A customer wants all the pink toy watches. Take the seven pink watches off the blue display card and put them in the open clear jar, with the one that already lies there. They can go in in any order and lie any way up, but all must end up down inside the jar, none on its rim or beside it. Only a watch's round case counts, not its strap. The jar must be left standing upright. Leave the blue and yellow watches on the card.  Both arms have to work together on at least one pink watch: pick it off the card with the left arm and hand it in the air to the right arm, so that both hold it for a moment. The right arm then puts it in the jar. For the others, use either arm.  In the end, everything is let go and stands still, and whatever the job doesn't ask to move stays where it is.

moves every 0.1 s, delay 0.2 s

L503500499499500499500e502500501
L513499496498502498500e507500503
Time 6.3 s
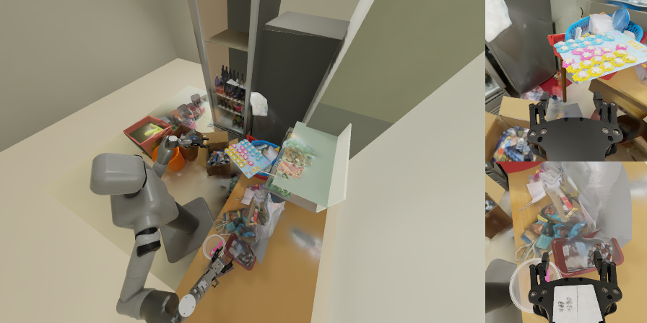C558 R485721246551559563577502436070e380716205 L434719438592530526527501404070e333743370

L527497491495504496500e514501508
L540494486492506494500e521500511
L552493479491508493500e527499514
L562491472489510493500e533498517
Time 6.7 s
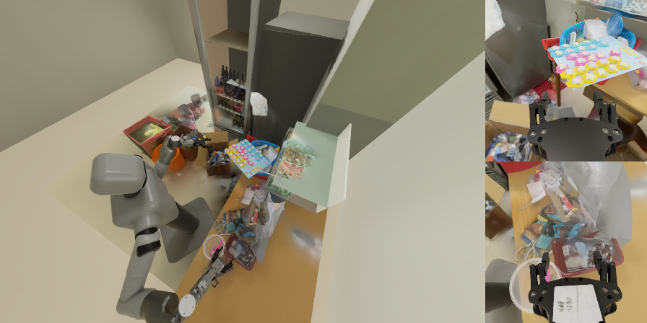C558 R485721246551559563577502436070e380716205 L442718436594527522524494403070e336743372

L569490463488512494500e538495520
L573489456489513496500e542491522
L575489448489514499500e545487523
L573492442491515503500e547482524
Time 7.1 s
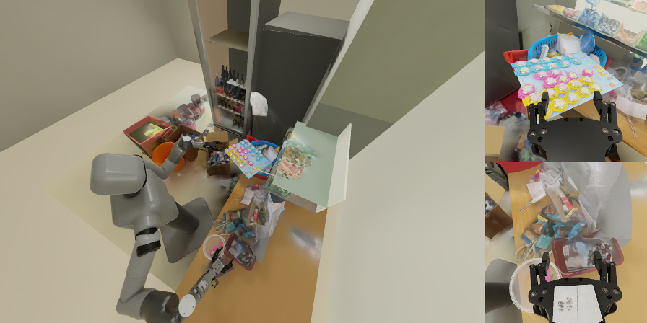C558 R485721246551559563577502436070e380716205 L467714423598520504509477403070e350742379

L570495439493514506500e547477524
L564501438496513509500e546472523
L555508441500512512500e545468522
L546514450503509515500e542463521
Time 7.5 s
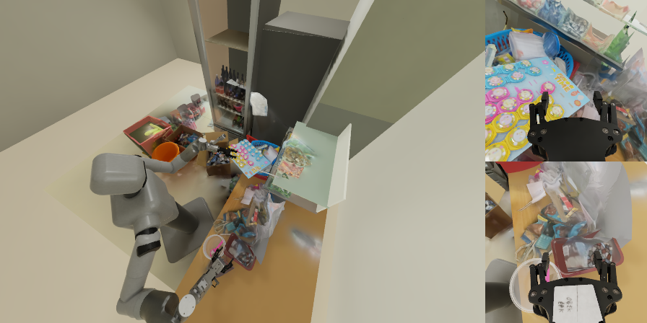C558 R485721246551559563577502436070e380716205 L496712400595524482492463407070e368734388

L538520463506506517500e539460520
L530524478510503517500e535457517
L522525494512499517500e531457515
L515523510514496517500e526456512
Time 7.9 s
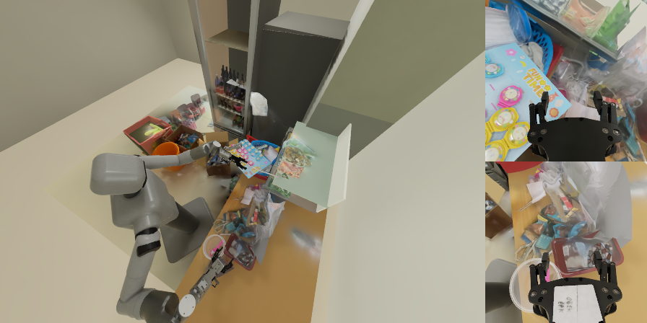C558 R485721246551559563577502436070e380716205 L513720381585545473490465407070e384719396

L509518524515494515500e522457510
L505512535515493513500e518460508
L502507541514492512500e514463506
L499501542512491509500e511467504
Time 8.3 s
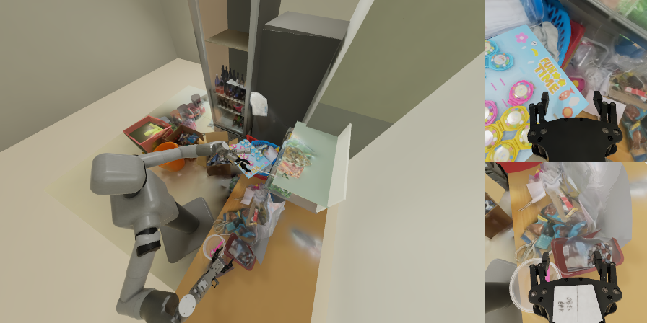C558 R485721246551559563577502436070e380716205 L519729386573567488502481402070e394703401

L498496537510492506500e507474503
L498495530508494505500e505481502
L498496519505496503500e503488501
L500498507e501495500
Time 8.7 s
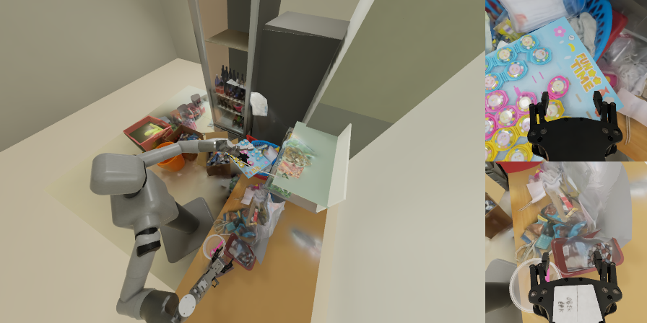C558 R485721246551559563577502436070e380716205 L518730400565576507514497401070e398691403

L500500502
hold
hold
hold
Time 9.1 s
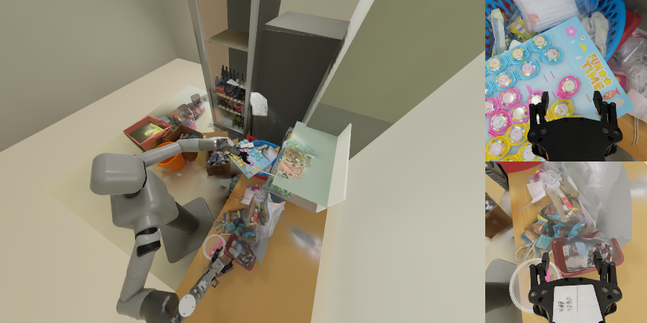C558 R485721246551559563577502436070e380716205 L518729404563577511517500401070e399689403

L506510501500500500482
L511519502500500500482
L511525503500500501488
L511524503
L508520503
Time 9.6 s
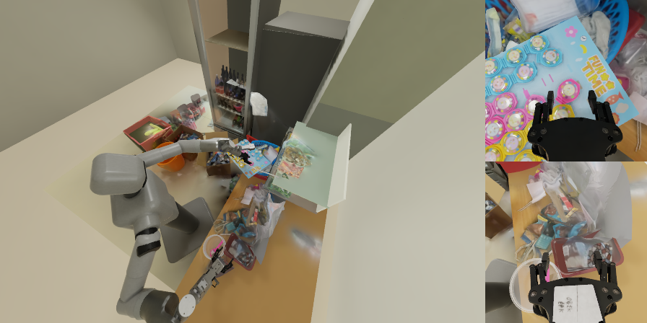C558 R485721246551559563577502436070e380716205 L521734404563577510516500401053e401689401

L506517502
L503513502
L500510501
L499508500
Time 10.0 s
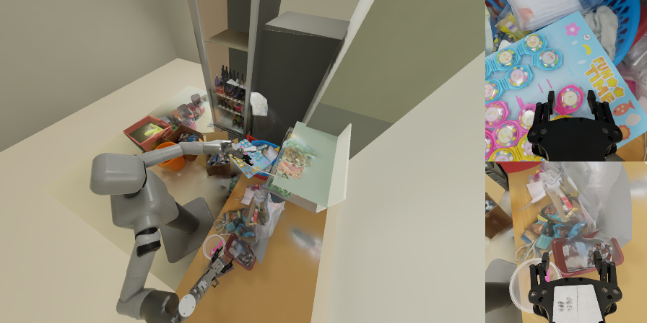C558 R485721246551559563577502436070e380716205 L524741405563577511517500401052e404689397

L500507500e499497502
L500505500e500496502
L499501503
L500500502500500500470
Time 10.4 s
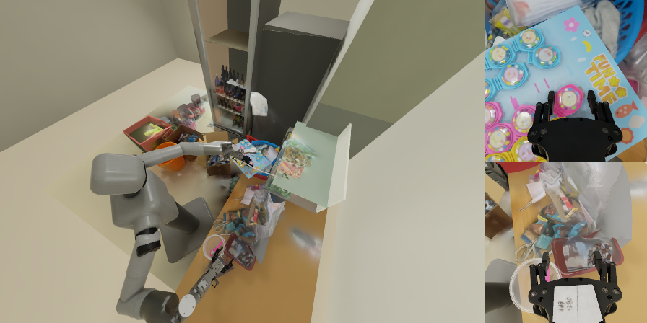C558 R485721246551559563577502436070e380716205 L524744404563577510517499401052e404689396

L500500501500500500470
L500500501500499500480
L500500500500500499485
L500500499500500499485
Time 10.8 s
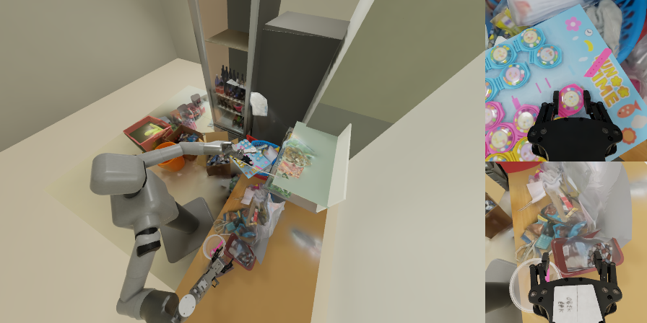C558 R485721246551559563577502436070e380716205 L524745405563577511517500401038e404689397

L500501500500500500485
hold
hold
L496486497499500500490
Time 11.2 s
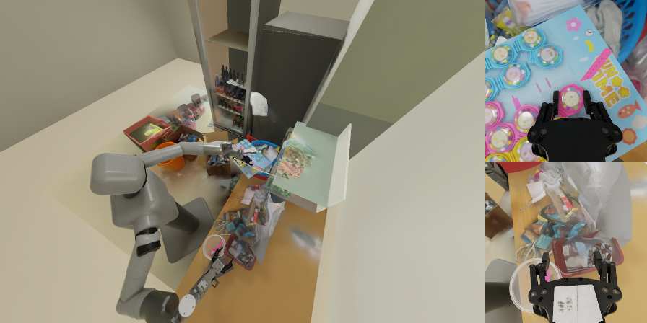C558 R485721246551559563577502436070e380716205 L524745405563577511517500401038e403689397

L491473494497500500490
L480465484493501499490
L468466476489502498490
L463468472487502498490
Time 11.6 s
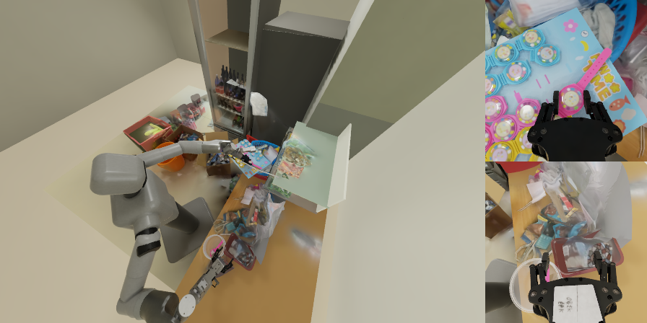C558 R485721246551559563577502436070e380716205 L521738403563577508517497402038e401689400

L462469474488502498490e468502527
L462468473488502498490e469495526
L461468476490502499490
L463467475489502498490
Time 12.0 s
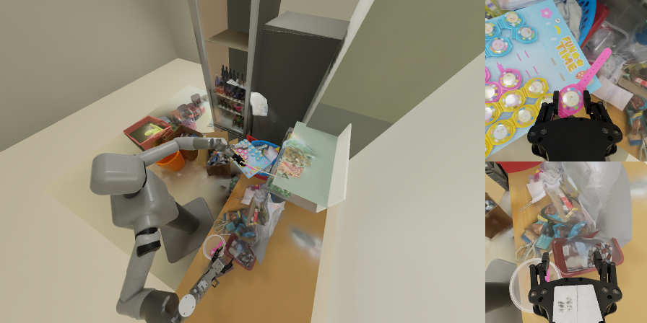C558 R485721246551559563577502436070e380716205 L506725391564576492515478404038e389692411

L463468474489502498490
L467473479491501498490
L473476482492501498490
L485488491496500499490
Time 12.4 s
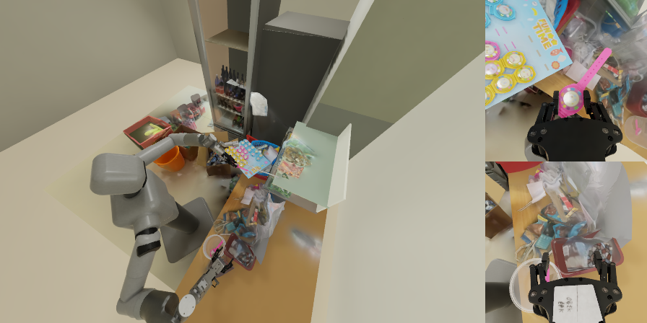C558 R485721246551559563577502436070e380716205 L491713380565573479512463408038e378691418

L495496498
hold
hold
hold
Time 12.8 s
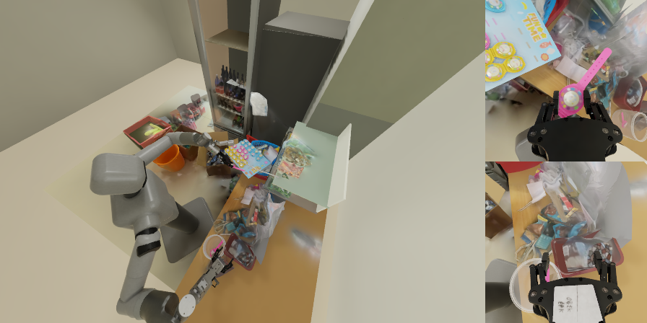C558 R485721246551559563577502436070e380716205 L486708376566571475511458410038e374690420

hold
R500500505500498499500e501499499
R499501519500492498500e504495495
R495502537501484496500e508490490
R490502553503478495500e512486487
R484502562506475494500e515483485
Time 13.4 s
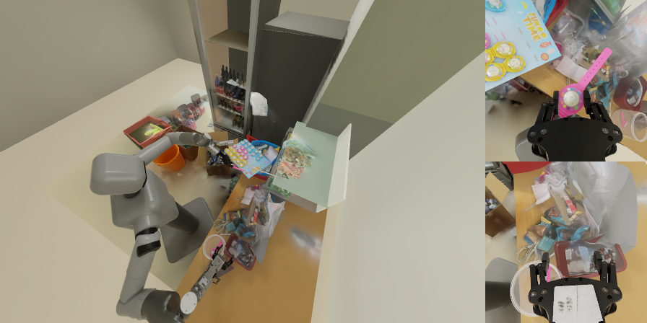C558 R484721252548557567582500442070e381715203 L485708376566571475511458410038e374690421

R476501567509474495500e517481484
R470500566512475497500e519480484
R466497561514477498500e520480486
R466495551515482500500e518482488
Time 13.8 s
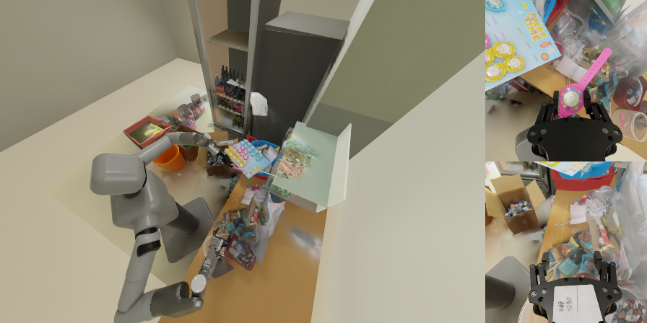C558 R477720278525544586596496474070e387709198 L485708376566571475511458410038e374690421

R470494539514487502500e516484491
R477495528510491503500e513487493
R485498516506494503500e509492496
R493500506502497501500e504497498
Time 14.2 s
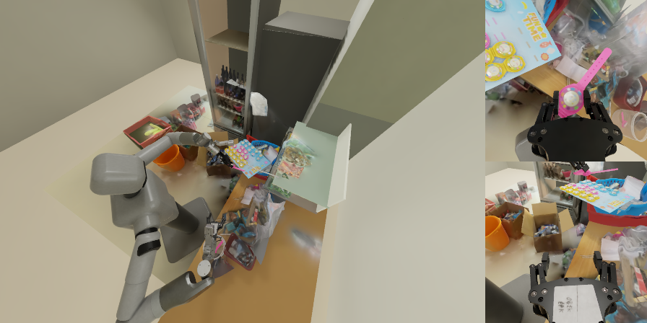C558 R466716297505524597600498496070e393702193 L485708376566571475511458410038e374690421

R499501501
hold
hold
hold
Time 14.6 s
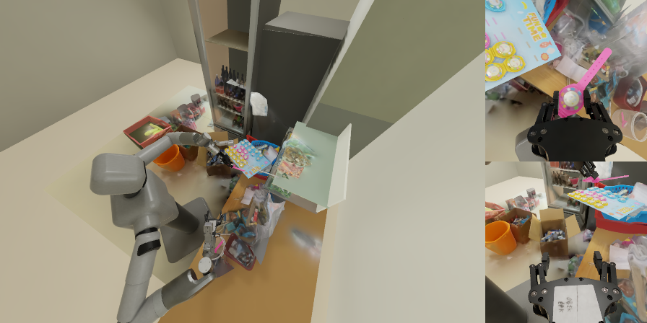C558 R463716300500521598600500500070e395700192 L485708376566571475511458410038e374691420

L500505491497501500490e500503499
L498516467491503500490e500511497
L492529435483505500490e499521494
L484536408476506500490e497531490
L474532394471507500490e495536487
L465521392468507499490e492538485
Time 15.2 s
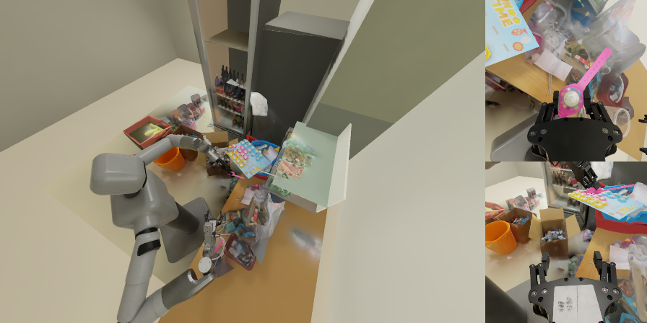C558 R463716300500521598600499500070e395700192 L484714359566564460508442419038e373696419

L460507402468505499490e489537484
L460496419471503499490e489532485
L467489440477501499490e490525487
L478492465486501500490e493515491
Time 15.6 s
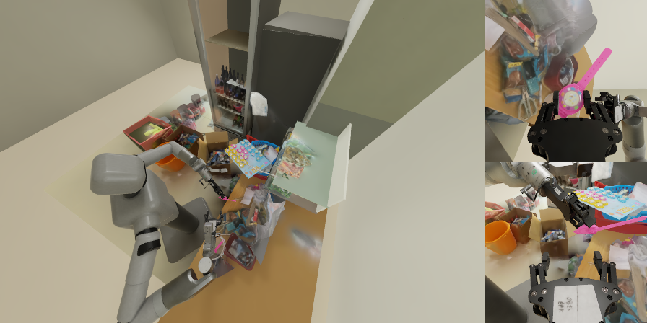C558 R463716300500521598600499500070e395700192 L472719319564537433501412453038e370710414

L490496485494501500490e497506496
L498499497
hold
hold
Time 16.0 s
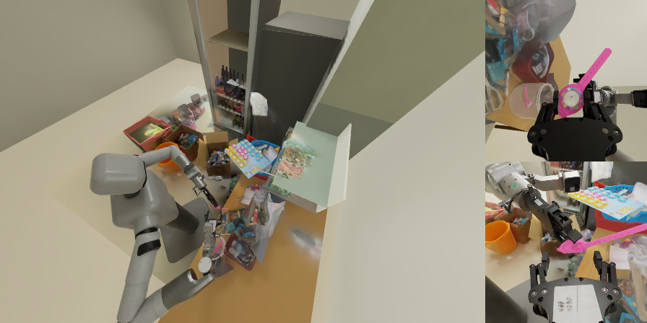C558 R463716300500521598600499500070e395700192 L464716307564524427501405469038e367716411

hold
R500501503500500500481
R500501506500500500481
R500501507500500500488
R499500505 Le496509494
R499500505 Le496511492
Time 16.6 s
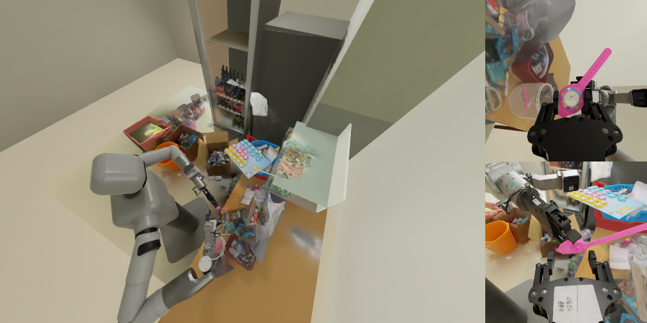C558 R463716301501521598600500499053e396700192 L464716306564524427500405469038e367716410

R500499505
R500499505
R500499505
R499500505 Le497508494
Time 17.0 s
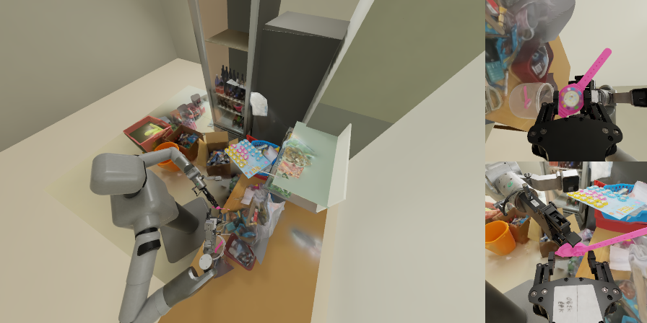C558 R463717303501521598600500499052e398700192 L464716306564524427500405469038e366719409

R499499504 Le496509493
R499499503
R500499504
R500499504
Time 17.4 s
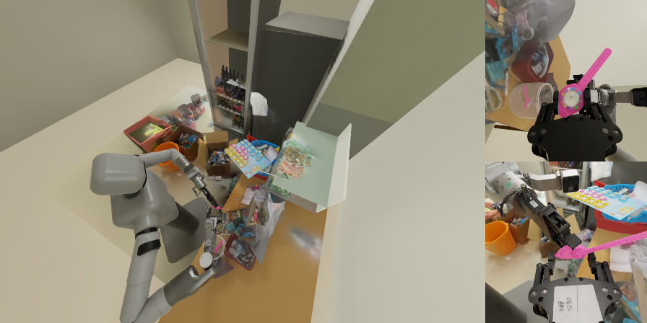C558 R463717304501521598600500499052e399700192 L464716306564524427500405469038e366721407

R499499504
R499500504 Le497508494
R500500504 Le496509493
R500499503
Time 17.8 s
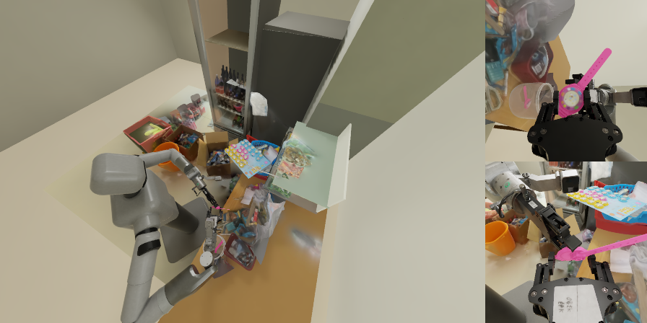C558 R464717305501521598600500499052e400700192 L464716306564524427500405469038e366721407

R500499503
R500499503501500500469
R499499504501500500469
R499499503501499500480 Le497506495
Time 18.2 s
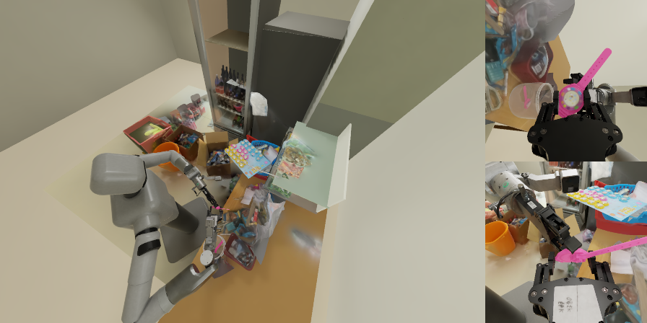C558 R464718306501521598600500499047e401700192 L464716306564524427500405469038e365723405

R498498503500499500485 Le497506495
R498498502500499500485
R497498501501499500485
R497498501
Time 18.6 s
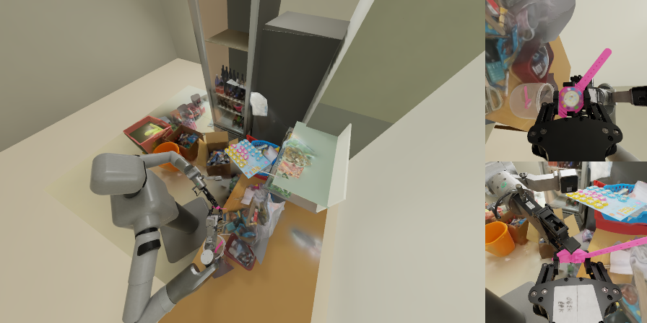C558 R464718307501521598600500499038e402700192 L464716306564524427500405469038e364724404

R497498501
R497498502
R497498502
R497498501
R497498501 L500500499500500500521
R497498502 L500500499500500500521
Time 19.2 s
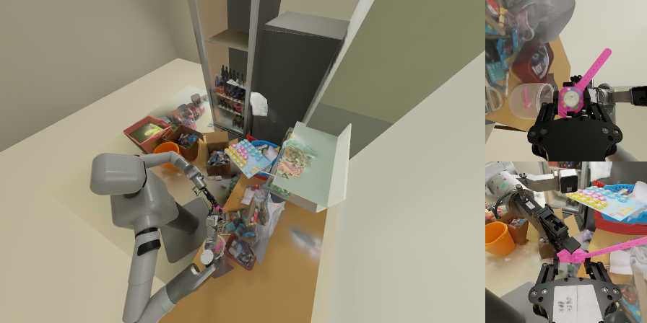C558 R464718307501521598600500499038e402700192 L464716306564524427500405469038e364725404

R499499501 L500500500500500500516
hold
hold
hold
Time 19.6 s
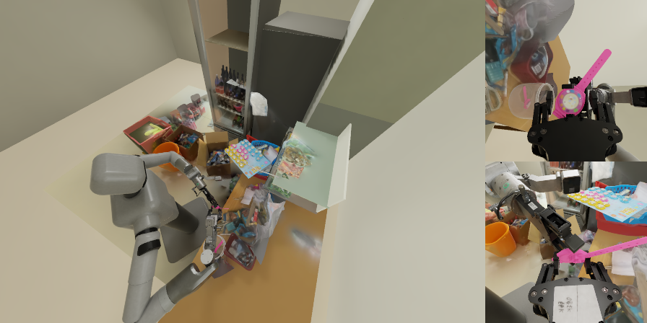C558 R463718307500521598600500500038e401700192 L464716306564524427500405469057e364725404

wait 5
R499505496497500499490e497499499
R497520484488500499490e491495498
R494538466477500499490e483490497
R495549447470502499490e476485496
R496551431465504501490e473480496
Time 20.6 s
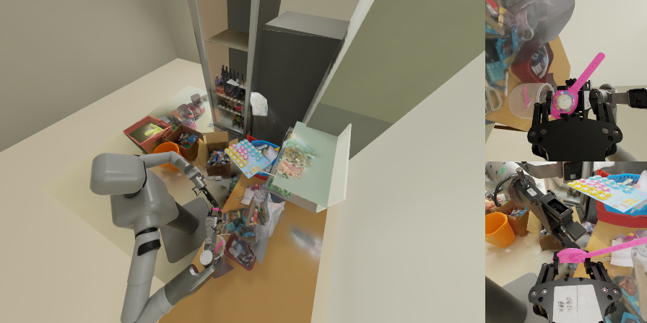C558 R463724302500533595600499500038e399699192 L464716306564524427500405469057e364725404

R496545420463507503490e474477497
R497533420466509503490e476477498
R497520432473509503490e481480499
R497509456483506502490e488486499
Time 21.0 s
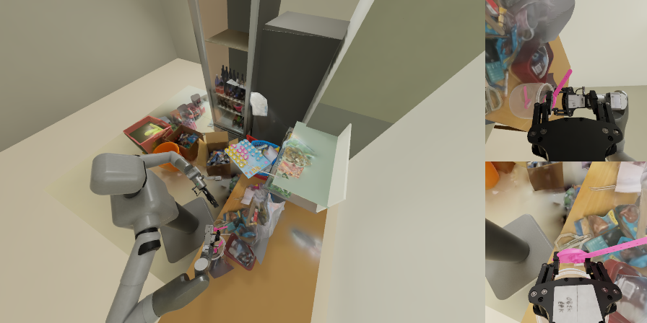C558 R461743273504574567600500494038e390692190 L464716306564524427500405469057e364725404

R498503482493502501490e495493500
R499501496
hold
hold
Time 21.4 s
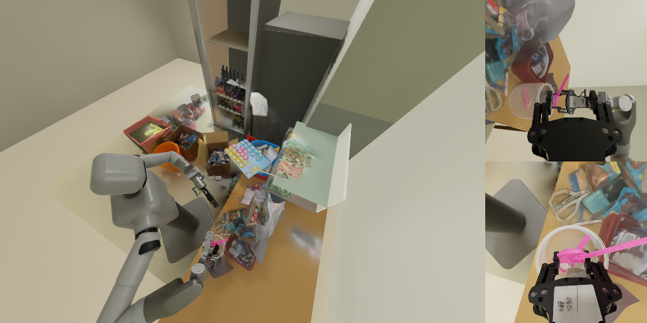C558 R460747259506586550599500488038e385687190 L464716306564524427500405469057e364725404

hold
L502501504501500499500e499500501
L510504515504498496500e498498503
L522507531509495493500e498496505
L531510547514493491500e498493508
L537511563519492490500e497491510
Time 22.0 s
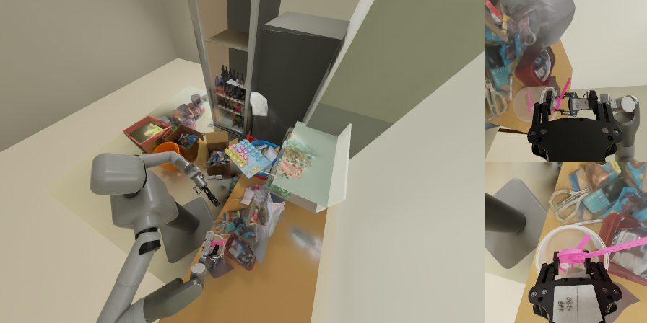C558 R460747258506587550599500488038e385687190 L467717310566524429497406465057e364724405

L540513578523490490500e496489512
L540513591525489491500e495488513
L535513602527489493500e494486513
L529511613529488496500e493486514
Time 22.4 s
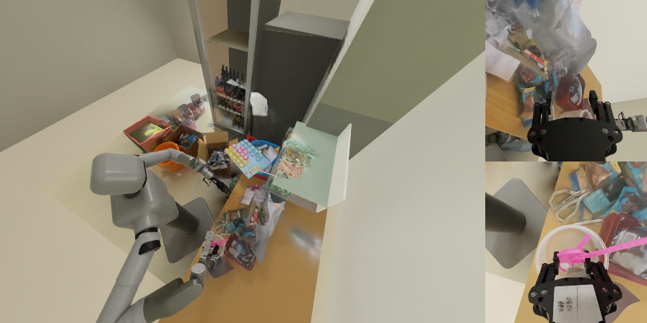C558 R460747258506587550599500488038e385687190 L482723337578532446489422438057e362720409

L521509621529487499500e493485513
L511506625528486501500e492485513
L500504625526485504500e491485512
L490501619523486506500e492486510
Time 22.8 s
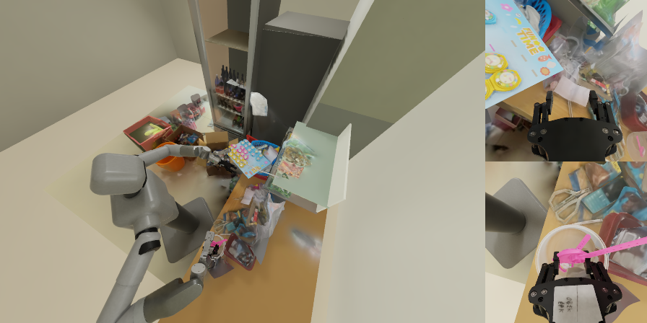C558 R460747258506587550599500488038e385687190 L492728383586545476499455410057e360715414

L482497609520486507500e493488509
L477496596516486508500e493489508
L477495577512489507500e495491506
L481495557508492505500e496493504
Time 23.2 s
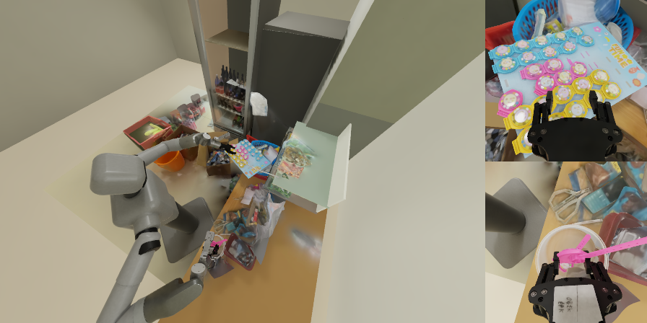C558 R460747258506587550599500488038e385687190 L488729430583556510520488403057e356709418

L487497534504494503500e498496503
L494498514502497501500e499498501
L499500503
hold
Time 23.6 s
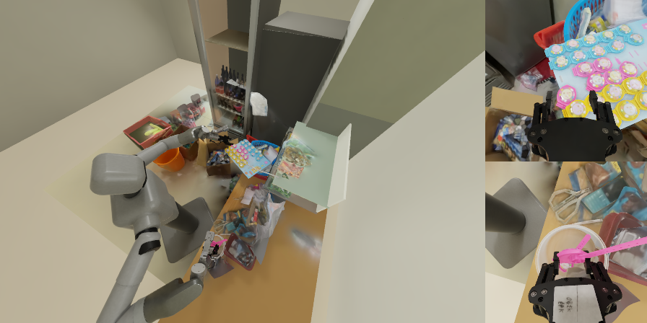C558 R460747258506587550599500488038e385687190 L481727450577559524530500405057e355707420

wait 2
R500505500499500500490 L502505501499499503494
R500511500497501500490 L504510501497497506494
R500514501496501501490 L506511501497496506500
R499513502496500501490 L507510501497496506500
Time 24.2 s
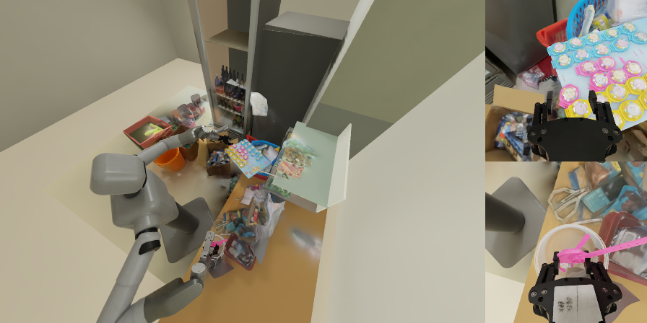C558 R461749258507587548599500487038e386687190 L481729451575561525532500405054e357707419

R499513502496500501490 L506511501497496507500e517491500
R499513502496500501490 L507511501497496506500e516488501
R499513501496500501490e508506500 L506510503498496506500
R499514501496500501490e508507500 L506511502498497507500
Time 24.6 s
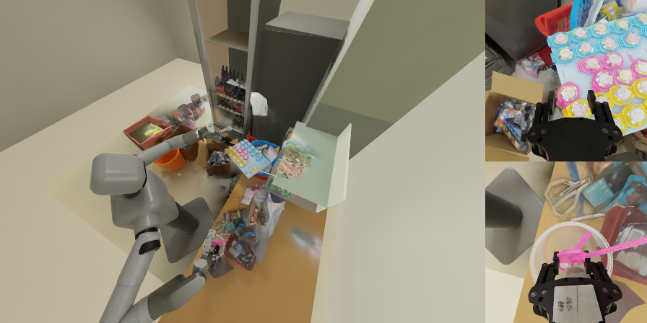C558 R461754258506590543599500486038e389686189 L484734451567569527538499407052e364706418

R500512504497500500490 L506511501498497506500
R501512503496500500490 L506511502498497504500
R500513502497500501490 L505512500498499503500e507489502
R500513502497499501490 L504513501e503488505
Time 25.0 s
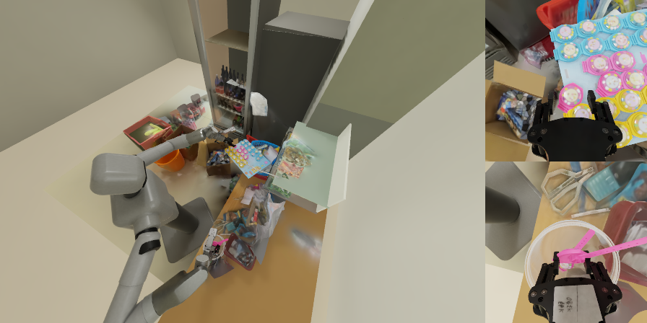C558 R461760258506593537599500485038e393687189 L486738452560575528543500410052e371703417

R500513501497500500490 L500510505
R500513502497500500490e507509501 L499509502
R500513503497500501490e507510502 L499506501
R501512505 L499507500
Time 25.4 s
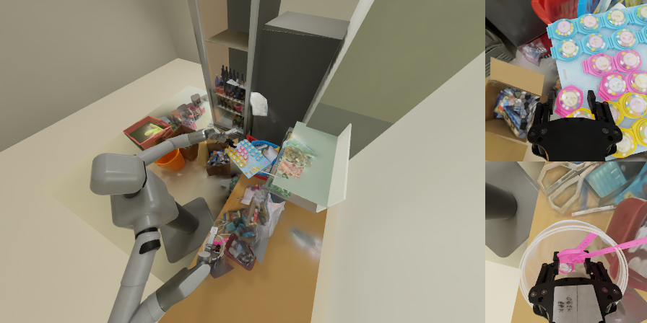C558 R461765258505595532599500486038e397687188 L487743453558577527543500410052e373701418

R502512503498500500490 L499504500e498494504
R501513502 L499503500e498492505
R500513503498500500490 L499500503501499500470
R500513503 L499500501500499500470
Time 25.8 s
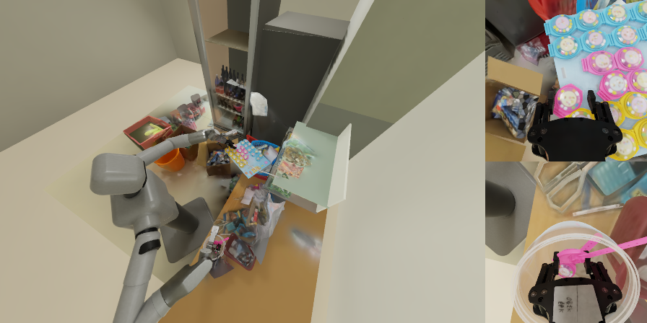C558 R461770259504596529599500485038e401690189 L487745452558577527543499410052e372700418

R500512504498501500490 L499500500500500500481
R500513503 L500500500500500500485
R500512503499500501490 L500500500500500500485e499493503
R501512503 L500500500500500500485e499491504
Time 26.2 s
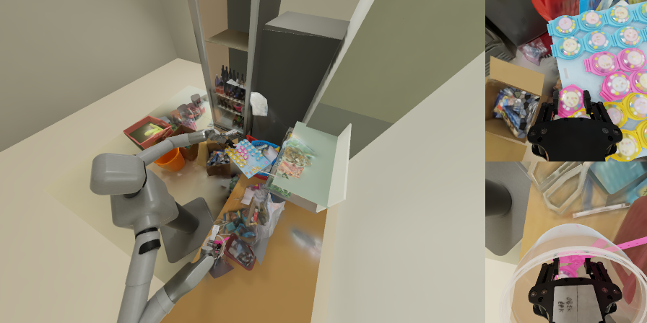C558 R461776260505597526599499484038e404690189 L487745453558577528544500410038e372699419

R501510502499500500490 L498500501
R500509501 L499500501
R500505501500500500514
R501502501500500500509
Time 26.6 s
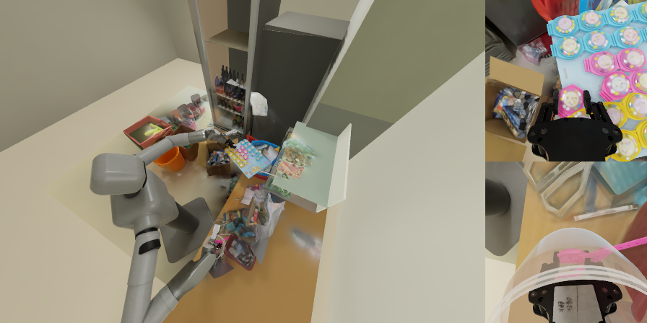C558 R461780261504597524599500484038e407691189 L487745453558576528544500410038e371697419

R501500502500500500506
hold
hold
hold
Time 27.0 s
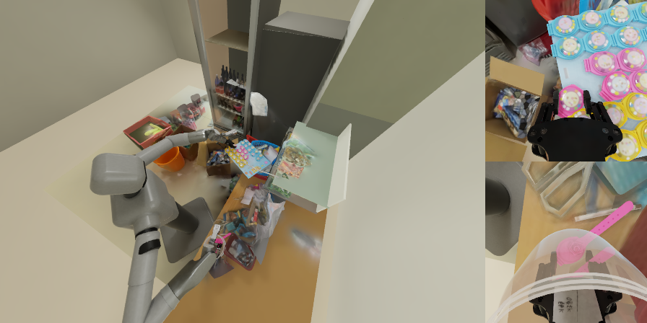C558 R461781261504597524599500484046e408691190 L487745453558576528544500410038e371697419

L500496500
L500492500
R500494499501500500500 L500491500
R500488498502500499500 L500492499
R500486498502499499500 L500494499e499491504
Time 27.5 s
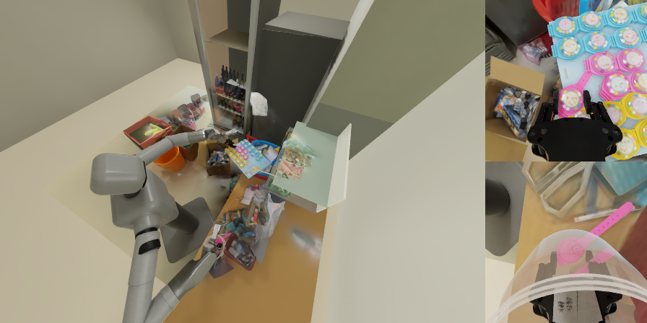C558 R461781261504597524599500484046e408691190 L487743453558577528544500410038e371696420

R499486498502499500500 L500495499e499490504
R500486497 L499494502
R500486497502500499500 L499496500
R500485498503500499500 L499497498
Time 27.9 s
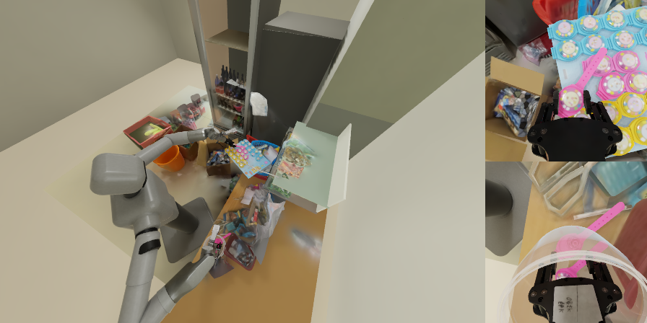C558 R461775260504596527599500485046e404690189 L487741452558577528544500410038e371694421

R499485498503500500500 L499497498499501500490
R500485498503500499500 L499497498
R500486498503500499500 L499497499
R499486497502499500500 L499497499e499492503
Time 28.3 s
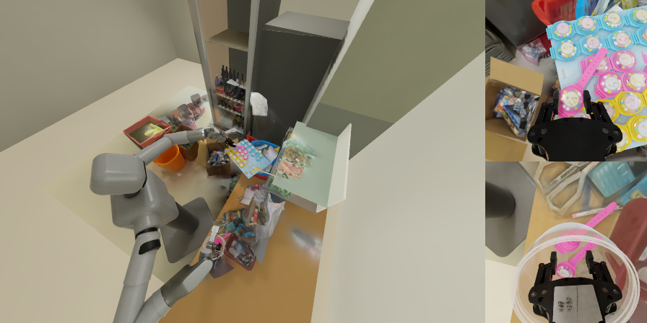C558 R461769260504595531599500485046e400690189 L487740452558577527543499410038e371693421

R499485498502499500500 L499497498e499491503
R500488498 L499496501
R500489499503500499500 L500497499
R499487500505500499500 L499498497499500500490
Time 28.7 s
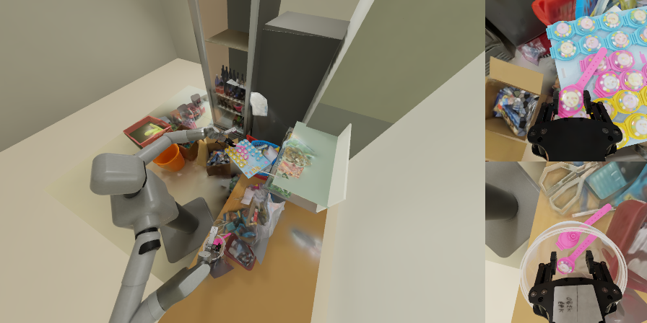C558 R461763259505594534599500486046e396689189 L486739451558577527543499410038e370691422

R499485499505500499500 L499498497
R500485499504500499500 L499498498
R500485499504500499500 L499498497
R500485499505499499500 L499498497499501500490e497493503
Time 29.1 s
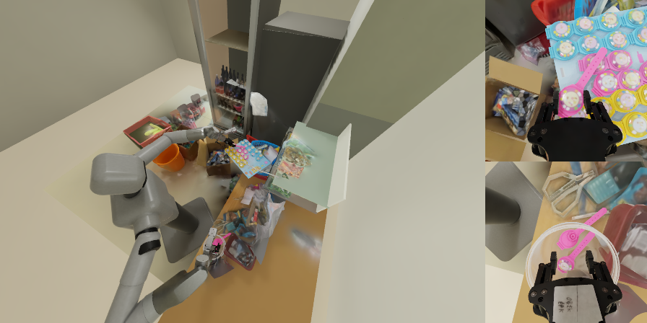C558 R461758259505592539599500486046e391690190 L486738451558577526543498410038e370691422

R501486499505499499500e493494500 L499498497e497492503
R501490499503500500500e496492499 L498497501
R501482506508500500516 L495490487496501499490
R501470517515498499516 L491482474493502498490
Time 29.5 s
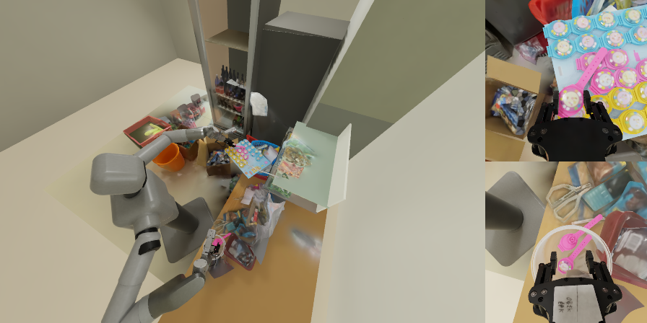C558 R461752259506589546599500487046e388690190 L486738450558577525542497409038e369689423

R504470524517498497510 L489477470492503497490
R504474529518499497500e499503501 L489478470492503498490
R503477532518498498500e503500499 L489478471493503498490
R501480530516497500500 L489478469493503498490e485489506
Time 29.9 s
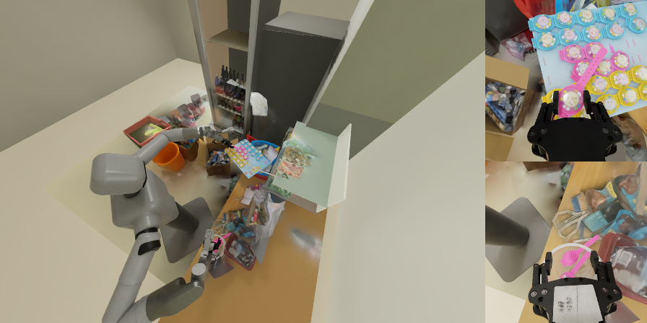C558 R461741268506577564599501490061e386693191 L482731439561578515540487409038e364688424

R502478532517497499500 L488478470492503498490e485487505
R503477532518498498500 L488477472493503498490
R502477532518498499500e509505500 L489477472493502498490
R502477532518498499500e512503499 L489477471493502498490
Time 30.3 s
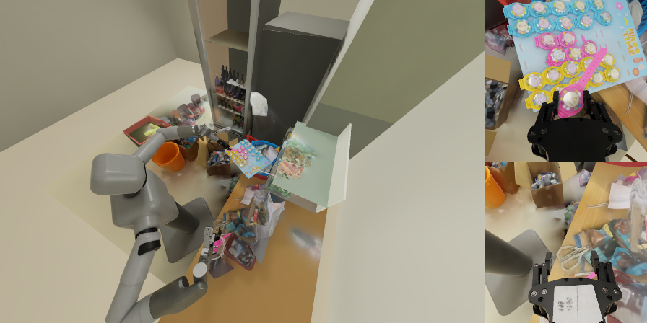C558 R462732281504558581600501494061e388695191 L478722427563578503536475410038e359685426

R501479532517497499500 L489477471493503497490
R501478532518497499500 L489477471493503497490
R501481528515497499500 L491480475494502498490
R501484523512498499500 L492482479495502498490
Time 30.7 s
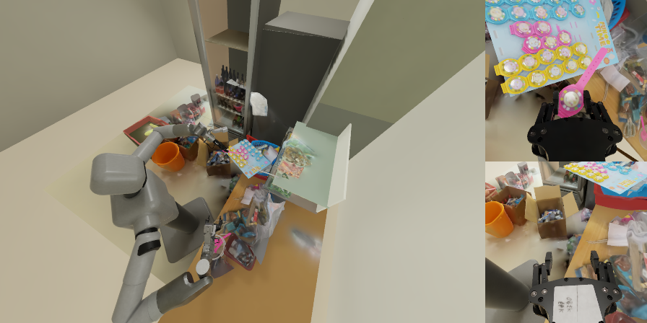C558 R463722295502534594600501497061e393698192 L473714414565576492532463412038e354683427

R501491513507499499500 L496490489497501499490
R500498504 L499496498
hold
hold
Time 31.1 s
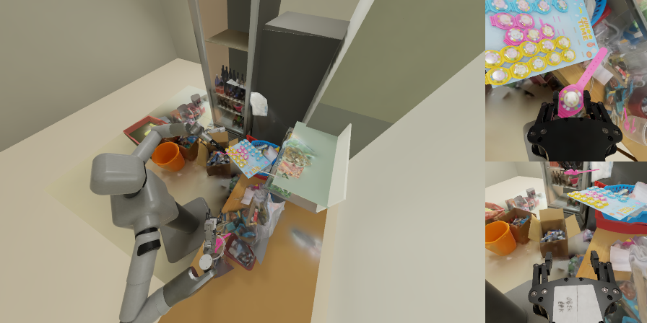C558 R463716302501521598600500499061e397701193 L471708407566574486529457414038e352682428

hold
L502503492499501500490e502502500
L508513468495503499490e507508498
L513527436489506498490e513516496
L513537406484510498490e519524493
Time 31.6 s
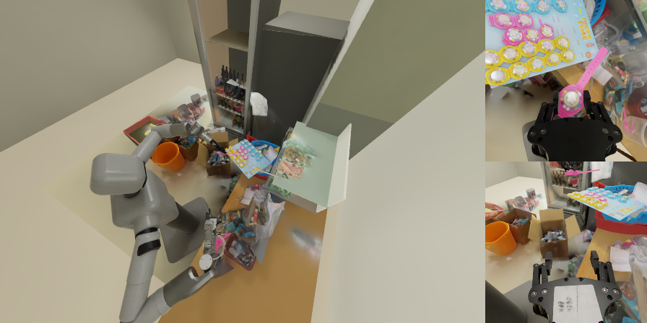C558 R463716302501521598600500500061e397701193 L472709405567573484529456415038e353683427

L507538385479511497490e522530490
L498532372476512496490e522535486
L487521369474512496490e521538482
L479506374472510496490e519539480
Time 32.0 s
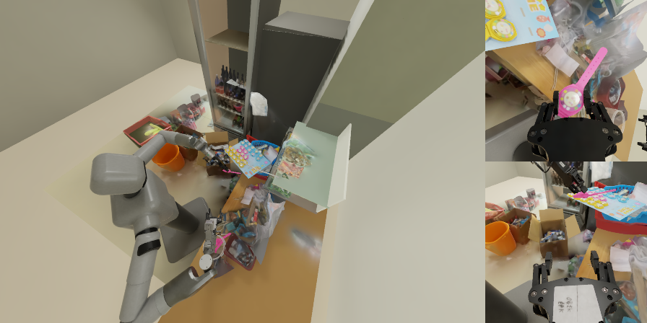C558 R463716302501521598600500499061e397701193 L477720367568561459516434427038e360692424

L473494389473508496490e514537479
L471486409476506496490e510532480
L474483434481504497490e506525483
L482488461488503499490e503515489
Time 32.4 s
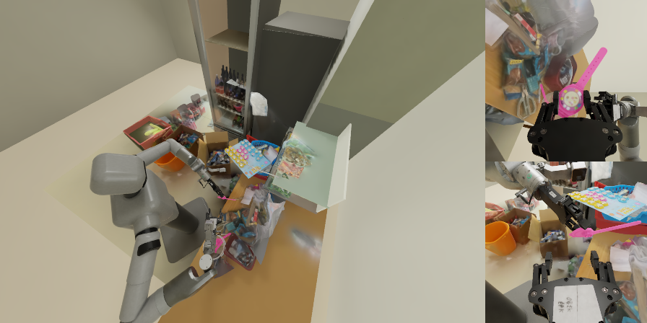C558 R463716302501521598600500499061e397701193 L470720320565535433503410456038e367706417

L491495484495502500490e501506495
L497499496
hold
hold
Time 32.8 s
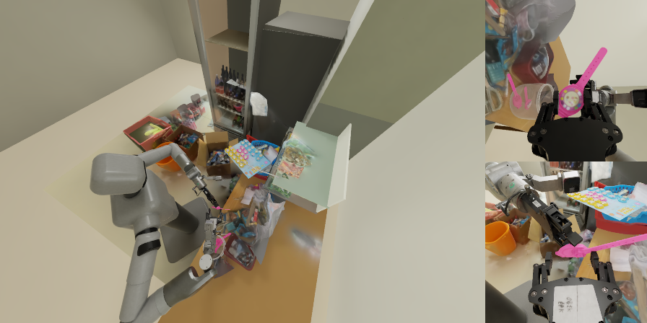C558 R463716302501521598600500499061e397701193 L465716307564524427500405469038e369712413

hold
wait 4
R500500502500500500491
R500501504500500500491
R500501504500500500493
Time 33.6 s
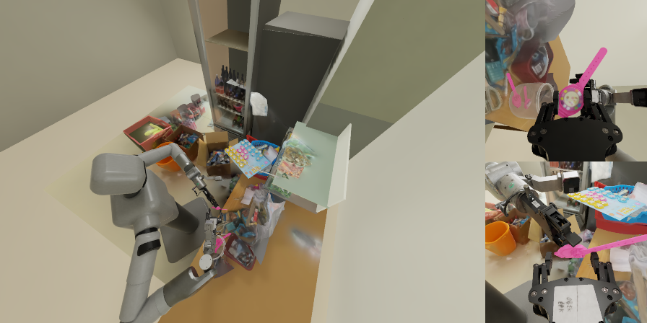C558 R463716303501521598600500499060e397701193 L464716306564524427500405469038e369712413

R499500504 Le496511494
R499500504 Le495514492
R499500503
R499500503
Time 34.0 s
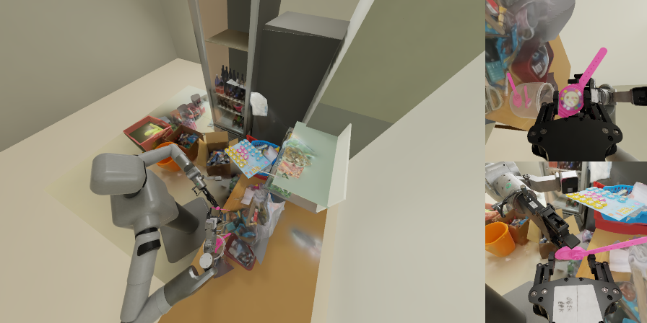C558 R464717304501520598600500499052e398701193 L464716306563524426500405469038e368714412

R499500503
R499500504 Le497509494
R499501504 Le496511493
R499501504
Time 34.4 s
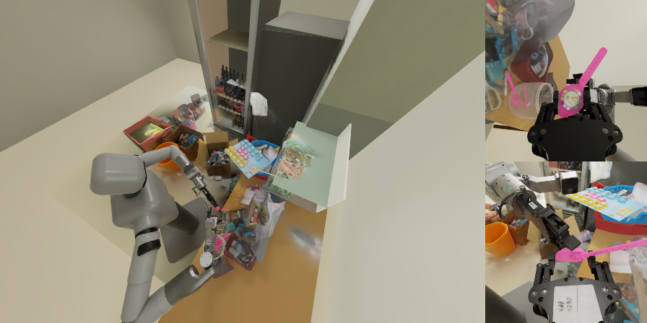C558 R464717305501520598600500499052e399702193 L464716306563524426500405469038e367716411

R499500503
R499500503
R499500504500499500470 Le497508494
R499500504500499500470 Le496510493
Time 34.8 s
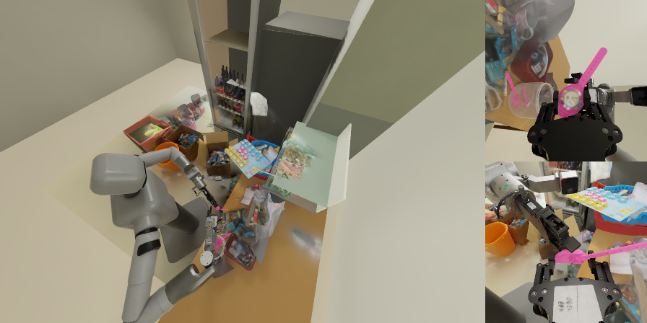C558 R464717306501520598600500499052e400701193 L464716306563524426500405470038e366718409

R499500503500500500480
R499500502500500500484
R498499501500499500484
R498499501500499500484
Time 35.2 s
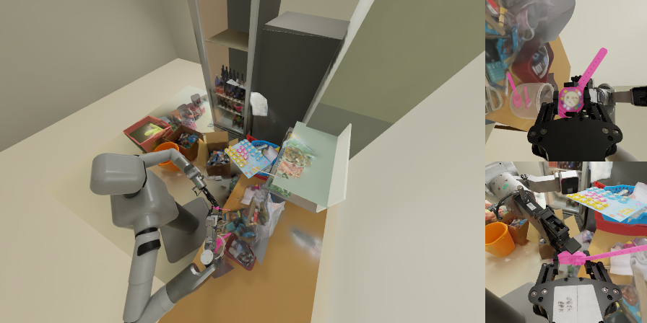C558 R464718307501521598600500499038e401701192 L464716306564524427500405469038e366721407

R498499501
R498499501 L500500499500500500521
R498500501 L500500499500500500521
R498500501 L500500500500500500516
hold
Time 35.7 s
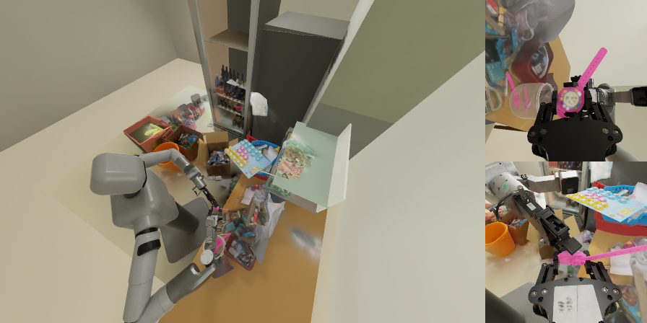C558 R464718307501521598600500499038e401701192 L464716306564524427500405469048e366721407

hold
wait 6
R499505496497500500490e497499499
R497520483488500499490e491495498
R496539465478501499490e483489496
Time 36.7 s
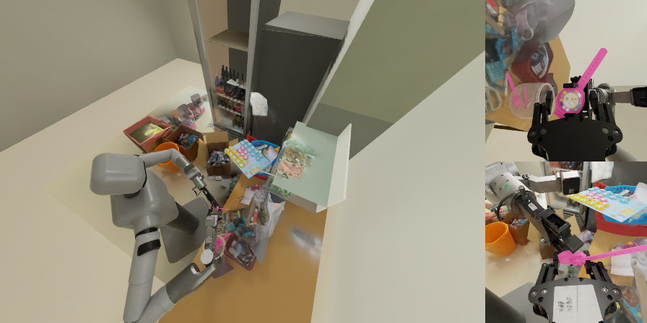C558 R464718307500521598600500500038e401701192 L464716306564524427500405469058e366721407

R497550447470502500490e478483495
R498552430464505502490e476479495
R499544420463507502490e475476496
R498532420466509503490e477475497
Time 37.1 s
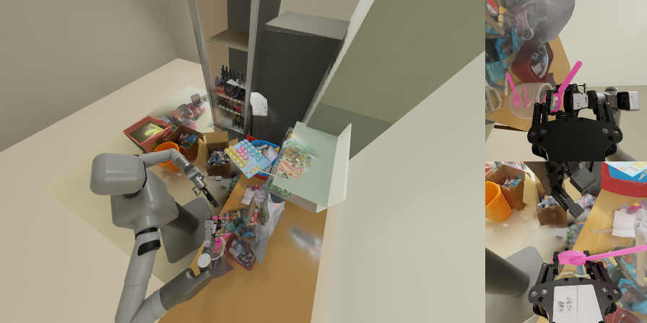C558 R462735290501554584600499499038e395696191 L464716306564524427500405469058e366721407

R498520432473509503490e482478498
R498509457484506502490e489485499
R499503482493502501490e495493500
R499501495
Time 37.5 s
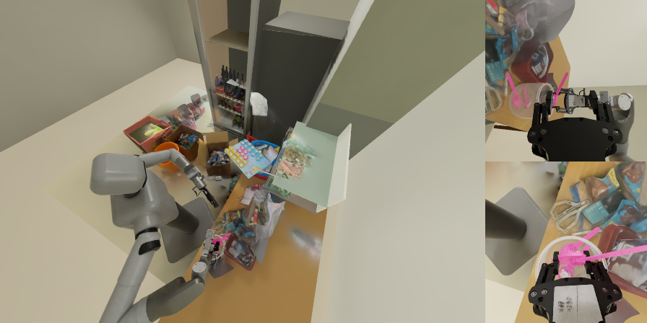C558 R461747261506585553599500489038e387688190 L464716306564524427500405469058e366721407

hold
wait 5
L504502504502499499500e500499501
L515507515507498496500e503496502
L530513530513496493500e506493504
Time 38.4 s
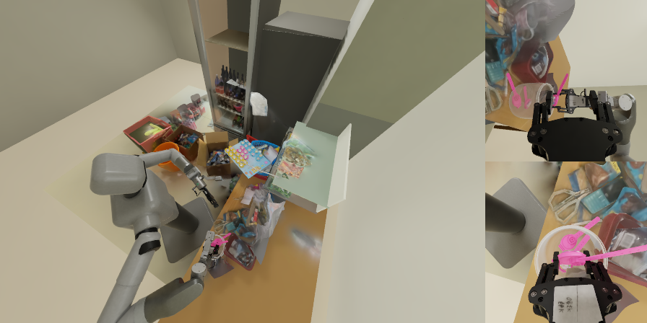C558 R461747259506587549599500488038e386687190 L465716306564524427500405469058e366720407

L544518548519494490500e509489506
L553520564525493489500e511486507
L558521580530492490500e513483508
L558517594532490492500e514480509
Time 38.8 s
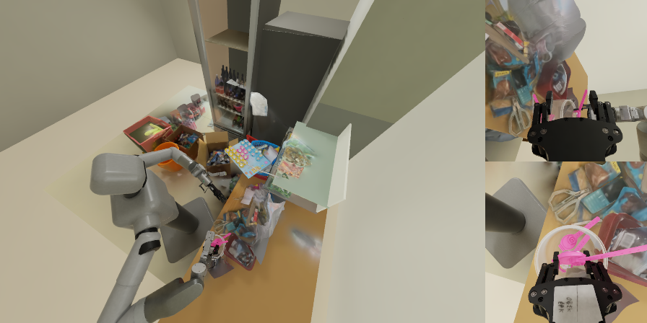C558 R461747259506587549599500488038e386687190 L478722320571531437491415448058e368717409

L554513606534489494500e514479509
L547508615534489497500e513478508
L537503620532487501500e512478507
L526498617529486503500e510479507
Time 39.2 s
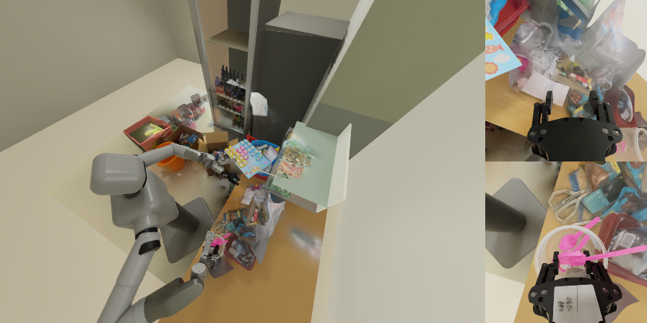C558 R461747259506587549599500488038e386687190 L500730359581547466492451413058e373710412

L515493606525487504500e508481506
L506491591520489504500e506484505
L501491569514491504500e504488503
L499495542508494503500e503492502
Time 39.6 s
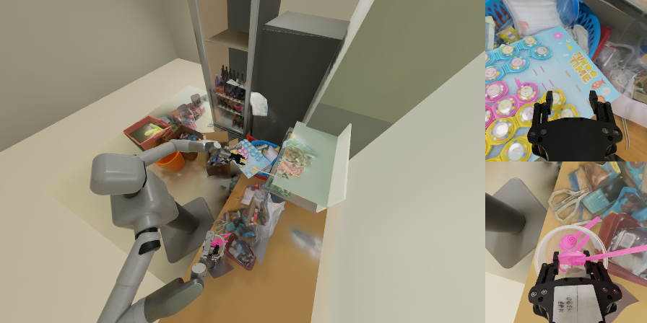C558 R461747259506587549599500488038e386687190 L509730404582557502510489401058e377702415

L500497516503498501500e502497500
L500500502
hold
hold
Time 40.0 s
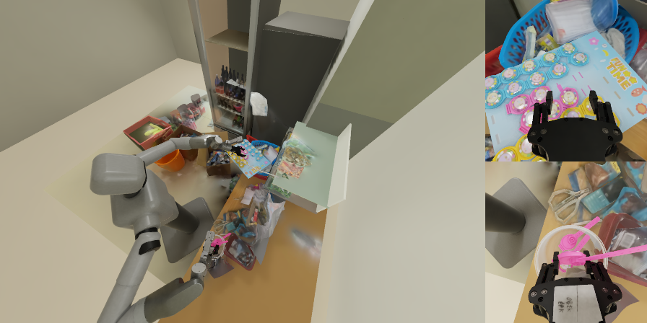C558 R461747259506587549599500488038e386687190 L509728419580559514517500401058e378699416

hold
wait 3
R500506500498499500490 L502505501499500503490
R499512499495497500490 L504509502499500506490
R498514500494495500490 L506509501499500507493
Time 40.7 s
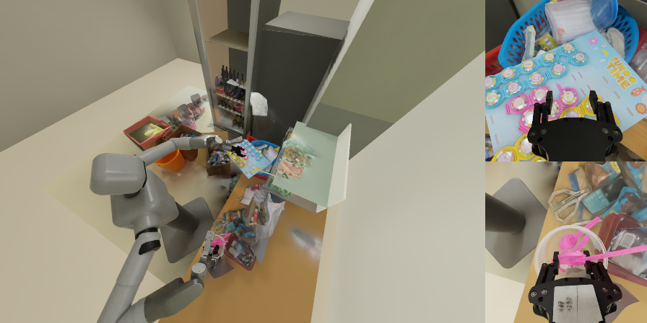C558 R461748258506587549599500488038e387687190 L509728419579560513517500401056e379699415

R498514501494495501490 L506509500499500507500
R498514500494496501490 L506510500498500507500
R498515500494495500490e513501499 L506510501498500507500
R498515500494495500490e513503499 L506510501499500507500
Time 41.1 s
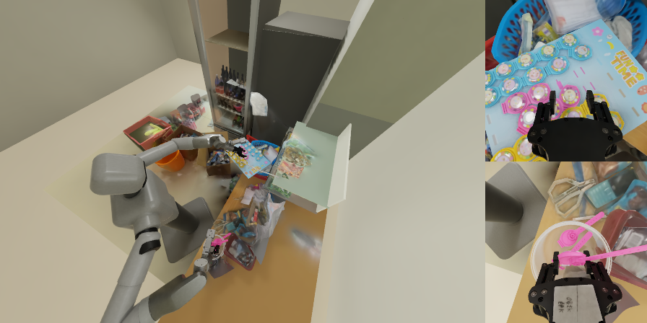C558 R461753258503591542600499493038e391685189 L511733420573568513517500401048e384696413

R499513502495495501490 L505510501499500506500
R499513501495495500490 L505510501499500505500
R500514499494495500490 L505511502500500505500e513487493
R498514499494494500490 L505511501e510490495
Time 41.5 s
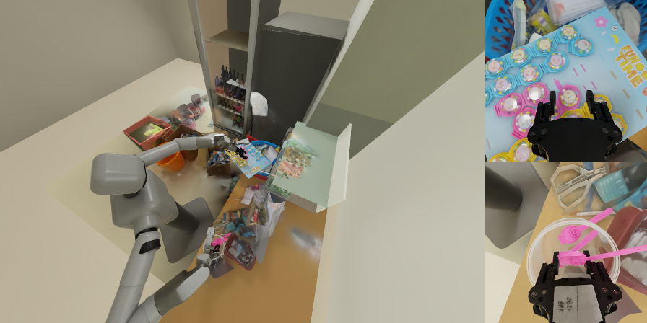C558 R460759257501594534600499500038e397684188 L513738420566574511517499401048e391693409

R498514499494493500490e515502500 L504509503
R498514499495492500490e514503501 L502509502
R500513500495491499490 L501509500
R500513499495490499490 L500508499
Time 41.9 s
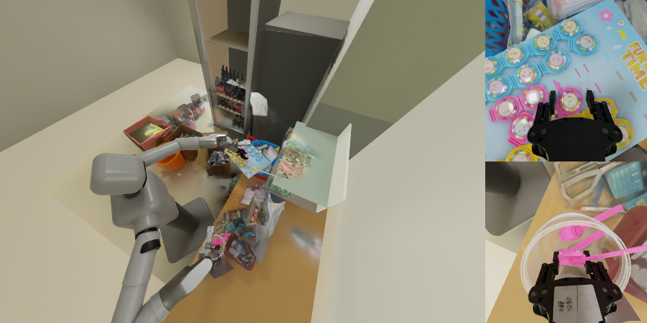C558 R460765256498597525600499509038e403683188 L515742420563577511517500401048e394690407

R498514498495490499490 L500506500
R498515497494490499490 L498503500
R497514498494489499490e515502502 L496502499
R498514498495489499490e514503503 L497501499499500500474
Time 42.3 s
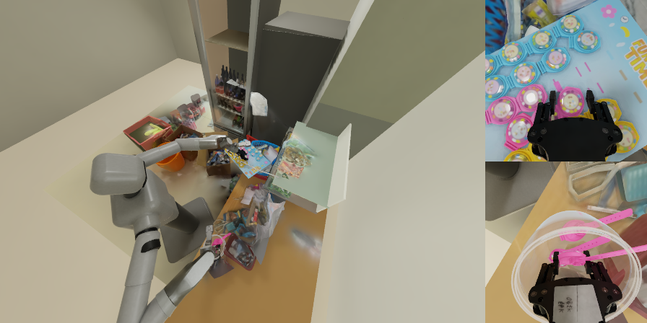C558 R460770256498598517597498523038e410682188 L515744420563577511517500401048e394691407

R499513499496489499490 L499500500499500500474
R500513498495489499490 L500500500500500500483
R498514498495490499490 L500500500500500500485e500494502
R499513499497493500490 L500499500500500500485e500493502
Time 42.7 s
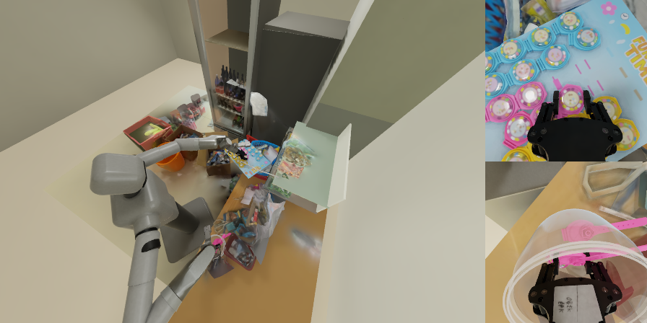C558 R459775254498600509593499538038e416682189 L514745420563577511517500401037e393692407

R498511499498497501490e506504502 L499499502501500500485
R499506499499499500514e500506501 L500500502
R501504499500500500508
R501502498500501500505
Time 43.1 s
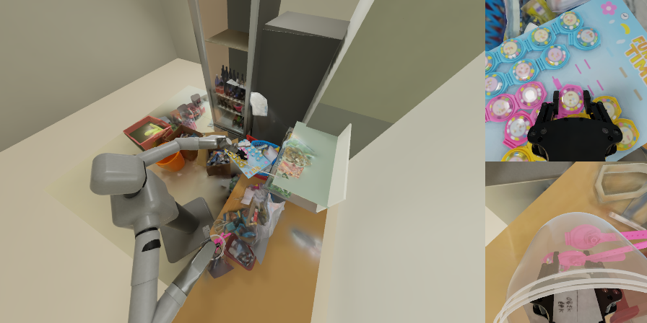C558 R459779254498600505589500546039e421681190 L514745420563577511517500401037e393690408

hold
hold
hold
hold
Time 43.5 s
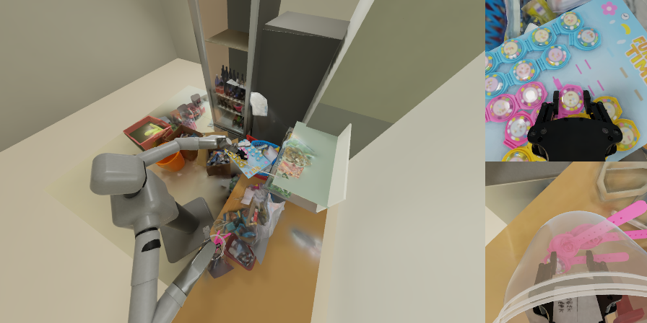C558 R459780254497600505589500545046e420682190 L514745420563577511517500401037e393690408

hold
R500494502502504501500
R500488503504508501500
R502489502504507500500
R502489502504507501500
R501487503505509501500
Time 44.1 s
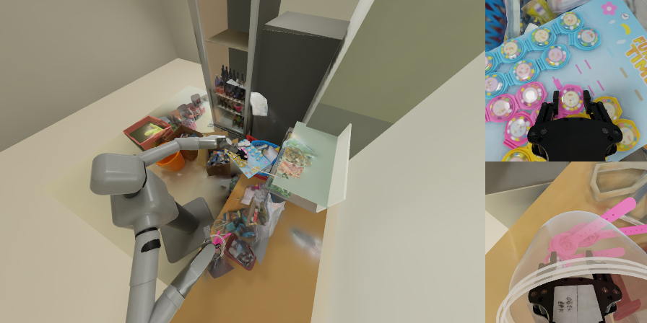C558 R459778254497600508592500539046e417683189 L514745420563577511517500401037e393690408

R503485503505511501500
R501489502504508501500
R502489502504507500500 L500498500
R501486503505509501500 L500497500
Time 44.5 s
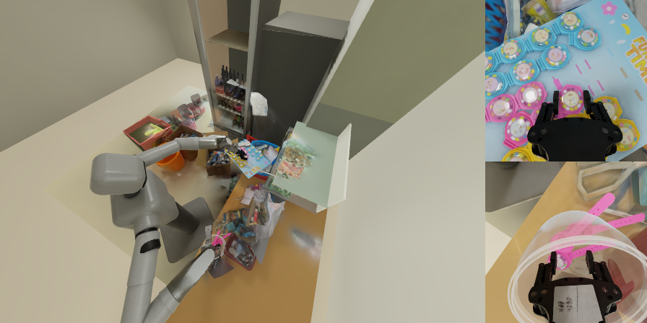C558 R459773255497599515596499527046e410685189 L514745420563577511517500401037e393690408

R502485503505510501500e488499499 L499496500
R502488502504507500500e492496499 L499497500
R501489500504506500500 L500496501e500493502
R500487501505507501500 L500496501e500492502
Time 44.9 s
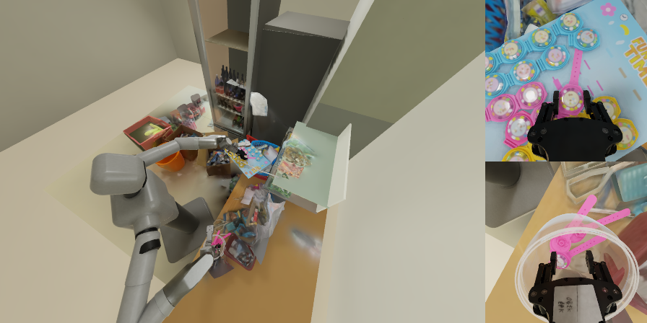C558 R460767257498598522599499515046e405687188 L514744420563577511517500401037e393690408

R501485502506507501500 L499496503
R502485502506507500500 L499497502
R502490501504505500500e492496500 L499498501
R502481502508507500500e483498501 L497491497499500500490
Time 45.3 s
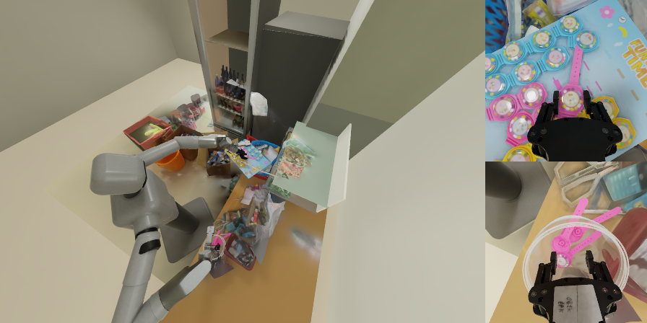C558 R460762257499596529600500505046e399688189 L514743420563577511517500401037e393688409

R502471501513510500500 L495484494498500500490
R503466505516510499516 L491479485496501499490
R505465511517508498516 L486479479493501499490
R505469521518503498510e489502503 L483479474492501499490
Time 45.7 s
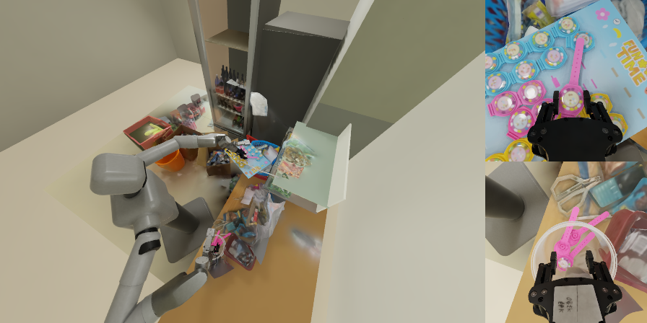C558 R460753259502590543600500494049e391689189 L512739418563577509517498401037e391687410

R504472529519500498500e498497500 L482478473492501499490e483496513
R502477530518498499500 L481477471491502499490e483493513
R502477532518497499500 L481476475493502499490
R503476534519498499500 L481476474493501499490
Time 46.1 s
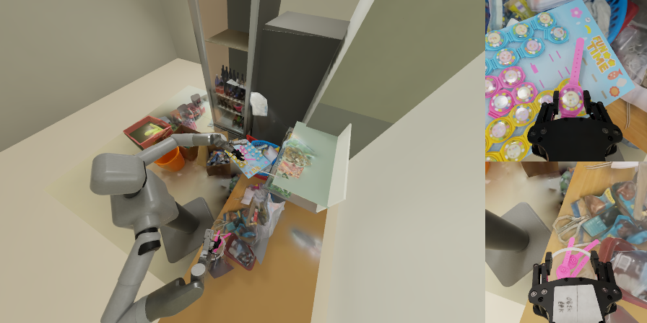C558 R461740269506575566600501490061e386692191 L505730407564577498516485402037e385688415

R504476535519498499500e510503499 L481476472492501499490
R503476534519497499500e512501498 L481477472491502499490
R501478533517497499500 L481477473492502499490e485491509
R502477534518497499500 L481477473492501499490e486490509
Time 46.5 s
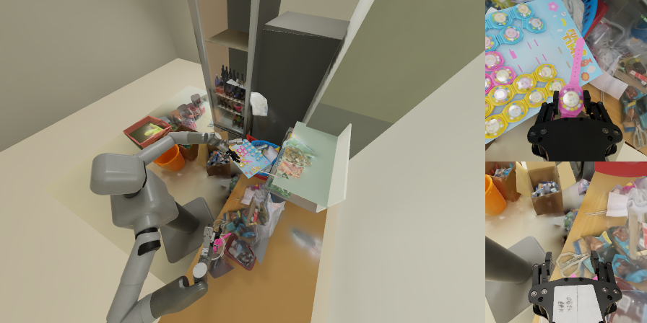C558 R462730284505554584600501494061e388696192 L498721395564575488514473405037e380687419

R502476535519497498500 L481476474493501499490
R502479530517498499500 L483479477494501499490
R501482525514497499500 L486481481495501498490
R501491514507498499500 L492490490497500499490
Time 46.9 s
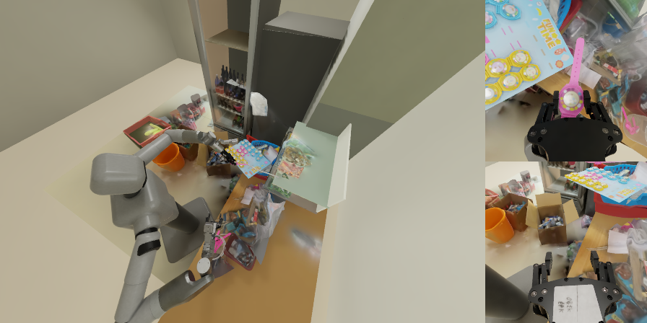C558 R463720297502530595600500498061e394700192 L490712384565573477512461409037e375684421

R500498504 L497497498
R500499500
hold
L499504491498501500490e500504499
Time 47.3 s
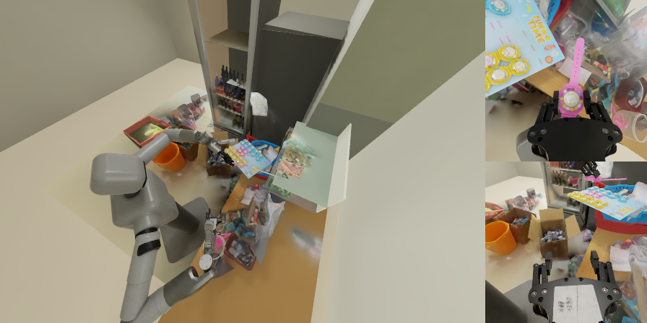C558 R463717302500521598600500500061e397703193 L487708380565571474512457410037e373684422

L498517465492503499490e501514497
L492532430483505499490e501527494
L482540402476507500490e500539490
L471535388471508500490e498546486
L462522386468507499490e493548483
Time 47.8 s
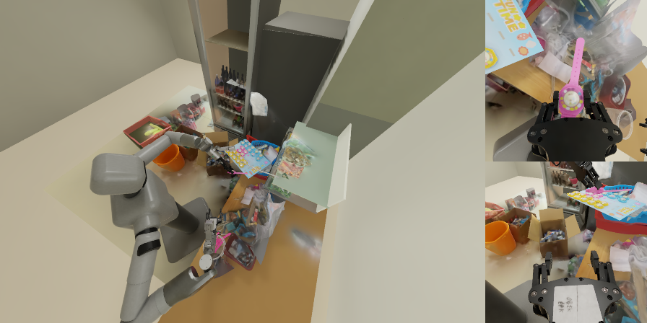C558 R463716302500521598600499500061e397703193 L486715361566564460507442419037e373691421

L456506396468505499490e490547481
L456492414470503499490e488541481
L464485438475501500490e488532484
L476489464484501500490e492520489
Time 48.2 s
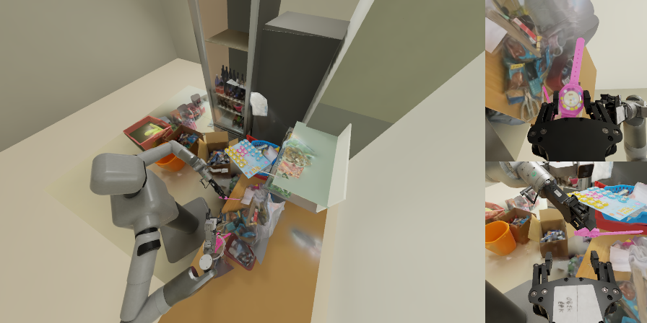C558 R463716302500521598600499500061e397703193 L472720319564537433500412452037e370708415

L489496485494501500490e496508495
L497500497
hold
hold
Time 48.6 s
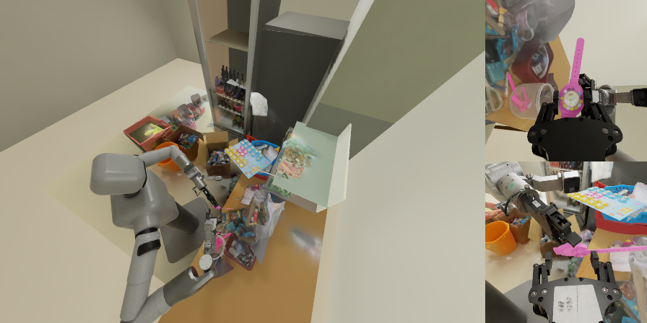C558 R463716302500521598600499500061e397702193 L464716306564524427500405469037e367716411

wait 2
R501501502500500500491
R501501504500500500491
R501501505500500500493
R501501504 Le497510493
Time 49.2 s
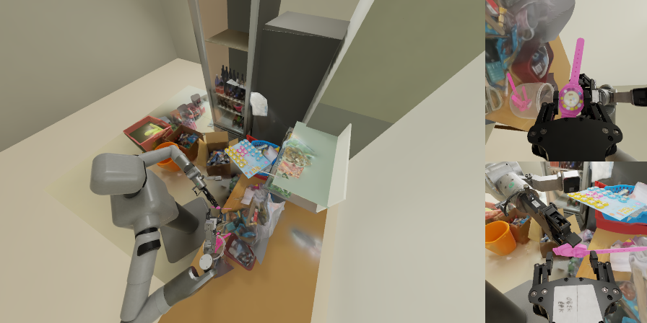C558 R463717303500521598600500500056e397702193 L464716306563524427500405469037e367716410

R501500504 Le496512492
R501500503
R500500502
R500501503
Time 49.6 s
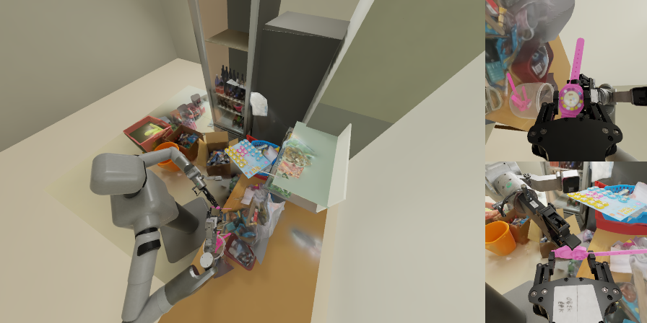C558 R464717304500521598600500500052e399702193 L464716306563524427500405469037e366718409

R501501503
R501500503 Le497509493
R501500503 Le496511492
R501501503
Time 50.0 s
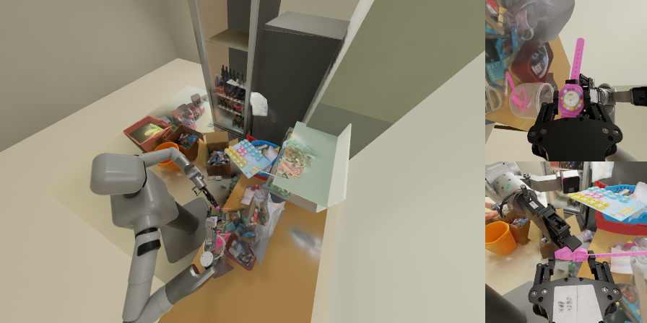C558 R464717305500521598600500500052e399702193 L464716306563524426500405469037e366719408

R501501504
R501500503
R501500502500500500470
R501500502500500500470 Le497507494
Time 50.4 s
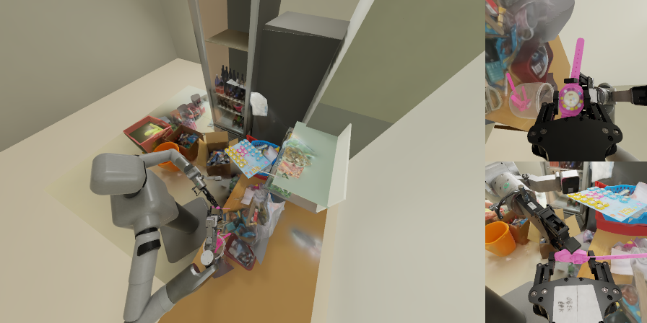C558 R464717306500521598600500500052e401702193 L464716306563524426500405469037e365722406

R500500502500500500480 Le497509493
R500501502500500500485
R500500501500500500485
R500500501500500500485
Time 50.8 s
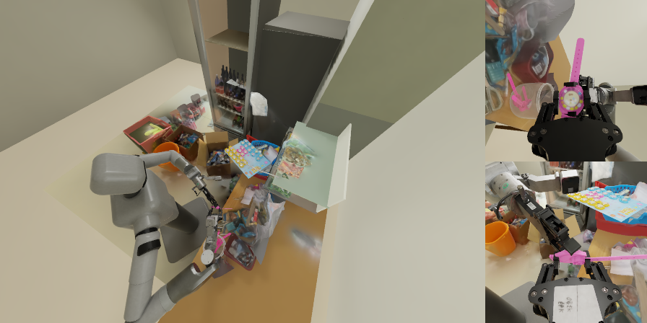C558 R464717307500521598600500500038e401702193 L464716306564524427500405469037e365723405

hold
L500500499500500500521
L500500499500500500521
L500500500500500500516
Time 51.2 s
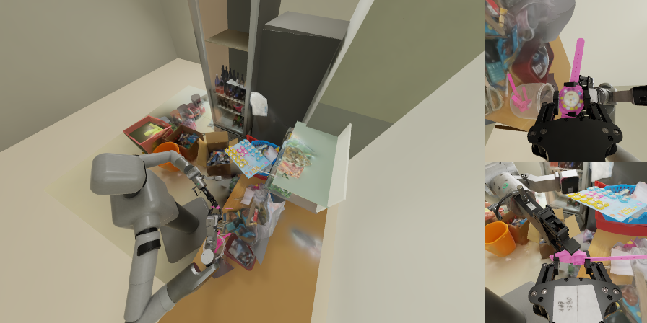C558 R464718307500521598600500499038e401702193 L464716306564524427500405469039e365723405

hold
hold
hold
hold
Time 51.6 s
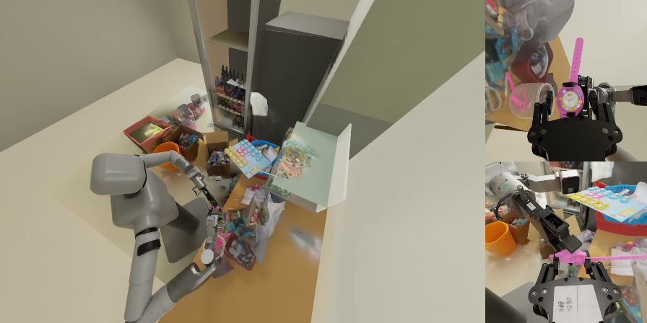C558 R464717307500521598600500500038e401702193 L464716306564524427500405469057e365724405

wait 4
R499505496497500500490e497499500
R497521483489500499490e490495498
R495538465478501499490e482488496
R495549446470503500490e477482494
R496551431465504501490e475477494
R496545421463507503490e476474495
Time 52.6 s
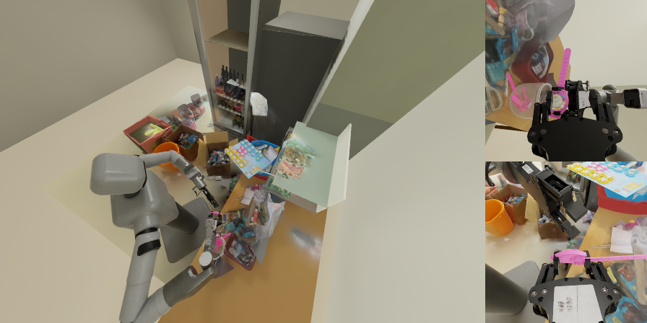C558 R463729297501543590600498499038e397699192 L464716306564524427500405469057e365723405

R496533421466508503490e478473496
R496520432473507503490e483476498
R497510456483505502490e490484499
R498503482493503501490e495493500
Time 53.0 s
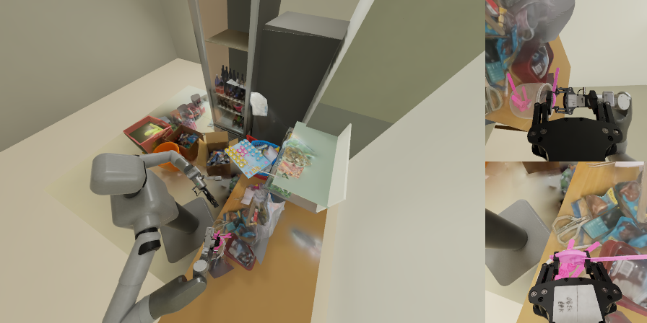C558 R461746266506581559600500491038e388690190 L464716306564524427500405469057e365723405

R498500496
hold
hold
hold
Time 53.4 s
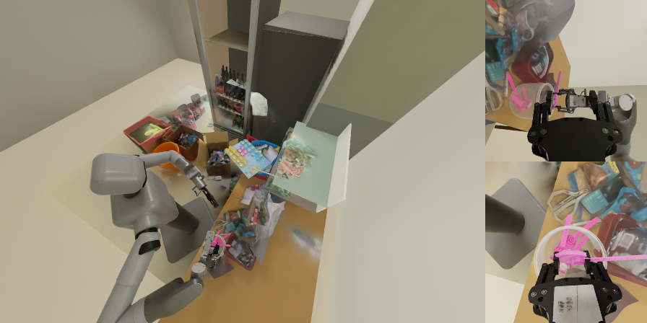C558 R461747259507587549599499487038e386687190 L464716306564524427500405469057e365723405

L503501503501499499500e500500500
L513505512504498497500e502497502
L527511525509496494500e505494504
L540515540515494492500e508490506
L547517553519493490500e510487508
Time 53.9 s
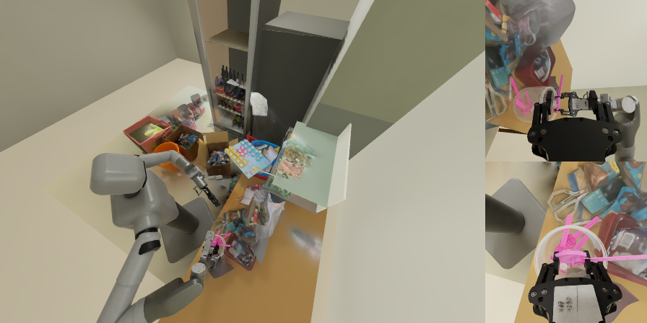C558 R461747259507587549599500487038e386687190 L468718309566525429497406465057e365722405

L553516567522492489500e511484509
L555518580525492490500e512482510
L554515591528491492500e513480510
L550513601529490495500e512478510
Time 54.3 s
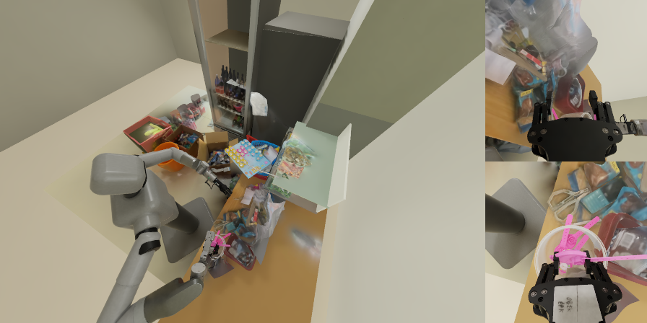C558 R461747259507587549599500487038e386687190 L487725332576532444488422439057e369717409

L543508607529490497500e512477510
L534505613528490499500e510477510
L524501613526490502500e509477509
L514498611524489504500e508478508
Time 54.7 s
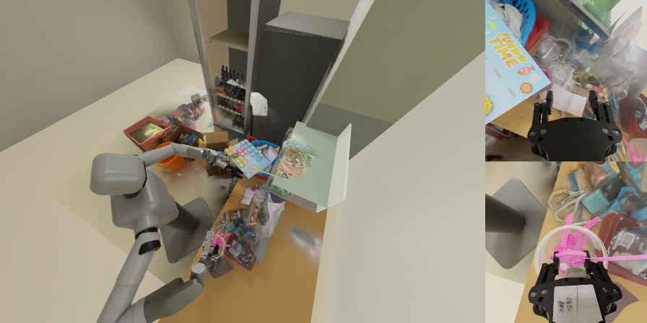C558 R461747259507587549599500487038e386687190 L506730373584545471493455411057e374709412

L506495603521489505500e507479507
L499494590517489506500e505482506
L494493574513490506500e504485504
L493494554509493504500e503489503
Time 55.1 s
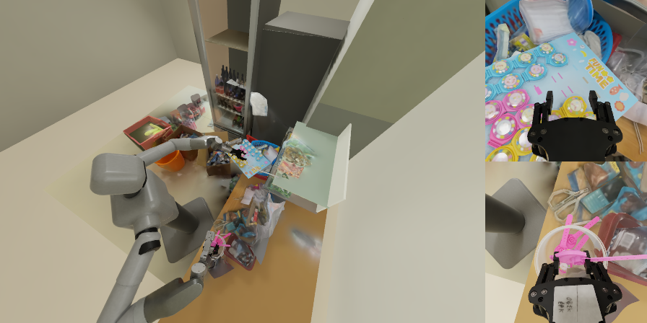C558 R461747259507587549599500487038e386687190 L511730416583555500508488401057e377701416

L495495533505496502500e501493502
L497498513e501497501
L499500503
hold
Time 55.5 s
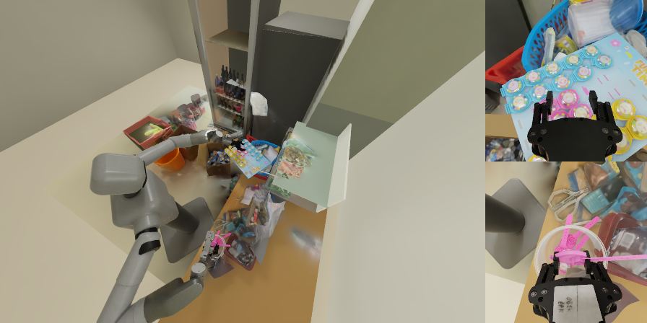C558 R461747259507587549599500487038e386687190 L509728435580558513517500401057e378696417

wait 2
R499506501497497500490 L502505501499500504491
R499511501494494500490 L504509501499500506491
R498513502493492500490 L507509500499500507494
R498514502492492500490 L506511500499500507500
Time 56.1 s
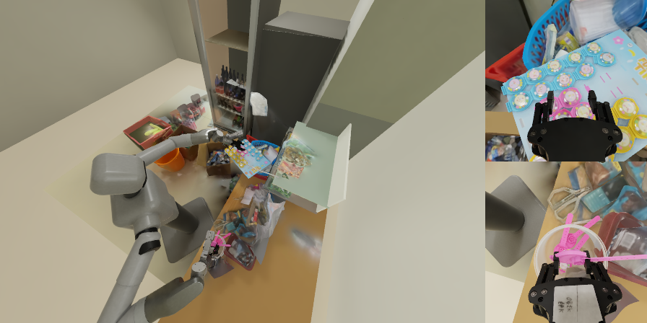C558 R461749259506588547599499490038e388686189 L509730436578561513517500401052e379695416

R497514502492493500490 L507510500499500507500
R497514503492493500490e519500498 L506511500499500507500
R498513502492493500490e520502499 L507510500499500507500
R499512504493492500490 L506511501499500507500
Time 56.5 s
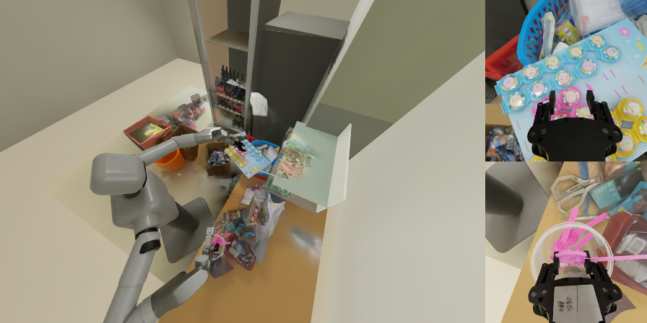C558 R460754259501593537600499500038e396683188 L511734436571569512517500401049e387692413

R498513503493492500490 L506510501499499506500
R498513502493492500490 L505510501499499505500
R498513501494492499490 L505511500
R498514501494492499490e517501502 L504511501
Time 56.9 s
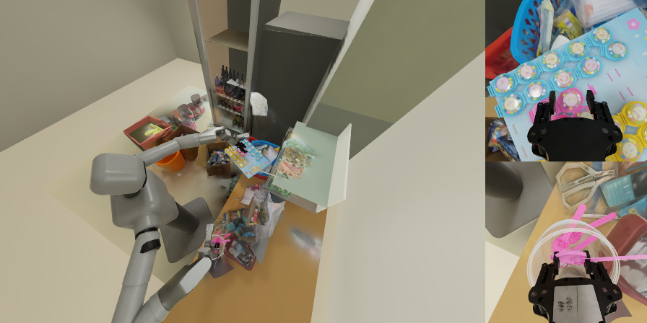C558 R459759260498596527599499510038e404683188 L513739436565575511517499401049e395688408

R497514501494492500490e517503502 L502511500
R499513503495492499490 L501510499
R500513501496492499490 L500508498
R499513500496492499490 L500507499
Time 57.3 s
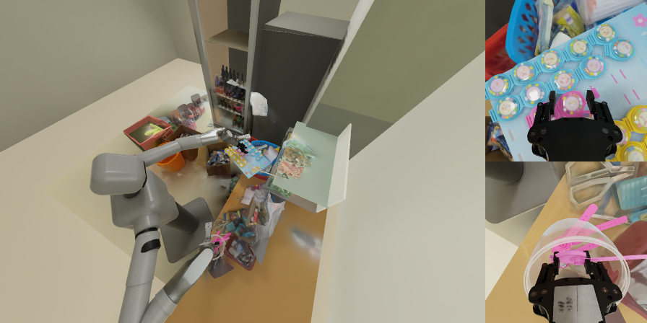C558 R458765260497598518598499521038e411682188 L515742437564576511517500402049e398687404

R498513500496492499490 L498504499
R497514500496492499490 L496503498
R498514499496492499490e514502504 L495502498
R498514500496492499490e514503504 L495501498
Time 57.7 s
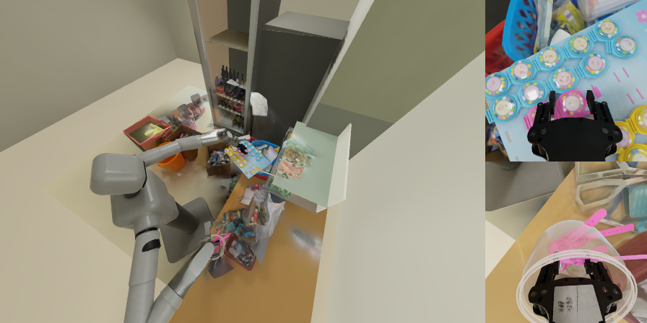C558 R458770260497599512595499532037e418680189 L514744437564576511517500401049e398688404

R499513501497492499490 L497501498500500501473
R500512501497492499490 L499501498500500501473
R500511500498495499490 L501500498500500500483
R500510499 L501500499500500500485
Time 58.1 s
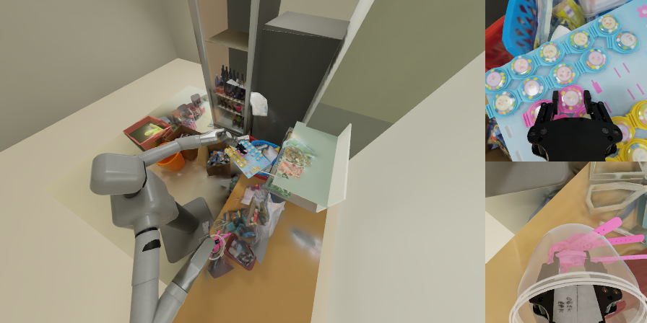C558 R457775260497600507591500542037e423680191 L513745436563577511517500402039e396689406

R500507499499500500514 L500500499500501500485
R500504498499500500509 L500500499500501500485
R500501499500500500506e499503500
R500501499
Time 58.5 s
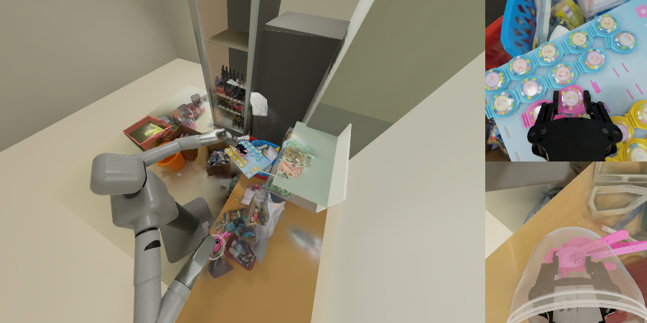C558 R457778260498600505589500545043e427679192 L513745436563577511517500401038e396689406

hold
hold
hold
hold
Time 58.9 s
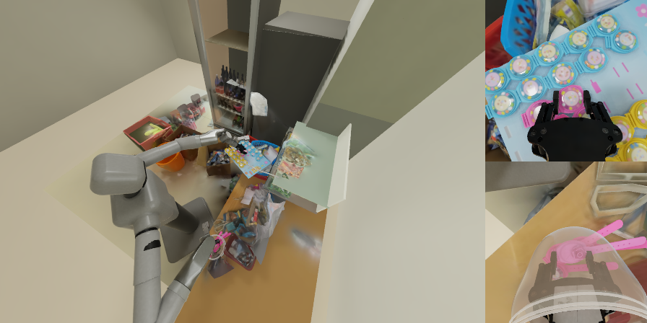C558 R457779260498600505589500545046e425680192 L513745436563577511517500401038e396689406

R502494501501503501500
R502488501503506501500
R504485500504508500500
R503485500504508501500 L501499500
R503484501504508501500 L501498500
R503484501504508500500 L500498499
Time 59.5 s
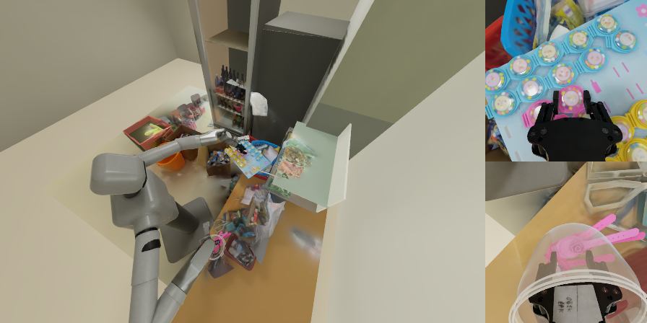C558 R457774260496600509593500537046e420682190 L513745436563577511517500401038e396689406

R502485501504508501500 L500498499
R502489501503506501500
R503488500503506500500 L500498500
R502486500505508500500 L500497499
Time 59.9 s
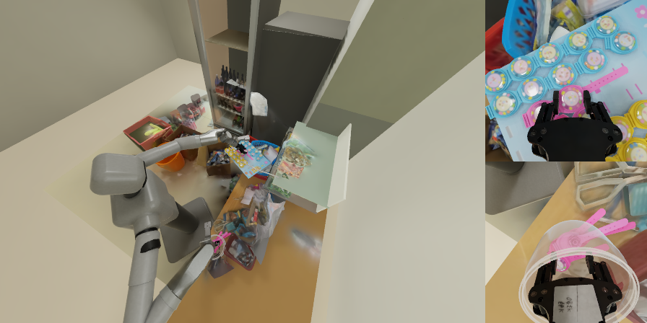C558 R458768260496599515596500527046e413684189 L513744436563577511516501401038e396688406

R503485500506509500500 L500497500
R503485500506508501500e485498498 L500497500
R504480499509510501500e477498499 L499493499
R504477496511513500500 L498488498
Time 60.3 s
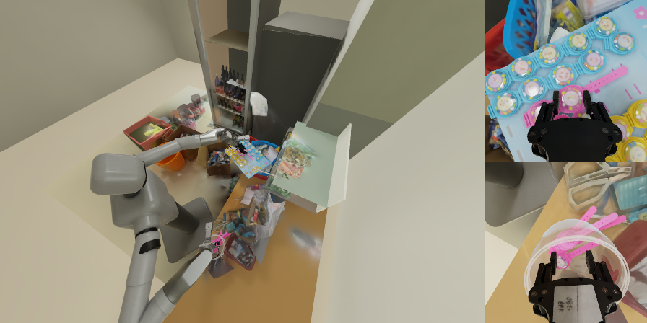C558 R459763260497597522599499517046e406687189 L513743436563577511516501401038e396688406

R504476496513514500500 L497485492497500499490e492493509
R504475498515513500500 L495485487496500499490e489495511
R506474503516511500516e471503504 L490486486496501500490
R506474507516510499516e477499504 L490485481494501499490
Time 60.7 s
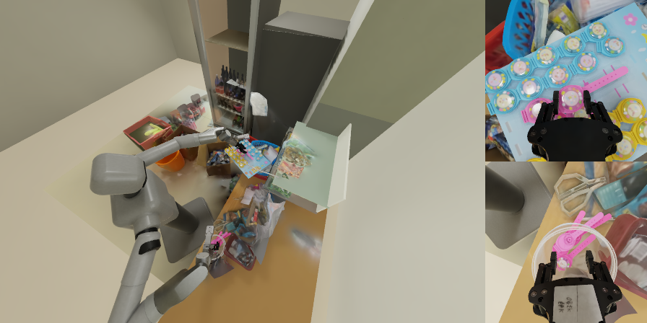C558 R459754260501592539600500500046e394689189 L512739434563577509517497401038e393687409

R504476516516505499510 L487482477493501499490
R503476526518501499500 L485480471492501499490
R504475532519498499500 L484477470491501499490
R504476533519498499500e507501499 L484477469491502499490e483498512
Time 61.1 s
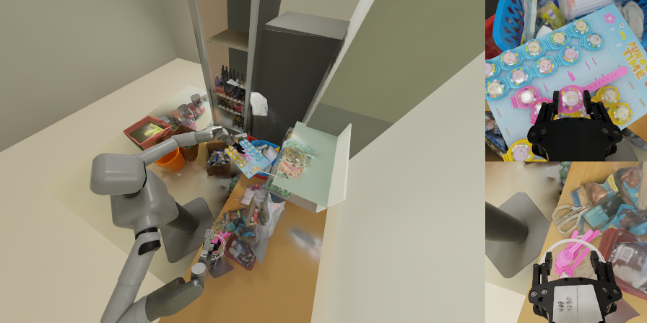C558 R461743266506580560599501490061e386692191 L507732426564577502516489402038e387688413

R505476534519498498500e509497497 L484477470491502499490e483493512
R502479532517497499500 L483477473493501499490
R502477533518497499500 L484477471492501499490
R503476535519497499500 L484477470492502499490e485492510
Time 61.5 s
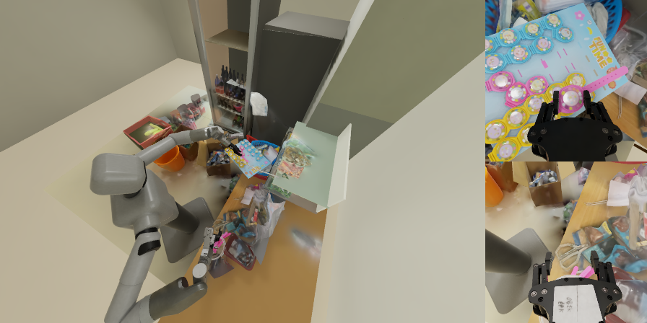C558 R462732280505559580600501493061e388694191 L500723413564576491515476404038e381688417

R503476535519497499500 L483477471492502499490e484486511
R502476534518497499500e517508501 L483477474493501499490
R502479529516498499500e516506501 L486480476494501499490
R501484525513498500500 L488483479494501499490
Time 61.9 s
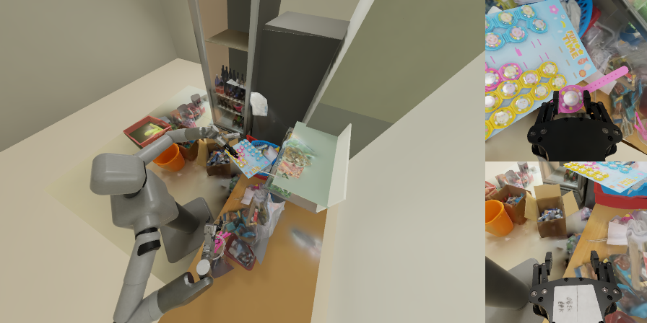C558 R463722294502535594600500497061e393699192 L494714400565573480512463408038e375686421

R500491514507499500500 L493489489497501499490
R500498504 L498496498e496494502
R500500501 Le498494502
hold
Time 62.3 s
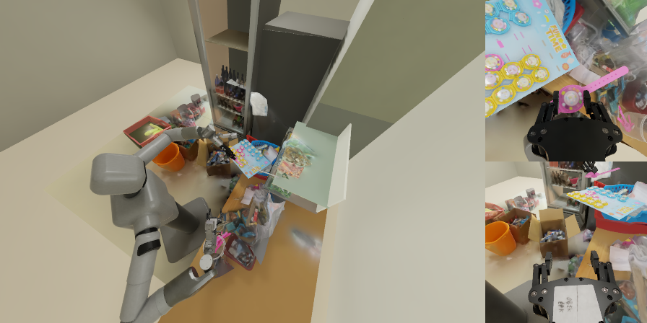C558 R464716302501521598600500499061e397701193 L490709394565571474511457410038e372685422

hold
hold
hold
L500504492498500500490e500503500
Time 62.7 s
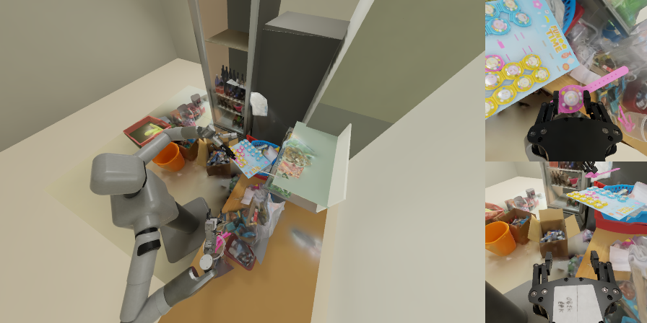C558 R464717302501521598600500499061e397702193 L490709394565571474511458410038e372684423

L501514470494502499490e501511498
L499528441489504499490e502522495
L493537414484506499490e502532491
L483538394480508499490e501540488
L473531384476508499490e498544485
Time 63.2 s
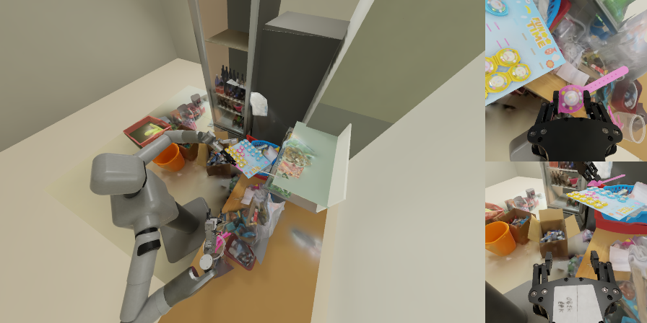C558 R464716302501521598600500499061e397702193 L490714378567566465508447415038e372690421

L464519384472506499490e494545482
L457505392471505500490e491544480
L454493407473504501490e489540480
L458483427475502501490e488534481
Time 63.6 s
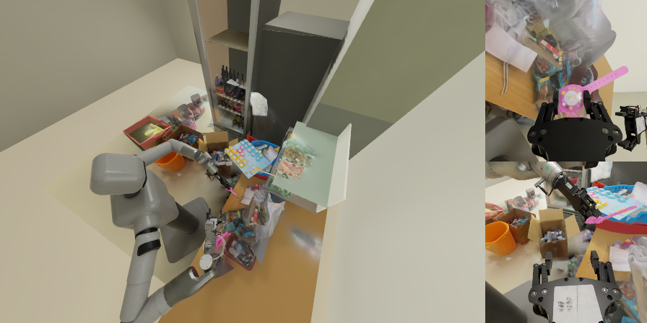C558 R464716302501521598600500499061e397702193 L480723334565546440500421439038e371706416

L467482448480500501490e489526485
L479488470488500501490e493516490
L490495487495501500490e497507496
L498499497
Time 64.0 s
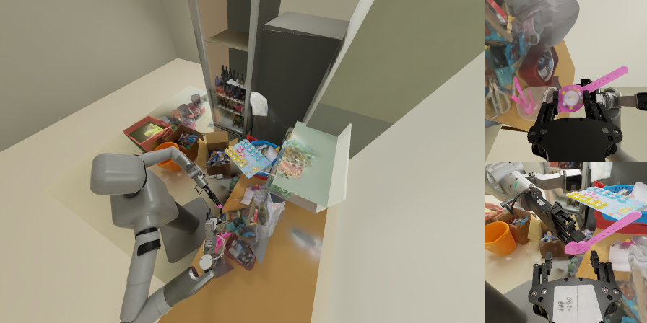C558 R464716302501521598600500499061e397702193 L466717308564526428500406467038e367718409

hold
hold
hold
R501500501500500500491
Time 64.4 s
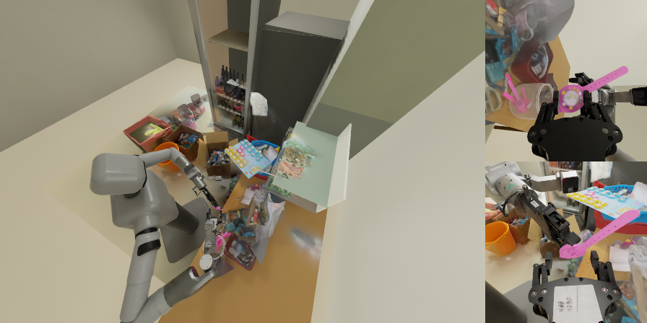C558 R464716302501521598600500499061e398702193 L464716306564523427500405469038e366719408

R501500503500500500491
R501501504500500500493
R500501504
R500501503 Le497508493
Le496510492
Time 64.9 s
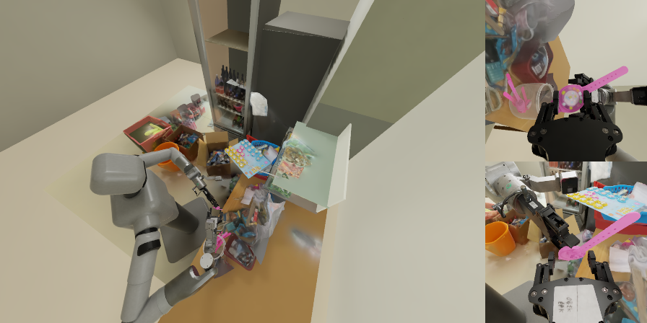C558 R464717304501521598600500499052e399702193 L464716306564523427500405469038e366720408

R500500502
R501500503
R500501503
R500501502
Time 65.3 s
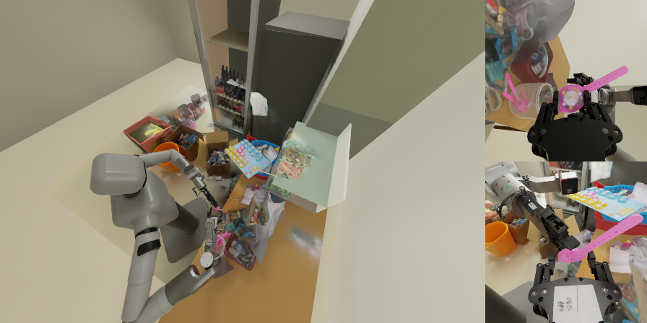C558 R464717305501521598600500499052e399702193 L464716306564523426500405470038e365722406

R500501503 Le498507494
R501500503 Le497508493
R500500503
R500501502500500500470
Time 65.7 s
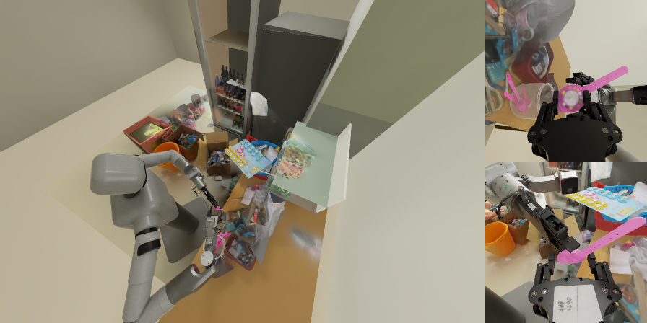C558 R464717306501521598600500499052e400702193 L464717306564524426500405469038e365723405

R500501502500500500470
R500500502500500500480
R499500502500499500484 Le498505496
R499500501500499500484 Le498505496
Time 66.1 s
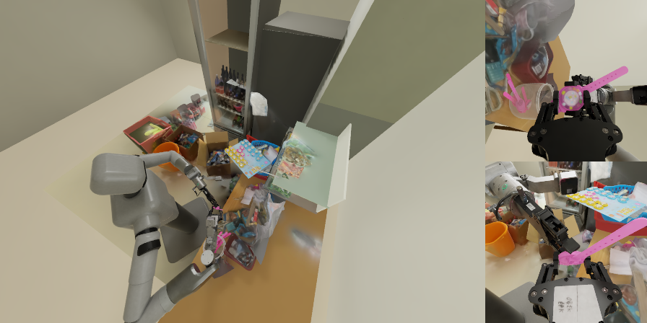C558 R465717307501521598600500499038e401701193 L464716306564523427500405469038e364724404

R499500500500499500484
L499499499
L499499499500500500521
L499499499500500500521
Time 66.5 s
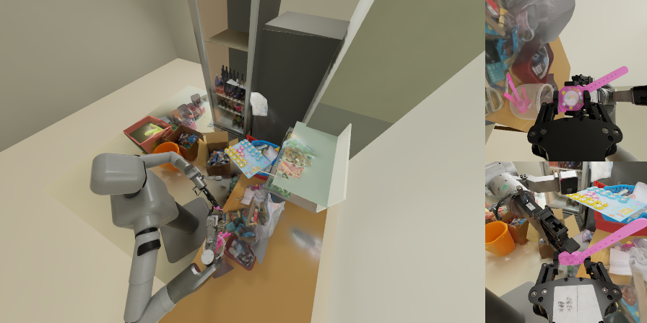C558 R465718307501521598600499499038e402701192 L465717307564524427500405469038e364725403

L499499499500500500516
hold
hold
hold
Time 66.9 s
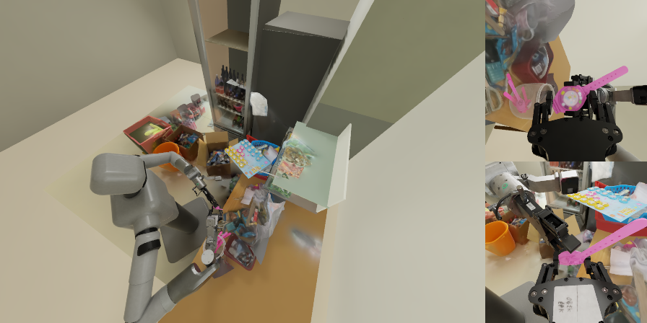C558 R465718307500521598600499500038e402701192 L464716306564524427500405469057e364725403

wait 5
R499506496497500500490e497499500
R497521484489500499490e490495498
R495538466478501499490e482489496
R495549448469503500490e476483495
R495551432465505502490e473479495
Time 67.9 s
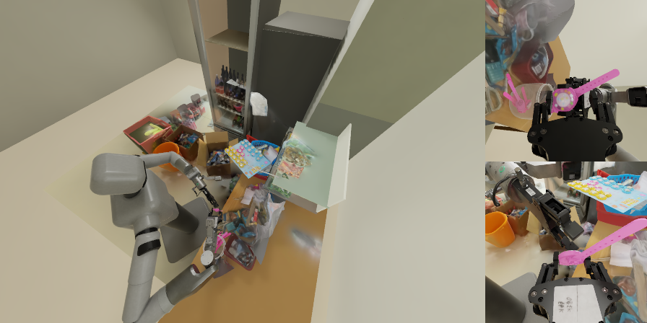C558 R464724302500532595600498501038e399700192 L464716306564524427500405469057e364725403

R496545421464507503490e474476496
R497534420466508503490e477475497
R496520432472508502490e482478498
R497509457483506502490e488485499
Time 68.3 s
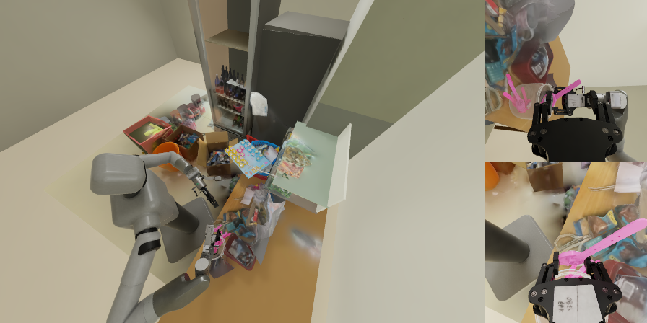C558 R462743274504574567600500494038e390692190 L464716306564524427500405469057e364725403

R498503483493503501490e495493500
R500501496
hold
hold
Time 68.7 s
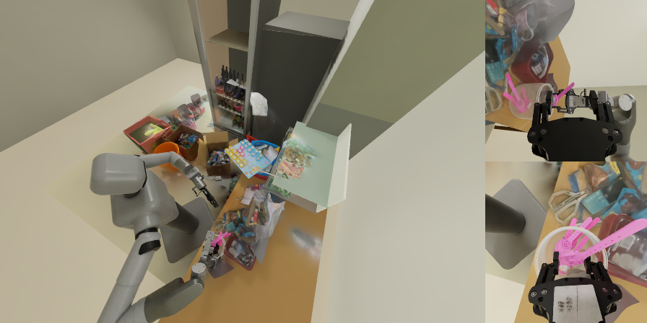C558 R461747259506586550599500488038e386687190 L464716306564524427500405469057e364725403

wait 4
L504501504501500499500e501499501
L514504514505498497500e503497502
L528509529511496494500e506495503
L540512544516494492500e509492505
L550513559520492491500e511490506
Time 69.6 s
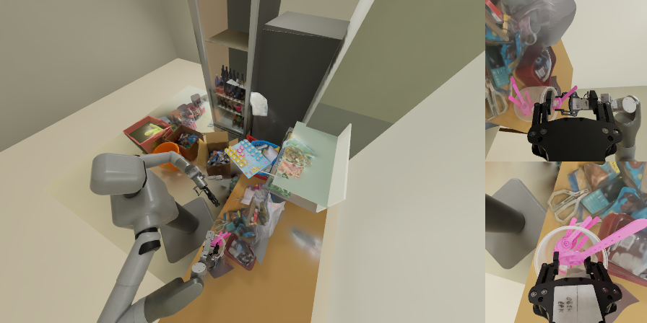C558 R461747259506587549599500487038e386687190 L468718310566526429497407464057e365724404

L555513574524491491500e513487507
L556512588527490492500e514485507
L554510601529489495500e515484507
L548508611529488498500e515483507
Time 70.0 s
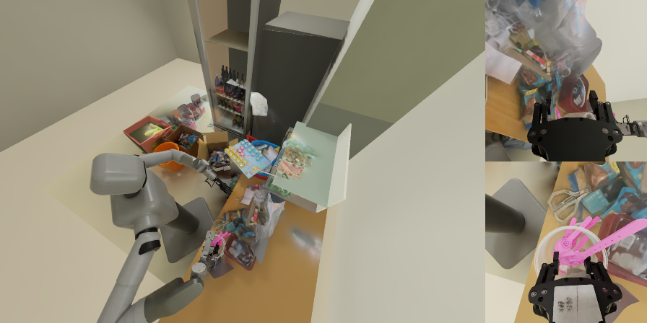C558 R461747259506587549599500487038e386687190 L487724335576537447492424436057e369720406

L539505619528486501500e514481508
L527503622527485504500e513481508
L515499620525485507500e512481507
L503497614521485509500e511482506
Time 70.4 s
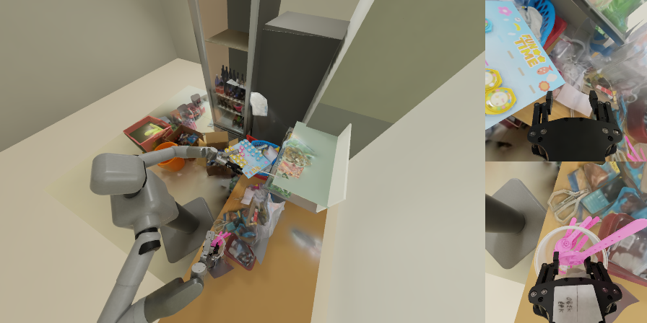C558 R461747259506587549599500487038e386687190 L505729381583552480505458409057e375713409

L494496602517486510500e510483505
L487496588513487510500e508485504
L485496570509489508500e506488503
L486497550506492506500e504491502
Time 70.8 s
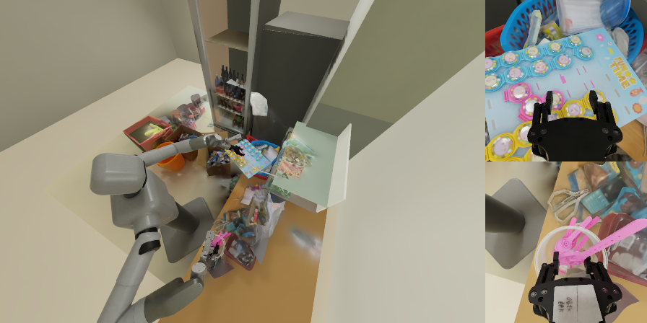C558 R461747259506587549599500487038e386687190 L505729426575564515527490404057e379706411

L490499529503496504500e503494501
L496499511e502497501
L499500503
hold
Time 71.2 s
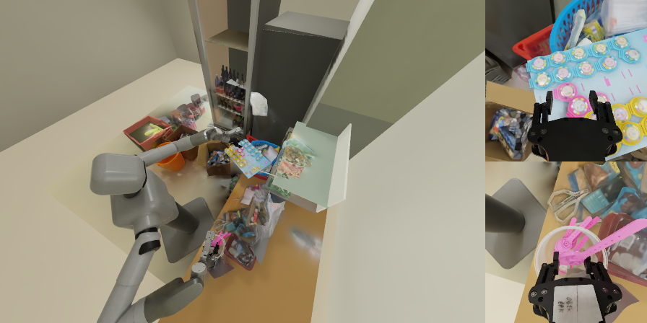C558 R461747259506587549599500487038e386687190 L500728444568568527536500407057e380703412

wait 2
R499505498498498500490 L502505501499500502494
R499511496495496500490 L504509502499500503494
R499513497494495501490 L505511501499500504500
R499513497494495501490 L505511501499500504500
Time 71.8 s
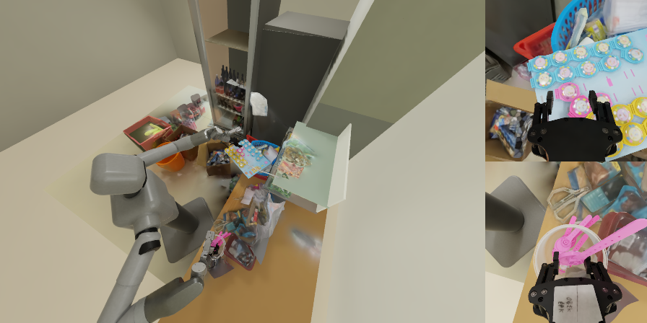C558 R461749258506588547599499489038e387686190 L501729445567569526537500407054e381702412

R499514497494496501490 L505511502499500503500e508487501
R499514497494496501490 L504511502499500503500e507486501
R499513497494496501490e511502499 L503511505499499504500
R499513497494495501490e510504500 L505510503499499504500
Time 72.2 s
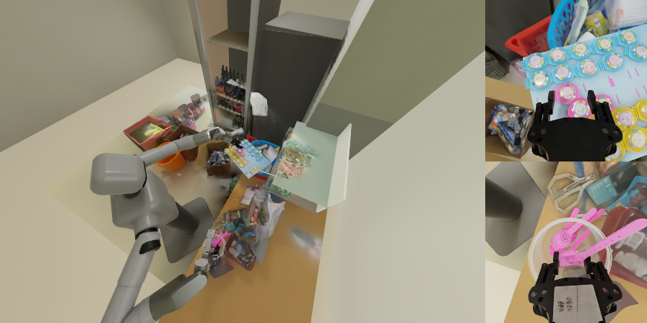C558 R461754257503592540600499495038e392684188 L503734445564573525537500407052e385698412

R499512499495495500490 L506510501
R499513498495495500490 L505511501499500502500
R499513497495494500490 L503512501
R499513497494493500490 L504511501e504493499
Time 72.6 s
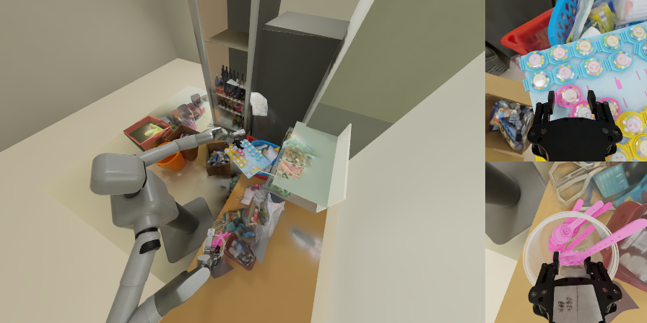C558 R461759255501595532600499502038e397684188 L504739446560576524537500407052e388695410

R499513498494492500490 L502510500e502495500
R498514498495491500490e514502501 L499508503
R498514498495490500490e512504501 L499507502
R499513499495490499490 L499507500
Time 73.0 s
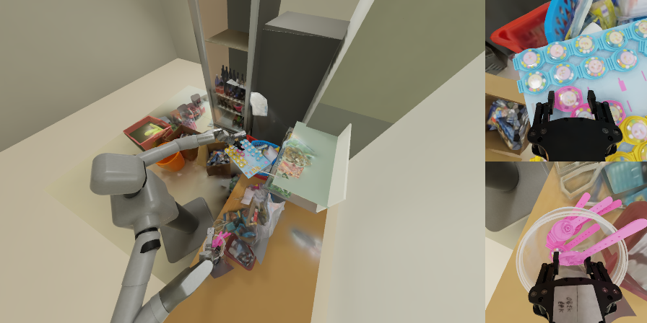C558 R461764254499597523599499512038e403682188 L505743446560577524537500407052e390694410

R500512499495489499490 L500505500
R498513499494489499490 L500503500
R498514498494489499490 L500501499500500500470
R497514498495488500490e515501502 L501500499500501500470
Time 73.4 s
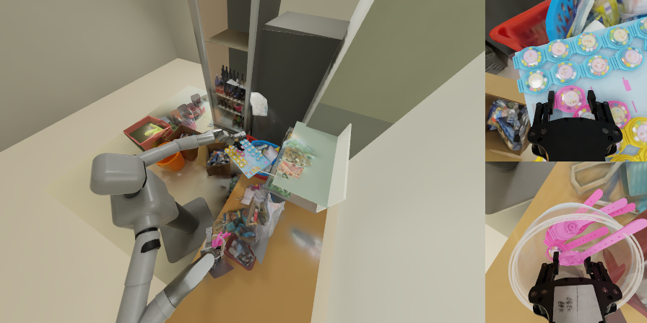C558 R461770253498599515596498526038e409682188 L505745447560577524537500407052e390694410

R498513498495489500490e514503503 L501500499500501500480
R500512500495490499490 L500500501500500500485
R500511500497494499490 L500500500500500500485
R499510500 L500500500500500500485
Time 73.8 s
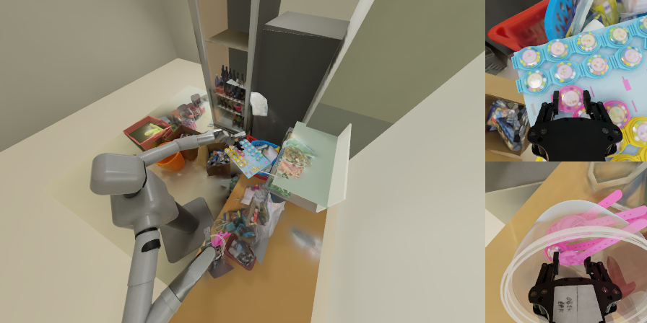C558 R460775252497600507591500541038e415682189 L505745446560577523537500407037e390694410

R498506499499499501514
R499502499499499501508 Le500495502
R499501499500500500505e497504500 Le500495502
Re496504500
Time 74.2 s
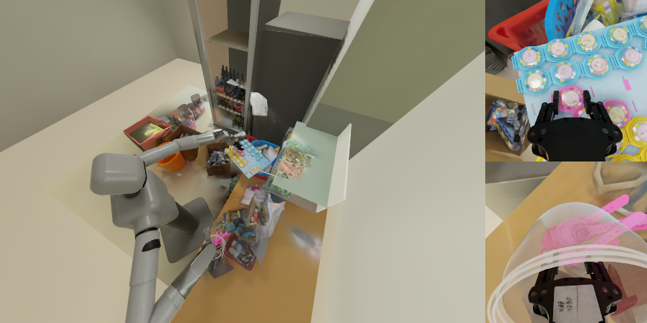C558 R460778252498600505589500545043e418681190 L505745446560577523537499407037e390694410

hold
hold
hold
hold
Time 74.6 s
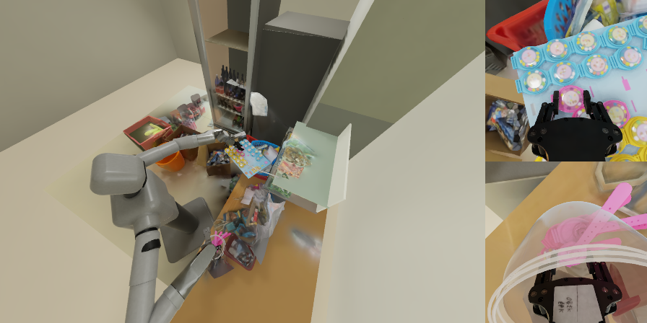C558 R460778251498600505589500545046e417682189 L505745446560577523537500407037e390693410

R500494502502504501500
R500488502505509502500
R502490501504507500500
R502490501503507500500
R501487503504510501500
R503485503506512501500
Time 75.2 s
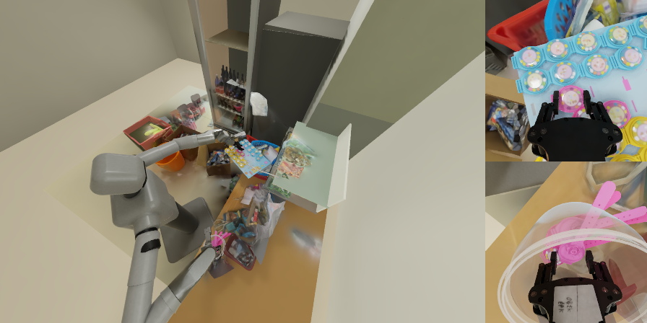C558 R460775252497599510593499537046e412683189 L505745446560577523537500407037e390693410

R502490501504507500500
R502490501504507500500 L500498500
R501487502505509501500 L500497500
R503485502505511501500e487499499 L500496499
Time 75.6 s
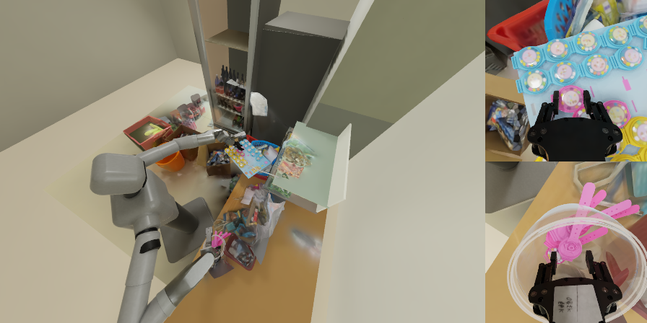C558 R460770253497599517597499524046e407686188 L505745447560577523537500407037e390693410

R503489502504507500500e493496499 L501497498
R501490500504506500500 L501497499e500493502
R499488501505507501500 L501497499e500493503
R501486502506508501500 L499496502
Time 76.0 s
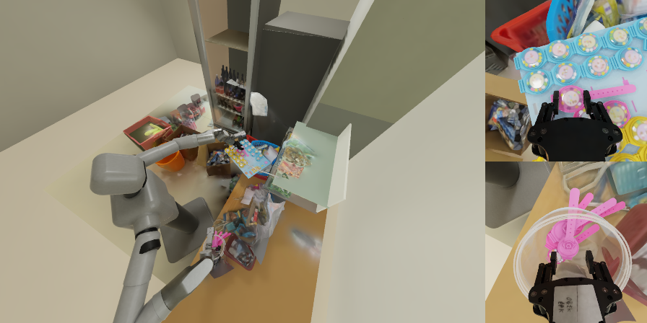C558 R460765254498597524599499513046e402686188 L505744446560577523537499407037e390692410

R502485503506508500500 L500496500
R502478505510509500500e480501502 L499490495
R502470508514511499500e474501503 L498484492
R504468510515510499516 L494480482497501499490
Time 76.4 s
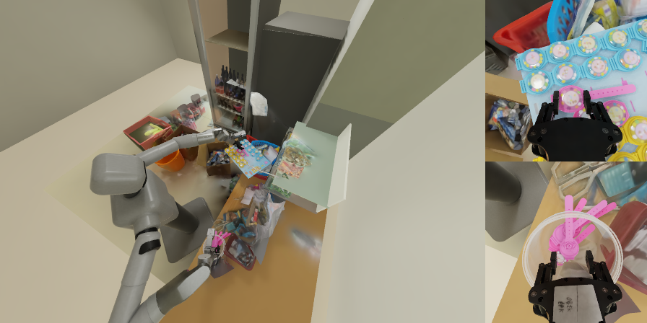C558 R460759256499594533600500502046e395689189 L505742447559577524537500407037e389691411

R503468515516508499516 L490479474495501499490
R504470524518504498511 L488479469495502498490
R504473531519500498500e497503501 L488478468495503498490e482499512
R504475533519498499500e504498499 L486477467495503499490e483495512
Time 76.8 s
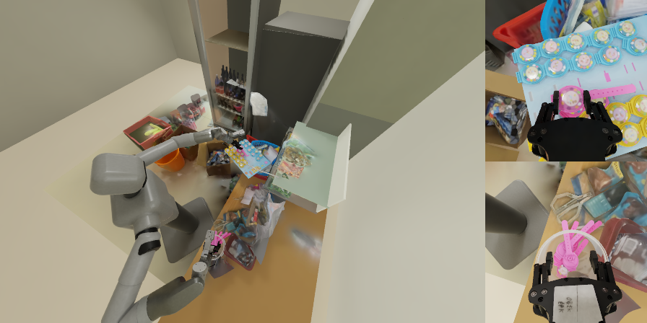C558 R461746262505584554599501490060e387691191 L502735440560577521537496407037e385692414

R503477531518498499500 L485475471497502499490
R503477533518498499500 L487476468496502498490
R504476534519498499500e509506500 L487477467495502499490
R504476534519497498500e512503499 L486477467495502499490e488490509
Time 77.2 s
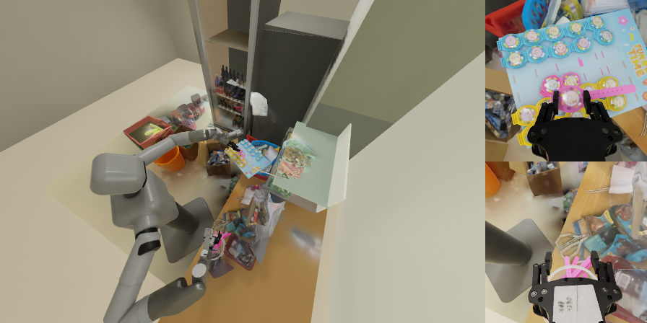C558 R462735276505565575600501492061e387694191 L496725427561578514535489407037e379691418

R502478533518497499500 L487476468495502498490e487486510
R502477534518498499500 L485476472497502498490
R503476534518498499500 L486476469496503498490
R502479530516497499500 L488478472496502499490
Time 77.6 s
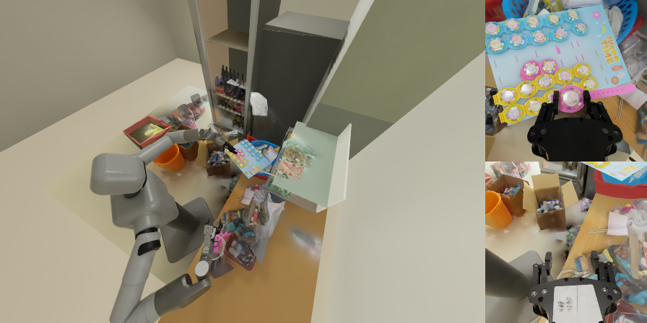C558 R463725291503542591600501496061e391697192 L490717414563578506533481408037e374689421

R502483525514497499500 L490480477497501499490
R502491514508499500500 L495488487e496490504
R501498504 L499495496e497492503
hold
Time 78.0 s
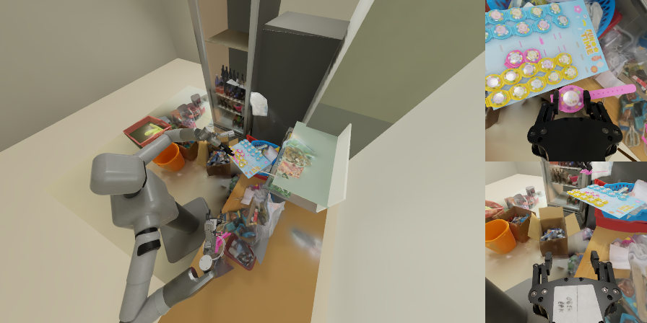C558 R464717302500521598600500500061e397702193 L485709404564577501531475408037e372686422

hold
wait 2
L501504490498502499490e500503500
L503516466493504499490e501509498
L502530435486507498490e502517496
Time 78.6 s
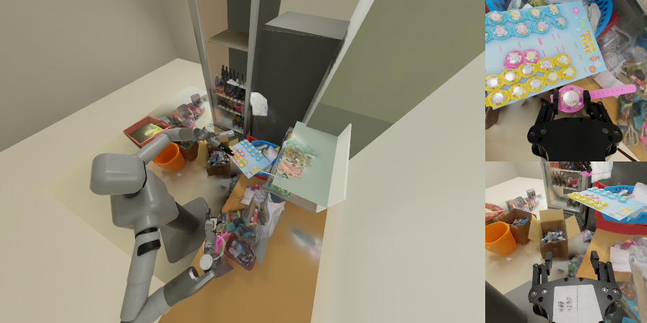C558 R464716302500520598600500500061e397702193 L485708403564577500530475408037e372685423

L499538405479510497490e502524494
L490539387474512497490e501529491
L480531376470512497490e500533489
L470519375467511496490e498535488
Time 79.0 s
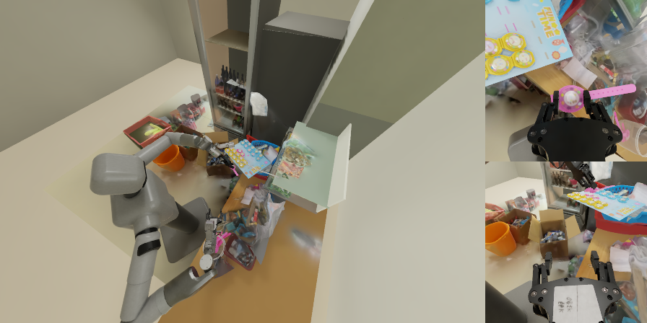C558 R464716302501520598600500499061e397702193 L486718374567570475519451415037e372692421

L463504383466510496490e495534487
L459492400469508496490e494531487
L461484421472505497490e494526488
L467483444478504498490e494520490
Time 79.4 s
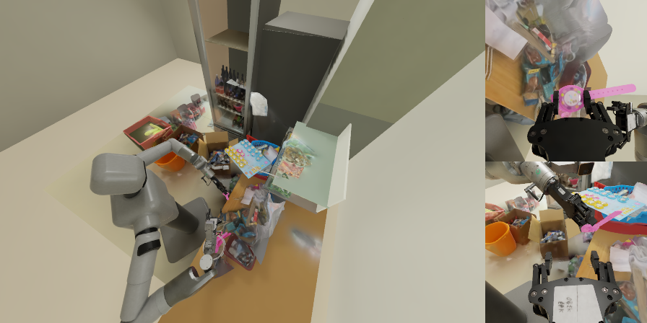C558 R464716302501520598600500499061e397702193 L475722326566544439505417445037e371705416

L479489468487502499490e496513493
L491495487495501500490e498506497
L497499496
hold
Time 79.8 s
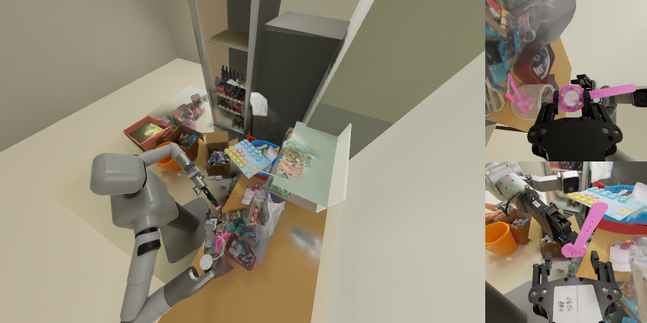C558 R464716302501520598600500499061e397702193 L465717307564524427500405469037e369712413

hold
hold
R500501502500500500490
R501501504500500500490
R500501505500499500493
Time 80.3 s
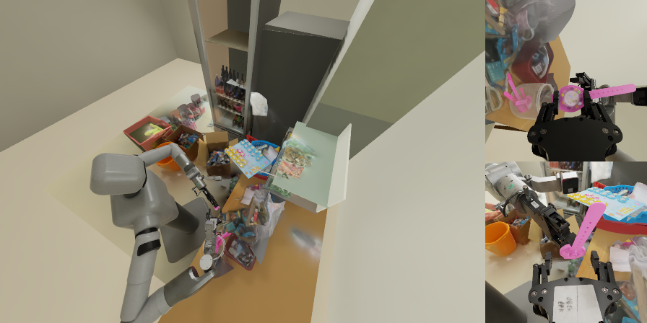C558 R464716302501520598600500499060e397702193 L464716306564524427500405469037e369712413

R500501504 Le496511493
R500500504 Le495514492
R500500503
R500500503
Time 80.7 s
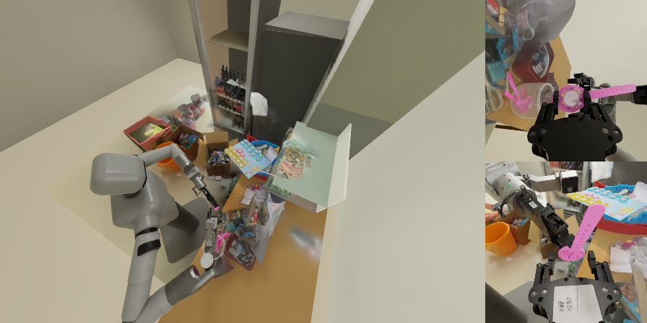C558 R464717304500520598600500500052e399702193 L464716306563524427500405469037e368714412

R500500503
R500500503 Le497509494
R500500503 Le496511493
R500500503
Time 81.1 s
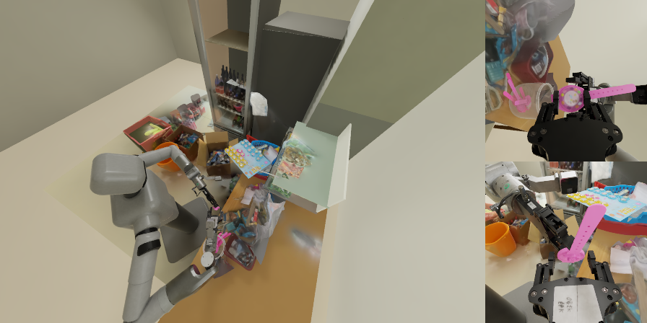C558 R464717305500520598600500500052e400702193 L464716306563524427500405469037e367716410

R500500503
R500500504
R499500503 Le497508494
R499500502500500499470 Le497510493
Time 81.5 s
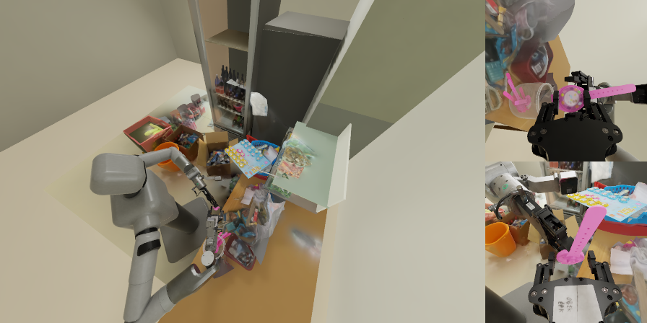C558 R465717306500520598600500500052e401702193 L464716306564524426500405469037e366719409

R499500503500500499470
R499500503500500500480
R500500502500500500485
R500500501500500500485
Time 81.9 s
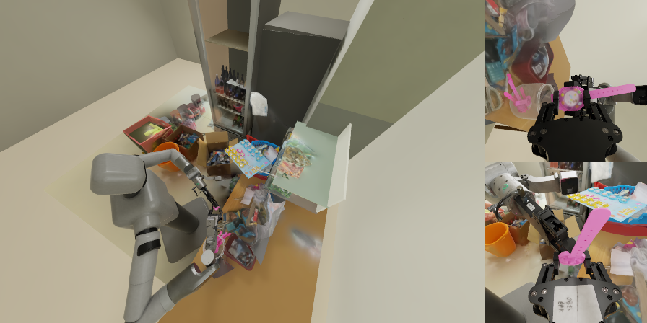C558 R465717307501520598600500499038e401702193 L464716306564524427500405469037e366721407

R499500501500500500485
hold
L499499499500500500521
L499499499500500500521
L500500499500500500516
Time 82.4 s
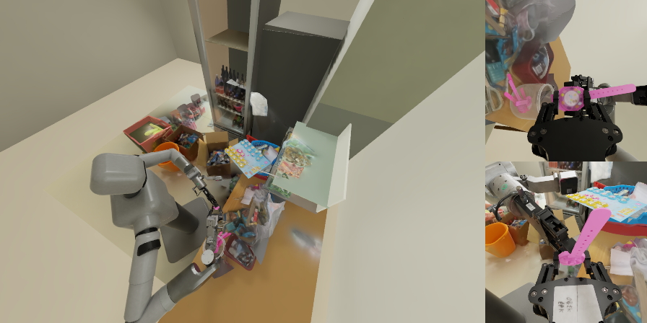C558 R465718307501520598600500499038e401702193 L464716307564524427500405469039e366721407

hold
L501501501
L501501502
L501501502
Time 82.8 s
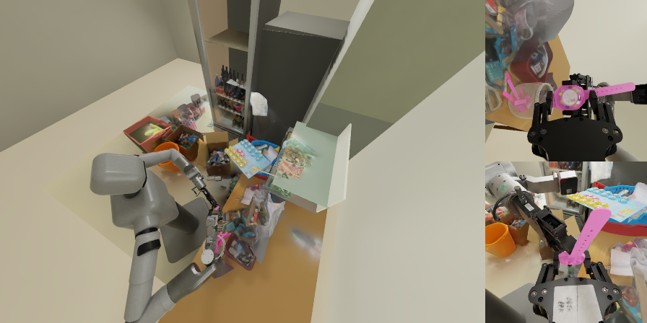C558 R464717307501520598600500499038e401702193 L464716306564524427500405469057e366721407

L501501502
L501501502
L501501502
L501501502
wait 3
R499506496497500499490e499498499
R497521483488499499490e492494498
R496537465478500499490e484489496
R497548447470503500490e477483495
R496550431465505501490e474478494
R496544421463506502490e475474495
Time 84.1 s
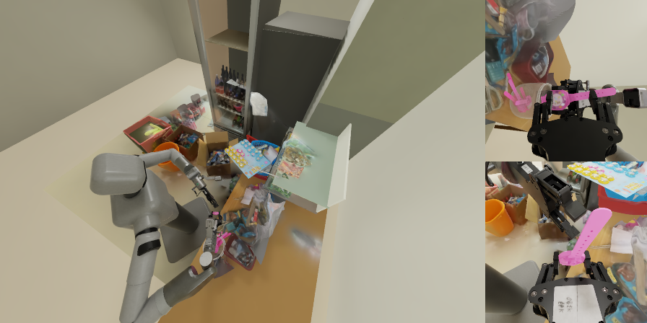C558 R463729297501543590600499500038e397699192 L464716306564524427500405469057e366721407

R496532421466508503490e478474496
R496519433473508503490e482478498
R497509457484505502490e489485499
R499502483494502501490e496493500
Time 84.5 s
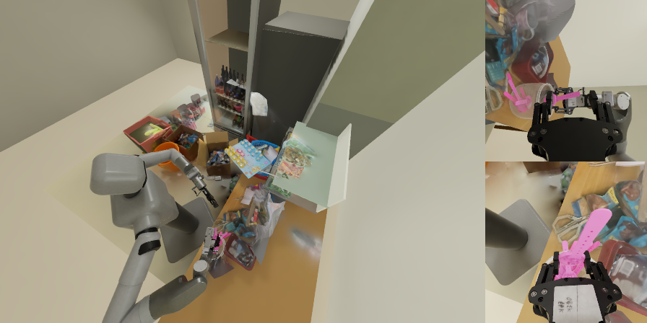C558 R461746266505581558600500491038e388690190 L464716306564524427500405469057e366721407

R500500496
hold
hold
hold
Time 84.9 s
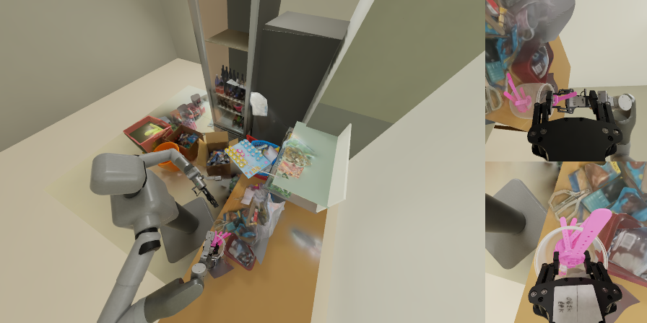C558 R461747259506586550599500488038e386687190 L464716306564524427500405469057e366721407

L504501503501500499500e501499500
L514505514506498496500e502497502
L527510529512496493500e504494504
L538514545518495491500e505491506
L547517561523493490500e507489507
L552517577527491490500e507486508
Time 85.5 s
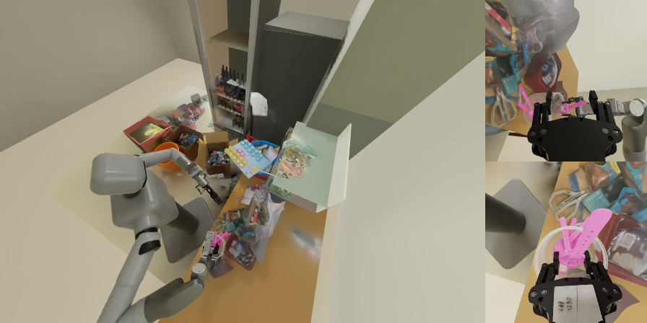C558 R461747259506586550599500488038e386687190 L472719314568528432494410458057e367719408

L552517591530490492500e508484509
L549514603532489494500e508483509
L543510613532487497500e508483509
L534505618531486500500e507482509
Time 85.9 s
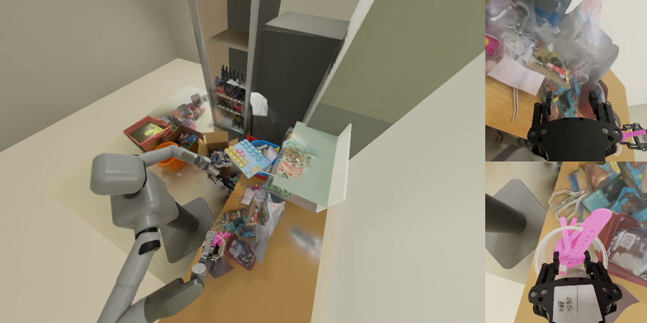C558 R461747259506586550599500488038e386687190 L492727347579542455491436424057e370714411

L523501618529486502500e506482508
L513496613526487504500e505484507
L503494603522487506500e505486506
L497493585517488505500e504488505
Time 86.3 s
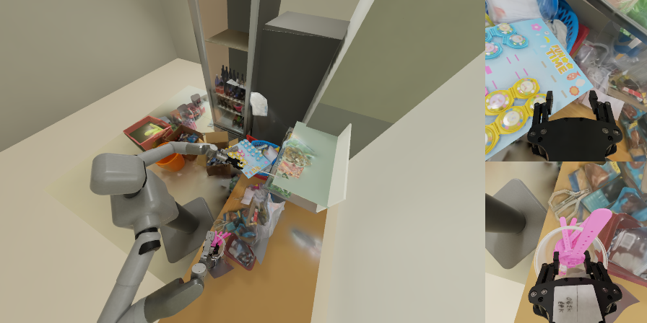C558 R461747259506586550599500488038e386687190 L504730394584554493507476403057e372707414

L495494563512491504500e502491504
L496496537506494503500e502494502
L498497514502498501500e501497501
L500499503
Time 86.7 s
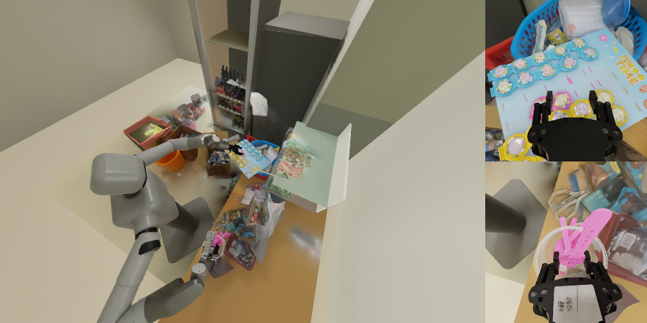C558 R461747259506586550599500488038e386687190 L504728425579559517523498403057e373703416

hold
hold
hold
hold
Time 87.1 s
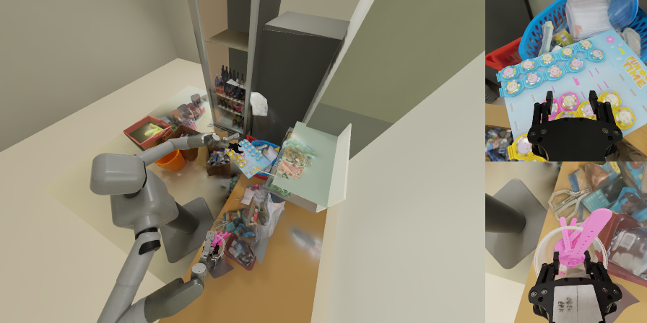C558 R461747259506586550599500488038e386687190 L503727428579559519523499403057e374702416

R500506500498501500490 L502505500500500503491
R501511500495503500490 L504510501499500506491
R499514501494502501490 L507511501498500507493
R498514502495502501490 L507510501498500507500
R499514501495502501490 L507510501498500507500
R499514501495502502490 L507511501499500507500
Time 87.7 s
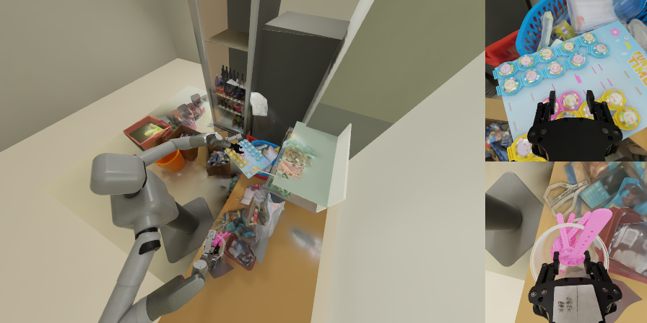C558 R462752258508590544599500484038e388686189 L505731429574565518524500403048e378700415

R499514501495502502490e510508500 L507511501499500506500
R499514502495502501490e509510501 L507511501498500506500e517484495
R500512504496503501490 L506511502499500506500e515483495
R501512503495503501490 L506509504500499505500
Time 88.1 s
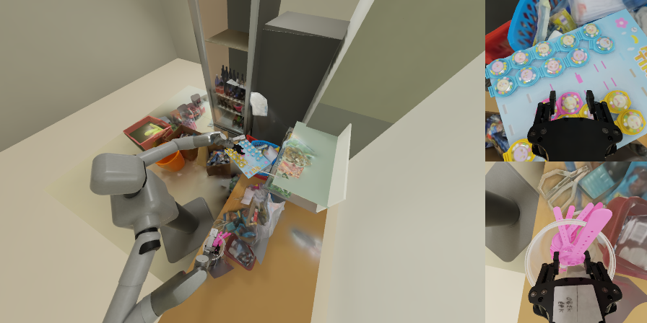C558 R461758258507593536598501480038e392687189 L508736429567573516523499403048e385696412

R501513503495504501490 L505511501
R500513504496504501490 L505512500
R500513504496504501490 L503511500
R501513504496505501490 L501510500
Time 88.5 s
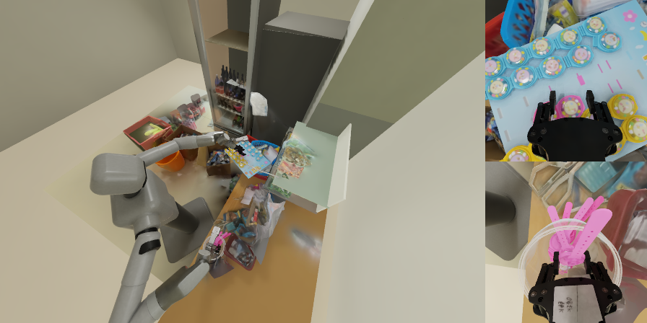C558 R462763258508596528596500473038e397688189 L510740430563576515524500403048e390692410

R501512504496506502490 L500508500
R501512504496506502490 L499507499e500496501
R502513504496506501490 L498505498e498496503
R502513504496506501490 L495502501
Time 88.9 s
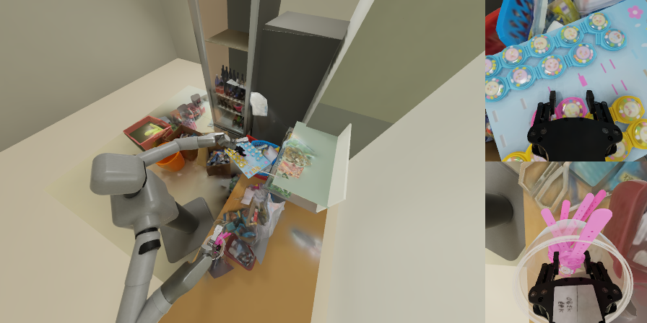C558 R462769259507597521594501465038e403691189 L510744429563576515524499403048e391693409

R501512504496506502490 L495500500
R502512505496506502490e536475499 L495501498
R501513499495503501490e528479500 L495500498
R499512498 L495500498
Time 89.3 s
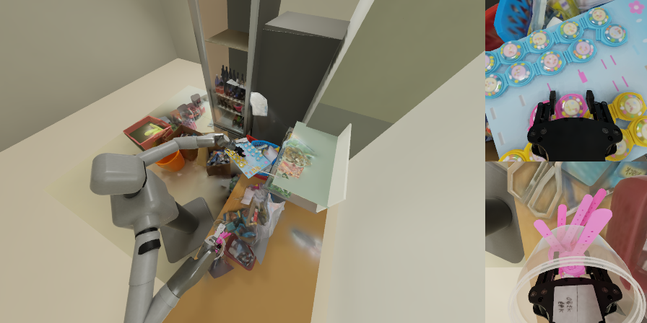C558 R463773261507598516590501456038e410692190 L509745429563576516524500403048e389693411

R498507498499500501514 L495501498
R498504497499501501509 L495501498
R498501499500500500506e504492499 L497501498500501501474
Re504492499 L499500499500501501474e500496502
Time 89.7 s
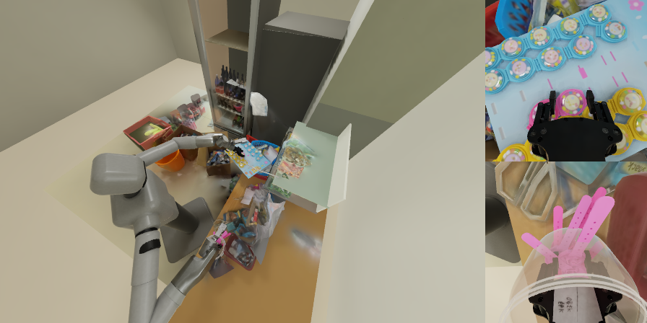C558 R463777260507599512589500454043e417688190 L507744429563576516524500403048e387693412

L500500500500500500484
L500500501500500500485
L499500501500500500485
L500500500500500500485
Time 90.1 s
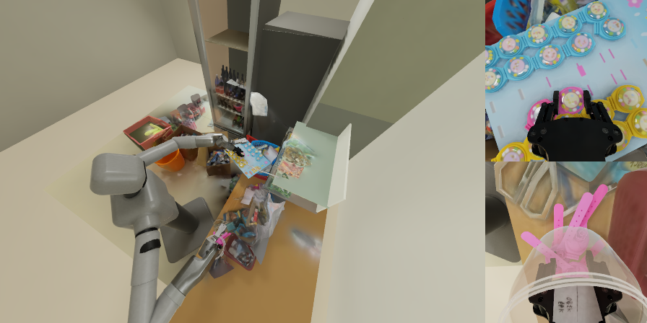C558 R463777260507599512589500454046e417686190 L506745428562577515523500403038e387693413

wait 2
R500494500502497500500
R499489499504495499500
R498487496504494499500
R497490496503496499500
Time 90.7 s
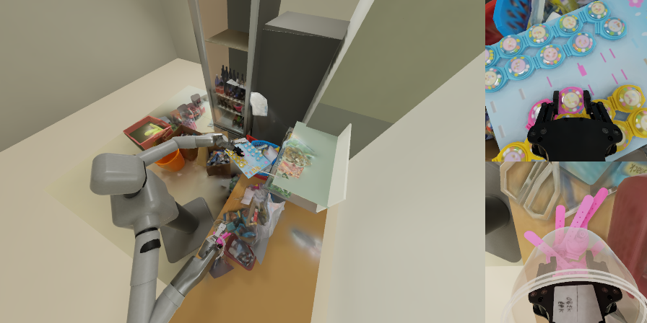C558 R463775260507599515590500457046e416685190 L506745429562577515523500403038e387693413

R498490497503496499500 L500498500
R497488498504495499500 L500496500
R499486496504494499500 L500495500
R498486496504494499500e477504499 L500494500e499492503
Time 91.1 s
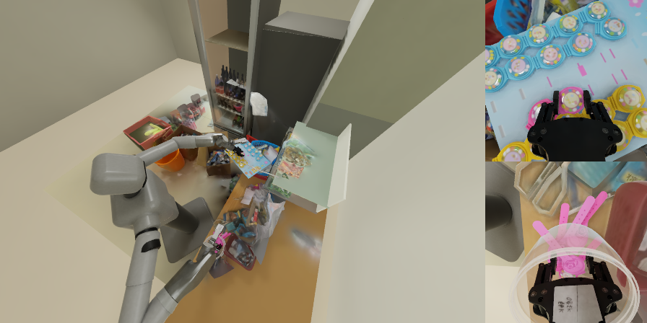C558 R462770260507597521594501465046e410682188 L506744429562577515524500403038e387692413

R499486496504495498500e475509499 L500493500e499491504
R500485500506496498500 L500494502
R501485499505497498500 L500495500
R500486498505497499500 L499496498
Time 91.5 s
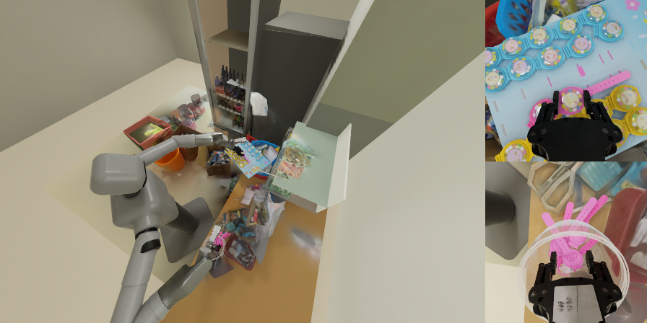C558 R461765259507596528597501474046e402682188 L506742429562577515524500403038e387690413

R499486498505496499500e479514503 L499495499
R500486497505497498500e478519504 L499495499
R502486501506498498500 L499495499
R501475503510496498515 L494488489496500499490
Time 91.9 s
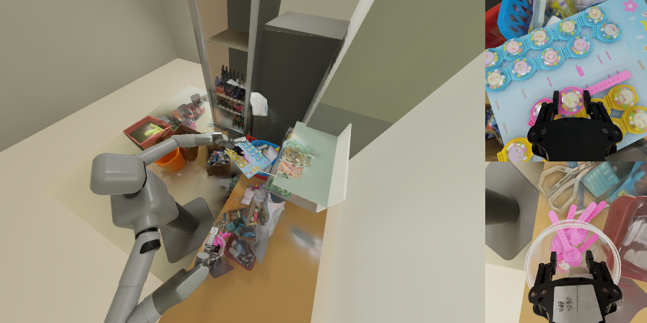C558 R461759258506593535598501480046e395683188 L506741428562577515523500403038e386690414

R500464506516494497515 L488480479493501499490e486494511
R504464515519496497510 L485476473492502498490e482493513
R506470524519498497500 L483476473493502498490
R505473532519498498500 L483476471492502499490
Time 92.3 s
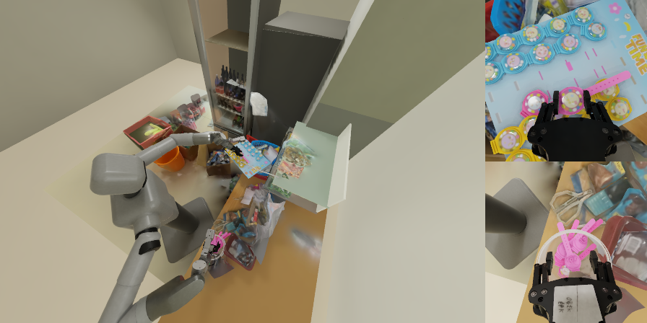C558 R460747262505585552599501488059e387688190 L503736422563577509523493403038e383689416

R504474535520498499500 L482476470491502499490
R504475535520498498500e507507500 L483475470491502498490
R504475535519498498500e509503499 L482476470492502498490e484491509
R502477534518497499500 L482476470492502498490e484489509
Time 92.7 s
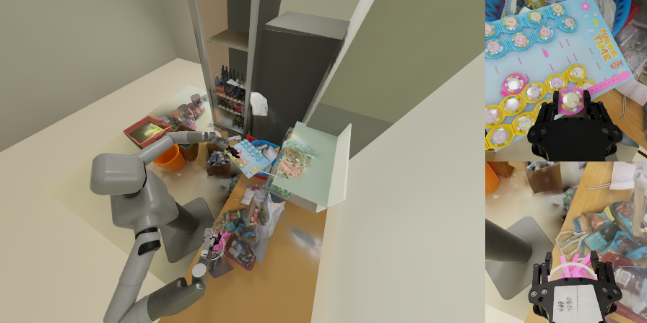C558 R462736275505566575600501492061e387694191 L496726410564577498521480404038e376688420

R503476536520497499500 L482475472492502499490
R503475536520497499500 L482475471492502499490
R503475535519497499500 L483474470492501498490
R503478531517498499500 L485477474493501498490
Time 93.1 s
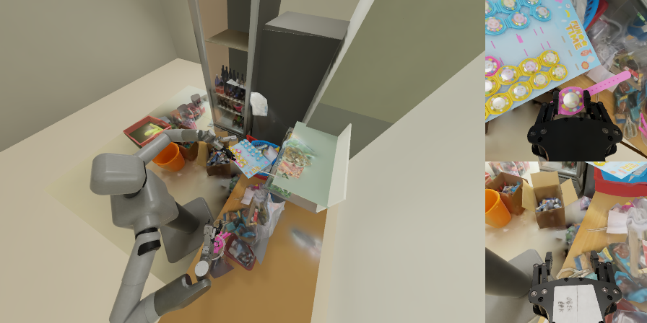C558 R463725290503543590600501496061e391697192 L488717397564575486518467407038e371685423

R502481527515498500500 L487481478494502498490
R501490515508498500500e511502500 L493489489497501499490
R500498504e505498499 L498496498
hold
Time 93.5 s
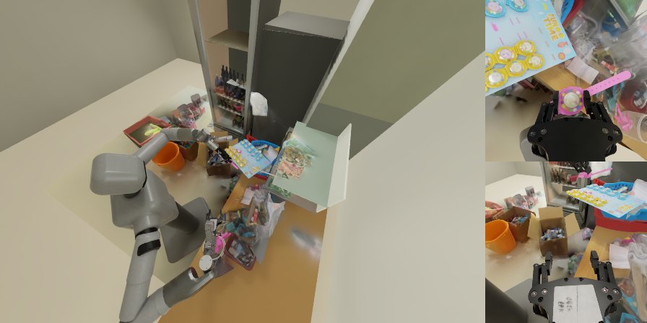C558 R464717302501521598600500499061e397702193 L482709387565572477516458411038e367684424

hold
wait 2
L500502493498500499490e499503500
L501512473494502499490e501509498
L499524446488505499490e504517496
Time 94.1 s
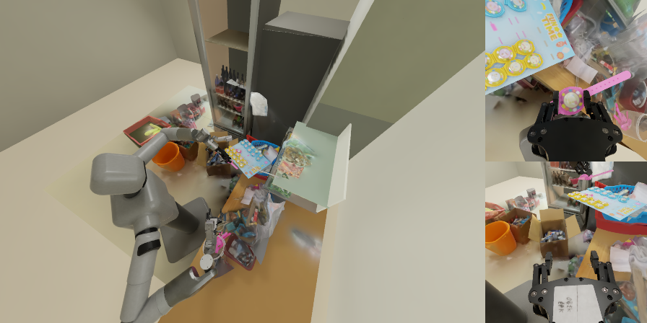C558 R464716302500521598600500500061e398701193 L482708386566572477516457411038e367684424

L495533421482506500490e506524493
L489534405478507500490e507530490
L481528396475508499490e506534488
L474518396474507498490e503536486
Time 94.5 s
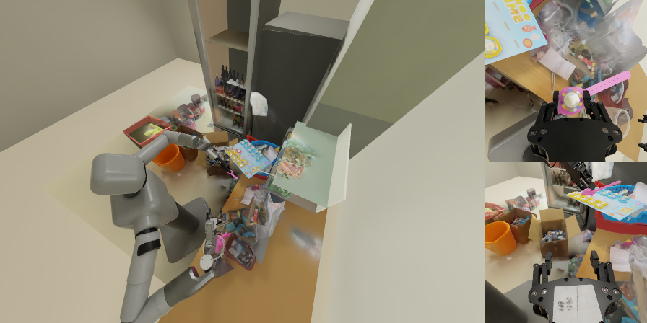C558 R464716302500521598600500500061e398701193 L482716363566563460510440421038e368691422

L468507402473506498490e501535484
L466497414473504498490e499533484
L468491432477503499490e497528485
L473489450482502500490e498522488
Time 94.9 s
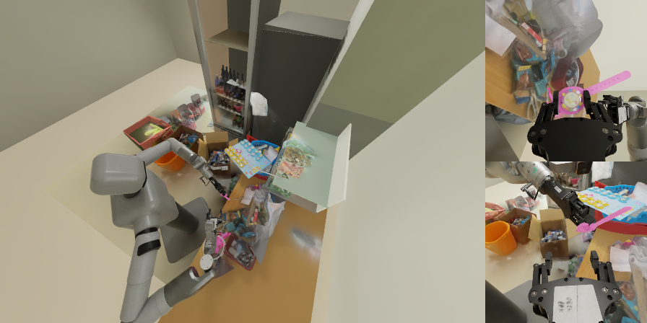C558 R464716302500521598600500500061e398701193 L473720324565540435502414449038e370704417

L483491470489501500490e498513492
L492497487496501500490e499506496
L498499497
hold
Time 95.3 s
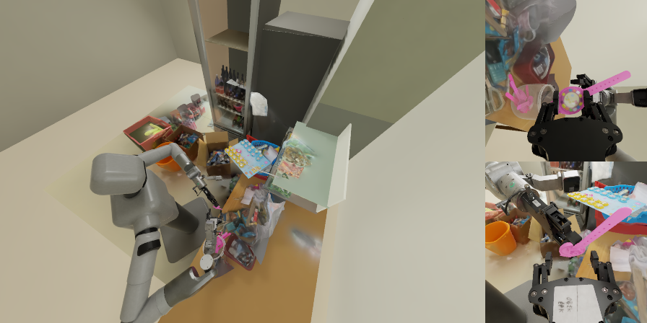C558 R464716302500521598600500500061e398701193 L465717307564524427500405469038e369712413

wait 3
R501500502500500500491
R501500504500500500491
R500501505500500500494
R499501505 Le495512493
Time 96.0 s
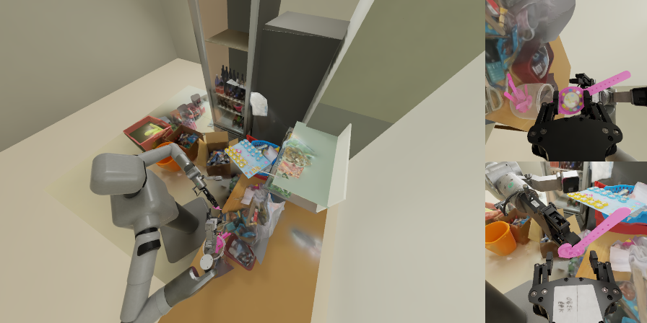C558 R464717303500521598600500500056e398701192 L464716306564524427500405469038e369712412

R499500505 Le494514492
R500500503
R500500503
R500500503
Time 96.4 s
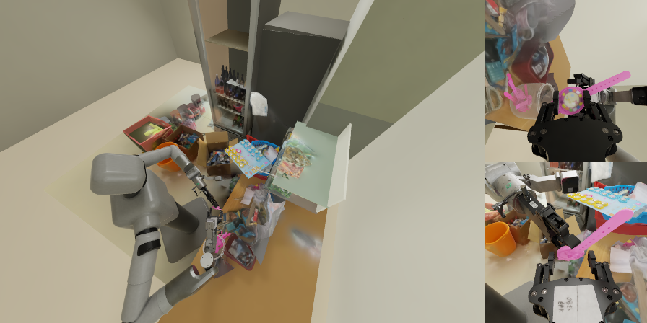C558 R464717304500520598600500500053e399701192 L464716306563524427500405469038e368715411

R500500504 Le496509494
R499500504 Le495511493
R499500504
R500501504
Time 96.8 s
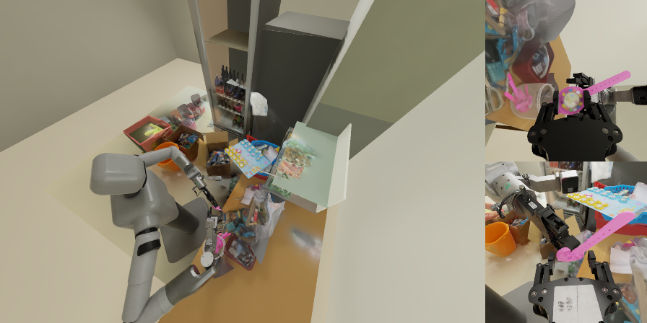C558 R464717305500520598600500500053e400701192 L464716306563524427500405469038e367717410

R500501504
R499500503 Le497508494
R499500503500500500469 Le496510493
R500500503500500500469
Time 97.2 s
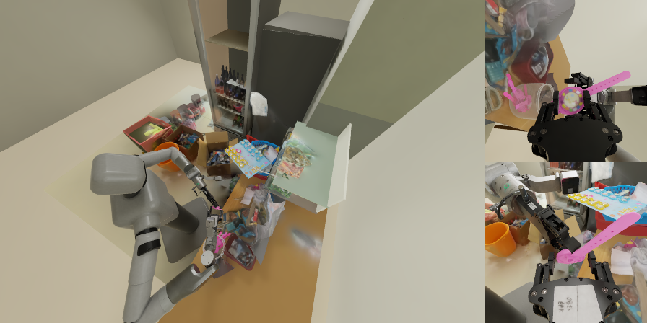C558 R464717306500520598600500500053e401701192 L464716306563524427500405469038e366719409

R500501503500500500480
R500500502500500499485
R500500501500500499484
R500500501499500500485
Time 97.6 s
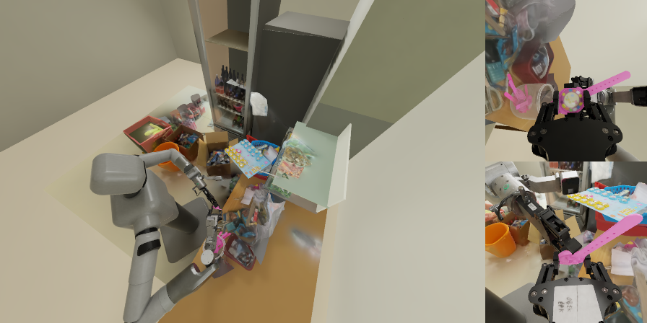C558 R464717307501520598600500499038e401701192 L465716307564524427500405469038e366721407

hold
L499500499500500500521
L499500499500500500521
L499500499500500500516
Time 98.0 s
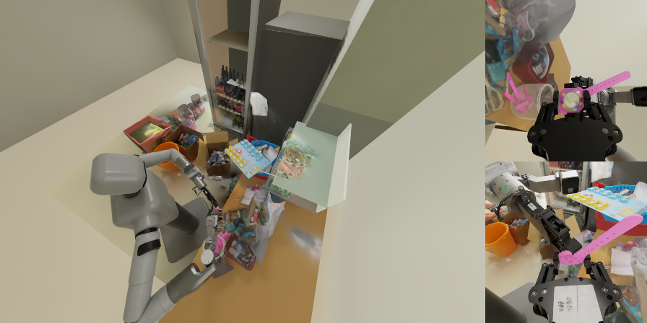C558 R464717307501521598600500499038e401701192 L465716307564524427500405469039e366721407

hold
hold
hold
hold
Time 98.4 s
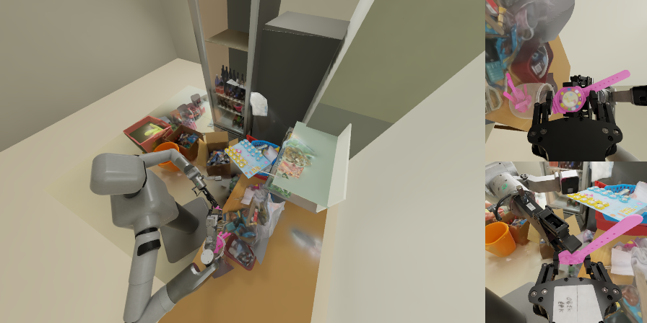C558 R464717307501521598600500499038e401701192 L464716306564524427500405469057e366721407

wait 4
R499505496497500499490e497499500
R497521484489500499490e491495498
R495539466479500499490e483489496
R495550447470502500490e477484495
R496551430464504501490e473479495
R496544420463507503490e474476496
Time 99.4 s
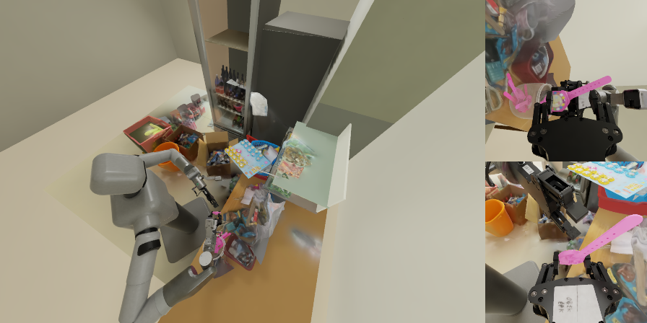C558 R463729297501543590600498500038e397698191 L464716306564524427500405469057e366721407

R496533420467509503490e476475497
R496520432473508503490e481478498
R497510456483505502490e490485499
R498503483494502501490e496493500
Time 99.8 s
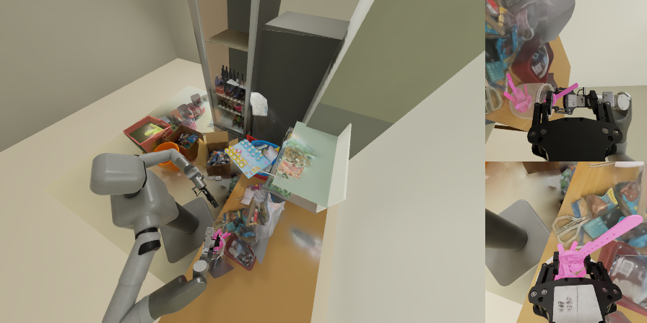C558 R461746266506581558600500491038e388690190 L464716306564524427500405469057e366721407

R498501496
hold
hold
hold
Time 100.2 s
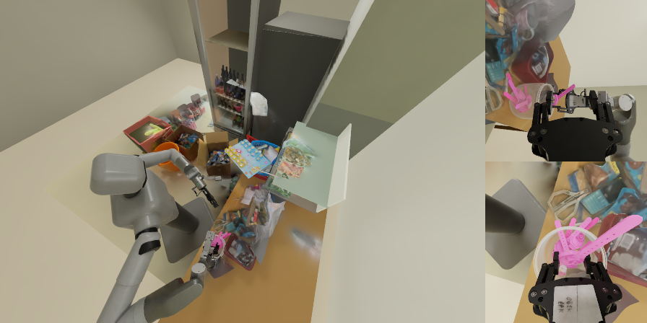C558 R461747259507586550599500488038e386687190 L464716306564524427500405469057e366721407

L504501504501500499500e500500500
L513504515506498496500e500498502
L526509532512495493500e501496503
L537512549518493492500e502494505
L546515567523491491500e503492506
L550514584527489491500e503491507
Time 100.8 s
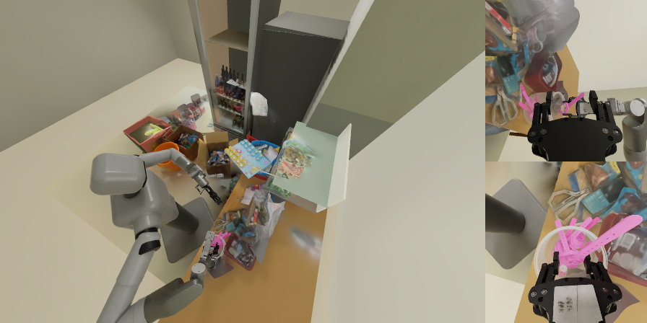C558 R461747259506586550599500488038e386687190 L471719315568529433495410457057e366720408

L549515599529487493500e503490507
L545512612531486496500e503489507
L537510623532484499500e504489507
L526504628530482501500e503489507
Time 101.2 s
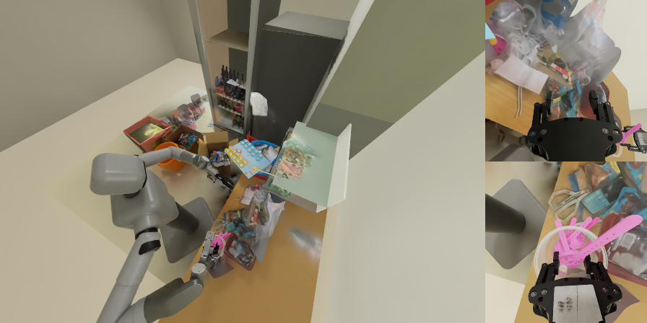C558 R461747259506586550599500488038e386687190 L490727350581543459495436423057e367716410

L513501627528482504500e502489507
L502498620525483507500e503489506
L494496607520484507500e503490505
L489494589516486506500e502492505
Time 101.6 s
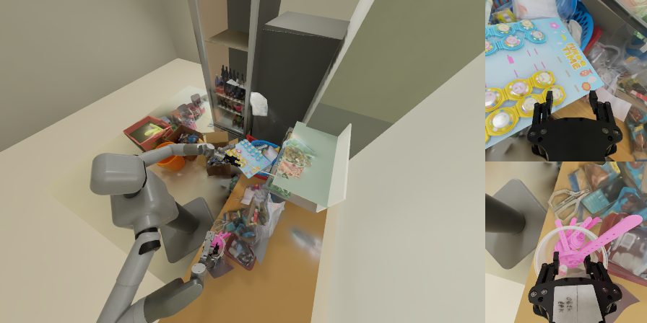C558 R461747259506586550599500488038e386687190 L499730401583555501517476405057e368712413

L487495566511489506500e501494503
L491496538506493504500e501496502
L497497515502497501500e501498501
L500499503
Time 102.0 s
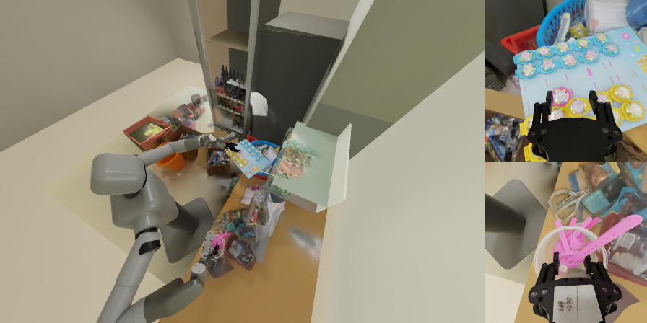C558 R461747259506586550599500488038e386687190 L495728433576559528536499407057e368710414

hold
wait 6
R500506500497499500490 L502505501499499503494
R500511500494499500490 L504509502498499505494
R498513501493498501490 L506510502497498506500
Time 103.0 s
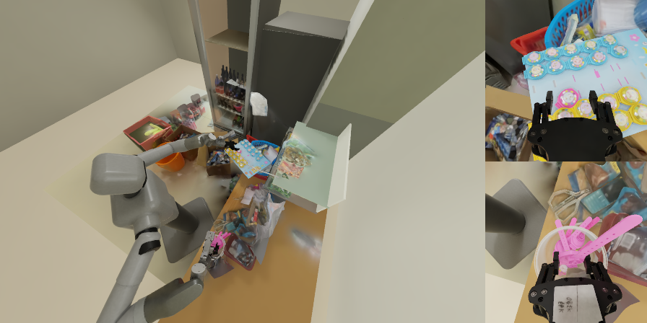C558 R461748258506587549599500487038e386686190 L494728436574560530537500407056e369709414

R498514502493497501490 L505511503497498507500
R498514502493497501490 L506511502497498506500e514487500
R498513502493498501490e514503499 L505511503497498506500e514485501
R498513501493498500490e514504499 L505510505498498507500
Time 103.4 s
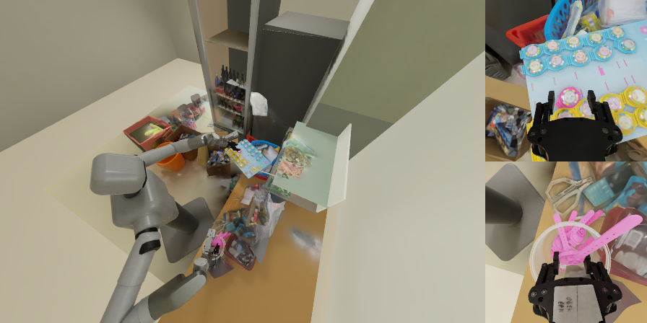C558 R461753258505591541599500489038e391685189 L496732437568567529540499408052e375707413

R499512503494497500490 L505511503497498507500
R499513503494497501490 L505511501498498505500
R499514503495497501490 L505512502498498504500
R499514502495498500490e515503500 L504512502499499503500e507488502
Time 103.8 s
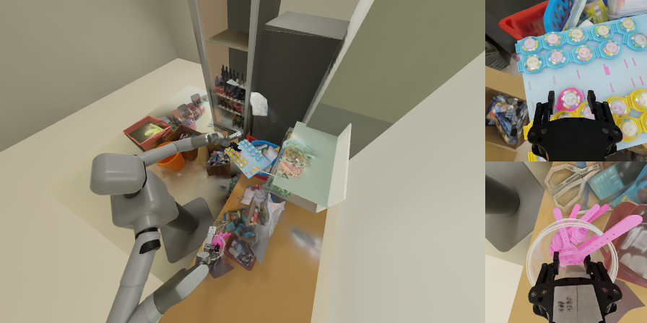C558 R460758258503595531600500491038e397685188 L498737438561574528542500409052e381702412

R499514501495498500490e514505501 L504512502e503488504
R500512504496497500490 L500510505
R501512504496498500490 L499510503
R501513503496498500490 L499507501
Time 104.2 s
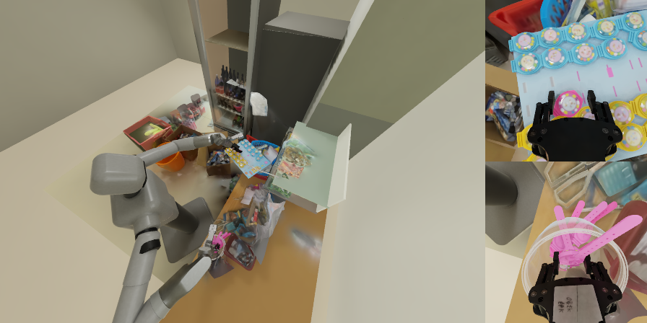C558 R460764258501597524600500494038e403685188 L500741439558576528543499410052e384699412

R500513503496497500490 L499507500
R499513503496497500490 L498505499
R499513504497498500490e514504503 L496504498
R500512503497498500490e514504503 L495502498e494496506
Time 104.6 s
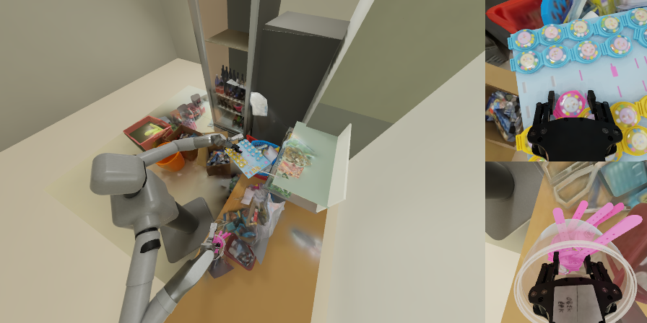C558 R460769259501598518600500497038e410684188 L500744439558576528544500410052e383700412

R501512504497498500490 L495501498e494495507
R501510503 L496499501501500501470
R501509501 L499500500500500500470
R501505500500499500514 L500500500500500500481
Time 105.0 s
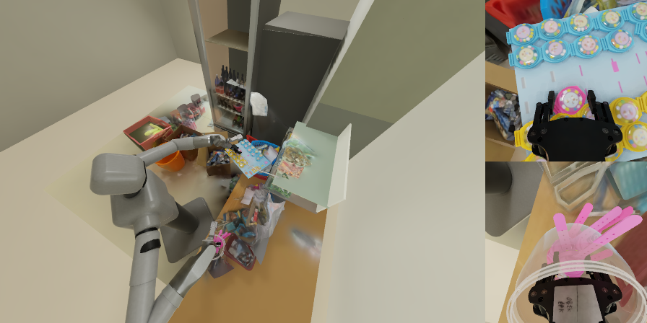C558 R460775260500599514600500499038e416685189 L498745438558577528544500410047e382699413

R500502500500500500509 L499501500500500500485
R500501500500500500505 L499501500500500500485
L499501500500500500485
hold
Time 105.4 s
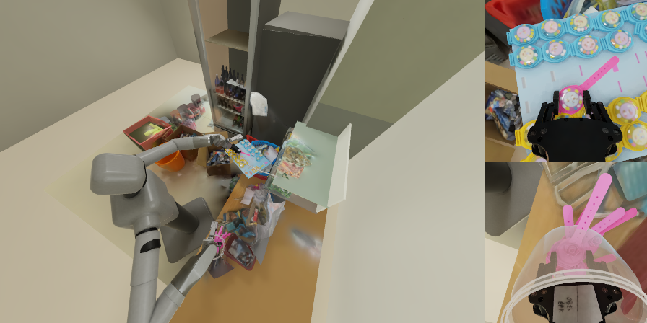C558 R460776260500599514600500499046e418685190 L498744438558577528544500410037e382699413

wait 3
R501494500501500500500 L500499500
R501488499503501499500 L500497500
R500485498504502499500 L500496500
R499485497503502500500 L500495500
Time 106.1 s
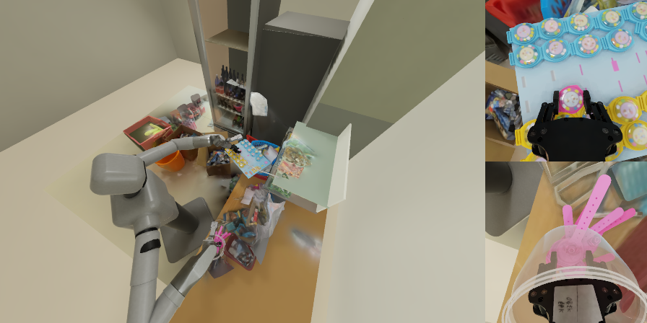C558 R460775260500599515600500499046e416685190 L498744438558577528544500410037e381699414

R500485497503502500500 L500495501e500492504
R500491498 L501496501e500491504
R500491498503502500500 L500496502
R500488499504502500500 L500497500
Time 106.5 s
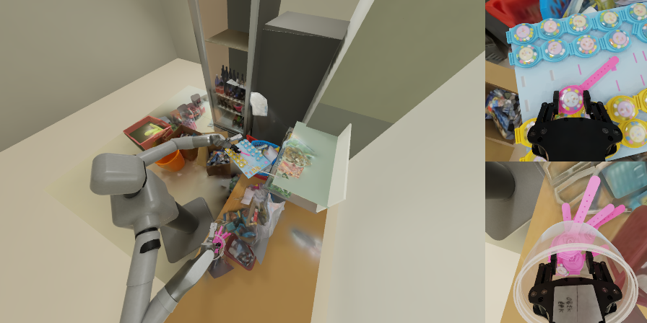C558 R460769260501598520600500497046e409686189 L498743438558577527544499410037e381698414

R501486498505502499500 L500497501
R500485498505502499500 L500496500
R500485498505502500500 L500496500
R500485498505502500500 L500496500
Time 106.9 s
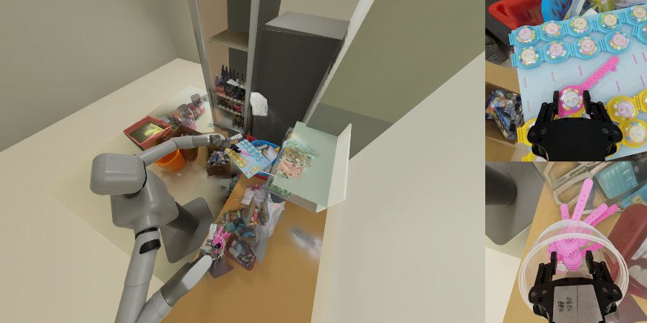C558 R460764259502597526600500495046e403687188 L498742438558577528544500410037e381696415

R500487498504502499500 L500496500
R500478499510503499500 L498489494498501500490e496492505
R500468500516504499500 L495482488497501499490e493491507
R505467504517504498516e471503505 L491478484496502498490
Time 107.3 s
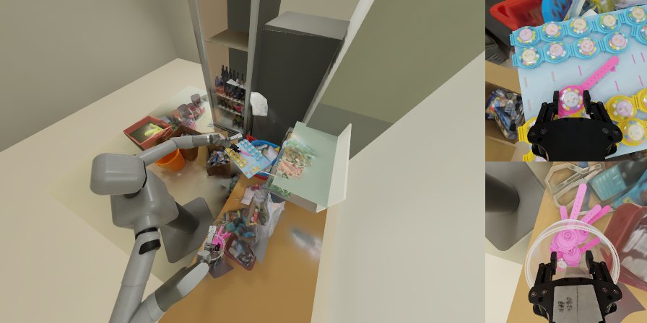C558 R460758259502594534600500493046e396688189 L498741437558577527544499410037e381696415

R505469512518503498516e482500503 L489480478494503498490
R504474520517501498511 L487480475493503498490
R504476527517499498500 L487478472492503498490
R504476532518498498500 L486477471492503498490
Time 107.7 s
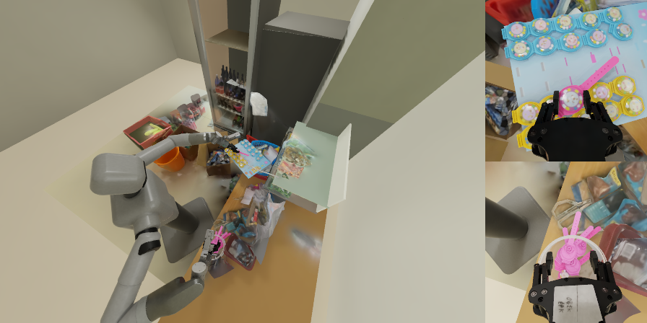C558 R461745264505582557599501490060e386691191 L494734429560578519541491409037e376694418

R504477533518498499500e506501499 L486476471493503498490e486492509
R503477533518498499500e508497498 L486477471493503498490e486490509
R501479531517497499500 L486476473493503497490
R502478533518497499500 L486476472492503497490
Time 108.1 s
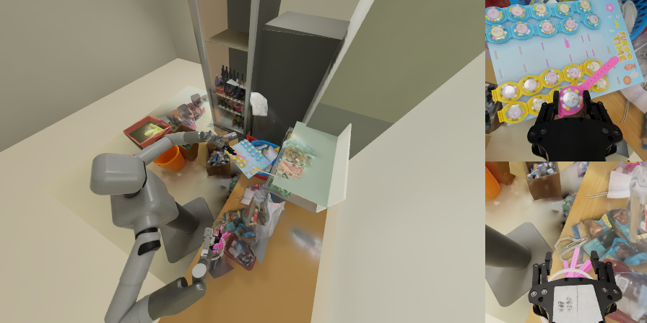C558 R462734277505564577600501492061e387695192 L488725417562578507537478410037e371693421

R503477534518498499500 L486476472492502498490
R502477534518498499500 L486476472493502498490
R502476533518497499500e517508501 L486475472493503497490
R502480529516497499500e518505500 L488479476494503497490
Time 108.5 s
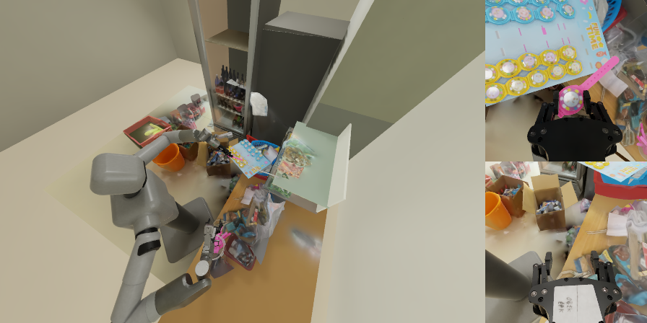C558 R463724291503541591600501496061e391698192 L482716404564577495533467412037e366691423

R501485524513498499500 L490482480495502498490
R500492513507499500500 L495489489497501499490
R500497504 L499495498
L500499502
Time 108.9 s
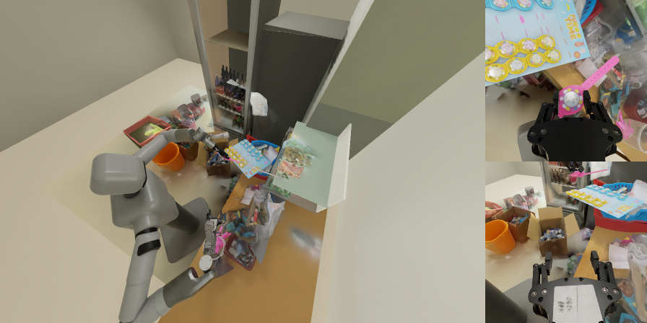C558 R464717302501521598600500499061e397701192 L477709395566574486529458414037e363690424

L501498501
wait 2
L502502493498500499490e501502499
L504511472494503499490e503507498
L505524442488506499490e506513495
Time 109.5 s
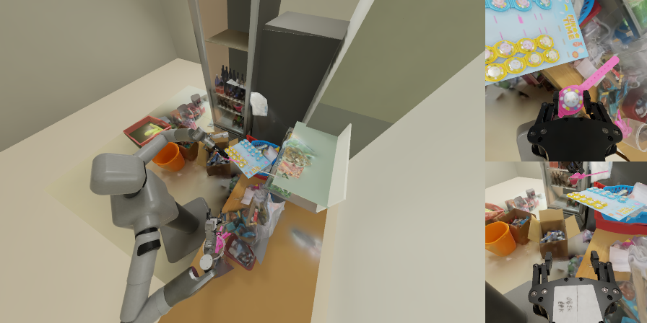C558 R464716302501520598600500499061e398701193 L477708394566574486529457414037e363690424

L504532416483508498490e508519492
L498532398479510497490e508524490
L490527388476511496490e508527488
L482518387474511496490e507528486
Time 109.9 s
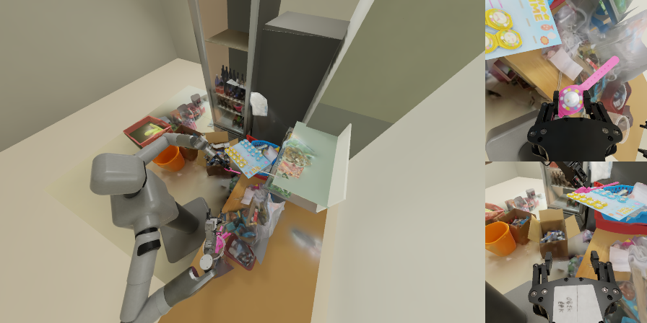C558 R464716302501520598600500499061e398701193 L479716369567566466521440423037e365695422

L474508394473510495490e505528485
L470497407474507495490e503526485
L469491424478506496490e502522486
L474488444483505497490e502517489
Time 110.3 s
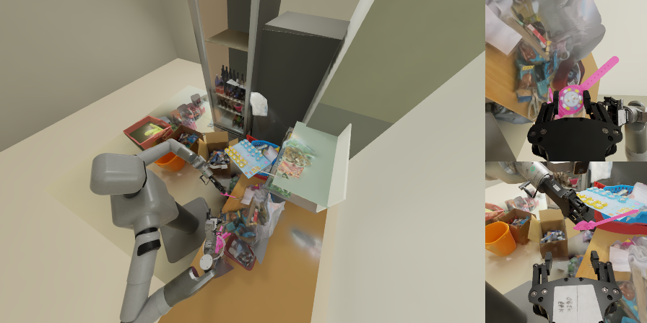C558 R464716302501520598600500499061e398701193 L473720326566541437506414450037e368706417

L484492468489503498490e501511493
L493497487495501499490e500505497
L498500497
hold
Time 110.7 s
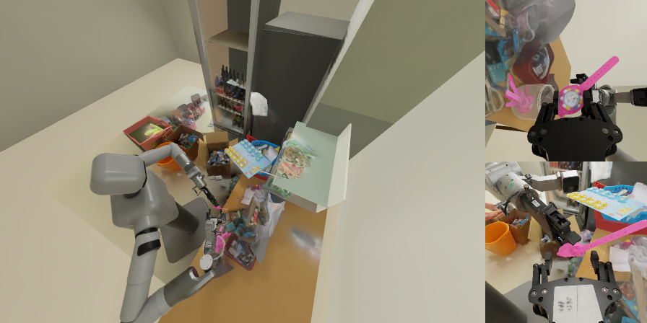C558 R464716302501520598600500499061e398701193 L465716307564524427500405469037e369712413

hold
hold
R500501502500500500490
R500501504500500500490
R499501504500499500493
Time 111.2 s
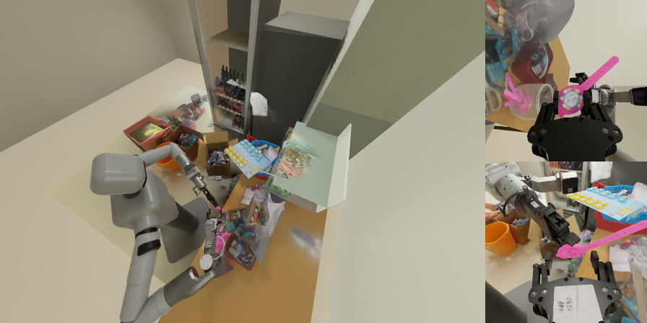C558 R464716303501520598600500499060e398701193 L464716306564523427500405469037e368712413

R499501504 Le497511493
R500501504 Le496513492
R500501503
R500500502
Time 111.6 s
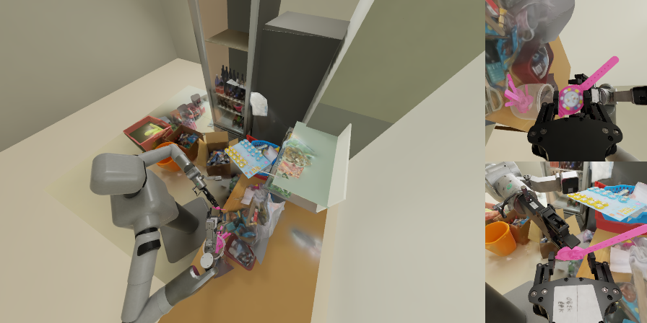C558 R464717304500521598600500500052e399701192 L464717306564524427500405469037e368714412

R500500502
R500501503 Le497510493
R499501504 Le496512492
R499501503
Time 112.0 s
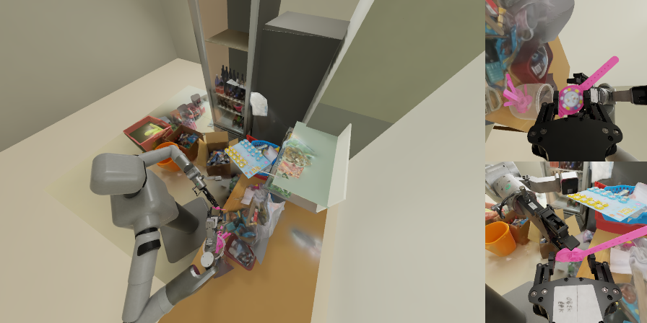C558 R464717305500521598600500500052e400701192 L464716306564523427500405469037e367716411

R499500503
R499500504
R499500504500500500470
R499501503500500500470 Le497509493
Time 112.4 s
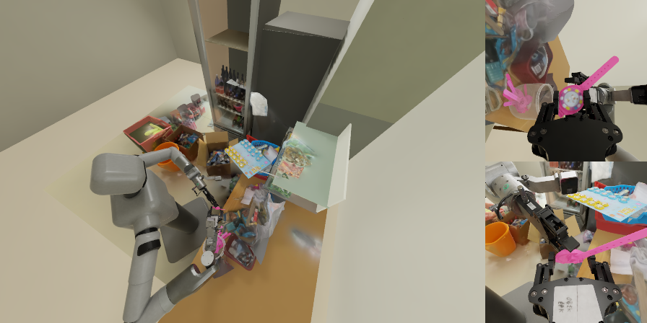C558 R464717306500520598600500500052e401701192 L464716306564523427500405470037e366719409

R499501503500500500480 Le497511492
R500501502500500500485
R499500501500500500485
R499500500500500500485 L499500498
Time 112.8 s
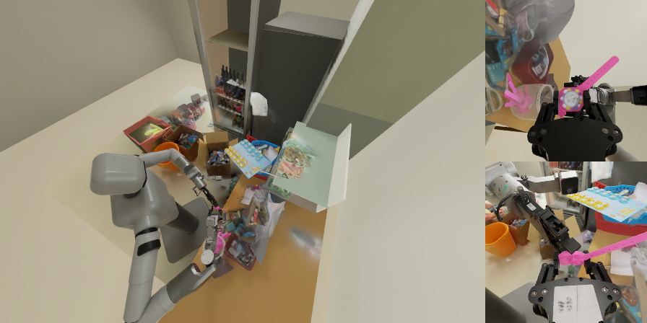C558 R464717307501520598600500499038e402701192 L465716307564523427500405469037e365721407

L499500498
L499500498500500500521
L499500498500500500521
L499500499500501500516
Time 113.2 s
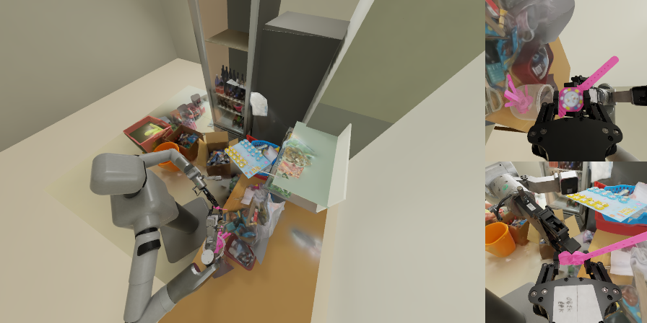C558 R464717307501521598600500499038e402701192 L465716307564523427500405469039e365721407

hold
hold
hold
hold
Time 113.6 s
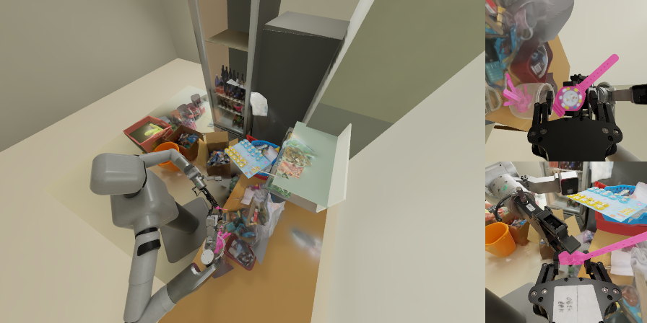C558 R464717307501520598600500499038e401701192 L464716306563523426499405469057e365721407

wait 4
R499505496497500499490e498499499
R497520484488500499490e492495498
R495538466478500499490e484489496
R495549448470502500490e478484495
R496551431465504502490e474479495
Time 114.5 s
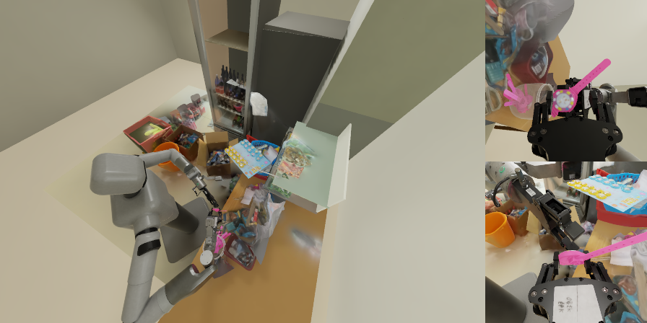C558 R463724302500533595600499500038e399700192 L464716306563523426499405469057e365721407

R496544421464507503490e474476496
R497533421466509503490e476475497
R496520433473508503490e482479498
R498509457483505502490e489486499
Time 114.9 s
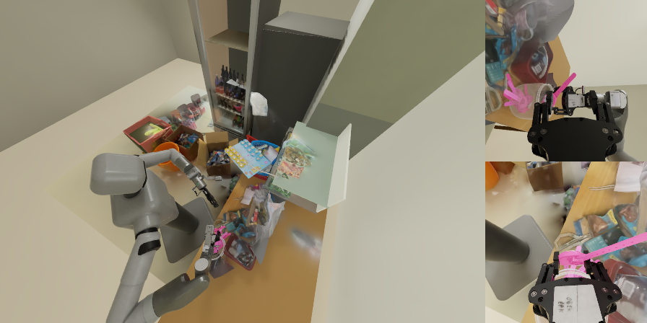C558 R461744273504574567600500494038e390692190 L464716306563523426499405469057e365721407

R499503483493502500490e495494500
R499500497
hold
hold
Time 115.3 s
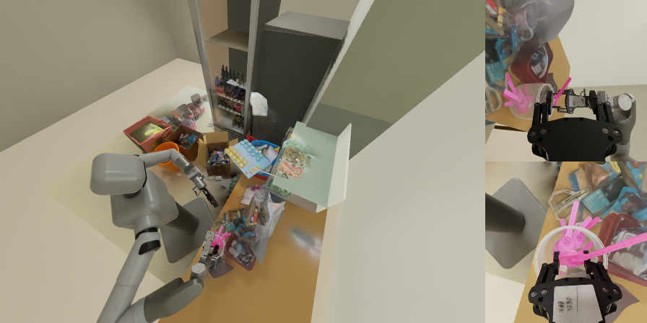C558 R461747259506587550599500488038e386687190 L464716306563523426499405469057e365721407

hold
R500505498497500501490
R500511496493501501490
R499514496492500501490
R497513497492500502490
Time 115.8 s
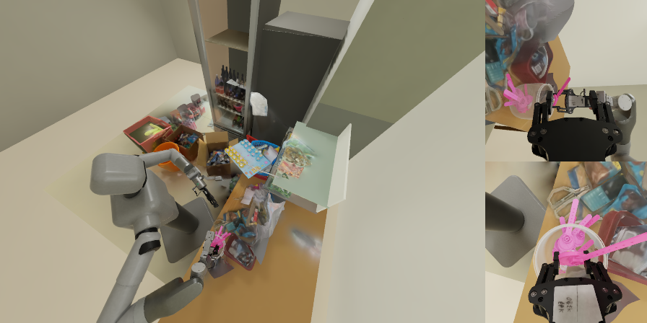C558 R461749258507588547599499487038e386686190 L464716306563523426499405469057e365721407

R498513496492500502490
R498513496492500502490
R498514496492500502490e513503499
R498514497492500501490e513505499
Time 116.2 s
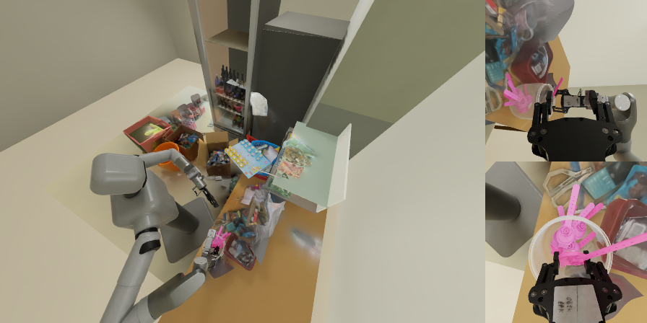C558 R461754256505593536599500486038e391684188 L464716306563523426499405469057e365721407

R499512499493500501490
R499513498493500501490
R499513497494500501490
R497514497494500502490
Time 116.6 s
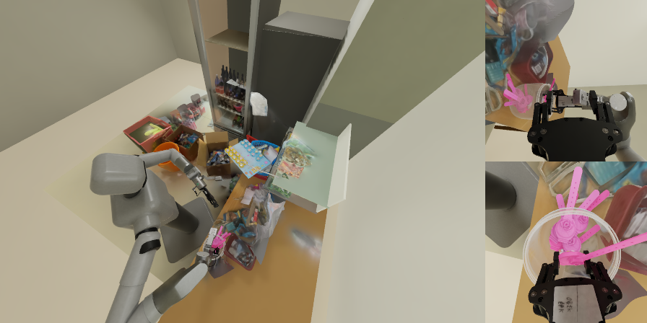C558 R460760254504597524599499485038e397684188 L464716306563523426499405469057e365721407

R498514497494500502490
R499514497495500501490e511506501
R499514497495500501490e509508501
R499513499496501501490
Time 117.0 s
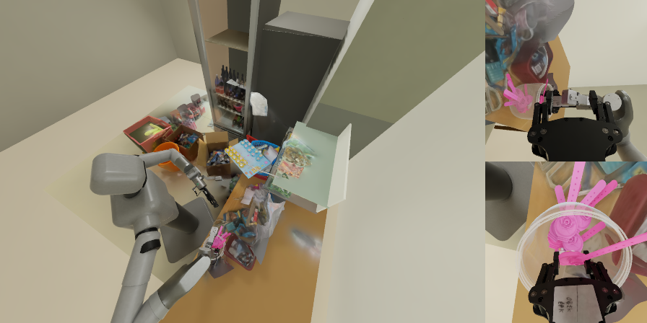C558 R460765252503599516599500485038e403683188 L464716306563523426499405469057e365721407

R500513498496501501490
R500514497496501501490
R500513497496500501490
R499513497496500501490
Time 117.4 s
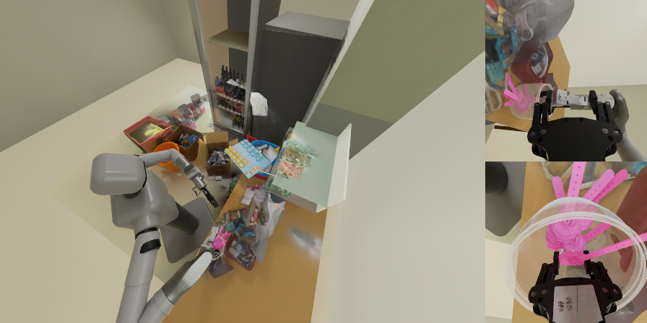C558 R459771251502600510599500484037e407685188 L464716306563523426499405469057e365721407

R500511498
R500511497
R500507498499501500514
R502502498499501499509
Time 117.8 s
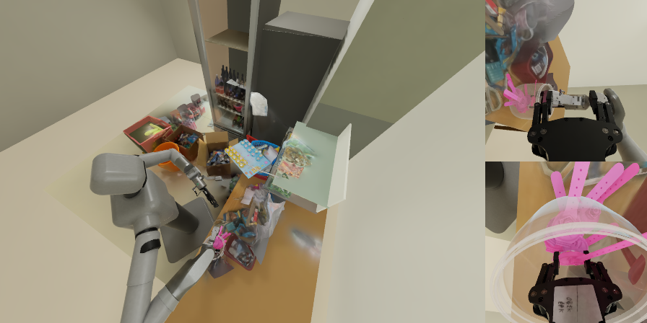C558 R459775250501600506599500485037e411685189 L464716306563523426499405469057e365721407

R503501498499501499506
R503501498
R503500498
R503500498
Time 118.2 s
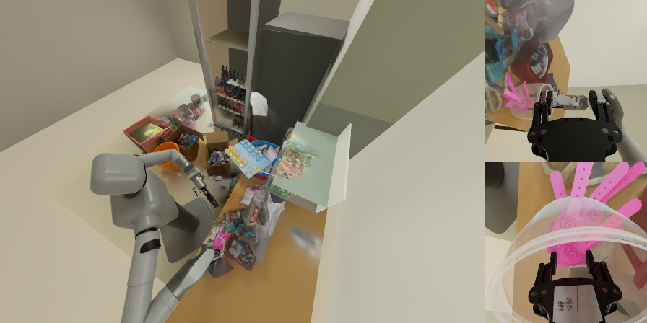C558 R458776251500600506599500484046e411686189 L464716306563523426499405469057e365721407

R503500498
R503500498
R503487500503500499500
R504474503507499499500
R503463507512499498500
R504458509514499497500e461507500
R504462508516500497500
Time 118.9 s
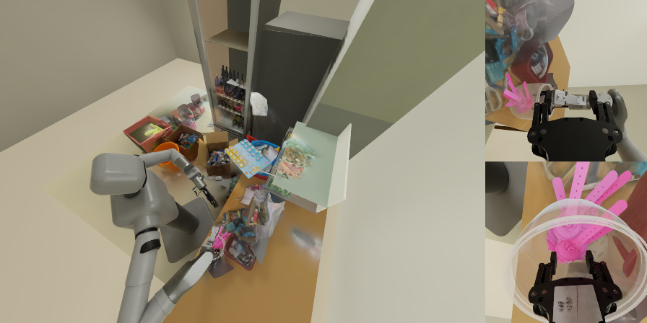C558 R459769252501599513599501486046e405686188 L464716306563523426499405469057e365721407

R505467509517501496500
R505468508516501497500
R504467509516500497500e479500504
R505460508512501497523e489493500
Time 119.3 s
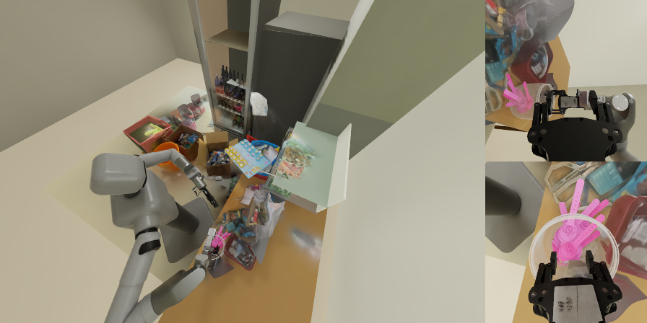C558 R459755256504593536599501488046e391689189 L464716306563523426499405469057e365721407

R503455505506501499523
R503458505503500499515
R504464505
R503480503e506487497
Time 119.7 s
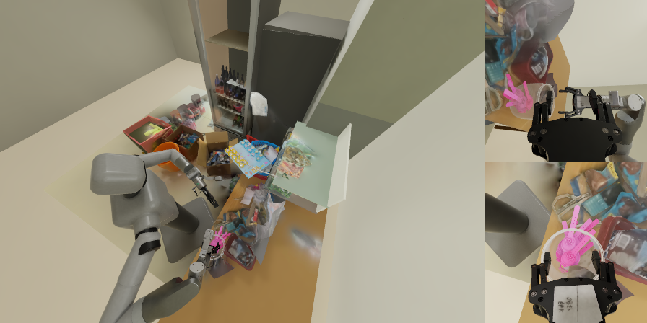C558 R460738260505587549599501487067e387688190 L464716306563523426499405469057e365721407

R502494502e502487497
hold
hold
hold
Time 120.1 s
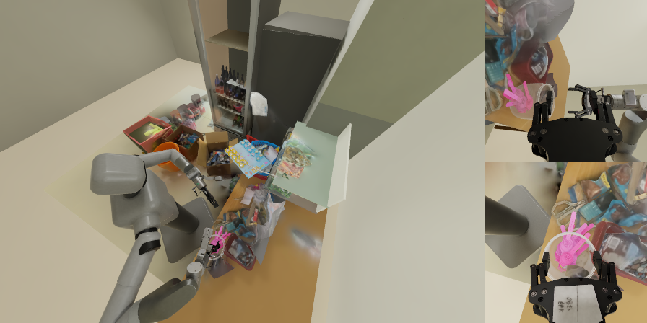C558 R461731261507586550599500487068e388686189 L464716306563523426499405469057e365721407

hold
hold
hold
hold
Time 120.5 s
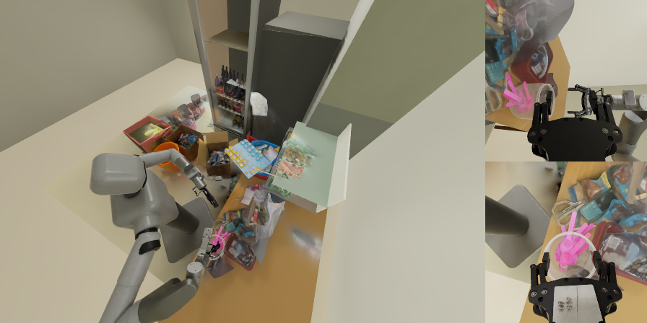C558 R461731261506586550599500487068e388686189 L464716306563523426499405469057e365721407

hold
hold
hold
hold
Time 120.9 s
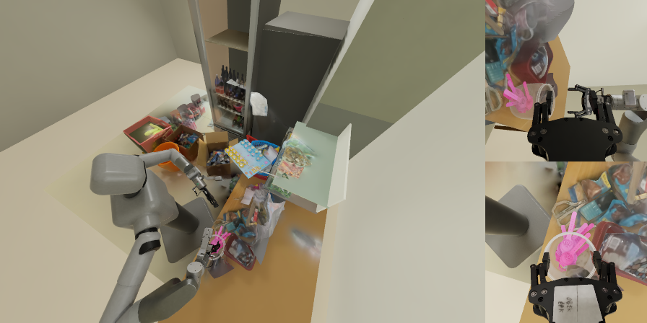C558 R461731261506586550599500487068e389686189 L464716306563523426499405469057e365721407

hold
hold
hold
hold
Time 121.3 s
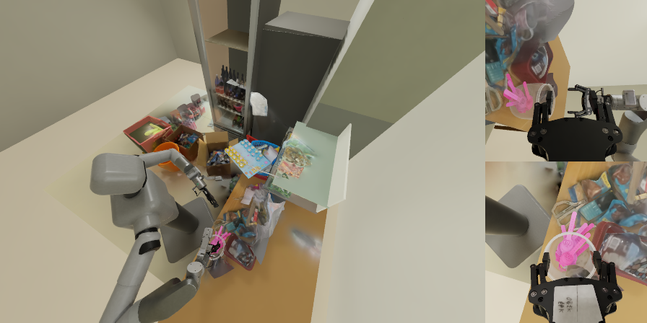C558 R461731261506586550599500487068e389686189 L464716306563523426499405469057e365721407

done
